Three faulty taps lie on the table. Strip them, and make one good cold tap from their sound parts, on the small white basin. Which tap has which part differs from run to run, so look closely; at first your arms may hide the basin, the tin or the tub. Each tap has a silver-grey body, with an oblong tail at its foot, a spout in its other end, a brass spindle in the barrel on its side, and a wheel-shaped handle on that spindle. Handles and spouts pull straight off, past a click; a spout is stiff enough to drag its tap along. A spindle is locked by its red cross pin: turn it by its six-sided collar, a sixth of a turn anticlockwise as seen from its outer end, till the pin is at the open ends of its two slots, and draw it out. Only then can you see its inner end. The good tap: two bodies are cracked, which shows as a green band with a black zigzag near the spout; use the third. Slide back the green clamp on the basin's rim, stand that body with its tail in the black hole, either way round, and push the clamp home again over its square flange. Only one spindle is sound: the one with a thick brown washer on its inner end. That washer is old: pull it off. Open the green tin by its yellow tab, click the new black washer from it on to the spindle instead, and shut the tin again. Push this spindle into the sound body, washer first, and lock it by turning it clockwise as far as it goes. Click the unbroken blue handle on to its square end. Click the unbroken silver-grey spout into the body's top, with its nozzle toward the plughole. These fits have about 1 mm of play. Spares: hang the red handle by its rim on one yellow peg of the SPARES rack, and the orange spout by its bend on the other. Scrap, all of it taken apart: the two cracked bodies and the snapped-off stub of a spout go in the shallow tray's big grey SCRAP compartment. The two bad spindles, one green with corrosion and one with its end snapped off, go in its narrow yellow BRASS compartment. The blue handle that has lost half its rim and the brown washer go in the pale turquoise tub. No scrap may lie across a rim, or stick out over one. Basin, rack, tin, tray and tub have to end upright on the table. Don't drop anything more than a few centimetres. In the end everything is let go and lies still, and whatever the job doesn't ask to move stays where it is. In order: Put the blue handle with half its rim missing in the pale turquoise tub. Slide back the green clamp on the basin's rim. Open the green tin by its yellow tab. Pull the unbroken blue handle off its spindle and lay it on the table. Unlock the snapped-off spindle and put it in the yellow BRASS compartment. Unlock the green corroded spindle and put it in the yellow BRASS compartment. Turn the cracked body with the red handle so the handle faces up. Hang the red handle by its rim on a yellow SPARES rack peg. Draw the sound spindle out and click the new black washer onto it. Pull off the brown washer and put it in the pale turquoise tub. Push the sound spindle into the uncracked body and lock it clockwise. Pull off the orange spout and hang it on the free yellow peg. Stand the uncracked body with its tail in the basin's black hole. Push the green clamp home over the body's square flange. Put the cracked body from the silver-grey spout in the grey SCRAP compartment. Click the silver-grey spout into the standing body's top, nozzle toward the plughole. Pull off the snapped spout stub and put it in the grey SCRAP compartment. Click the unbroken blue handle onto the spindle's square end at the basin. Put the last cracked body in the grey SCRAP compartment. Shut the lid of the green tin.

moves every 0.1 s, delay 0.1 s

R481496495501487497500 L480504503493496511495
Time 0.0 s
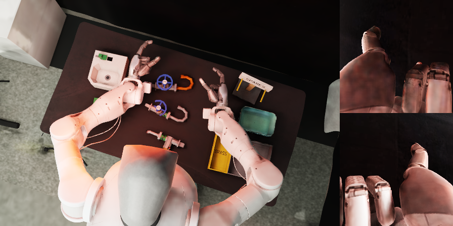C581 R540827345429502570442443442094e585779233 L485818369587481545470551581098e399792276

R462492491501474494500 L460507506487493521495
R457490488502469489500 L446507509485491526480
R455490484502468486500 L444508508483490528482
R458492481502469484500 L443507509483490529471
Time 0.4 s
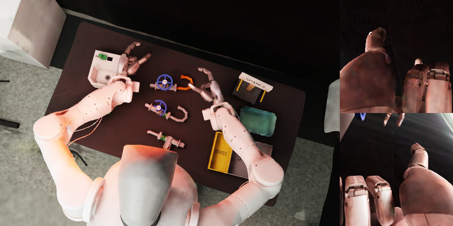C581 R524824340408511539461450423094e585773237 L468822371582519554445552566078e388780277

R461494480503471482500 L444506509483490529480
R465497479504472478500 L444506509483490529471
R468498479504473476500 L445505509483490528480
R473500480505476475500 L446506509483490528487
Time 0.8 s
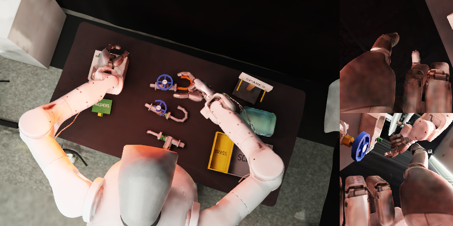C581 R507823331408539498486461409094e583763244 L444827374555565553417536543034e387759281

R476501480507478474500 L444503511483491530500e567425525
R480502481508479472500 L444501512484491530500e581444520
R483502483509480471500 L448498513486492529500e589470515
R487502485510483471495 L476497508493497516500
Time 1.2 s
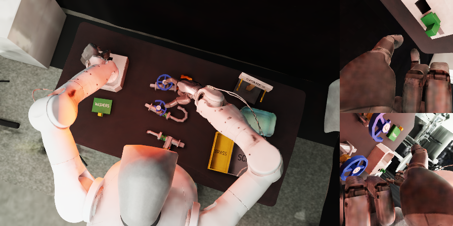C581 R498824322436573477503473404094e578751251 L420831378516591537403507524026e409736289

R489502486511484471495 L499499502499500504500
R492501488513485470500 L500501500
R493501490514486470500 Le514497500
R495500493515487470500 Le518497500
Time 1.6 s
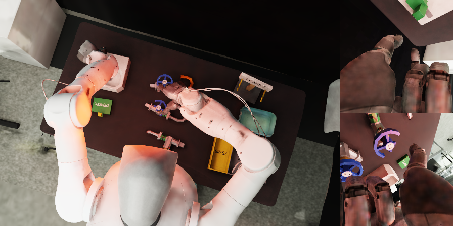C581 R494826316480596482517486403089e569738256 L417830379508594534402500522026e421734291

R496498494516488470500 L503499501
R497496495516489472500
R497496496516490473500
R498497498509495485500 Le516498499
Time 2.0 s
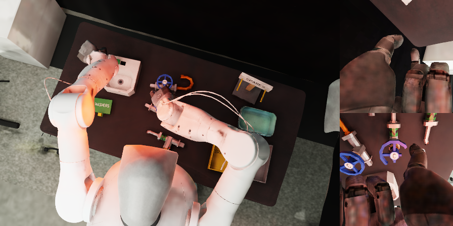C581 R493825314520598503528497404089e557728260 L417830379508594534402500522026e423733291

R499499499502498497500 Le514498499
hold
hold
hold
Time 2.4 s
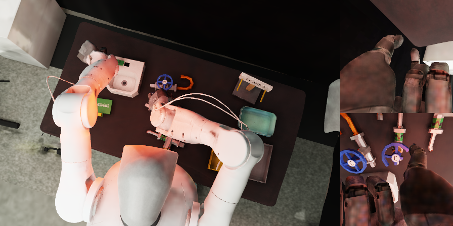C581 R493824313532594511533500406089e552726261 L417830379508594534402500522026e426733291

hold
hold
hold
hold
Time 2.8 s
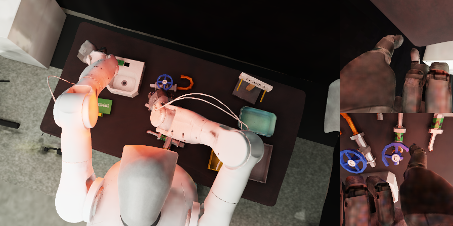C581 R493824313532594511533500406089e552726261 L417830379508594534402500522026e427733290

hold
R500512501 L519507487500507500500
R501524501500501501500 L538515475500515500500
R501528500 L545516471500517500500
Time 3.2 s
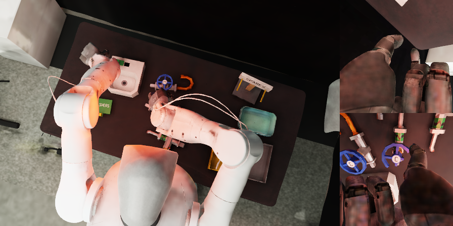C581 R493828314531594512533501406089e551728262 L423833375510594533404500529026e428732290

R500526501 L545515471500516500500
R500523500 L526508484500509501500e513497498
R500520499 L506502496e509499499
R496510499500500500480
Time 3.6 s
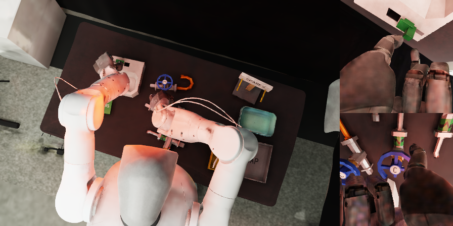C581 R493838314531594511532501405089e550734265 L436837366515594531411500545026e432730289

R492501499500500500480
R495498499500500500479e502505501
R499499499500500500488e504505500
R501500500500501500488
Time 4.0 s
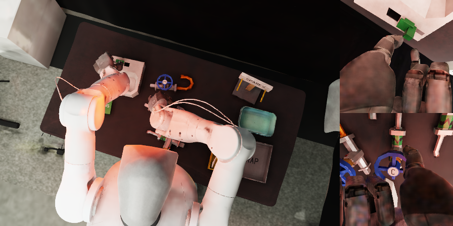C581 R491839314531594512533501405070e549736265 L436837366515594531411499545026e433730289

R500501500500501500488
hold
R500491500
R500481500
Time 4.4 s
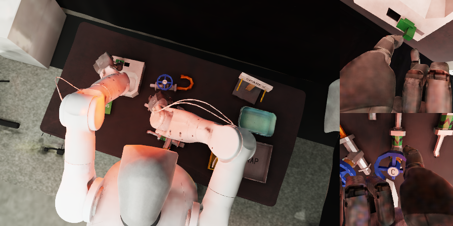C581 R491838314531594511532501405070e550736265 L436837366515594531411499545026e433730289

R500476501
R500476500
R500486500
R501496501
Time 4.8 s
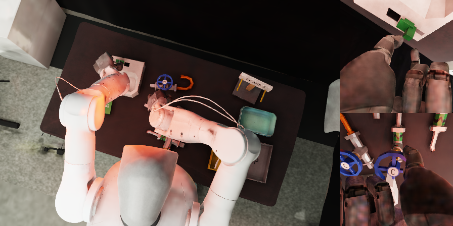C581 R491829314531594511532501405070e551731263 L436837366515594531411499545026e433730289

hold
hold
R522497497499498500490 L501508502
R543494494499496500490 L502517504499500500500
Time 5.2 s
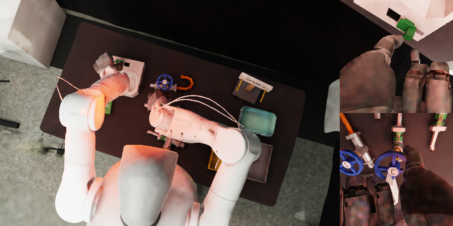C581 R493829313531595511533500405070e553730262 L436838366515594531411499545026e433731289

R557494494499496500490 L502518504
R562498492499496500490 L502517503
R563504491500496499490 L502510503500500500486
R562509491500496498490 L501503504500500500486
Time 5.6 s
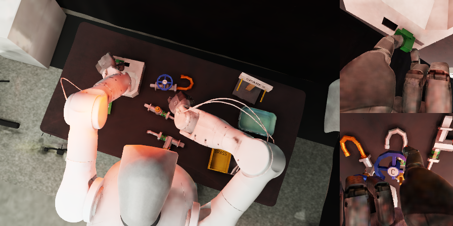C581 R516828310531594512539499408070e568725252 L437845368515594530411500545021e434737291

R561513492500496497490 L501501503500500500485
R561516493501496497490 L501501501500500500487
R561515493501496497490 L495500501499500500487
R562513493500496496490 L489500502499500500487
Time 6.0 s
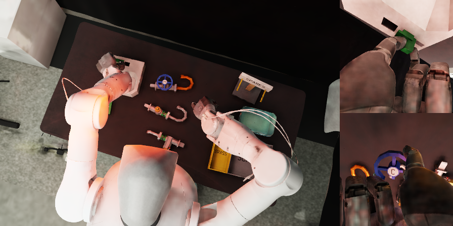C581 R543834306534593515546498411070e579724242 L437845369515594531411500545016e434738291

R562510492500496496490 L487501502
R562508490499496497490 L487501502
R562507490498496498490 L492500501500500500514
R562506490497496498490 L497500500500500500512
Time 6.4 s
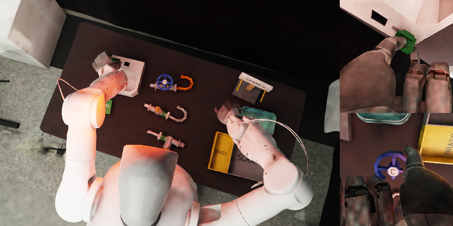C581 R569838303538591516551494414070e586725234 L433845370515594530411500545016e432738292

R562507492495495499490 L499501500500500500510
R562509495493495500490
R557511500493495500490
R550511504493495501490
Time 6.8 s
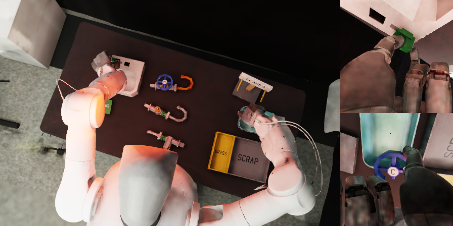C581 R596841300538592512557487419070e589729231 L432845371515594531411500545022e431738292

R526507503495497501490
R506503500
hold
hold
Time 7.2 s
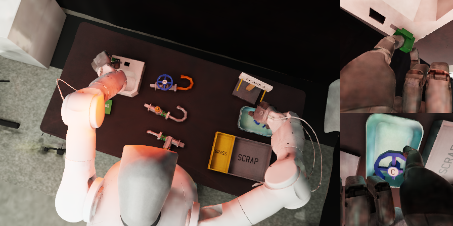C581 R606843301537593508560483422070e589736235 L432845371515594531411500545022e431737291

hold
R499514500 L504488501
R498527501 L507475504
R497528500 L497474488500510500500
R498524500 L487480468499520500500
R499523500 L482497456499524500500
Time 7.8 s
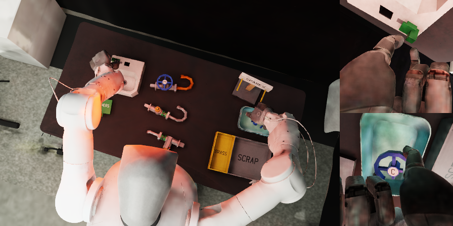C581 R605852301537593508560483422070e588741238 L433838368517594529414500551023e430730289

R500523500 L482513450499527500500
R500513500500499500514 L481515446497528499505
R499504500500499500512 L480510446496528499505
R500500501500500500507 L480505445496529498506
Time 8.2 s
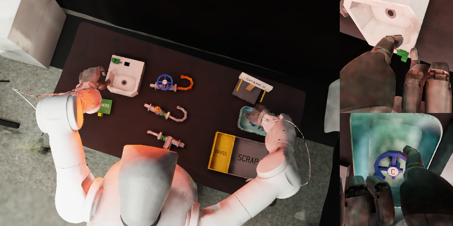C581 R605860301537593508561483423073e587747241 L424841344528595515446503584025e417723286

L482502445496529497500
L485512446496529498500
L487522448496529498500e468518499
L488523452495526498500e466519498
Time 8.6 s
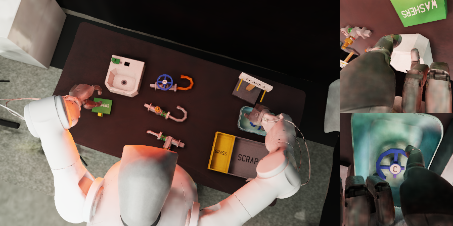C581 R605860301537593508561483423077e587747241 L417845321533594495489510599029e408724285

L488519457496523498500
L493510477498513499500
L498503495
hold
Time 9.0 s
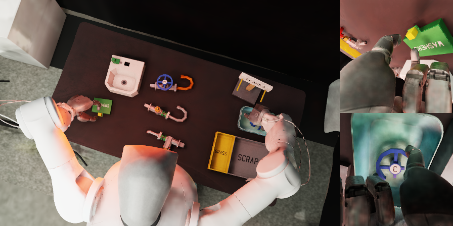C581 R605860301537593508561483423077e587746241 L414851307532593482515514598029e400731285

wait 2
R500485500 L500509499500499499500
R500471500 L501517498501498499500
R501465501 L500519498
R501466500 L500517500e483514496
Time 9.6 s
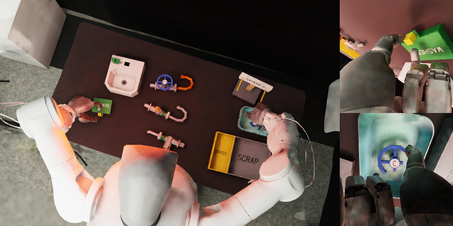C581 R605852301537593508561483423077e588741239 L414856307533593483513513598029e399734285

R501480501 L503510500500500500479e481507493
R501494501 L506504500500499500479
L505501500500500500482
L501500500500500500489
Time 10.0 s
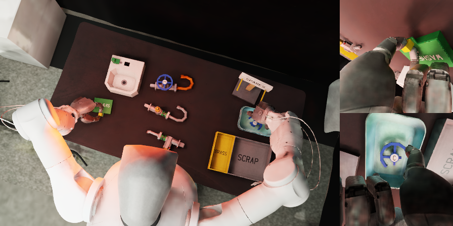C581 R605845301537593508561483422077e589736236 L415859307533593483513513598013e394737284

L500500500499500500489
L500500499499500500489
hold
L500492502487500502490
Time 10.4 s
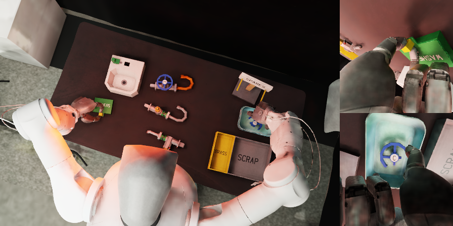C581 R605845301537593508561483422077e589736236 L416859307533593483513514598013e395737284

L501483505474500503490
L502475513464500505490e504486497
Re496497505 L502472518457500506490e507502504
Re496497505 L501475520459500506490
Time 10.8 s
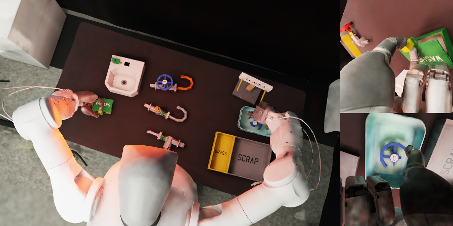C581 R605845301537593508561483422077e589736236 L416853309529581449512550586013e398733285

L503478520461500505490e508533512
L504487512477500503514e498525505
L500495505491499501509e496511501
L500499501498500500507
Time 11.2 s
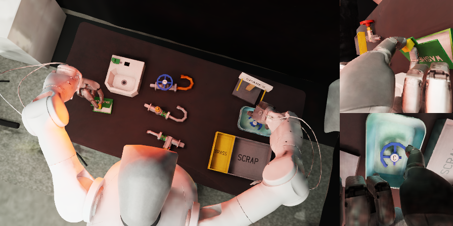C581 R605845302537593508561483423077e588736237 L417846315525556421508580560014e400740288

hold
hold
hold
L497500499522500497512
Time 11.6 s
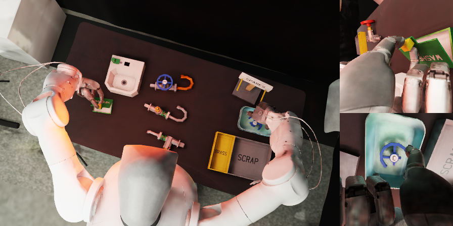C581 R605845301537593508561483423077e588735237 L417846315525555420508581558018e398740286

L493501498543500494512
L495502494553499492507e438472450
L499504490557499491500e442492452
L505508502544498492500e465511474
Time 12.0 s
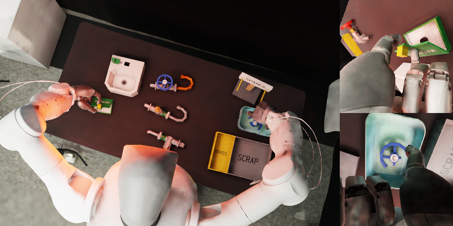C581 R605845301537593508561483423077e588735237 L414848313527584454513545589029e386731277

L507512513533498493500e480524491
Re496497505 L504500517513499497500
Re496497505 L502486520
L503482525
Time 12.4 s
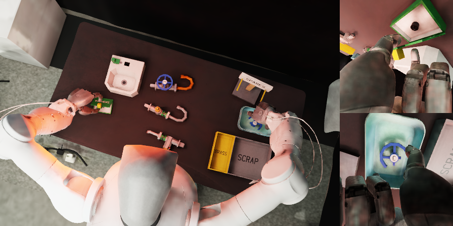C581 R605845301537593508561483422077e587735238 L415851317535594495513500599029e376736271

L503485526
L503489527
L504493528
L503498524
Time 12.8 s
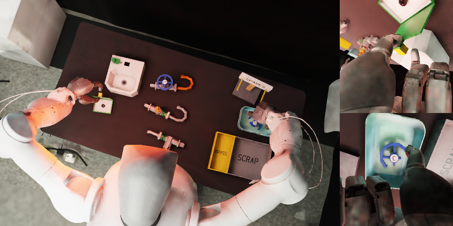C581 R605845301537593508561482423077e587735238 L417844330535594496513500599029e378734272

L503501519
L501501510
L500501502
hold
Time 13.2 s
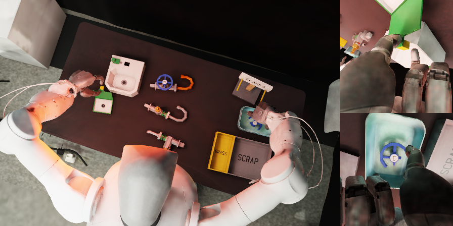C581 R605845301537593508561483423077e587735238 L418844336535594495513500599029e380736274

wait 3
L501486499
L502473497
L522475501501499503500
L542481503501499506500
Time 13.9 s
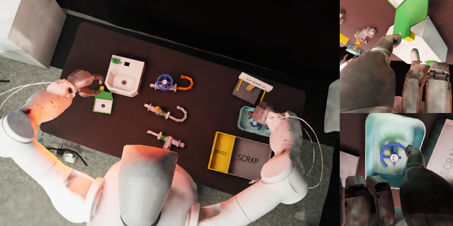C581 R605845301537593508561483423077e587735238 L420837335534594496513500599029e380731272

L554488505501500508518
L557493507501500508518
L559498506502499508528
L559500505503499508521
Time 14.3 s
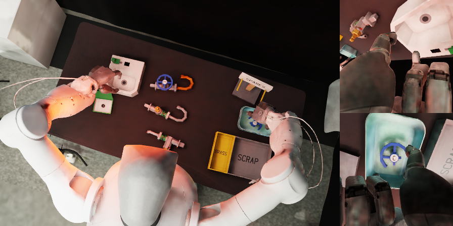C581 R605845301537593508561483423077e587735238 L443832338524597498511499599050e394724278

L559498505503500508529
L559496506503500508521
L559496506501499509515
L559498504499499509507
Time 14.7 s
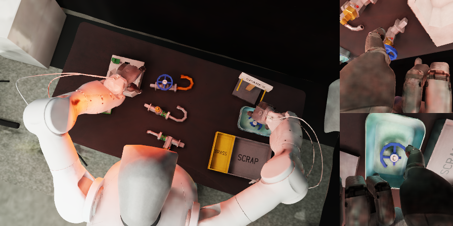C581 R605845301537593508561483423077e587735238 L468831341512599502510496599084e413722285

L554502502498500508500
L548506500498501508500
L526505499499500505500
L507502499
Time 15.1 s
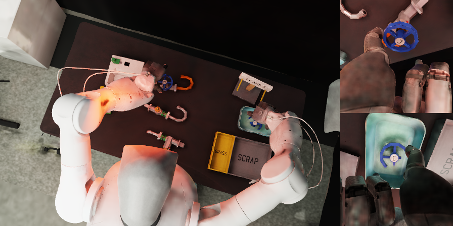C581 R605845301537593508561483423077e587735238 L488832342501600500510500600089e431725287

hold
hold
hold
L500511497
L499521495
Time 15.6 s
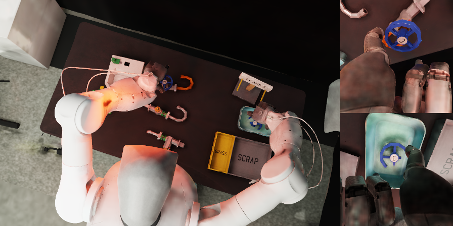C581 R605845301537593508561483423077e587735238 L489833342501600500509500600089e432726287

L499522497
L500519500500499500500
L503509501500499500481
L505500501500500500481
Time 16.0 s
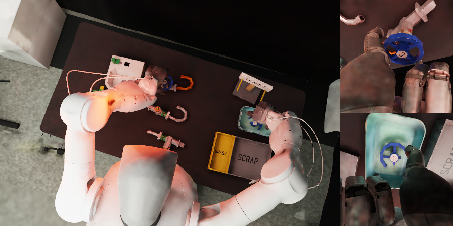C581 R605845301537593508561483423077e587735238 L489841341500600500508500600084e434731289

L503498501500500500477
L501499500500500500487
L500499500500500500488
L500499500500500500488
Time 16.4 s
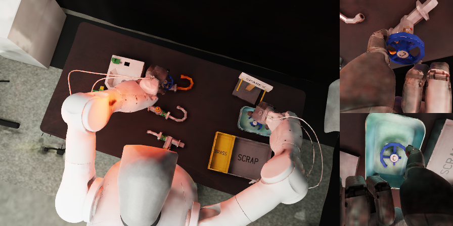C581 R605845301537593508561483423077e587735238 L490841341500600500508500600072e435731289

hold
L500490500
L500481500
L500476502
L500476501
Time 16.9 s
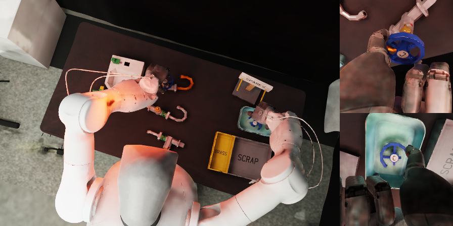C581 R605845301537593508561483423077e587735238 L490835341500600500508500600072e434728288

L500486500
L500496500
hold
hold
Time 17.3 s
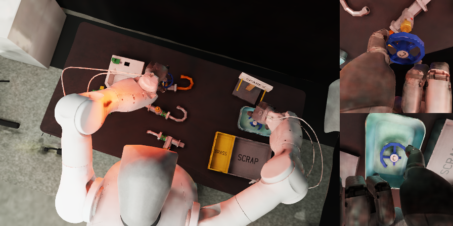C581 R605845301537593508561483423077e587735238 L490830341500600500508500600072e431724287

hold
L485500488494511501490
L470499476488522503490
L462513473489524503490
L462528473491524501490
L464537471495521499490
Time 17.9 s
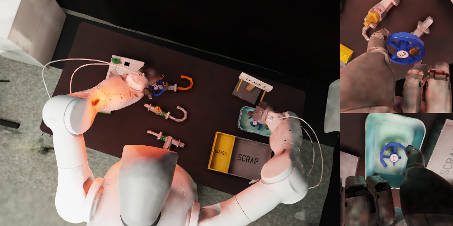C581 R605845301537593508561483423077e587735238 L478834332495599487538514592072e424722286

L466538470500518497490
L465529463505514496490
L463518458508511494490
L462516459508509495490
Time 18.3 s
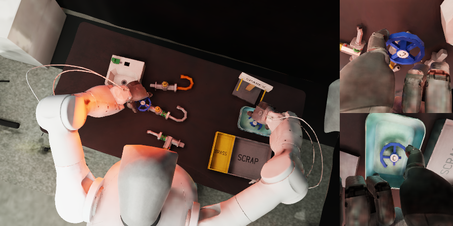C581 R605845301537593508561483423077e587735238 L463848317496600491560510579072e417726288

L462519460506508497490
L468519467503507498490
L474516475502505499490e482514502
L486514487e478514501
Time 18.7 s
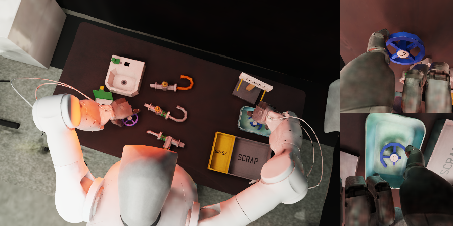C581 R605845301537593508561483423077e587735238 L448855302500600499569501572072e414729288

L496513496
L500513499
L500513499
L500507500500501500520e489509500
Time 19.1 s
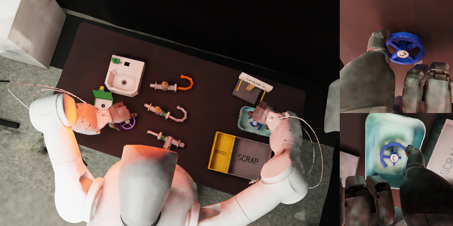C581 R605845301537593508561483423077e587735238 L446861300500600500570500571072e409734289

L500502500500501500520e488504498
L500500500500500500513
hold
hold
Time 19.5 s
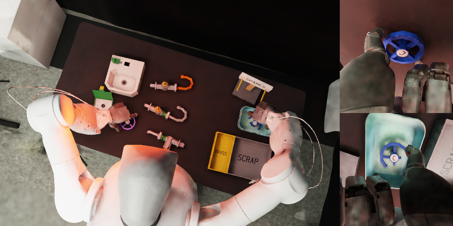C581 R605845301537593508561483423077e587734238 L446862300500600500570500571087e406735288

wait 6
R482489501504512501500 L500486501
R463478501507524502500 L500473501
R454489516508526504493 L513473514499502501500
R449506529507524505493 L525476527497505503500e507484496
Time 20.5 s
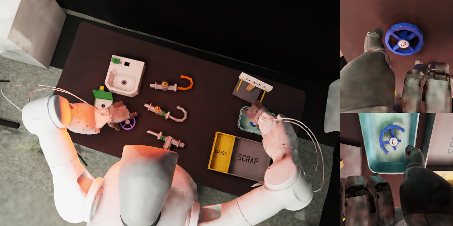C581 R595841303536593506542490410076e587729236 L447855301500600499571501570087e406730287

R447518529505519505487 L538480531496507503482
R447522528504516505490 L546483531496507502482
R442517518502514508484 L545488536497507500476
R438511509501513509489 L540492543498506498486
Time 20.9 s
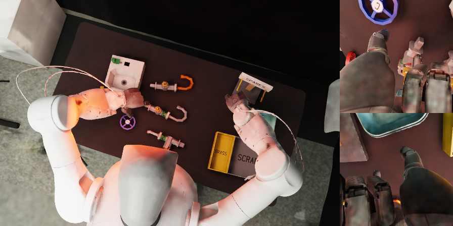C581 R572847315529596504514500401057e582734244 L463847315496600494577507563065e413727287

R438502507499511511482 L541485536499506498479
R437495506498509514487 L545476527500507498486
R443499521497507514488 L546472522502509498491
R449506534495505514494 L546472519503511498500
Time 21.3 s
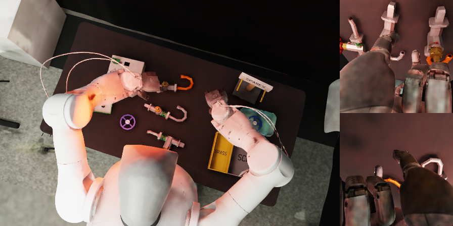C581 R546847320511599500498500400031e576739251 L482839329498600494584505555038e422732290

R450513538493504514500 L530490529503510498500
R450517538493503514500 L513509539504509499500
R450515528492503514500 L504510523502505500500
R451512520492504513500 L502503504
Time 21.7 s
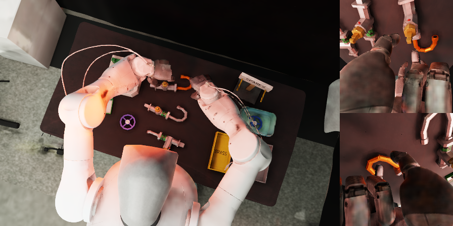C581 R525852336490599490492489401026e565751260 L492836342500600499590501543036e430738292

R472507509495502507500 Le494503501
R492503500 Le494503501
hold
hold
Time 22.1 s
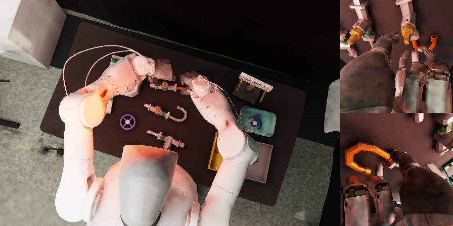C581 R515854340481597485491483402026e557758263 L492837342500600499590501543036e429740292

hold
hold
hold
hold
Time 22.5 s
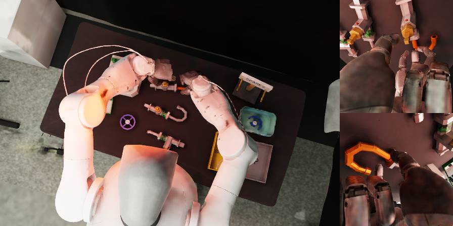C581 R515854340481597485491483402026e557758263 L492836342500600499590501543036e430741292

hold
R500510501 L500513501500501499500
R500519502501499501500 L501525501
R499521500 L501527499
R499518500 L501524500
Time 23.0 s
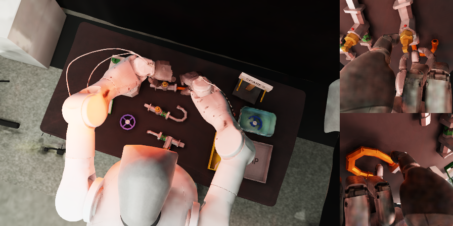C581 R516859340480597485492483402026e555762264 L492843343501600499591500542036e430745293

R497510501500500500487 L501515498501500500486
R495504501500500500487 L502506496500500500486
R496501501500500500495 L502501499500500500483
R498501500 L501500499500500500488
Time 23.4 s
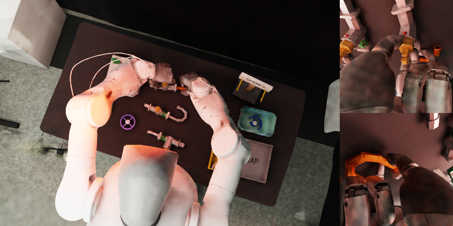C581 R515863341480597485492483402012e553765264 L493848342500600500591500542023e432749293

L501500499500500500488e496503501
L501500500500500500488e496503501
hold
R498500496500504500500 L501500500500494499490
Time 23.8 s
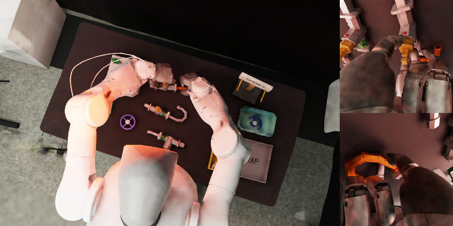C581 R515863341480597485491483402012e553765264 L493848342500600500591500542023e431749293

R498500493500509500500 L501500499500488499490
R497500490500512501500 L501500499500483500490
R496500488500515501500 L501500499500480500490
R495500487499516500500 L501500499500479500490
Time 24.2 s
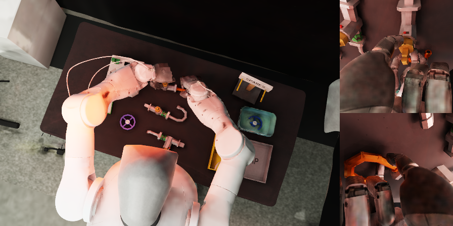C581 R515863338479597489476484404012e557763263 L493848342500600500580500560023e429747293

R495500487499515500500 L501500499499479500490
R494500488499515501500e508501496 L501500498499479500490
R494500488500515501500 L501500498500479500490
R494500490500513500500 L501500498500483499490
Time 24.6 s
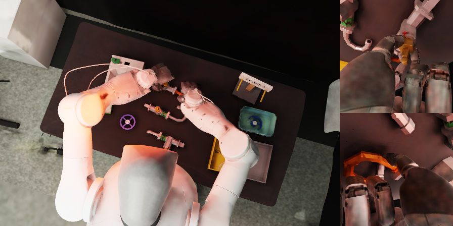C581 R513863333476597494454483413012e560763261 L493848342500600500557500582023e427744293

R494500493500511500500 L501500499499486499490
R496500496500506501514e492491505 L501500499499494500490
R497500498499501501514e490487507 L500500499500502500490
R498499500500499500508 L500497499
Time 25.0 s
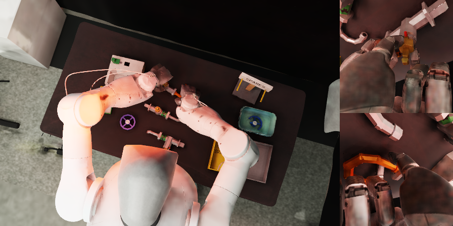C581 R511863330475597497443483419020e559761262 L493848342501600500544500590023e427743293

L501493500
L501491501
Re492491504 L500491500
Re492491505 L500495500
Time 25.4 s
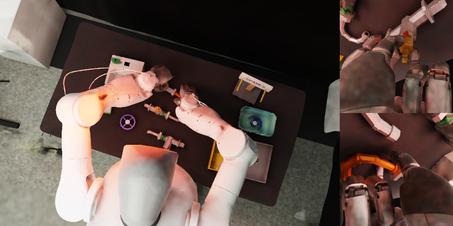C581 R511863330475597497444483419024e558760263 L493846342501600500546500589023e426742293

hold
hold
hold
hold
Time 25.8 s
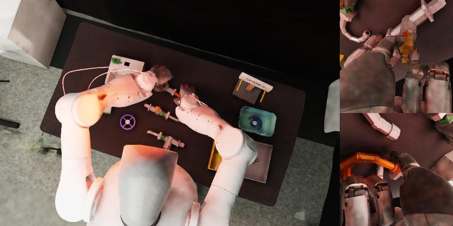C581 R511863331475597497444483419024e557758264 L493845341501600500546500589023e426741292

hold
hold
hold
hold
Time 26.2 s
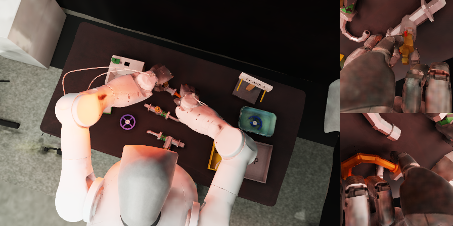C581 R511863331475597497444483419024e557757264 L493845342501600500546500589023e426741292

R504486497 L501488500
R508471495 L501477500
R514466497508501508500 L503473501500500498490
R515467497515502516500e533478483 L503474500499500497490
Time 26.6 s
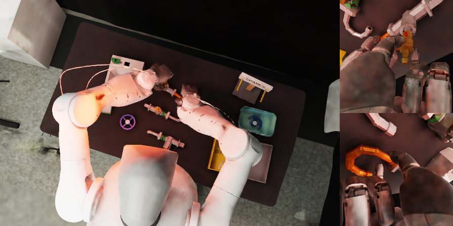C581 R513855329472596499445483418024e561752262 L494839341501600499546500589023e424738292

R518471498519504520518e536490478 L514482496492502486490
R518472499522504522518 L525491492485503475490
R519475497522503523522 L527496491483503471490
R518475497522503523514 L528495490483503470490
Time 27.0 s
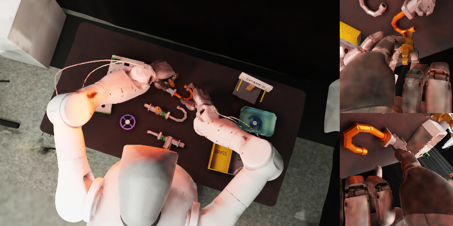C581 R518844329449582524445490417040e575750253 L500832339521597487549501587023e419739292

R517477497521504522508 L526495491483503471490
R516479497520504521500 L525496491484503473490
R510489497511502511500 L514500494491502485490
R505500498e504508491 L504501498498501497490
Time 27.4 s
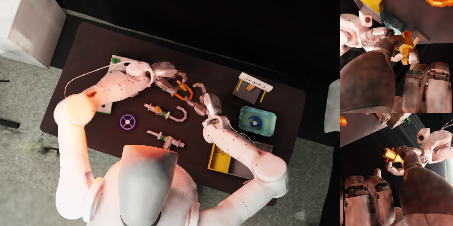C581 R525832328427548549444499417055e587763239 L512830335559572463553500585023e417757293

Re502504496
hold
hold
hold
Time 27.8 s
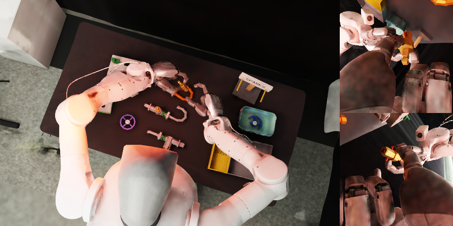C581 R525832328427547550443499418055e588765237 L513830335560570462554500584023e418759293

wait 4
R492501506500501498479
R484503512500502496479
R482506512501500498490
R485511510
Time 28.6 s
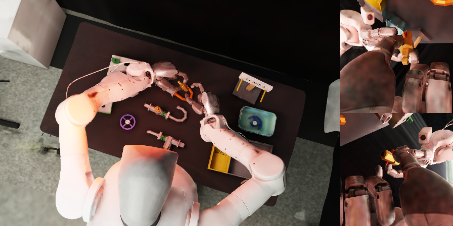C581 R521833331429549551442501418034e585766241 L513830335560570462554500584023e418759293

R490506506500500500482e495513501
R494498504500500500483e500508497
R499499502500501500485
R499499500500500500491
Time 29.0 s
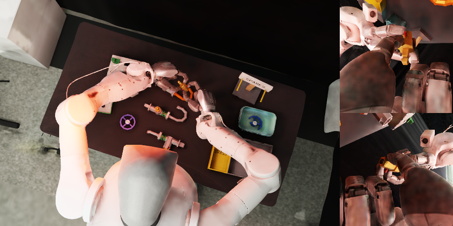C581 R518835333429549551442501418017e583769242 L513830335560571462554500584023e418759293

R499499500500500500492
R500500500500500500492
hold
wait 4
L500500499500500500516
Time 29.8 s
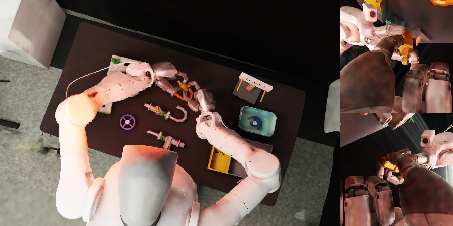C581 R518835333429549551442501419017e583769242 L513830335560571462554500584023e418759293

L500500499500500500516
L500500500500500500511
hold
hold
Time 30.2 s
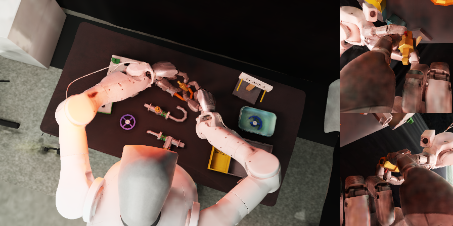C581 R518835333429549551442501418017e583769242 L513830335560570462554500584033e417758293

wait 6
R510507490499500499490 L493490504
R519514480498501497490 L486480509501501501500
R530514466495502494490 L493475499510510506500
R535510456492502492490 L504476484518519511500
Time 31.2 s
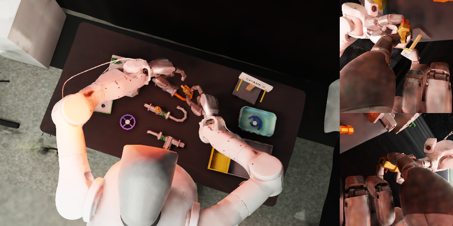C581 R522838329431551551442501419017e585769239 L510826337559571462554500584033e415756293

R539508455490503492490e527482462 L494485473521522512500e494469497
R538509455489503492490e524485457 L478496466521521513500e483470493
R539511453488502492490 L471506472521519514500
R538510454488502493490 L471513477522520514500
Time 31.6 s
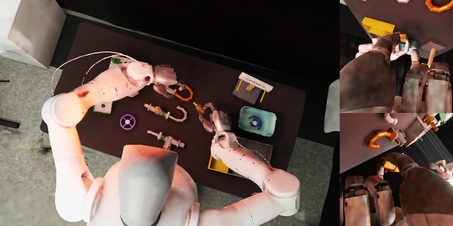C581 R539843307440568543439496421017e596761223 L504821325530592474580490559033e413741291

R538509454490502492490 L474516483523519515500
R538508454492502491490 L478515488523518515500
R537507454494503491490 L474516484522518515500
R536507453497503490490 L469517479522518516500
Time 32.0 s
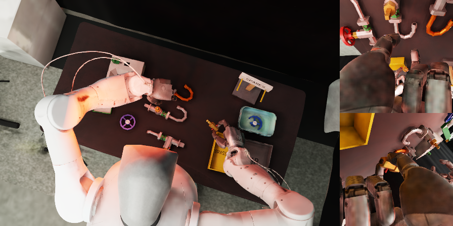C581 R555847287451580533436492424017e601754205 L493828317504600503595495531033e414730288

R533508456499503490490 L480517487521518515500
R529508460500503491490 L493517496519517514500
R516504479500502496490 L498510498511509508500
R504501494 L500503499503502502500
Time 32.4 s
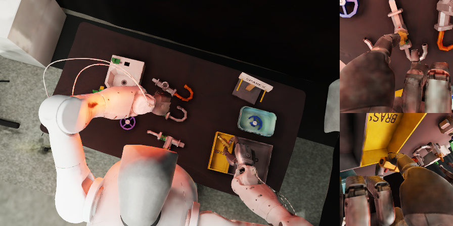C581 R567850270463586534433500426017e601751189 L486835313488594532599510508033e421722286

hold
hold
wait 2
R501510500
R503521501500499500490
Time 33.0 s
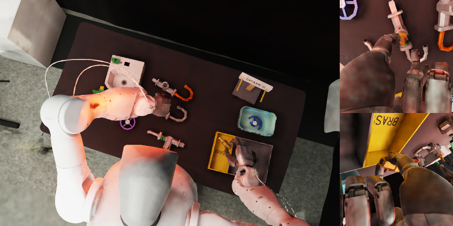C581 R568851269463586534432500426017e601751188 L486836313488593533599511507033e422722286

R500514500500499500514
R499503500500499500512
R500500500500500500508
hold
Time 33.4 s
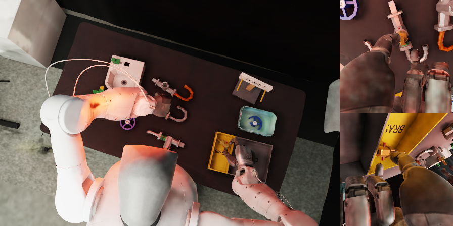C581 R568855269463586534433500426024e601753194 L486836313488593533599511507033e422722286

hold
hold
hold
hold
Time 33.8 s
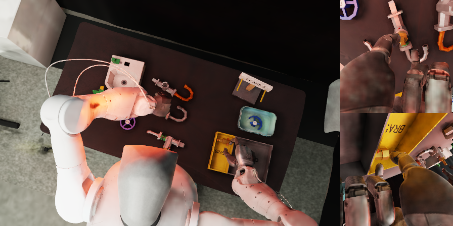C581 R568855269463586534433500426024e601753194 L486836313488593533599511507033e422722286

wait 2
R488489507501497505500
R477479513503494511500
R462482521502490513500
R450489526500487512500
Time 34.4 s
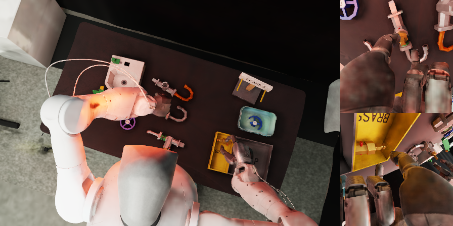C581 R561850273452581533438494422024e601752195 L486836313488593533599511507033e422722286

R444497529497486505500
R444504529494487498500
R444505529492487492500
R443506528491487488500
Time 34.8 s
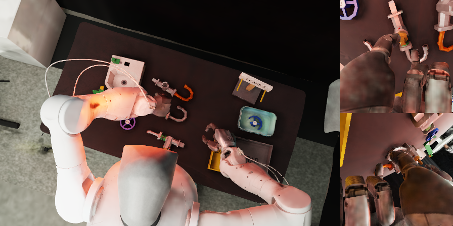C581 R538850285444581517454487412024e598754215 L486836313488593533599511507033e422722286

R443504529492487488500
R443503529493487488500
R449505528496488490500
R453507526498490493500
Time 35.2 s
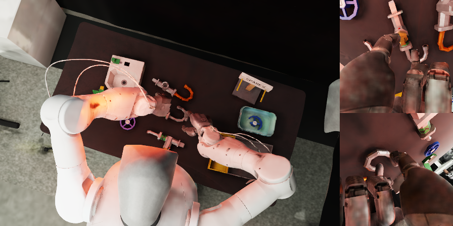C581 R515852298458591499467483407024e587754240 L486836313488593533599511507033e422722286

R474505513498495497500
R492501502
hold
hold
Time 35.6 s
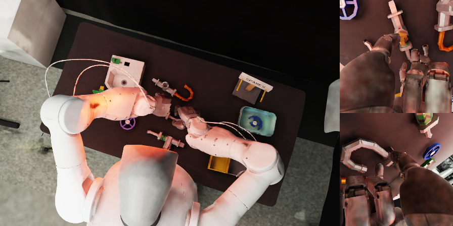C581 R506854303462592494473483405024e579756250 L486836313488593533599511507033e423723286

hold
R500510501501498500500 L498513499499499500500
R500520501501497500500 L497526498499497500500
R499522499 L498528498
R499519500 L499525499
R497511501500499500487 L500516498500500500486
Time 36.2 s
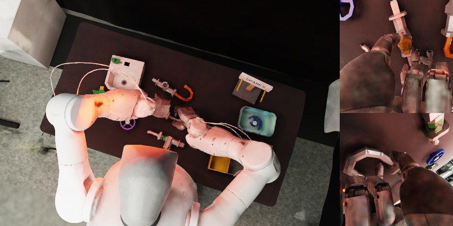C581 R506861303462592494475483405024e577760251 L485845312486594532599511510033e424728289

R495503502500499500487e492497507 L501507497500500500486
R497500501501500500495e494495506 L501502499500500499482
R498499501 L500501499500500499488
R498499501 L500501499500500500488
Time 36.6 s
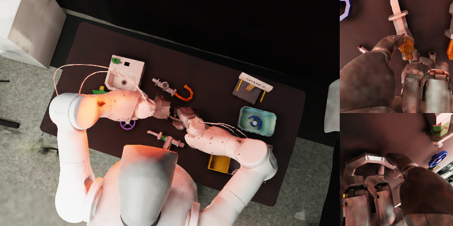C581 R505863303462592494475484405013e574760253 L485848312487594532599511510023e426731290

L500501499500500500488
hold
R498499500500501501500 L500501499500493500490
R498499499 L500501499500486500490
R497499498500503501500 L500501499500479500490
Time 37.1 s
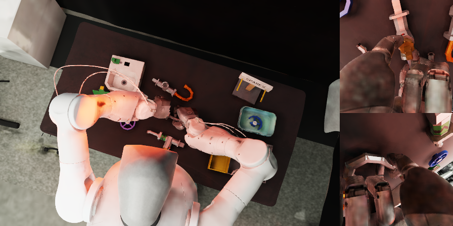C581 R505863303462592494474484405013e574760253 L485848312484594531598510517023e425731290

R497499497500504500500 L500501499500475500490
R497500496500504500500e494495506 L500501499500475500490
R496500496500504501500e492493507 L500501499499475500490
R496499496500504500500 L500501499499474500490
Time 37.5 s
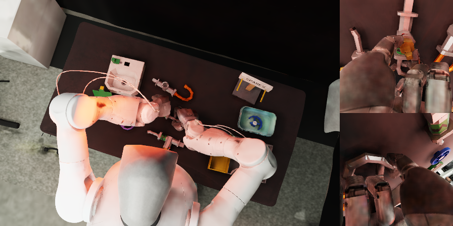C581 R505863303461592497468484407013e573760254 L485848312474594524585511551023e424733290

R496499496500503500500 L500501498500474500490
R496500496500503501500 L500501498500475500490
R496500496500504501500e490494508 L500501498500475500490
R497500497500503500500e488490510 L500501498500478500490
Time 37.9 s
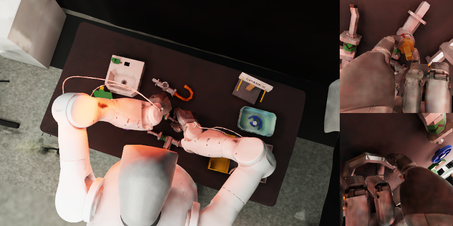C581 R504863301461592500462484409013e572759255 L485848312467594512559511580023e426735291

R497499498500502500500 L500501499499482500490e546474489
R497500498500501500514 L501501499500494500490
R498500498500500500514 L501501499500503500490
R498500499500500500507e490492507 L500497499
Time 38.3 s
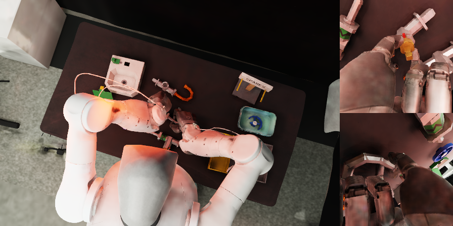C581 R503863301461592501459484410020e569757257 L485848312465594506543510590023e436730289

Re488490508 L500494498e506490495
L500492500e507488494
L501491501
L500495501
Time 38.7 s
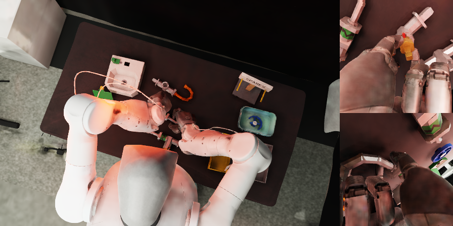C581 R503863300461592501459484410024e567755259 L485846311465594505544511589023e438727287

Re493494504 L500498500
Re494494504
hold
hold
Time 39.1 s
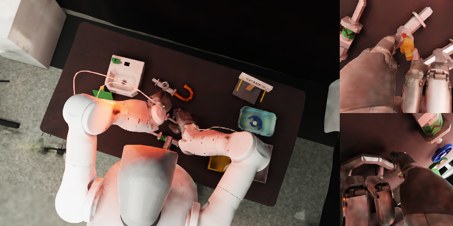C581 R503863300461592501459484410024e565754260 L485845311465594505544511589023e437726287

hold
hold
hold
hold
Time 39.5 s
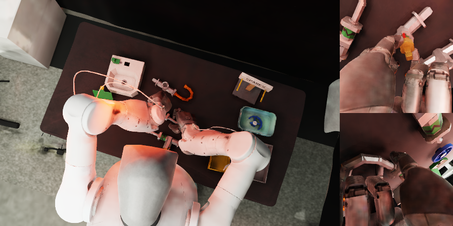C581 R503863300461592501459484410024e566753260 L485845311465594505544511589023e437726287

hold
R505484498500499501500 L500490500
R509468495 L501479501
R518461503497494512510 L501475501
R524460510493488523510e545484463 L501475500
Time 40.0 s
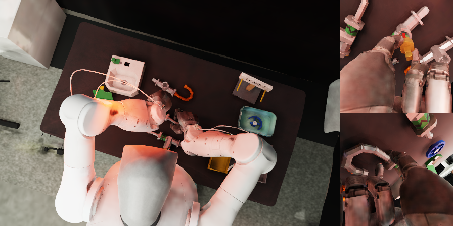C581 R505854299457590498463481409026e570748256 L485839311466594506544511589023e435722285

R529461515492487528525e538495465 L509482498498503487490e486485493
R528461516492486530521 L518490496497505474490e476494499
R527465514492486529513 L522494494496505470490
R525467513492486527500 L524496493495505469490
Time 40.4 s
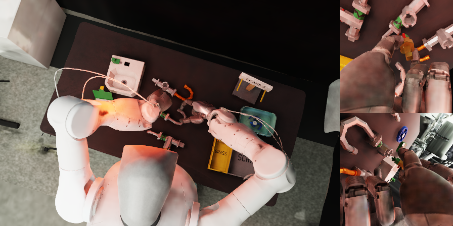C581 R516837305427564477495461408052e584747244 L491832310490599504550501586023e428719284

R513483506495492515500 L525496493495505468490
R502497501499499503500e505511494 L525497493495505468490
Re507510491 L523497494496505470490
L522497494496504471490
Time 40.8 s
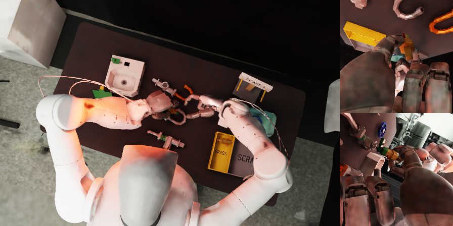C581 R520831308419549467511457410054e585752244 L502831307537593496553482583023e415730289

L512499496497502484490
L502502498499501497490
hold
hold
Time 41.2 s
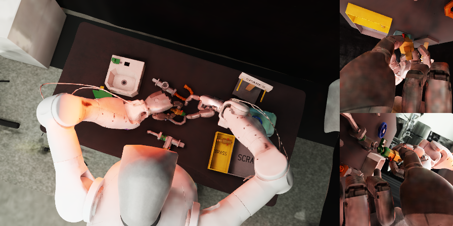C581 R520831307419548467511457410054e585753243 L506830306554583492551474582023e411740291

hold
hold
hold
R491503498500499500479
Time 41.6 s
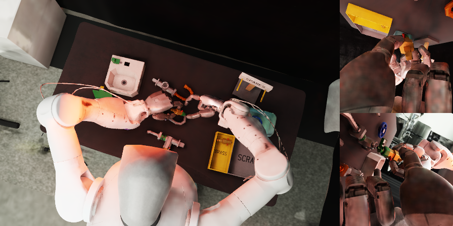C581 R520831307419548467511457410054e585753243 L506830306554584492552474582023e411740291

R482506496501499501479
R482510494501500501491
R486512493
R490506497500500500482e502512496
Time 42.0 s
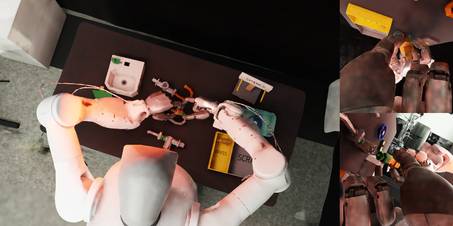C581 R514834305419548466512458410034e584755244 L506830306554584492552474582023e412740291

R493500501500500500482e503510495
R498499501500500500484
R500499500500500500491
R500499500500500500492
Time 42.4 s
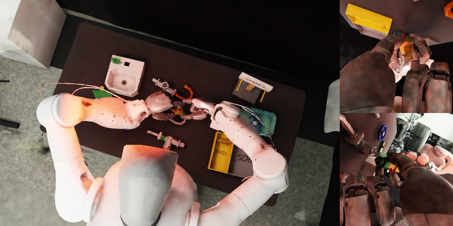C581 R512835305419548466512458410017e585757243 L506830306554584492552474582023e412740291

R500499500500500500492
R499500501
R499500501
hold
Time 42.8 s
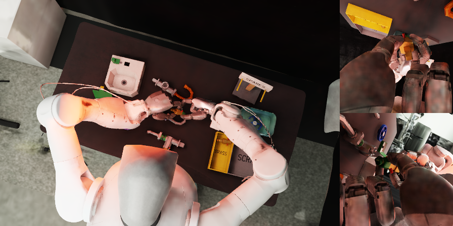C581 R512835305419548466512458410017e585757243 L506830306554584492551474582023e411740291

hold
hold
L500499500500500500516
L500499500500500500516
L500500500500500500511
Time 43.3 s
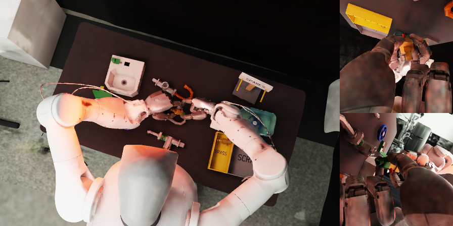C581 R512835305419548466512458410017e585757243 L506830306554584492551474582024e411740291

L499501501
hold
hold
hold
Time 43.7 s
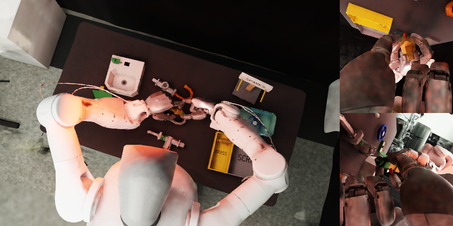C581 R512835305419548466512458410017e585757243 L506830306554583492552474582033e411739290

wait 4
R513507491501497496490 L491490501
R526514482503494493490 L482479503501501500500
R535512469506488486490 L485476491510512502500
R540510459509484480490 L491477477519521503500e488478489
R543509458510483480490e519481470 L491497469521525506500e497487494
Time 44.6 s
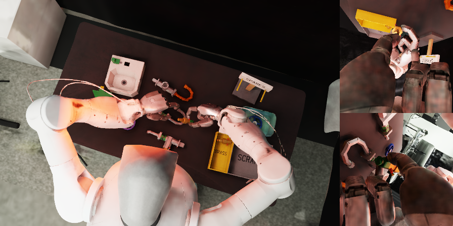C581 R523840294434563459518461410017e589753238 L501822303552585494562467572033e407732288

R543510458509483481490e518486469 L487516467521525508500
R543511457508483481490 L491524468520525510500
R542511458509483481490 L496527471520525512500
R542507458511483479490 L498527472520525513505e524500505
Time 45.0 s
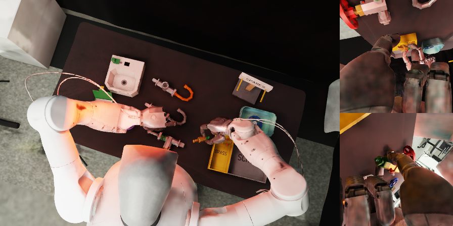C581 R542845275468584456532465412017e596746225 L497829289540592505587461531033e412728287

R543503457511482477490 L499525473519525513505e524502504
R539505461511484477490 L497528472519525512500
R535508466510486479490 L495532469519526512500
R519504482506493489490 L496530471517525511500
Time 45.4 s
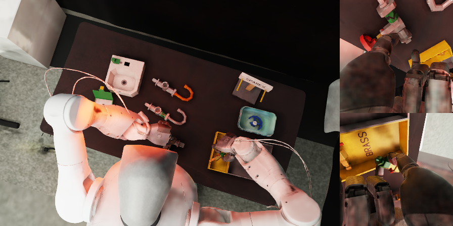C581 R560849257509594466543466416017e600741208 L496841278526594521596476485037e424728288

R504499497 L498527474517524510500
L499515485510513506500e515509501
L500504495502503501500e497506503
hold
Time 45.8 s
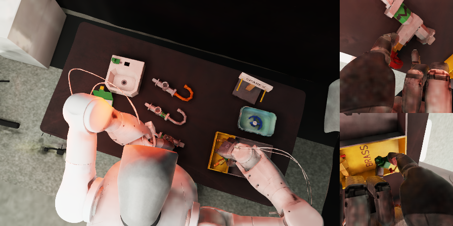C581 R563849254515594470544466417017e601742202 L495849269522592532591492458037e436730289

hold
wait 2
R499511501 L502512500501499500500
R498521501499500500490 L504523500502499499500
R498523500 L503525501
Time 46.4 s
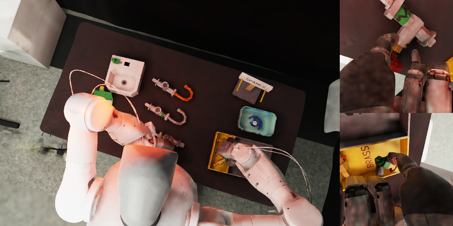C581 R562852255516594470544466417017e601742204 L495853270523592533591492459037e436733290

R499521500 L502522503e496526507
R499511499500500500514 L501513500500500500490e493518505
R499503499500500500512 L500506498500499500490
R500500500500501500508 L500502498500500500481
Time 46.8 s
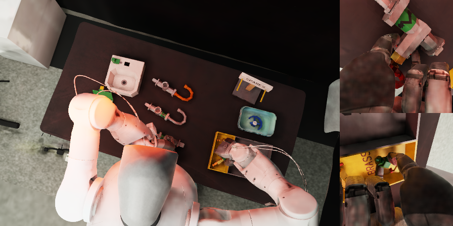C581 R562858255516594469544466417017e600743212 L496860270523591534591492459035e437742292

L500501499500500500486
L499501499500500500486
L499501499500500501486
hold
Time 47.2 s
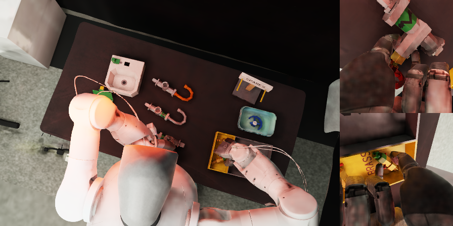C581 R562858254515594469543466417024e600743211 L496860270524591534591491460031e437742292

L499494500
L499487501
L502482506
L503481509
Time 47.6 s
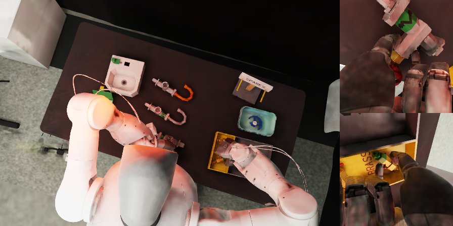C581 R562858255515594469543466417024e600743211 L496857270523591534591493459031e436739291

L502489506
L500497501
hold
hold
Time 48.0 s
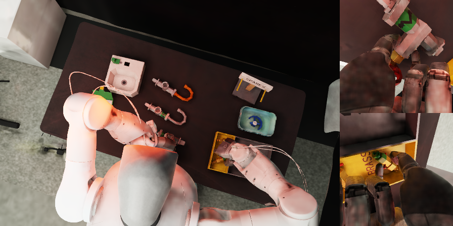C581 R562858255515594469543466417024e600743211 L496853272523591534591493459031e434736291

hold
hold
R500484500 L504496500488494498490
R500468500 L508493501476487496490
R500479502 L509493502472484495490
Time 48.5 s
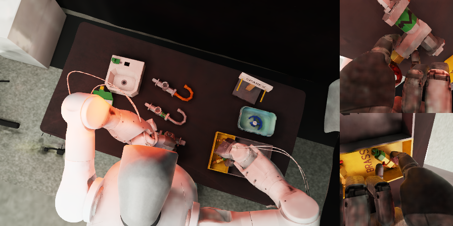C581 R562856254515594469543465417024e600742209 L497852272522593528592489463031e433736291

R500495502 L509493500471483495490
L509493500471483493490
L509493500471484491490
L508495500470485491490
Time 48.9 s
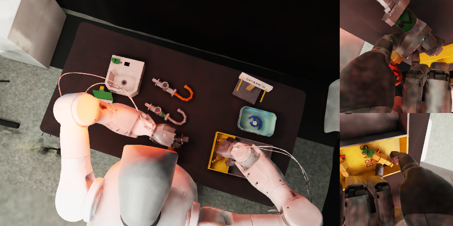C581 R562850255515594469543466416024e601741204 L502849272530595488595470501031e422746293

L509496500470485491490
L509498500470484491490e470547494
L509500500470484492490e469551490
L508503500470483496490
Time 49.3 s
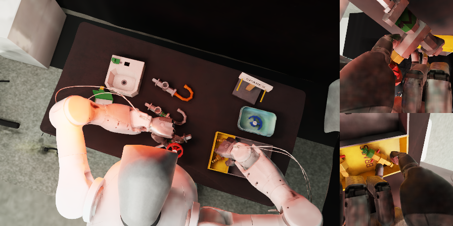C581 R562850255515594469543466416024e601741204 L506848272548577457587467538031e413762292

L510504499470482499490
L510504499474483502490
L510504499477484504490
L506507500487490503490e494517492
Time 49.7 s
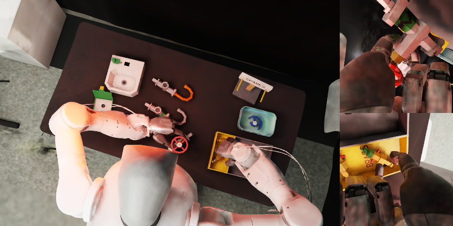C581 R562850255515594469543466416024e601741204 L510849272561556444572490569031e407775288

L502511499496497501490e496515493
L500513500
L500512498
L501506499
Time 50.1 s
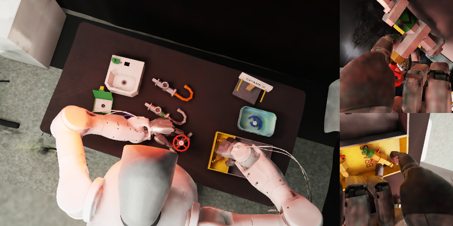C581 R562850255515594469543466416024e601741204 L511854272563554444568497574031e406780286

hold
hold
hold
hold
hold
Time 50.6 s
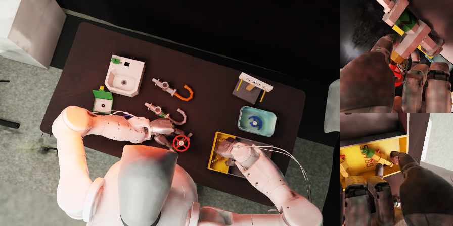C581 R562850255515594469543466417024e601741205 L511855272563553444568496573031e407781285

hold
R483493512502498507505 L500500500500500500514
R465487525503497513505 L500500500500500500512
R453489531502498512524 L491493507500500500508
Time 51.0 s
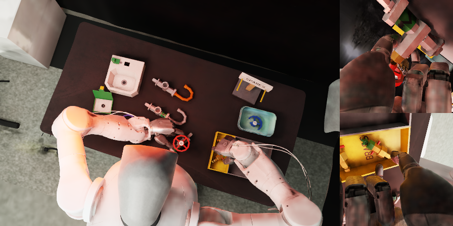C581 R557848259509595471547471417027e600741208 L511855272564553444568496573034e406781285

R446492532500499511522 L482486515
R450483535498499511534 L479484519
R457472538497500510525 L478484518e474489494
R454473532500497510529 L468481515504498505500e463479490
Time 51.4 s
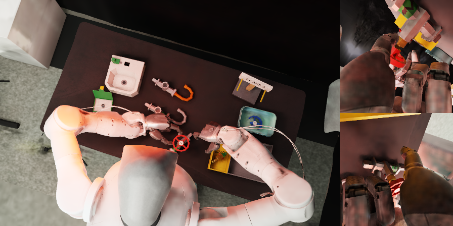C581 R536841274492595471551479417065e596740224 L504849278564553444568496573038e399775285

R447477526502494511519 L458478512507496509500
R458490497506489514510 L454477522509496512500
R470502470510485516500 L453477530511497515500
R487504477506491509500 L453475532512501515500
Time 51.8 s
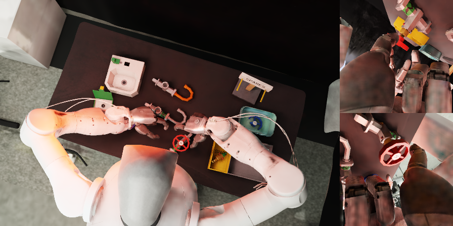C581 R517834278477594475564495424089e592741233 L487839285557567453566498575038e383763279

R498501494 L454475531512504513500
L454475532513504513500
L454476532513504513500
L459478529512503512500
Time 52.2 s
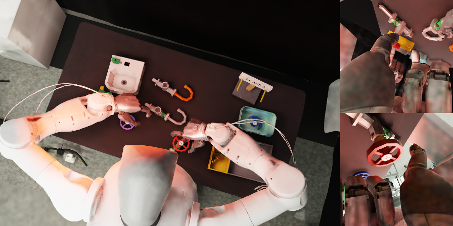C581 R515835274474594477568501427089e593743231 L467829299539585464570498571038e371752269

L462480526510502511500
L479489514505500506500
L494497504
hold
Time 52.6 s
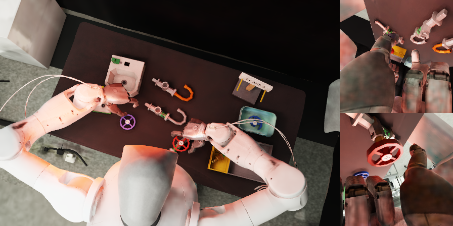C581 R515835274474594477568501427089e593743231 L456822307528592473572498569038e366749262

hold
hold
R500509501500499499500
R500519502501498499500
R500521501
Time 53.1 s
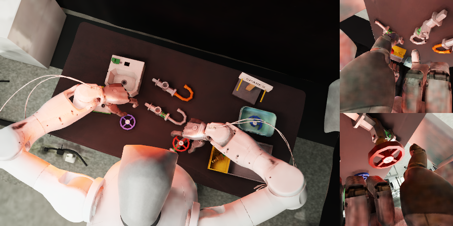C581 R515837274475594477569501428089e592744232 L455822307527592473572499569038e366749261

R500519499
R498506498499500500480
R496495498499500500480
R497495499500500500478
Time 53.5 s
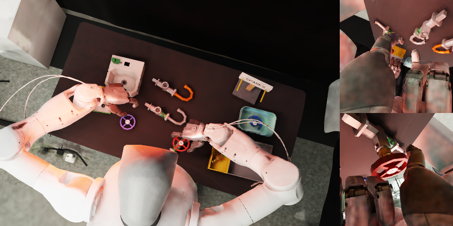C581 R515842274475594477570500428080e591746235 L455823307527592473572499569038e366749261

R499498500500500500488
R500499500500500500488
R500500500500500500488
hold
R500491501
R500481500
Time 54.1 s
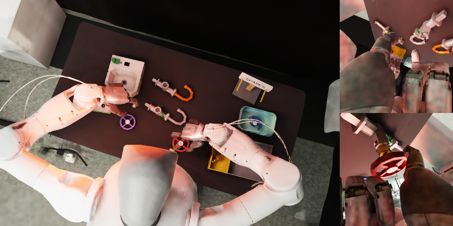C581 R514840274476594477570500428072e591745234 L455823307527592473572499569038e366749261

R500476501
R500476501
R500486500
R501496500
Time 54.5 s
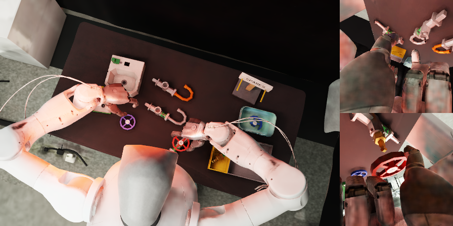C581 R514832274476594477570500428072e593741231 L455823307527592473572499569038e366749261

hold
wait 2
R520497510503495492490 L514511492506513502500
R540493520506490485490 L528522484512525504500
R551494526508487482490 L536514477514531506500
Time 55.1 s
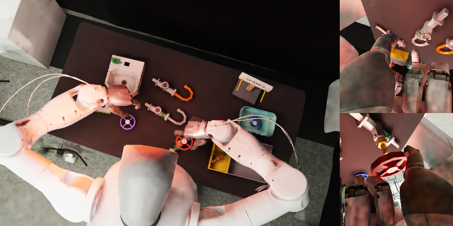C581 R520830277484596479573497432072e592739230 L459826305522595477580496559038e370747266

R556498528508486480490 L539502475516532507500
R557502529509486479490 L540508475517532508500
R556505529509486478490e484479515 L539520477517531510500
R556504529509486478490e481476518 L540530476516532510496
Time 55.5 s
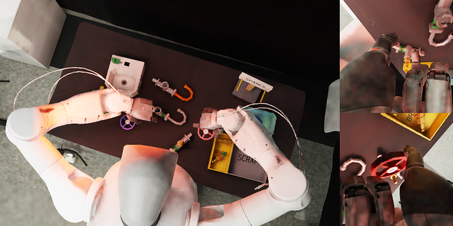C581 R544831288518598491583480447072e590732232 L475831295503600495599498515038e387742280

R557501529509485478490 L540535476515532510500
R557501529509485478490 L541509473512533508500
R556502528509486477490e480486517 L542481470509535506500
R556503529510486478490e476487520 L542474472505536502500e560473499
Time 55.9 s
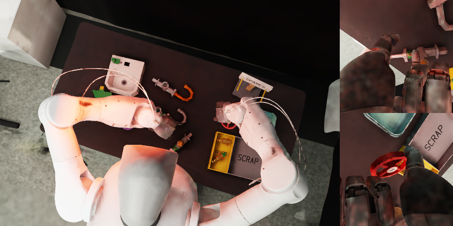C581 R570832301549586511582458461072e583726239 L492837285493598517594512468037e414739291

R556503530509485478490 L542478473501536500500e559476494
R551503526508487480490 L538500478500534498500
R546503522507488482490 L536520481499532496500
R525500514504492489490e465496524 L519516488499518498500e532508496
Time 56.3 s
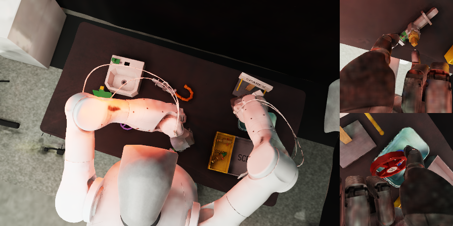C581 R593833312569565533573438470072e573723248 L510833275505598520566512426037e435733290

R505500504500497497490e487499509 L504504496500504500500e513496496
hold
hold
hold
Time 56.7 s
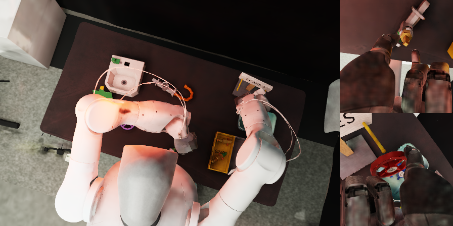C581 R597833315571560538570435472072e565722253 L513836273508598520559511420037e442735289

hold
R502502507
R505504515501500500490
R507504518
R508504517e482513516
R505506512e478511516
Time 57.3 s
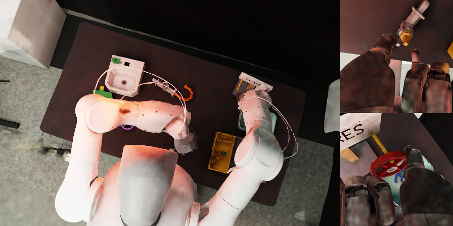C581 R599834320571559538570435471072e565726255 L513836273508598519559511420037e442735289

R501507508
R501505503500499500520
R500502501500500500520
R500500500500500500512e496500502
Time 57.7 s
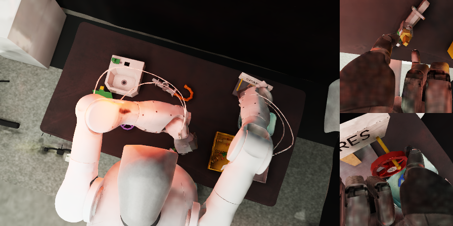C581 R601837323571560539570435472080e560729259 L513836273508598519559511420037e442735289

hold
hold
hold
hold
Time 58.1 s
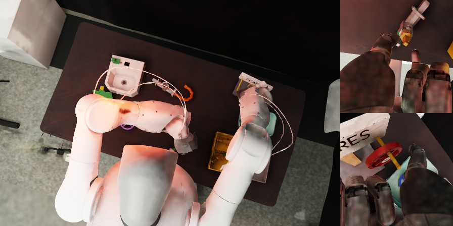C581 R601837323570560539571435472087e559730260 L513836273508598519559511420037e442735289

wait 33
R491492493
R483484485
R476486483498503503500
R470492481495506506500e485481497
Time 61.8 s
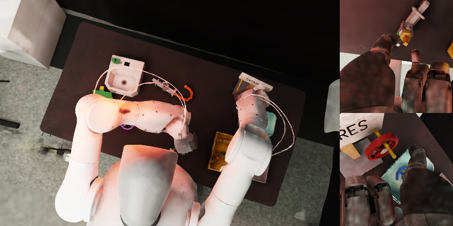C581 R596833319570561537571436472087e557723258 L513836273508598519559511420037e442735289

R459504478491512513494e491491499
R451513476488517519494
R448517475488519521479
R448517475489518520482
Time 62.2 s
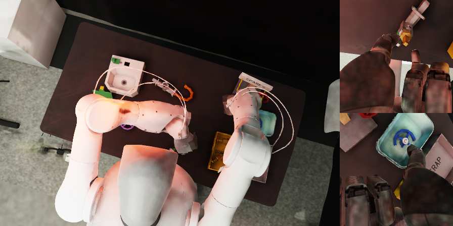C581 R577836309560579514577448464077e555720257 L513836273508598519559511420037e442735289

R449517473491517519475
R449517473492517519484
R449518473492517520476
R449519472492517520483
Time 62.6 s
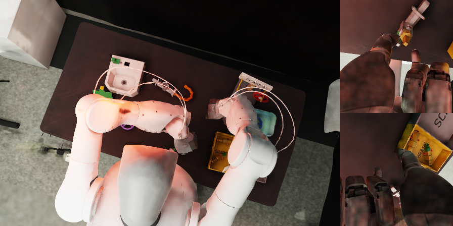C581 R554843298534594490579466449039e560724257 L513836273508598519559511420037e442735289

R450519473490518520492
R450518473489518520500
R454516475489516518500
R457514479490514516500
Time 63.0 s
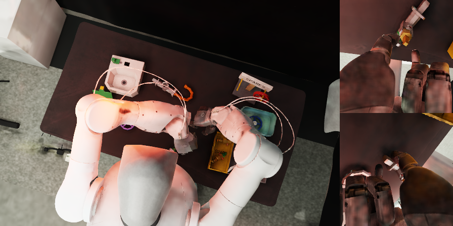C581 R532850287500596472571480433026e567732256 L513836273508598519559511420037e442735289

R477508487494507509500
R495502496498502502500
hold
hold
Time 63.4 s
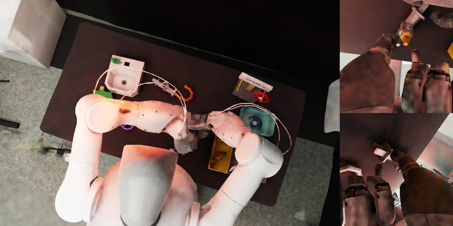C581 R524853283486593465567483427026e569738256 L513836273508598519559511420037e442736289

hold
R499510500500499501500 L500514498499499500500
R499521500 L500527497498498500500
R499522498 L500529498
R499519499 L500526499e516508497
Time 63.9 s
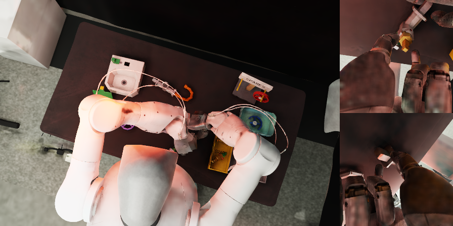C581 R523858283486593465567483428026e568742258 L513843272508598518560510421037e444739289

R497511498500499500488 L499516498500500500485e514499496
R496504496500499500488 L498506497500500500485
R498501498e504503498 L498502498500500500483
Re505503497 L499501499500500500488
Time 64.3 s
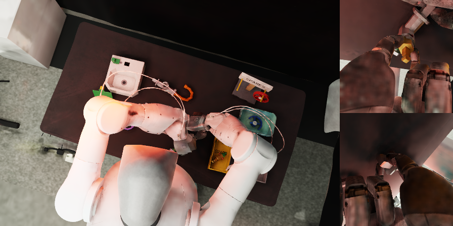C581 R522862283486593465568483428014e567746259 L512848272508598518560510421023e448741289

L499501500500500500488
L499501500500500500488
hold
R500500498499502500500 L499501499500494500490
R501500497499505500500 L499501499500488501490
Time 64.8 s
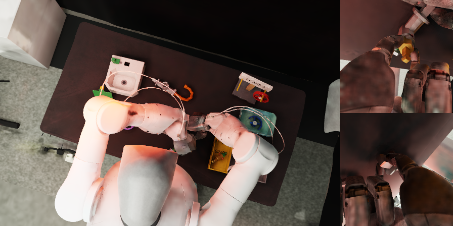C581 R522862283486593466567484428014e569746258 L512848272508598518562510422023e447741289

R502500496500507500500 L499501500500483501490
R503500496500509500500 L499501500500480500490
R503500496499509500500 L499501500500479500490
R503500495499509500500 L499501501500478500490
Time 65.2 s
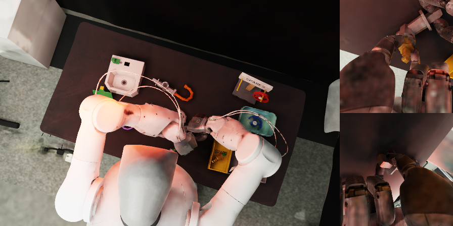C581 R523862281482593467559483421014e571745256 L512848271503598519580509441023e444741290

R503500495500509500500 L499501501500478501490e480512507
R503500496500509500500 L499501501500478501490e479515507
R503500496500509500500 L499501501500478500490
R503500495500509500500 L498501501500478500490
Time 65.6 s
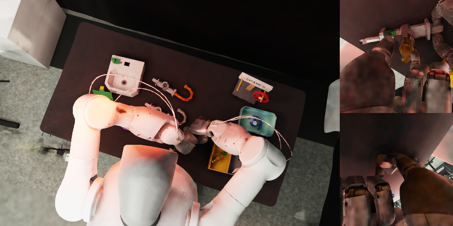C581 R524862280478593470549483414014e574744254 L512848271496598518595509470023e437744292

R502500496500508500500 L498501501500482501490
R502500497499506500500 L499501501500485501490
R501500498499503500513 L499501501501494500490
R501500498500501500513e505502496 L499501501501502500490e496505501
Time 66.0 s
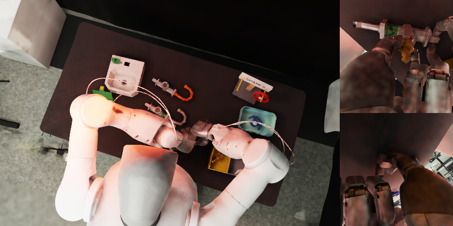C581 R525862279475593472540483410016e576744252 L512848271491598517599510493023e434746293

R500500499500501500506e504502497 L499497501e495503501
L499494501
L500492500
L500491500
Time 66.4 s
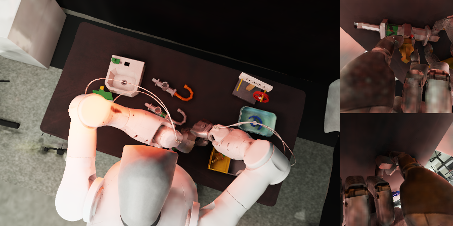C581 R525862278475593472539483410023e577744251 L512847272491598518599510492023e433746293

L500495500
hold
hold
hold
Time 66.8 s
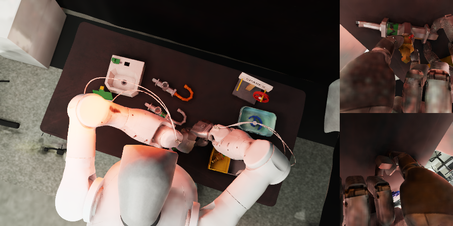C581 R525862278475593472539483410023e577744251 L512845272492598518599510492023e432745293

R505484503 L500488500
R510467505500501501500 L501476500
R510460511496510512510 L501473502499499498490
R509460513492519522510 L500474504498497496490
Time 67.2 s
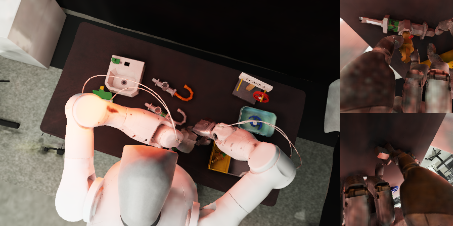C581 R527855279474592472539483409023e579739248 L512840271491598517599510492023e431742292

R509463513491524525525 L498484515492490486490
R509464514491525526521 L495493525486483477490
R508466513491523526514 L500497530484479474490
R507468512492522525505e522518461 L508497531484479474490
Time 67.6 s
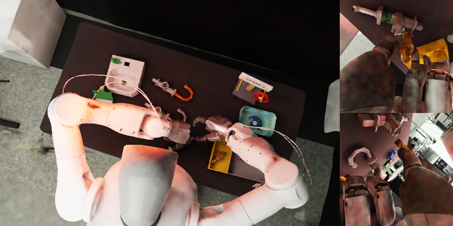C581 R531837286430568478511479403052e591741233 L511833279515599503598485510023e414746292

R505483506496513513500e515516471 L517494525485479474490
R503497501499504503500 L523490518485479474490
L511495509485480476490
L498501503486481477490
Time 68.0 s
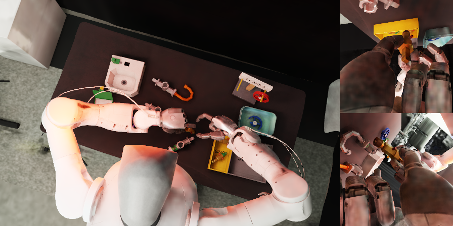C581 R532831288417554486499475403054e597746223 L519830288552585492578456545023e404760290

Re503505494 L496502501492489487490
Re503505494 L498501500498497497490
hold
hold
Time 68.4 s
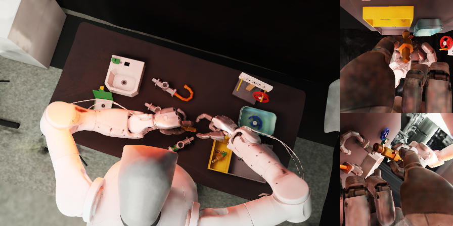C581 R532831288417554486500474403054e597747222 L518830288566575492564450559023e400768287

hold
hold
hold
hold
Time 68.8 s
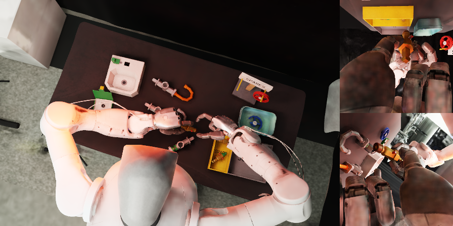C581 R532830288417554486500475403054e597747222 L518830288566575492563450559023e400768287

hold
R499509498499498500477
R498518497499496500477
R492519496500497500489
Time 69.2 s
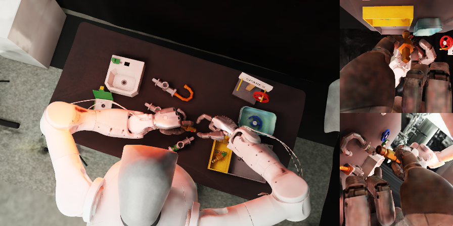C581 R532833288418554484501474403037e597748223 L518830288566575492563450559023e400768287

R488517496e499516502
R490508498500500500482e502513496
R494500500499500500482
R497498501500500500481
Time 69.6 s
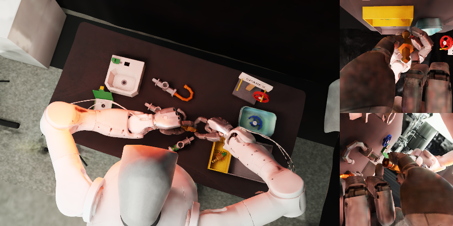C581 R528838286418554483503474404017e596753225 L518830288566575492563450559023e400768287

R499499501500500500489
R499499501500500500489
R499499501500500500489
hold
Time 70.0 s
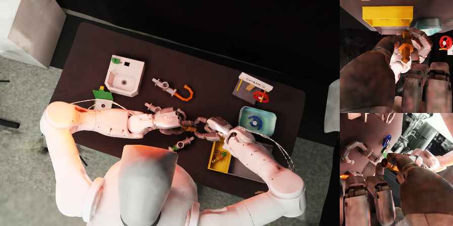C581 R528838287418555482503473404014e596753225 L518830288566575492563450559023e400768287

R504502500
R508506499
R511510498e502510493
R511510498e503512491
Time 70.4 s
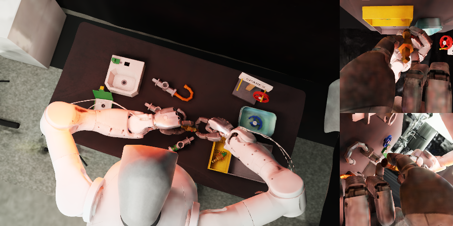C581 R529839286418554482503474404014e596753225 L518830288566575492563450559023e400768287

R507506497
R502502499
hold
hold
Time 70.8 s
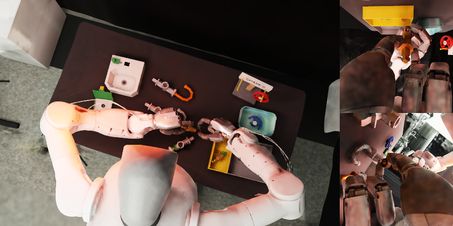C581 R532842286418555483503474404014e597756222 L518830288566575492563450559023e398767287

R520502502501502495490 L479504507501500506490
R540503505503504489490 L458507513502500511490
R554504507504506485490 L444507518503499513490
R559504506504507484490 L439507519503499514490
R560504506504507484490 L438507520503499515490
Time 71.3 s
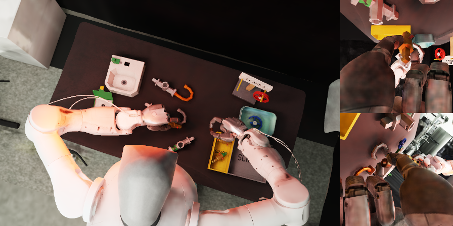C581 R550843288428568490493478403014e599753217 L499833293553585495571459557023e387761282

R560505507504507484490 L438507520503500516490
R559505508503507484490e503500484 L438509519504500516490
R559505509503507485490e502502488 L438510519504499515490
R560504505502507485490 L438509519503499515490
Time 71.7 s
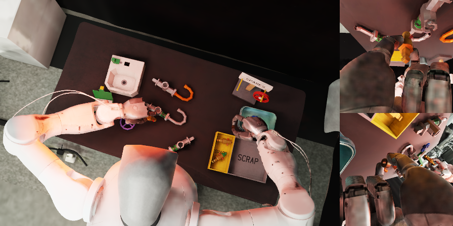C581 R575845291445584501479487403014e600751210 L472837301531595500579474556023e374754271

R559502503501507485490 L438508520503499515490
R560501504501507484490 L438506519503500515490
R559501504500506483490 L438504519503500515490
R553502507500505483490 L438504520503499514490
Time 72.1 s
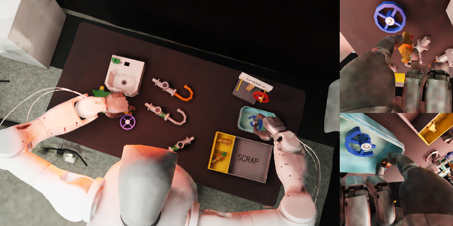C581 R601846293467594507467495406014e601750209 L446841309509600504583491555023e365753260

R547504510499505484490 L438505519503499514490e488506478
R525503507499502492490 L444509517503499513490
R505501502 L450512516503499511490
L473507508501500506490
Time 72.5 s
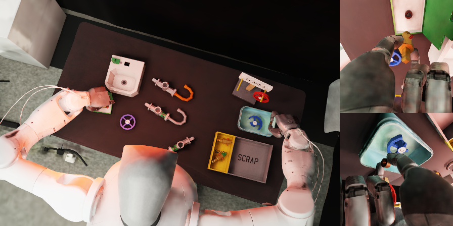C581 R616847296484598507462500407014e600750212 L420844317488599509583505555023e361755253

L494501502
hold
hold
hold
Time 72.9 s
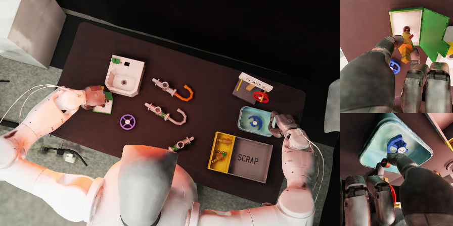C581 R616847296483598507462500407014e600751213 L416845319485598509583507555023e361755253

R502514498 L502507500499501500490
R504528497 L503513501498502499490
R501532497 L502513500
R499529499 L501510500
R499516500500500500514 L500509500
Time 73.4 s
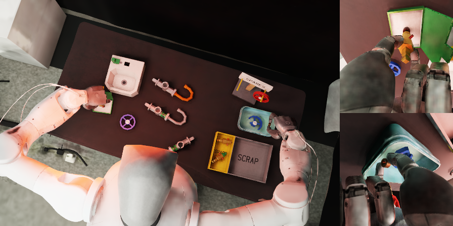C581 R617857295484598507462500407014e599755217 L417849319486599508584508554023e363754257

R499504500500500500512 L500508500e506494510
R500500500500500500509 L500505500e505494508
hold
L499492501
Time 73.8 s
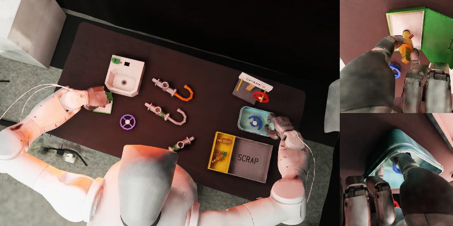C581 R617860295483598507462500407022e598758219 L417852319486599508584507553023e364752259

L499484500
L500481500
L500482501
L500489501
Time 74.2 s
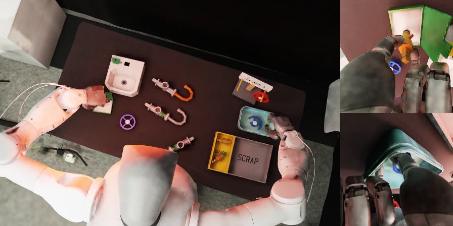C581 R617860295483598507462500407022e598758219 L417846319486599508584508554023e362752256

L500497500
Le502496503
Le502496503
hold
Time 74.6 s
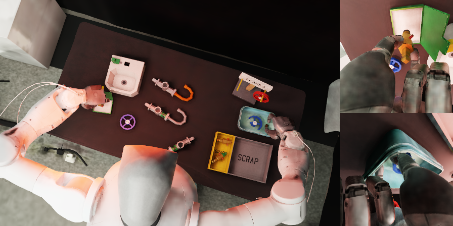C581 R617860295483598507462500407022e598758219 L417844319486599508584508554023e362752255

hold
hold
hold
hold
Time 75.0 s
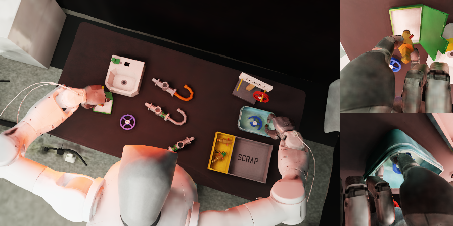C581 R617860295483598507462500407022e598757219 L417844319486599508584508554023e362752255

hold
R500483500 L519494502500492497490
R500467500 L538488503500484494490
R485464499504502503500 L549489506498478494490
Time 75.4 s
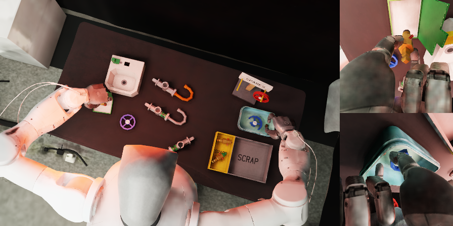C581 R617856295483598506463499407022e599755216 L423842319489599507579505561023e363751257

R467469496507504508500 L554492509497475495490
R455479504509505512500 L555492506494474501490
R447488513510505513500 L556491502491473506490
R446499525507504512500 L555485507493477508490
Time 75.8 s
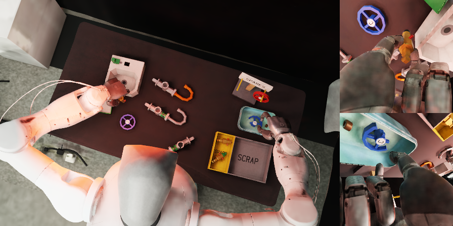C581 R601845296471594518457504410022e601750207 L446838322491600496549508587023e373747269

R451505535505504512500 L552480511495481510490
R449508537502504511500 L550483521498482508490
R448511534499504511500 L549488528501484505490
R443507523497504510500 L550496529504483502490
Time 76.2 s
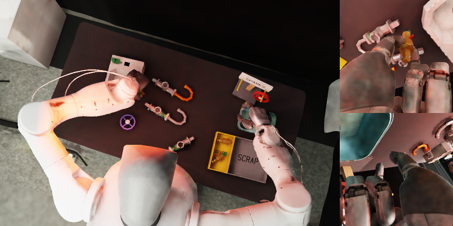C581 R579846310456586526450501413022e599753217 L468830330483598486519517597023e396742285

R439503513495503508500 L551502527506482501490
R439501515494502505500 L547504524508484500490
R439502518494501503500 L545507517508485499490
R440505522495500501500 L525505508505492499490e554489490
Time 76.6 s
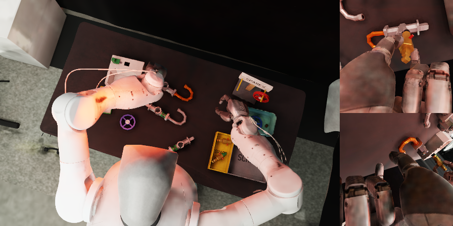C581 R554848318449583521447489416022e594756229 L488832340487599489492510599023e428731290

R442507524496500500500 L508500502
R441508523497499500500
R440510520498498499500
R443509513498498499500 Le511494495
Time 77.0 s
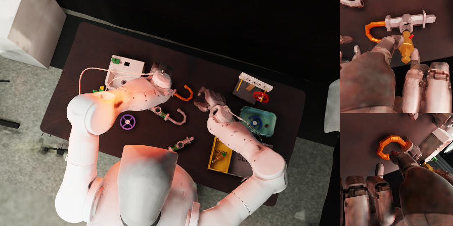C581 R529851328449584516447484416022e583760244 L493833341488599492489507599023e440728287

R447508507498498499500 Le513493494
R471504504
R491501501
hold
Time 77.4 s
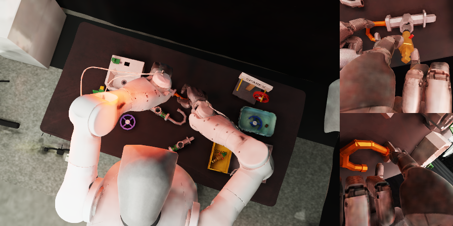C581 R513854330450585513449483416022e574764252 L493832341488599492489507599023e442727286

hold
hold
hold
hold
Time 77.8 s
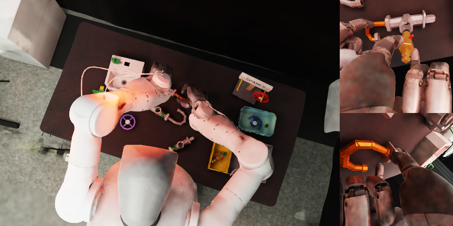C581 R513854330450585513449483416022e574764253 L493833341488599492489507599023e442727286

hold
hold
R500509498500504500500
R499519497500508500500
R498522497500505500500
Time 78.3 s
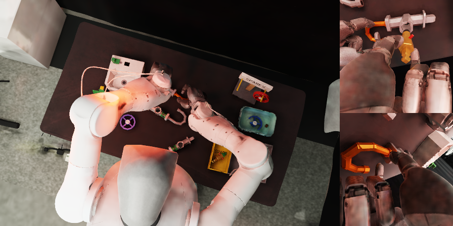C581 R513857330450585516445483418022e573765253 L493833341488599492489507599023e443727286

R499519499
R498510501500499500489
R496502503500499500489
R497500502500500500484e494495505
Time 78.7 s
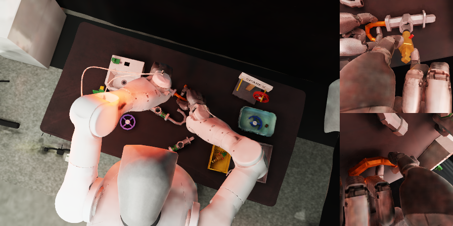C581 R512863330451585517443483419018e571770253 L493833341488599492489507599023e443727286

R499500500500500500489e496495504
R499500500500499500492
R499500500500500500492
R500500500500500500492
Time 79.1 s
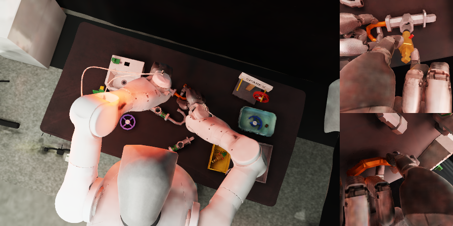C581 R512863331451585517443484420011e569769255 L493833341488599492489507599023e443727286

R498500497500504500492
R496500495500508500492
R494500493500512500492
R492500492500514500492
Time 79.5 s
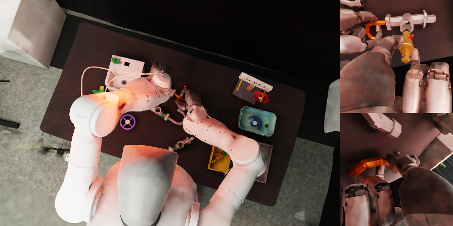C581 R511863330452585520438484423011e569769255 L493833341488599492489507599023e443727286

R492500493500512501492e486493511
R494500495500510501492e484490512
R496500497500505499514
R498500499
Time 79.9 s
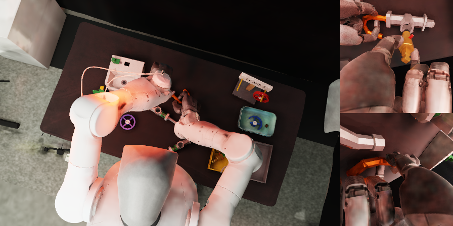C581 R509863327456585529425483436011e564767258 L493833341488599492489507599023e443727286

hold
R500499500500500500492
R500500500500500500491
hold
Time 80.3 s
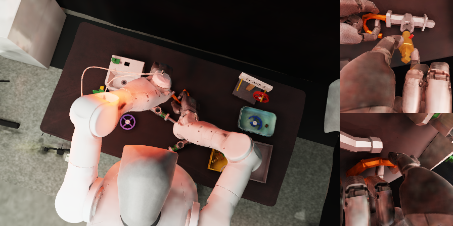C581 R508863326457585529424484437018e563767259 L493833341488599492489507599023e443727286

hold
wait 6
L499508500499499501490
L498515500
L498514499
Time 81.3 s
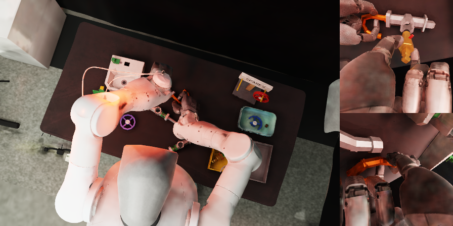C581 R508863326457585529424484437013e563767259 L492835341488599491488507599023e443728286

L500510500500500501490
L500512500e509507500
L499515500e509509500
L500515500
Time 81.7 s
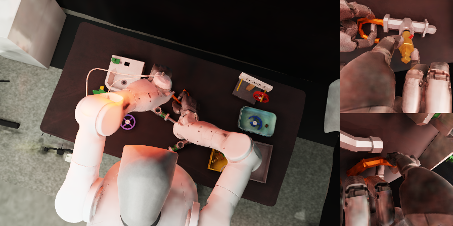C581 R508863326457585529424484437013e563767259 L492840341487599491488507599023e445732287

L500515500
L500513500
L500510500
L500509500
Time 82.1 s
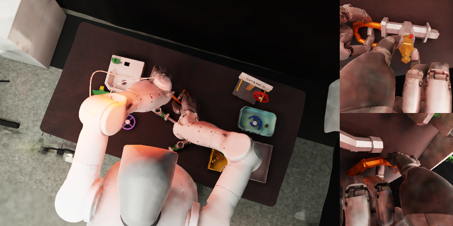C581 R508863326457585529424484437013e563767259 L492846341487599491488508599023e447736288

L500510500
L500506500
hold
hold
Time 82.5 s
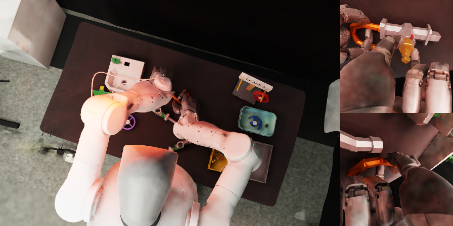C581 R508863326457585529424484437013e563767259 L492848341487599491488507599023e448738288

hold
R502500501500498500500 L500501499500506500490
R503500503500495500500 L500501500500513500490
R505499504500493500500 L499501499499518500490
R505499505500492500500e501492501 L499501499499521501490
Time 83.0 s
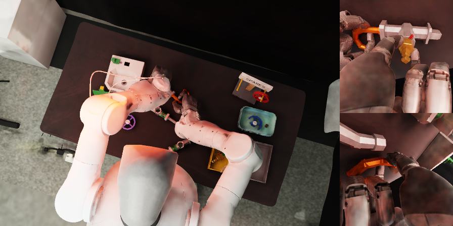C581 R509863327455585527428483433013e564766258 L492848342486599493501507600023e447737288

R506499506500492500500e499491502 L499501499500522501490
R505499506500492500500 L499501499500522500490e482504506
R505499506501492500500 L499501499499522500490e479507508
R505499506501492500500 L499501500499521500490
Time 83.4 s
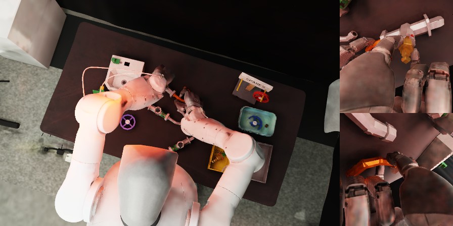C581 R510863329452585521436483425013e565764259 L492848341484599498530507595023e443737289

R505500506500492500500 L499501500500521501490
R505500506500491500500 L499501500500522501490
R504500505500493500500 L499501499500519500490e488507504
R504500504500494500500 L499501499500515500490e486508505
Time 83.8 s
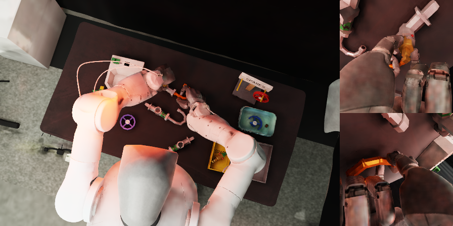C581 R512863331450585515446483417013e566764258 L492848342483599503559507580023e441738290

R503500502500497500500 L499502499499507500490
R503500501 L499502499
R502500501 L499502498499501501516
R502500501 L499502498499501501516
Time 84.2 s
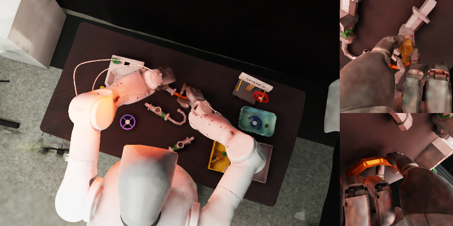C581 R512863332449585512451483414013e566764258 L492848342485599506569507572023e437740291

R502500501 L499501498499500501511
hold
hold
hold
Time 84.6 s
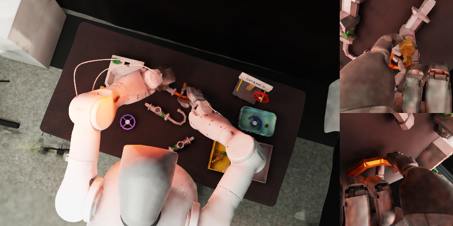C581 R513863332449585513451483415013e566764258 L492848342484599505569508572033e438740291

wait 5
R500500500500500500488 L502501500499497502486
R500500500500500500488 L503501500499495504486
R500500500500500500491 L502501500499497503482
R500500500500500500492 L501500500500499501488e497503501
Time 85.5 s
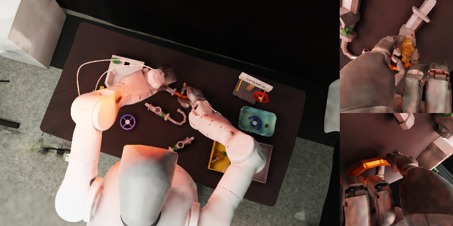C581 R513863332449585513450483415011e566764258 L493848342480598503566511575024e439740291

R500500500500500500492 L500500499500500500488e496502501
L500500500500500499488
hold
R505500497
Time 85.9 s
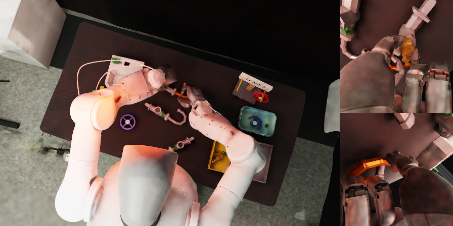C581 R513863332449585513450483415011e566764258 L493848342480598503565511575023e438740291

R510500494
R512500493
R511500493
R511500494 Le492505502
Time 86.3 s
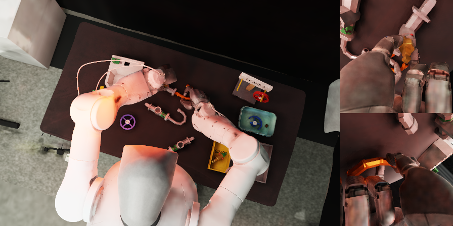C581 R517863330449585513450483415011e569763256 L493848342481598503566511575023e438741291

R511499494 Le490506503
R507489497 L500501500500499500514
R502480499 L500500500500500501514
R500476501 L500500500500500500510
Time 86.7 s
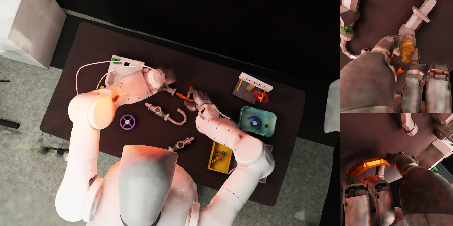C581 R520860328449585513450483415011e572760254 L493848342481598503565511575027e436741292

R501476501
R501486501
R501496500
hold
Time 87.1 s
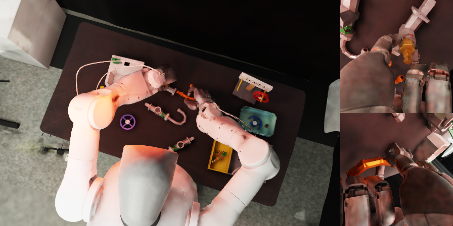C581 R520853328449585513450483415011e574755254 L493848342481598503565510575032e436741292

hold
hold
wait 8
R516495497505490490492 L503488496502499503500
R533490494509480481492 L506475494505497505500
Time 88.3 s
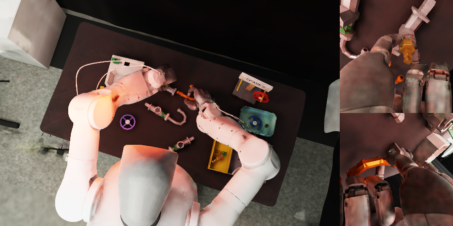C581 R521852327451587512453486413011e575753253 L493848341480598503565511575032e437740291

R542484493512476478492 L507471498515496514500
R543483491513475477492 L504475499523495522500
R544484492513476476492 L502482500524508520508e516490492
R543485493513476476492 L499487503522522517508e503496497
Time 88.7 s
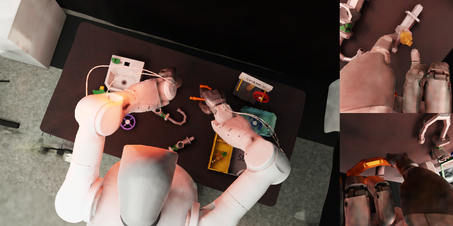C581 R539846324478596516487513402011e577741251 L494838340458587525560506580034e446731287

R544484492513475476492 L499498503521526514507
R544483491513475476492 L501507501521528512500
R544483493511474476492 L501511501520527510500e503514504
R544484493510474476492 L501512502520525510500e498520508
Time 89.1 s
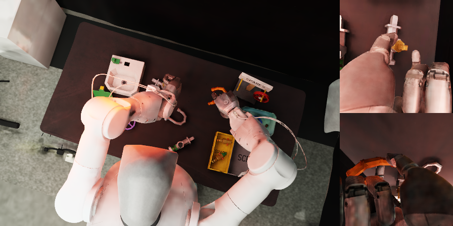C581 R558840320505595531532528410011e577731248 L492839341459563566585501552042e450731285

R541491499509475477492e507495492 L501507501512513505500
R537499505507476479492e510507493 L505501499503504500500
R521502503504488489492 L505497500e488505506
R504501501501498498492 L505497500e488505506
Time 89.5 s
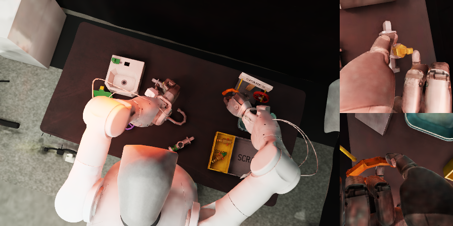C581 R573837320520586547569522431011e578728246 L492842342466551580592502538042e450735287

L504498500
L505498500
L503498500
L502498501
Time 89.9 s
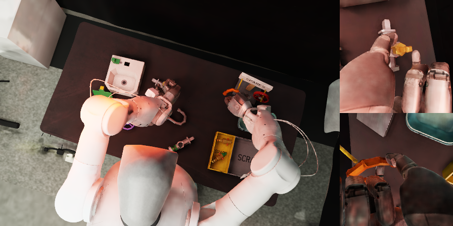C581 R574837320520586547569521431011e578729246 L492841342467551580593501538042e448736288

hold
hold
hold
hold
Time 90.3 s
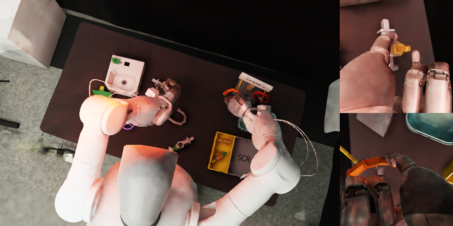C581 R574837320520586547569521431011e578729246 L493841342468550580593500537042e447736288

R506502508499499499492 L501510499501499499500
R512503516498499498492 L501520498501498499500
R511504519 L500522498e491526508
R510504520e507520500 L500518499e486525508
R504508510e510518496 L498517500
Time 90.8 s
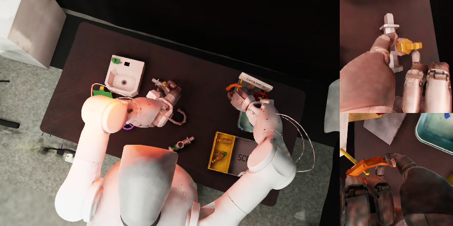C581 R578838327521586546570519432011e577733249 L493848341467550580592499539042e446744290

R501511500 L500517500
R499506499500500500520 L501512500500500500485e490519504
R500501500500499500520 L502507499500500500485e485517505
R500500501500500500514e506504495 L499503500500499500480
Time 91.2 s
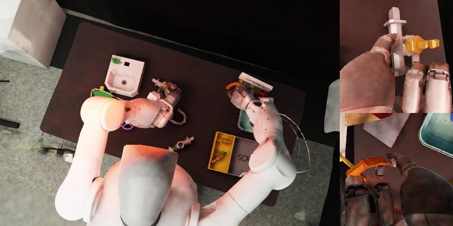C581 R579841328521586546570519432019e579738248 L494854341467550580592499539034e443752291

Re506503495 L499502499500499500486
L499502499499500500486
L499502499499500500486
L499502499
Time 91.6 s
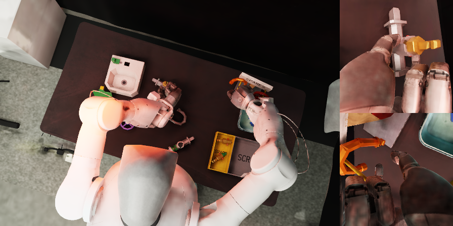C581 R579841328521586546570519432026e580738247 L494854342467549580592499539032e441753292

L497492499
L496482499
L494475503
L491475503e472490504
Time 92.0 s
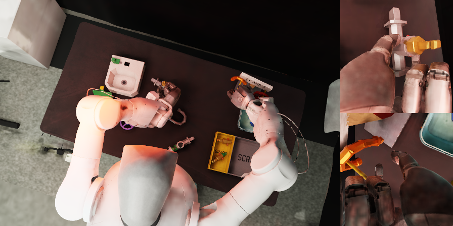C581 R579841328521586546570519432026e581738247 L492849341466550580592500539032e439750292

Re506504494 L494485503e476499503
Re506504494 L497496503
hold
hold
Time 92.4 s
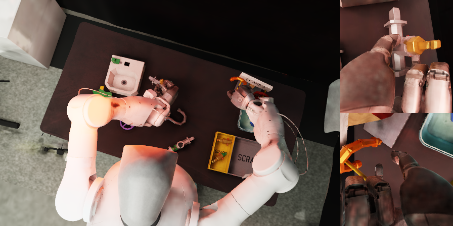C581 R579841328521586545570519431026e582739246 L490845342466550580592500539032e433748293

hold
hold
hold
hold
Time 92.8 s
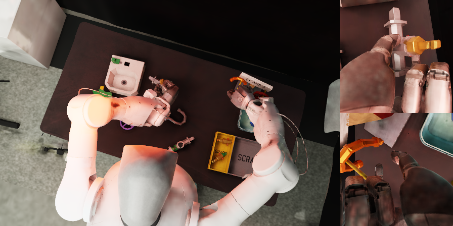C581 R578841328521586546570519431026e582739246 L490845342466550580592500539032e433748293

hold
hold
hold
hold
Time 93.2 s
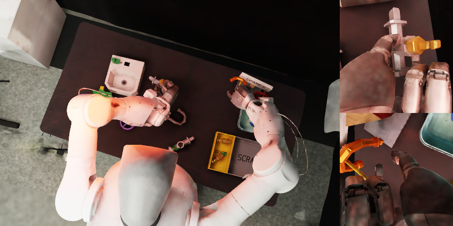C581 R578841328521586546570519431026e582739245 L490845342466550580592499539032e433748293

hold
hold
hold
hold
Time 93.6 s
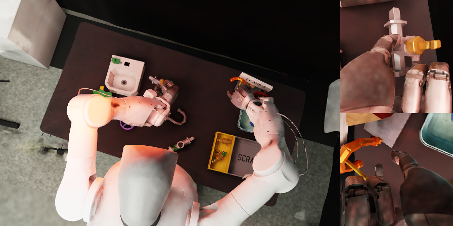C581 R578841328521586546570519431026e582739245 L490845342466550580592499539032e433748293

hold
hold
hold
hold
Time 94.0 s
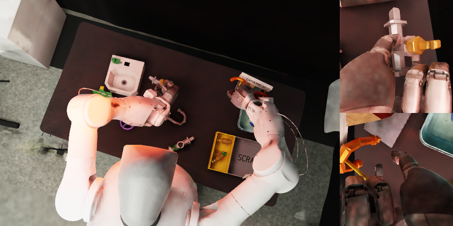C581 R578841328521586546570519431027e582739245 L490845342466550580592499539032e432747293

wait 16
R496494491 L496491518497500491490
R493488482 L492482537495499483490
R493485480 L485475549494497477490
R493485480 L483474549492497472490e452506497
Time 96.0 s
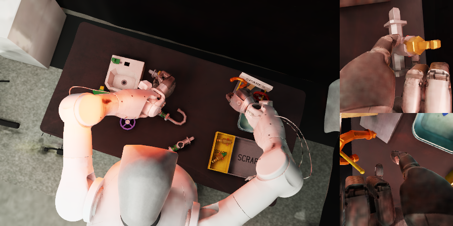C581 R576838323521587545571519432027e584735242 L489839352476559577590485540032e424746293

R496491490 L476475541493495469490e448512494
R499497499 L470478530493493468490
L464483518494491468490
L460487509496490467490
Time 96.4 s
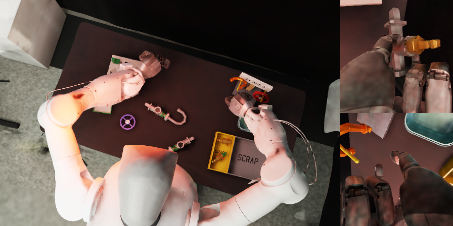C581 R575835319521586546570519431027e585731238 L479829368501572569572451550032e404750290

L453490505495491467490
L448489504493494467490e454523474
L445495501488498469490e459522473
L443502498483502471490
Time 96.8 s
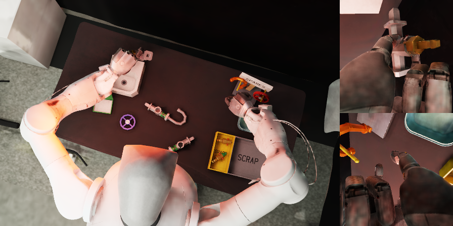C581 R575835319521586546570519431027e585731239 L459825370531571563536430562032e386758282

L450509495482505474490
L456514493482506477490
L476510495489504487490
L492503498497501496490e498508496
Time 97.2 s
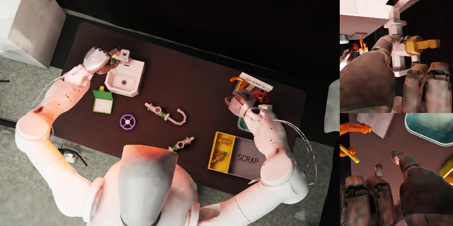C581 R575835319521586546570519431027e585731239 L440828368558570542517439577032e379766275

hold
hold
hold
hold
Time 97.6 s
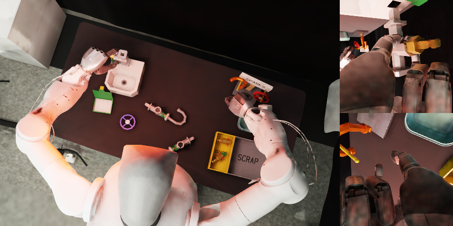C581 R575835319521586546570519431027e585731239 L439829368560569541516440578032e379767275

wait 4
L500505500501501501490
L500510500502502501490
L500510500
L500509500
L500510500
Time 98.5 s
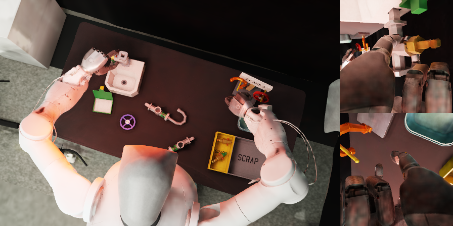C581 R575835319521586546570519431027e585731239 L439832368560569541518438577031e380770275

L501512500
L500513500e503514498
L500512499e502515497
L500508499
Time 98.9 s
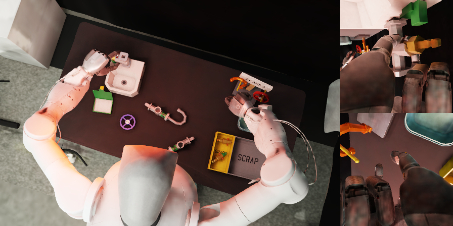C581 R575835319521586546570519431027e585731239 L439836368560568541518438577031e382773276

L501503499
hold
hold
R478504498499492499500 L500501499500501501518
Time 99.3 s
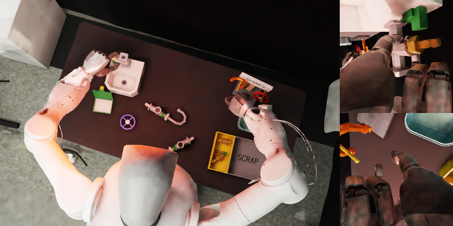C581 R575835319521586546570519431027e585731239 L439837368560568542517438577031e382775275

R457507497497485498500 L500501499500501501518
R443506496496481498500 L490492496499500500512
R437504495495479497500 L480483493
R435506495495479497509 L470483496496496499500
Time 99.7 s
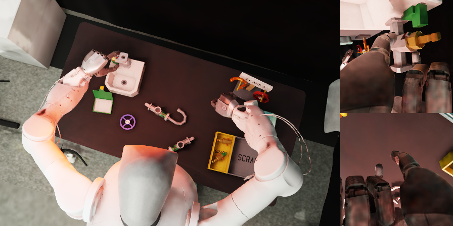C581 R556837318514588546584514448027e579730245 L437835367560569541518439577044e380773274

R435508496494479498509 L467488499492494497500
R436512495494479499510 L462502505483488492500e489502488
R436513495495479499506 L460514509475484488500e495508492
R436508494495478498508 L474525504470488487491
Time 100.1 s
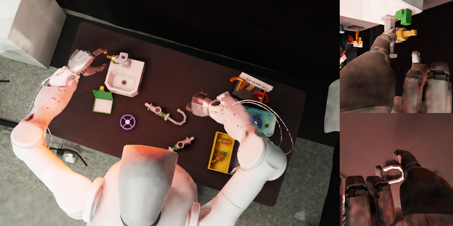C581 R528841316502591541597509475038e567731255 L422833368561571535501454589044e374771269

R435501495495478498506 L491529499469493486491
R435499495497479497500 L506521495468499488494
R435500494498478497500 L512512495467504489500
R442508495499480496500e471521513 L512501496469504490500
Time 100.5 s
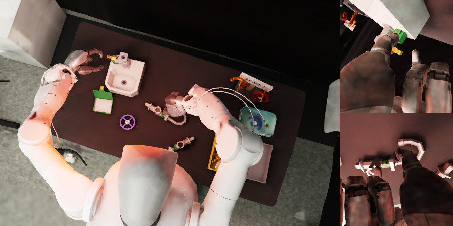C581 R501842314494593535600504507044e552734264 L419842367572569506490502599036e379775272

R448515495499482496500e474529511 L511496496470504492500
R473511496499490498500 L506496498483502496500
R492503497 L504498500497501499500
hold
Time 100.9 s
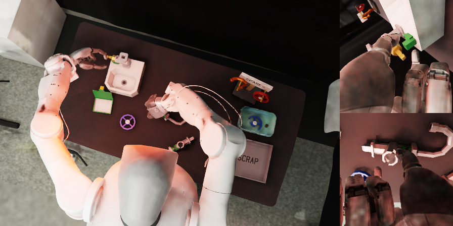C581 R484845313491594533596500526044e542742268 L422841366578560482496534594036e387776279

hold
hold
hold
R501510500501502500500 L510505498
R501520501501503501500 L521510496500499499500
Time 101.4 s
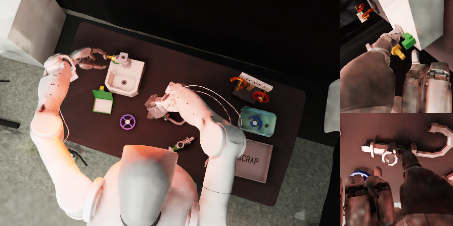C581 R484845313491594533596500526044e542742268 L422841366578560482495534594036e388776279

R500522500 L520507496
R500519499 L513502497
R500512497500500500483e505512500 L511500497
R500506495500500500483e507507499 L511500497
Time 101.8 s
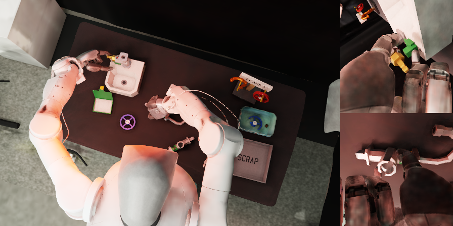C581 R485854313491594534597501524040e542748268 L430844364579559483495534594036e386776278

R501502497500500500479 L509499498
R501502498500500499486 L507499499
R500493498500500499487 L504499500
R500483498499500500487 L503499500
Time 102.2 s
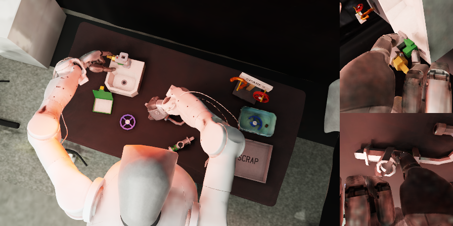C581 R485854312491594534597501524031e543748268 L433844363578560483494534594036e385776277

R500477501 L503499499
R501477501 L503499499
R500486501 L502500499
R500496501 Le500505498
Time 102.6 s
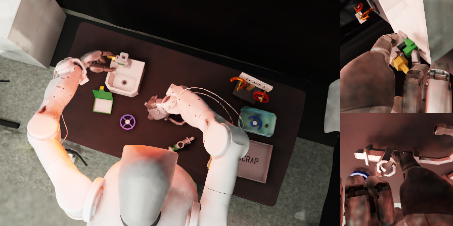C581 R485846311491594533597501524031e545743267 L433844363578560483494534594036e385776277

hold
hold
hold
hold
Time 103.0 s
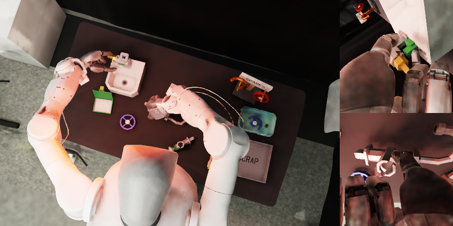C581 R485845312491594534597501524031e545742267 L434844363579559483495534594036e385777277

hold
hold
hold
R498501508503511506490 L488501502
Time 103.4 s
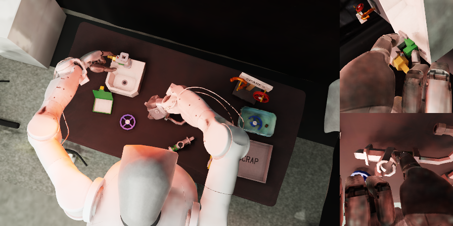C581 R485845312491594534597501524031e546742267 L434844363579559483495534594036e385777276

R497501517505522513490 L476502503
R501500521504528516490 L467502501501500502500
R504498523503530516490 L465501496501500504500
R509497524501531514490 L480492477504501510500
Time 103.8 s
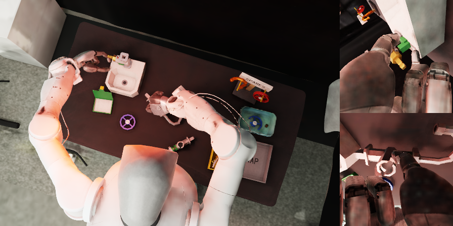C581 R484845318487590542599516497031e552745266 L426844363578559482496534594036e386778277

R512496524499532513490 L497484459506502514500
R516498523497533511490 L522485460507502512500e458476463
R519501522496533509490 L543490469507502509500
R523504521494533506490 L555496478507502506500
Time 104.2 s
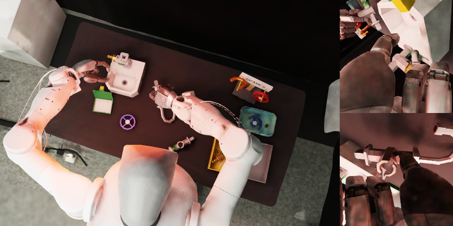C581 R490844330493588546577534446031e559751263 L430840348566573484495526597036e370769265

R526505519493533504490 L556499484507502504500
R529505517492533502490 L559503490508503503500
R531505516490533500490 L560505496510503502500
R532504513490533497490 L561504502514502499493
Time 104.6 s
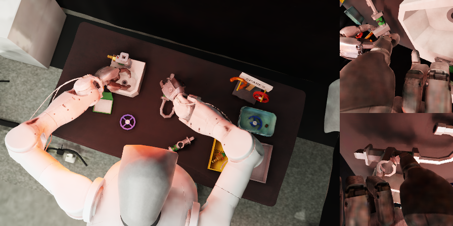C581 R502846338510593535539529412031e561755262 L455841342561578490498514599036e372770267

R531504510489532496490 L560503507517501497493
R531506505488531495490 L559502495512498497500
R530507502487531493490 L559500483506495497500
R524509499488525494490 L557507479501493497500
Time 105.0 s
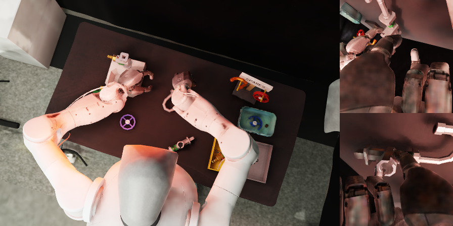C581 R517849342528596508493511401031e558757263 L480842340564577505497495600028e383777275

R518511498490519495490 L555514478499491498500
R510513498495511497490 L540527481497488499500
R501510502e486500504 L527537486495486499500
R500506501 L512524493497491500500
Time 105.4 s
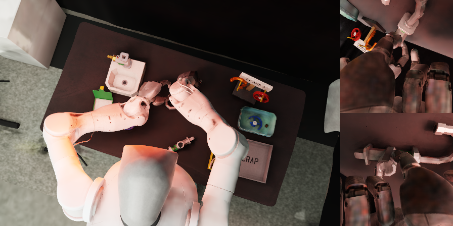C581 R524854341533594490470501405031e549758266 L500850332564575513482498598028e396785279

L503505498
L498499503
L499500503
L499500502
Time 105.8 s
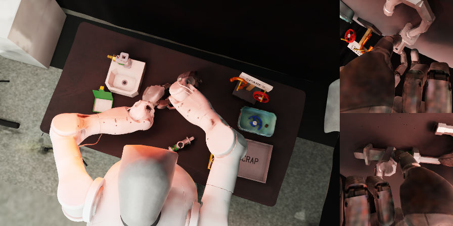C581 R524854341533594491470501405031e548758266 L502854330564576514478500598028e400788279

L498499502
L499500502
hold
hold
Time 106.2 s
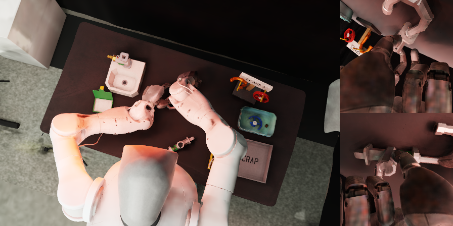C581 R524854341533594491470501405031e548758266 L502854331564576515477500597028e400789279

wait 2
L499510499
L499520499502500499500
L500522498
L501519499
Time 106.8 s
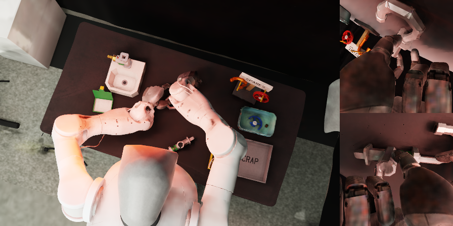C581 R524854341533594491470501405031e548758266 L502859331564575516477498597028e402791278

L504510500500500500483
L506502501500500500483
L503499501500500500484
L501500500500500500491
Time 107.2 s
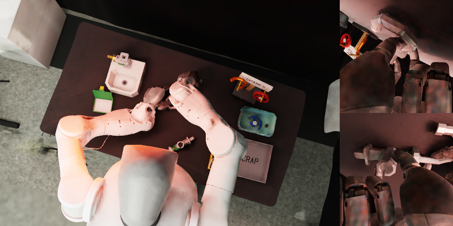C581 R524854341533594491470501405031e548758266 L503863331564575517477498597012e404793278

L501500500500500500491
L501500500500500500491
hold
L495499497
L490500494
L488500494
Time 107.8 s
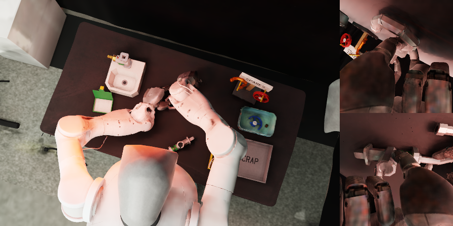C581 R524854341533594491470501405031e548758266 L502863330564575517477498597012e403793278

L488500493
L488500493
L487501493
R500492499 L492490497
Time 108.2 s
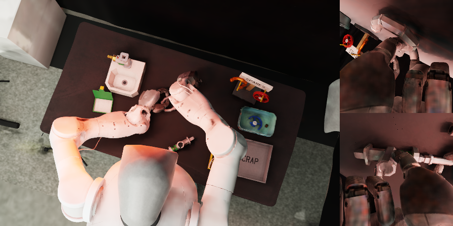C581 R524854341533594491470501405031e548758266 L497863328564575517477498597012e399792276

R500483499 L498480499
R502477503 L500476501
R502477503 L500477501
R502486502 L500486501
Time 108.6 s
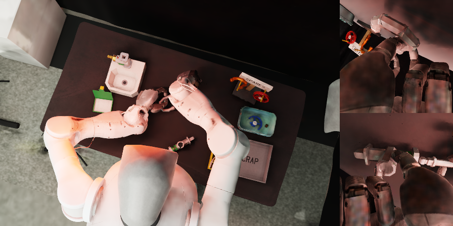C581 R523848340532594490470500405031e549753267 L495855327564575517477498597012e394788277

R502494503 L500496501
R501498502
R501498501
R501498501
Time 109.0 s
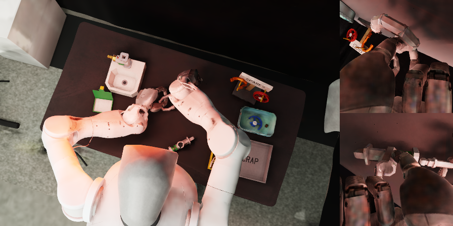C581 R523846340533594490470500405031e549750267 L495853327564575517477498597012e393787277

R501498502
R501499501
hold
hold
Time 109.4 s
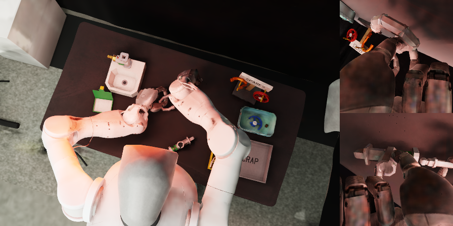C581 R523846341533594490470501405031e550749266 L495853327564575517477498597012e394784278

R517494491496501503490 L486486506499504511491
R534490480491502505490 L472473512498508522491
R545485472490503506490 L466460523499509529491
R545483466490503507490 L463452530500510534491e522392522
R544480462492505504490e531465477 L462449537501511537491e519412506
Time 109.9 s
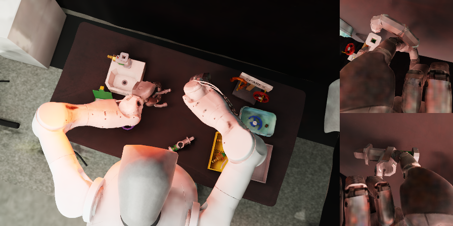C581 R537842331525594478468487406031e562742261 L485843332539592507490497599012e396760286

R539479459494507502490e525463475 L469455536500511534491
R537481459499509499490 L471462530499510532491
R539486457502510497490 L470462529499510532491
R541494458506512494490 L471460528498509532491e539458494
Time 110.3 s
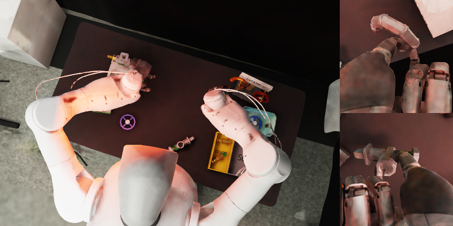C581 R554834313522593470458481411031e573728250 L470825346489599504508497600012e405733287

R544500460509514492490e476453495 L472456528498509532491e544461492
R544502460510515491490 L472461529498510533491
R544502461511514491490 L472469529497510533491
R539504456509513494490e469483508 L473486526496509530491
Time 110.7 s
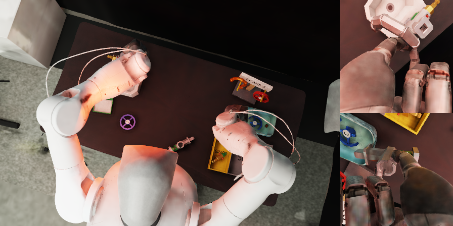C581 R573834295526594478439498421031e568714246 L457808359444582505521509597012e421721285

R535503452506512495490e480490505 L473501524496508528491
R536505454502511498490 L485504512498504516491
R538509456499511502490 L498501502500501504491
R537513463497509504490e509507499
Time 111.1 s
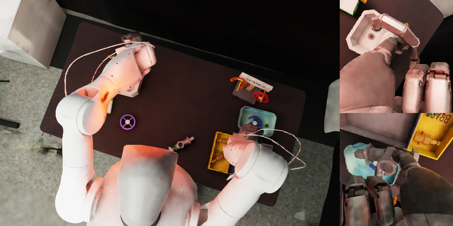C581 R589836276527594480426507433031e562711247 L449807366422562508525520595012e433724287

R536515470495507504490e503510506
R521508485497503502490
R505502495
hold
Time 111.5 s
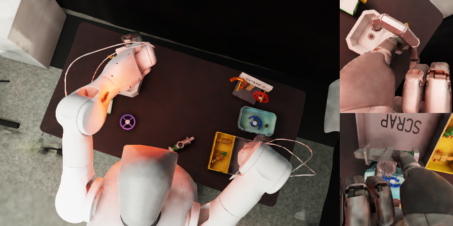C581 R600841266521594474421500439031e566714248 L449807366422562508525520595012e433724286

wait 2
R499513499499500500490 L497501500501500497491
R499526498 L493502500502499494491
R499530497e494529522 L495505500501499495491
R500528499e489529522 L499508500
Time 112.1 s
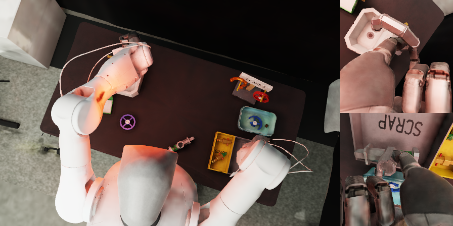C581 R600846266521594473421500438031e567718250 L448807366424565509526517595012e430723286

R500515500499500500514 L501510499
R500504499499501500512 L500510500
R500500500500501500507 L500510500
Re490502507 L501511500
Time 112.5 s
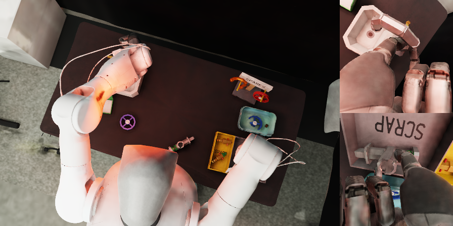C581 R600853266521594473421500439038e564725255 L447811366425566509526517595012e430725287

Re488503508 L501512500
L501513500
L500508499
L500502499
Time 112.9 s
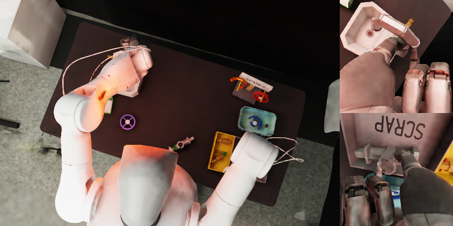C581 R600853266521594473421500439038e562726257 L448815366425566509526516595012e430728288

hold
hold
hold
hold
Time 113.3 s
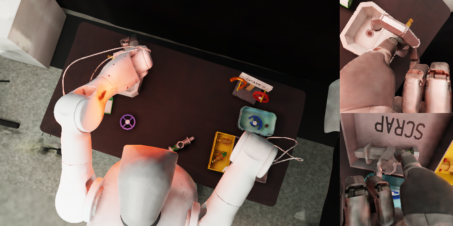C581 R600853266521594473420500439038e561726257 L448816366425566509526516595012e430728288

hold
hold
R500490500 L500501500500500500518
R500479500 L500501500500500500518
R500475501 L510491495500500500513
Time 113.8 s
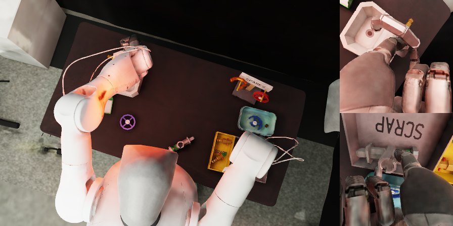C581 R600850265520594472420500440038e561723256 L448816366425566509526516595018e431727288

R500475501 L520479491
R500485501 L524475490
R500496501 L523476490
L527487484500507498500
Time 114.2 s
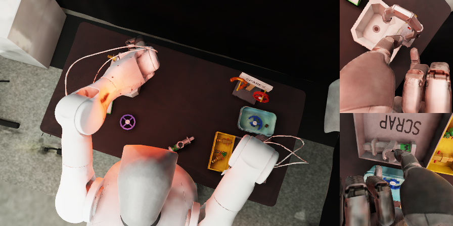C581 R600842266520594473420500440038e559716253 L456808362426566509526517595024e432723286

L531498477499513496500
L535511468497521494500e486491497
L539521462496528492500e482495499
L539525457493530491507
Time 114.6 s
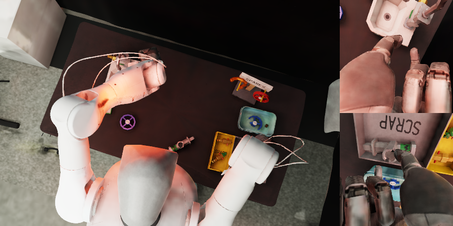C581 R600842266520594473420500440038e559716253 L470810350435572524550517585024e431719284

L538524456492530492507
L536523455491530493508
L535524453490531493505
L532524451489531494507
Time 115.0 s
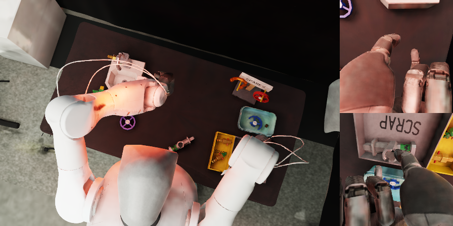C581 R600842266520594473420500440038e559716253 L484820333456582537581518556032e427718284

L531524450489531494506
L531522449489532495507
L529520448489533496505
Re496501503 L528519447489534496505
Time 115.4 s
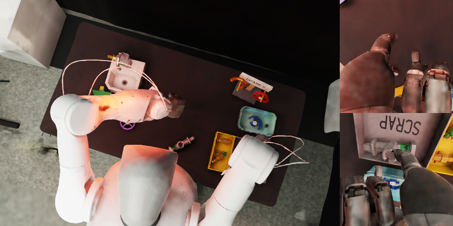C581 R600842266520594473420500440038e559716254 L500831309485592537599515502041e430723286

Re496501503 L526518446489534496500
L521519446489535497500
L517521448490535498500e518530507
L512521453491533499500e518531506
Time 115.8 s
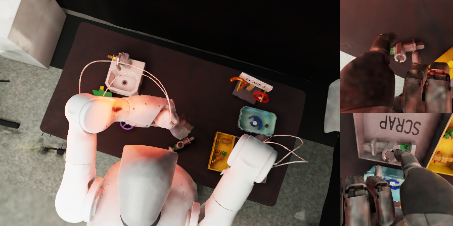C581 R600842266520594472420500439038e558716254 L510839286506597523587506450044e438731288

L508521456492531499500
L504512476496517499500
L501503494499504500500
hold
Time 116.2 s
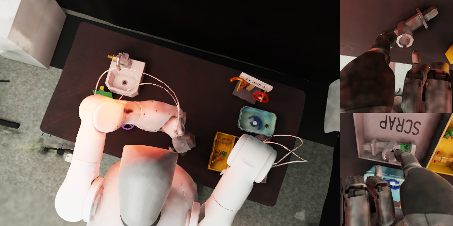C581 R600842266520594473420500439038e558716254 L513846272512599510565500424044e444740290

hold
hold
L502510501500501499500
L502520500500502499500
L500522499
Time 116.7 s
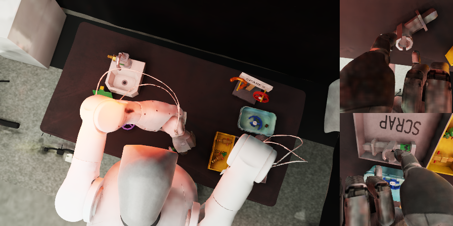C581 R600842266520594473420500439038e558716254 L513848272513599510565500424044e445742290

L500519500
L499512498500500500483
L498505496500500500483
L499501498501500500479
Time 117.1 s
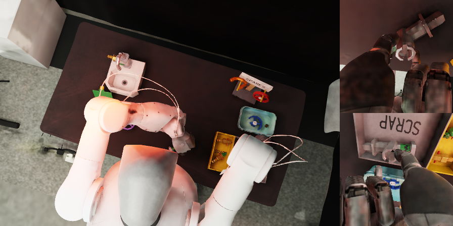C581 R600842266520594473420500439038e558716254 L513855271513599510564499423034e447747290

L499501499500500500486
L499501500500501500486
L499501500500500500486
hold
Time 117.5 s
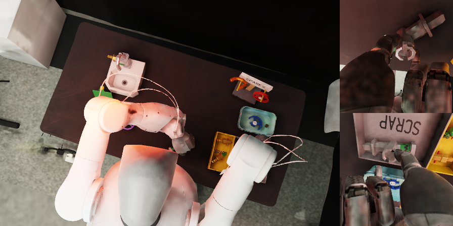C581 R600842266520594473420500439038e558716254 L513855271514599510564499423032e447746290

L499490500
L499479500
L501485501
L500496501
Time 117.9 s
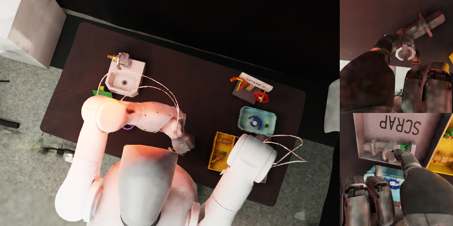C581 R600842266520594473420500439038e558716254 L512850271513599510564499423032e445743290

hold
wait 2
L500501512500486500490
L499501524500471500490
R483498510502499503500 L498501531500465500490
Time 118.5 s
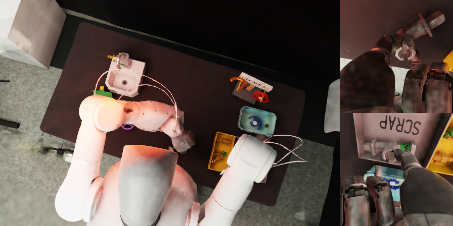C581 R600842266520594473420500439038e557716254 L512850274512599512575499434032e443743291

R466496520504498506500 L498500532500463500490
R456502524505498508500 L498500532500463500490e473507505
R451509525506498509500 L498500531501463500490e476509504
R449515523505497509494 L498501531500463500490
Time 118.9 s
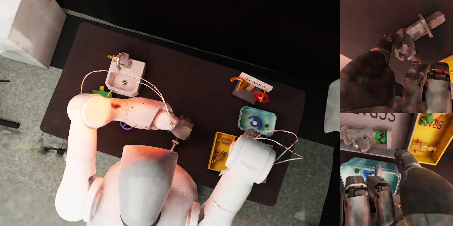C581 R584843274512597479422496437038e556715254 L511850288503599517599500483032e433744293

R449518522505497510494 L498501531500463500490
R449512523505498511494 L498501531500463500490
R448506524504498511500 L498500531500463500490
R447503525504497511500 L498500532501463501490
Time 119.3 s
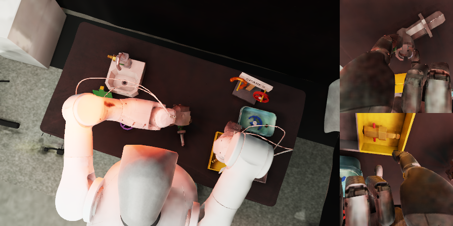C581 R562849284497599487426489434031e556719257 L510850301493599516592500539032e428749293

R447501524505497510500 L498500531501463501490
R448505524505498510500 L499502527500467500490
R449509525506498510500 L499505524500471499490
R454512522506497508500 L499510513500484500490
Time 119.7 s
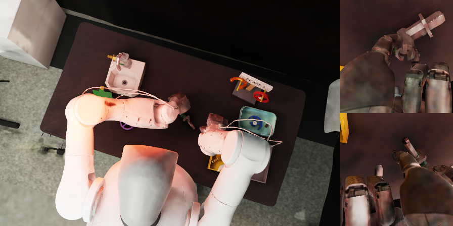C581 R539850296482598494430483430030e554723259 L510851314486598510560500580032e428754294

R458512520505497506500 L500513503500496500490
R477507511502499504500 L501508500
R495502502e504505500 Le504497500
Le503496500
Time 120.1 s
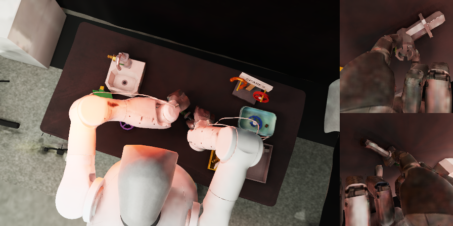C581 R526854302475597499434482427030e552730263 L509855316485598509552500585032e429758293

hold
hold
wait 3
R499510500
R498520501499501501500
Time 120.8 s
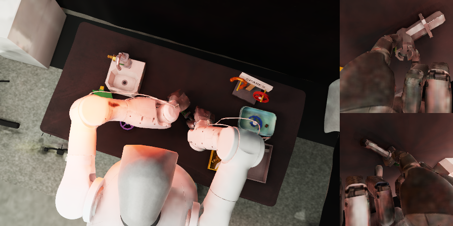C581 R526855302475597499433482428030e553731263 L510855316485598509552500585032e430757293

R498522500
R499519499
R498511501500500500481
R497504504500500500481e505507500 Le506492500
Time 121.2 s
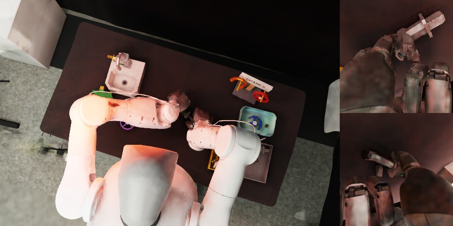C581 R526863302474597498433481428024e553738264 L510855316485598509552500585032e430757293

R498501503500500500484e506504499 Le506492500
R500501500500500501492
R500500500500500500492
R499500500500500500492
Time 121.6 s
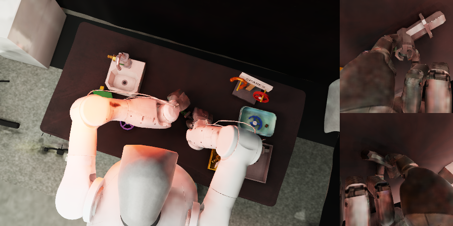C581 R525863303474596499433481428011e554740264 L510854316485598509552500585032e431756293

hold
R504500496
R508500491
R511500490
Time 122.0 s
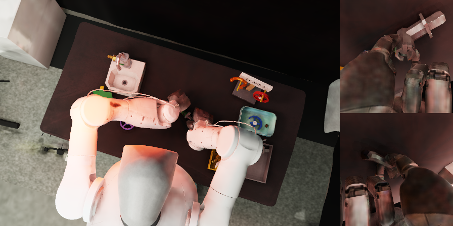C581 R526863302473596499433481428011e555740264 L510855315486599509553500585032e432755293

R512501490 L497500503
R511500491 L499500502
R511499491 Le506493499
R506489496 L500500499500500500518e507492499
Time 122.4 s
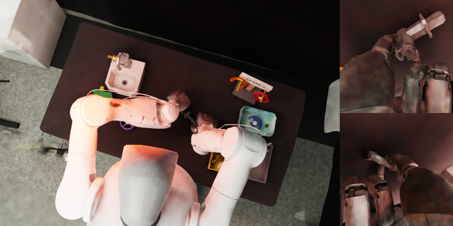C581 R531863298474596498433480428011e557738263 L510855316485598509552500585032e432755293

R501479500 L500499499500501500518
R500476502 L500500500500500500512
R501476501
R501486501
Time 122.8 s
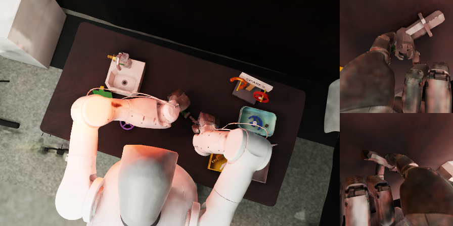C581 R532855297473596498433480428011e559732261 L510854316485598509553500585044e433754293

R501496501
hold
hold
hold
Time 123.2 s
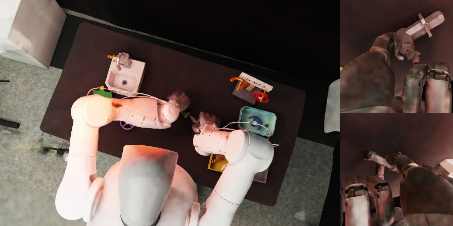C581 R532853297474596498433480428011e560729259 L510854316485598509552500585044e433753293

R518494486500502501492 L500485500
R535489472500504503492 L500470500
R545489465500506504492 L482472498497501499500
R548491460501507504492 L463480493493503498500
R550495458501507502492 L452498492490503496512e457482496
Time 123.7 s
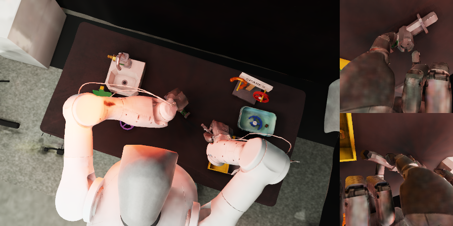C581 R547850284470595500430477433011e570725250 L505845314486599505554503584044e426746293

R550499458501507501492 L449513491488503494512e457493494
R548500457499507501492e531496462 L449524490489502492520
R548499456496507500492e526494461 L451530489490501490515
R545500454492507499492 L448518485490502487523
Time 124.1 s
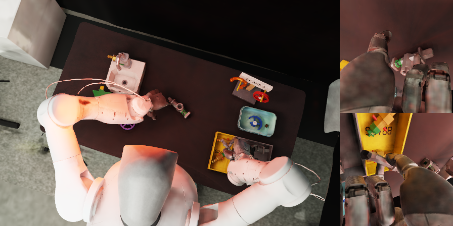C581 R569849265468595502423476441011e583722236 L484851310497599490559510580065e406745290

R543501452489507499492 L444504484490502485517
R540503457487506499492 L443498485490504482513
R537505461486506498492 L443497485490506479506
R520503479492503499492 L447503488492506481500
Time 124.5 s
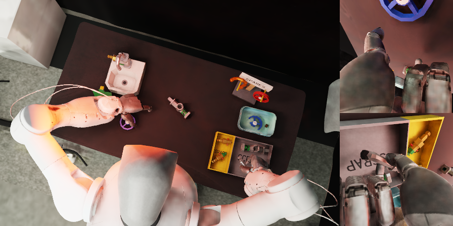C581 R587850246470595488417468454011e586718228 L460854303520594474566507575087e384749280

R505500496 L452509490493505484500
L474506495496503492500
L493502498
hold
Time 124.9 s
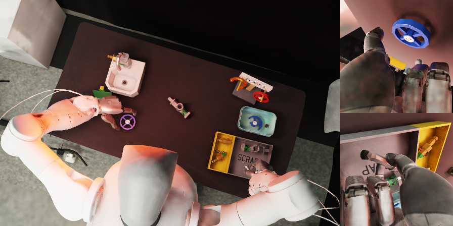C581 R590851242470594485417466456011e586719228 L446856300535587465571500570088e375755273

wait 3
R500512500 L499511500499499500500
R501524501500499499492 L499522500
R501526499 L500523499
R500524499 L500520499
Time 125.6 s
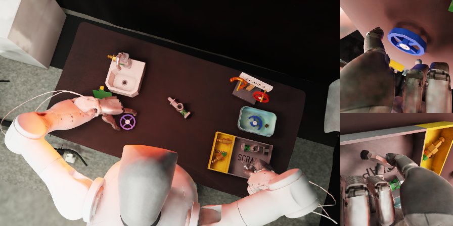C581 R590857243471594484417467455011e588724230 L445861300535587465570501571088e377757275

R500514499500500500514 L502508499499500500481
R500504499500500500512 L504498499499500500481
R500500500500500500508 L502497500500500499478
L500499500500500500488
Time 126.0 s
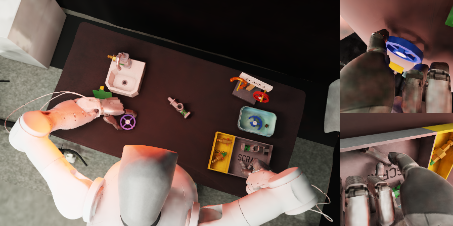C581 R590861243471594484417467455018e590729230 L446864299535586464571501571072e379760277

L500500500500500500488
L500500500500500500488
hold
L499490501
L497480501
L493476502
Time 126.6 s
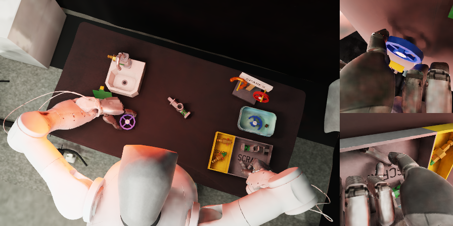C581 R590861243471594484417467455018e590729230 L446862299535586464571501571072e379759276

L491476502
L494487502e488497488
L498497501e495502494
hold
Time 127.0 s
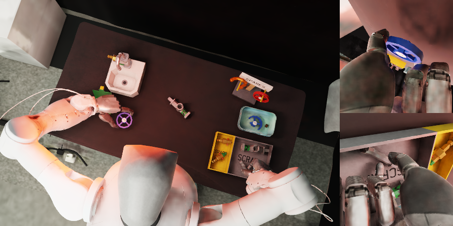C581 R590861243471594484417467455018e590729230 L443854300535586464571501571072e373754271

hold
hold
R499483501 L501499504497487505490
R498466502 L503498509493474510490
R481468519500492499500 L500492514493468511490
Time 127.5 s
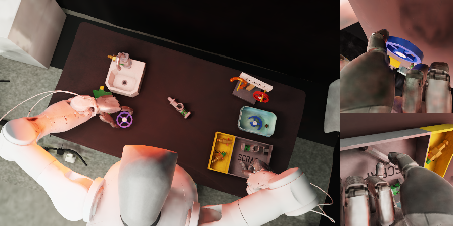C581 R590857242471594484417466456018e588725231 L444854301535587466560507580072e371754268

R463477532499485499500 L497487517494466511490
R456486540500482500505 L491479523495465508490
R455492545501481500505 L487473528496464506490
R455498546503481500509 L482471538497464501490
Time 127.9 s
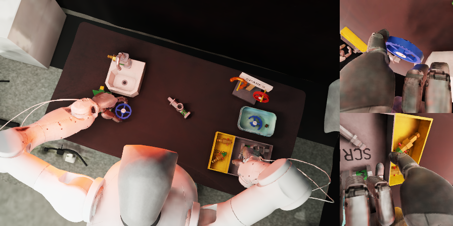C581 R574848257475594478428467439021e578716238 L441847310538590477511521597072e364752259

R455501546505481500507 L478471546498464498490
R454498544507481499511 L475480552498464494490
R453494543509480498508 L473488556499466490490
R454489543510481498510 L472501556498469486490
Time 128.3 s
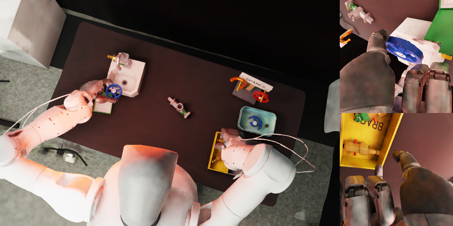C581 R557847274481596479445472421032e569717247 L433837327549587494466525591072e361753254

R454485544510482498507 L472510555497470482490
R456487546509482497508 L474517546495473478490
R458489547509482496505 L476520537493476475490
R456499545508481496500 L481517524489481472490
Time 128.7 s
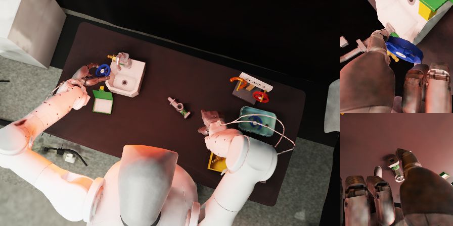C581 R535841297490599491472488405044e555716255 L420841352571568519438547563072e367754264

R454507544507481495500 L487512515487485470490
R455515535505482495500e483526518 L493504511485488470490
R458520527504483495500e490531516 L499497509483491470490
R478513513502491498500 L505492514481494470490
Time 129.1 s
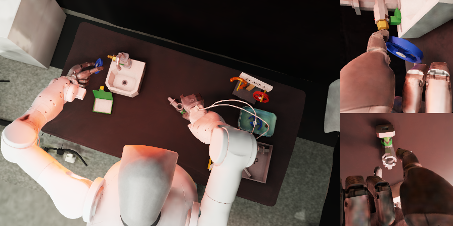C581 R516844314499600499499499400045e545723262 L415844359590536526457583536072e372761269

R493504502 L510490519480497470490
L514488524481498471490
Re519507498 L515488527482498473490
Re519507498 L510494515490500485490
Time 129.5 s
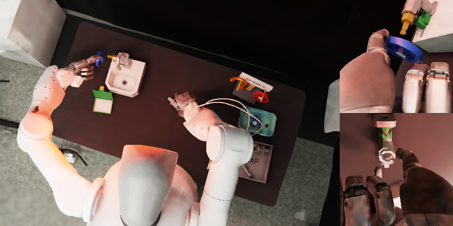C581 R513846316500600500504500400045e544727264 L419838369596501526497600507072e381768276

L505501502498501497490
hold
hold
hold
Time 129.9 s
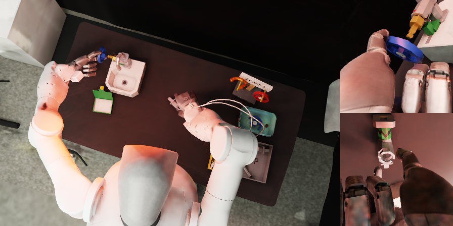C581 R513847316499600500504500400045e547728263 L421838371596494526505600502072e387773279

hold
hold
hold
hold
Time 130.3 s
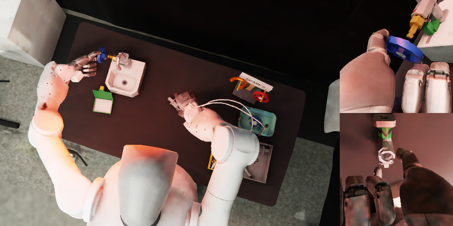C581 R513847316500600500504500400045e548729263 L421838371596495526505600502072e387773279

hold
R501509500 L504498498
R502518501501500499500 L508497497500500501490
R501520500 L508498498
R499518499e510521502 L507499498
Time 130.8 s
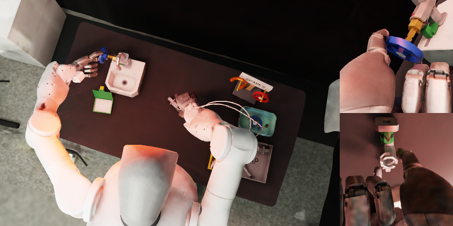C581 R513850316500600501504501400045e548731264 L423837370596495526504600502072e385771279

R497511500500500500483e513516500 L508499498
R496504500500500500483 L509499498
R496500500500500500479 L510500497
R498500500500500500486 L513500496e501492503
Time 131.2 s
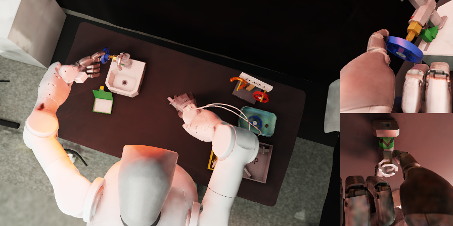C581 R512855316501600501504501400031e551737265 L426837369596496527504600502072e384769278

R501491500500500500487e511496495 L508500498e502492504
R503481499500500501487e515488492 L503499500
R508475500
R509475499
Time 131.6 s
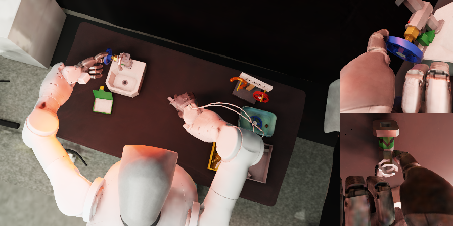C581 R512851316500600501504501400031e554735263 L428837368596496526504600502072e385768279

R506485500
R502496501
hold
hold
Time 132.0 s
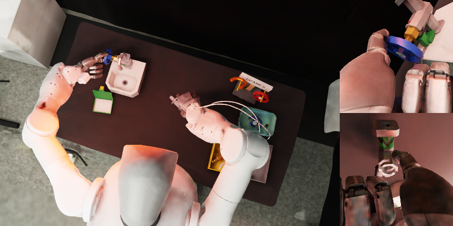C581 R515845316500600501504501400031e556729261 L428837369596496526504600502072e385768279

R514497486502499492490 L503500499
R529494472504497485490 L507500498
R539491467504495486490 L505500498
R545490465503495489490 L502501498
R548490465501494495490 L501501498
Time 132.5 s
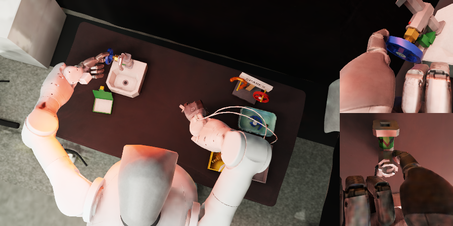C581 R528843303518598505510504401031e556721257 L430836368596495527504600502072e384767279

R548490466498492501490
R548493465496490507490
R547495465494489511490e533493472
R548496463494491513490e537498468 Le503495503
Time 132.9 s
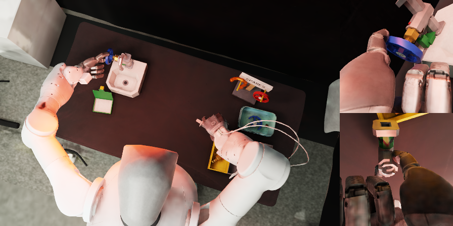C581 R549840288513599504524500403031e566714247 L430836368596495527504600502072e384767279

R548496463495492513490 Le504495504
R548496463496495511490
R548496464497497508490e536507456
R548499464500499503490e533508454
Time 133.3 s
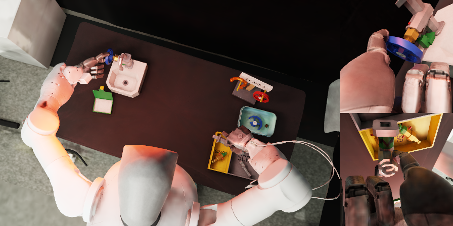C581 R569838271496600496535498406031e580715233 L430836368596495527504600502072e385766280

R548503465502502500490
R543507469503504497490
R538510473504504495490e515509470
R521505486502503497490e511506476
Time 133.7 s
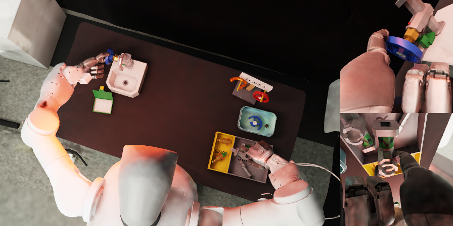C581 R589840257498600499532500405031e590718220 L430836368596495527504600502072e385766280

R505501497
hold
hold
hold
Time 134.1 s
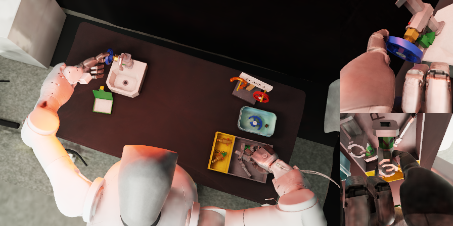C581 R592841255499600500530500405031e593720214 L430836368596495527504600502072e385766280

R499513500 L500502500499501502490
R499526500500500499490 L500502500499503504490
R499529499e515529485 L501502500499502504490
R499526499e515529480 L502502499
R499515499501500500514 L502502499
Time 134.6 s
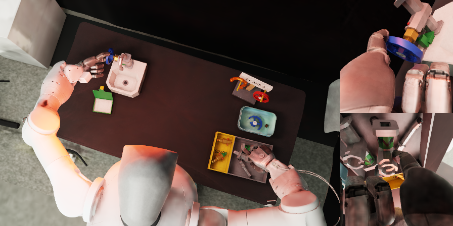C581 R592850255501600500531500405031e596727213 L430836368597498524501600502072e386765281

R500504499500500500512 L502502499
R500500501500500500508 L501502499
Re502502493 L501502499
Re502502493 L501502498
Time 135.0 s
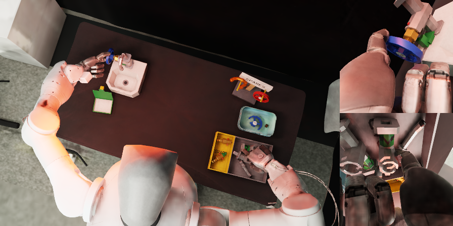C581 R592853255501600500530500405038e598731210 L431836369597499525501600502072e386765281

L501502498
L501502499
L500502499
L500502498
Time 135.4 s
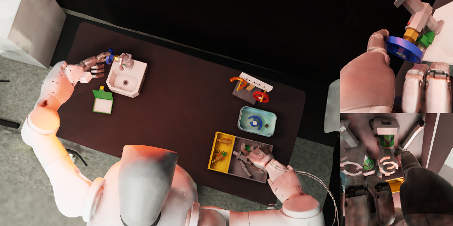C581 R592853255501600500530500405038e598732209 L431836369597499525501600502072e386765281

L501502498
L500502499
L500502499
L501502498
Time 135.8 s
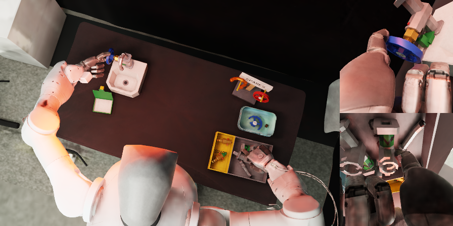C581 R592853255501600500530500405039e598732209 L431836369597499525501600502072e386765281

L501502498
L500502499
R500482500 L500502499500500500518
R500464500 L500502498500500500518
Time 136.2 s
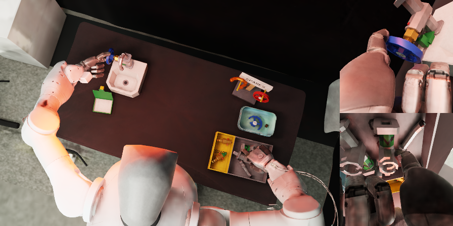C581 R592852255501600500530500405039e598730209 L431836369597499525501600502072e386765281

R488465508492501500522 L487502495499500500511
R476474513484501500522 L474503492
R476471507498499500520 L467502490501502504500
R480466500514499500511e479465499 L467500489503503506500
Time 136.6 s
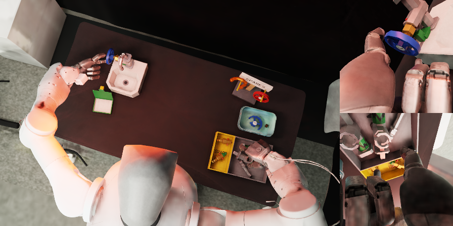C581 R585839257500599489530489405061e592718213 L425837366597500523500600501084e383764279

R490479500511500500505e483476508 L479499486509508514500
R499494499 L492499483515514522500
L503502489521514522483
L508508492524513520483
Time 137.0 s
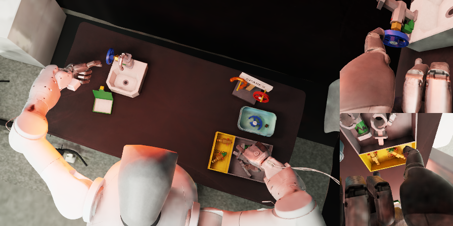C581 R581832257500600500530500405068e586710214 L418838359597521509477595520081e378759275

Re497499508 L506511492525512518480
Re496498509 L502512493526511517488
L501506489526512517483
L502499485526513517489
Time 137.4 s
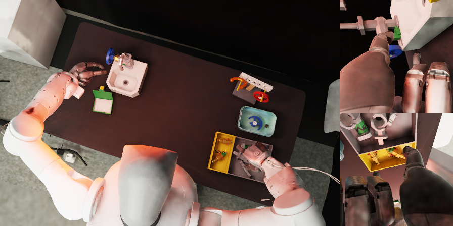C581 R581832257500600500530500405068e586709215 L421843355589546504461571558052e375755273

L507489481525515516487
L512482479523517517492
L511481480521519516495e491482487
L508483480519521516500e493483489
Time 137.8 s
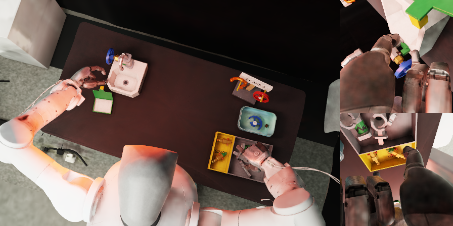C581 R581832257500600500530500405068e586709215 L424840346575566503466535587034e370750267

L500489481518524516500
L491496483516525515500
L485502485513525513500
L481504487511525512500
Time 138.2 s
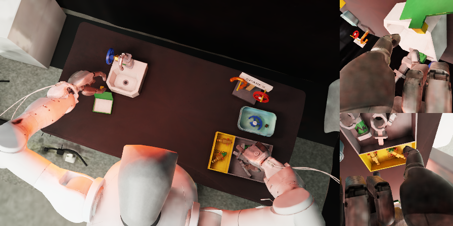C581 R581832257500600500530500405068e586709216 L423837337557582497496507600033e368745264

L488503493506514506500
L497500500501503501500
hold
hold
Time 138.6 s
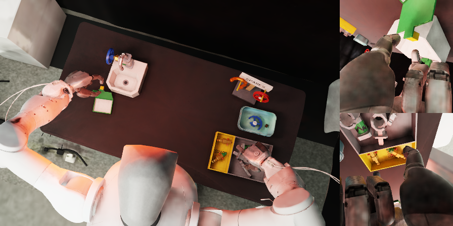C581 R581832257500600500530500405068e586709216 L419838335549587493513500599033e368744264

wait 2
L500506501
L500514501
L501518500
L501518500500501499500
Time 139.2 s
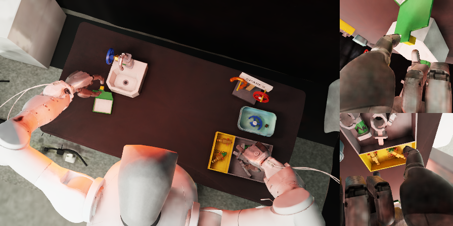C581 R581832257500600500530500405068e586709216 L419841335550587494513500599033e369745266

L499507489
L497495479e482501476
L497490476e476502466
L496491474
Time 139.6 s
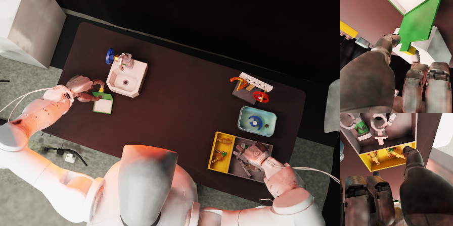C581 R581832257500600500530500405068e586709216 L418843329550586493514500599033e366747262

L496495473
L497498473
L497502473
L497505475e508476510
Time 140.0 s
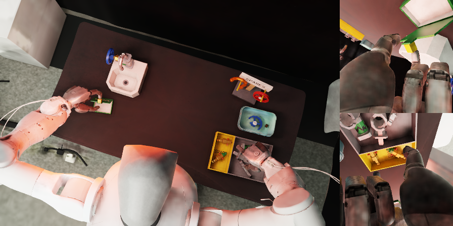C581 R581832257500600500530500405068e586709216 L417842317550586493514500599033e360747250

L497511475e510481515
L496517475
L497520478
L498522481e501510505
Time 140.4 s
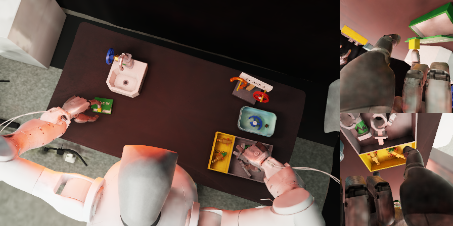C581 R581832257500600500530500405068e586709216 L415848307550586493514500599033e362743253

L498521486e500512504
L498519490
L499510495
L500503498
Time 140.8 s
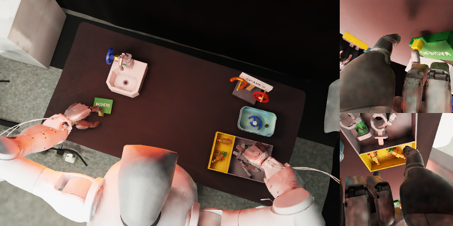C581 R581832257500600500530500405068e586709216 L415855302550586493514500599033e361748253

hold
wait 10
L499488497
L499475496
L508475504498506505519
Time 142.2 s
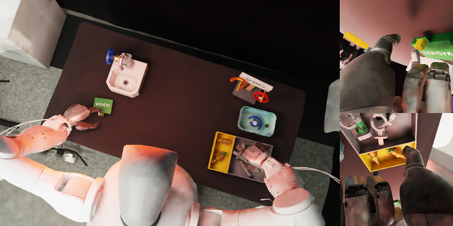C581 R581832257500600500530500405068e586709216 L414852300551586493513500599033e363745255

L515483509495510508519
L514484508499507504529e517478517
L510483504504504499522e513482511
L502474493503496496511
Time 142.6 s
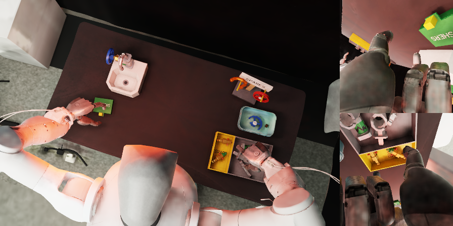C581 R581832257500600500530500405068e586709216 L419844303544589487523503597062e369733260

L496464484501489494500
L497477491501493497500e508475494
L499493499e507491504
hold
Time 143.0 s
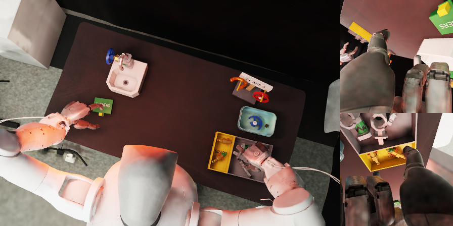C581 R581832257500600500530500405068e586709216 L419834299550586493514500599067e371724257

hold
hold
hold
hold
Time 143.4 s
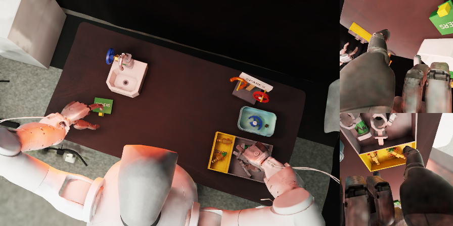C581 R581832257500600500530500405068e586709216 L419834299550586493514500599067e372723258

hold
hold
hold
hold
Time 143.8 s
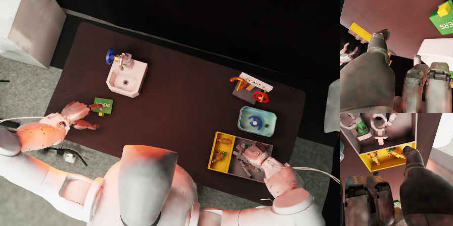C581 R581832257500600500530500405068e586709216 L419834299550586493514500599067e372723258

hold
hold
hold
hold
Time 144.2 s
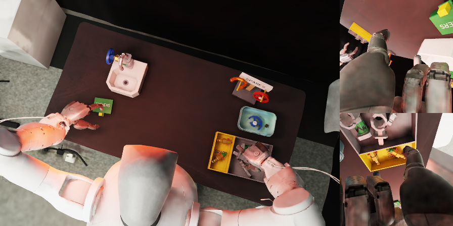C581 R581832257500600500530500405068e586709216 L419834299550586493514500599067e372723258

done
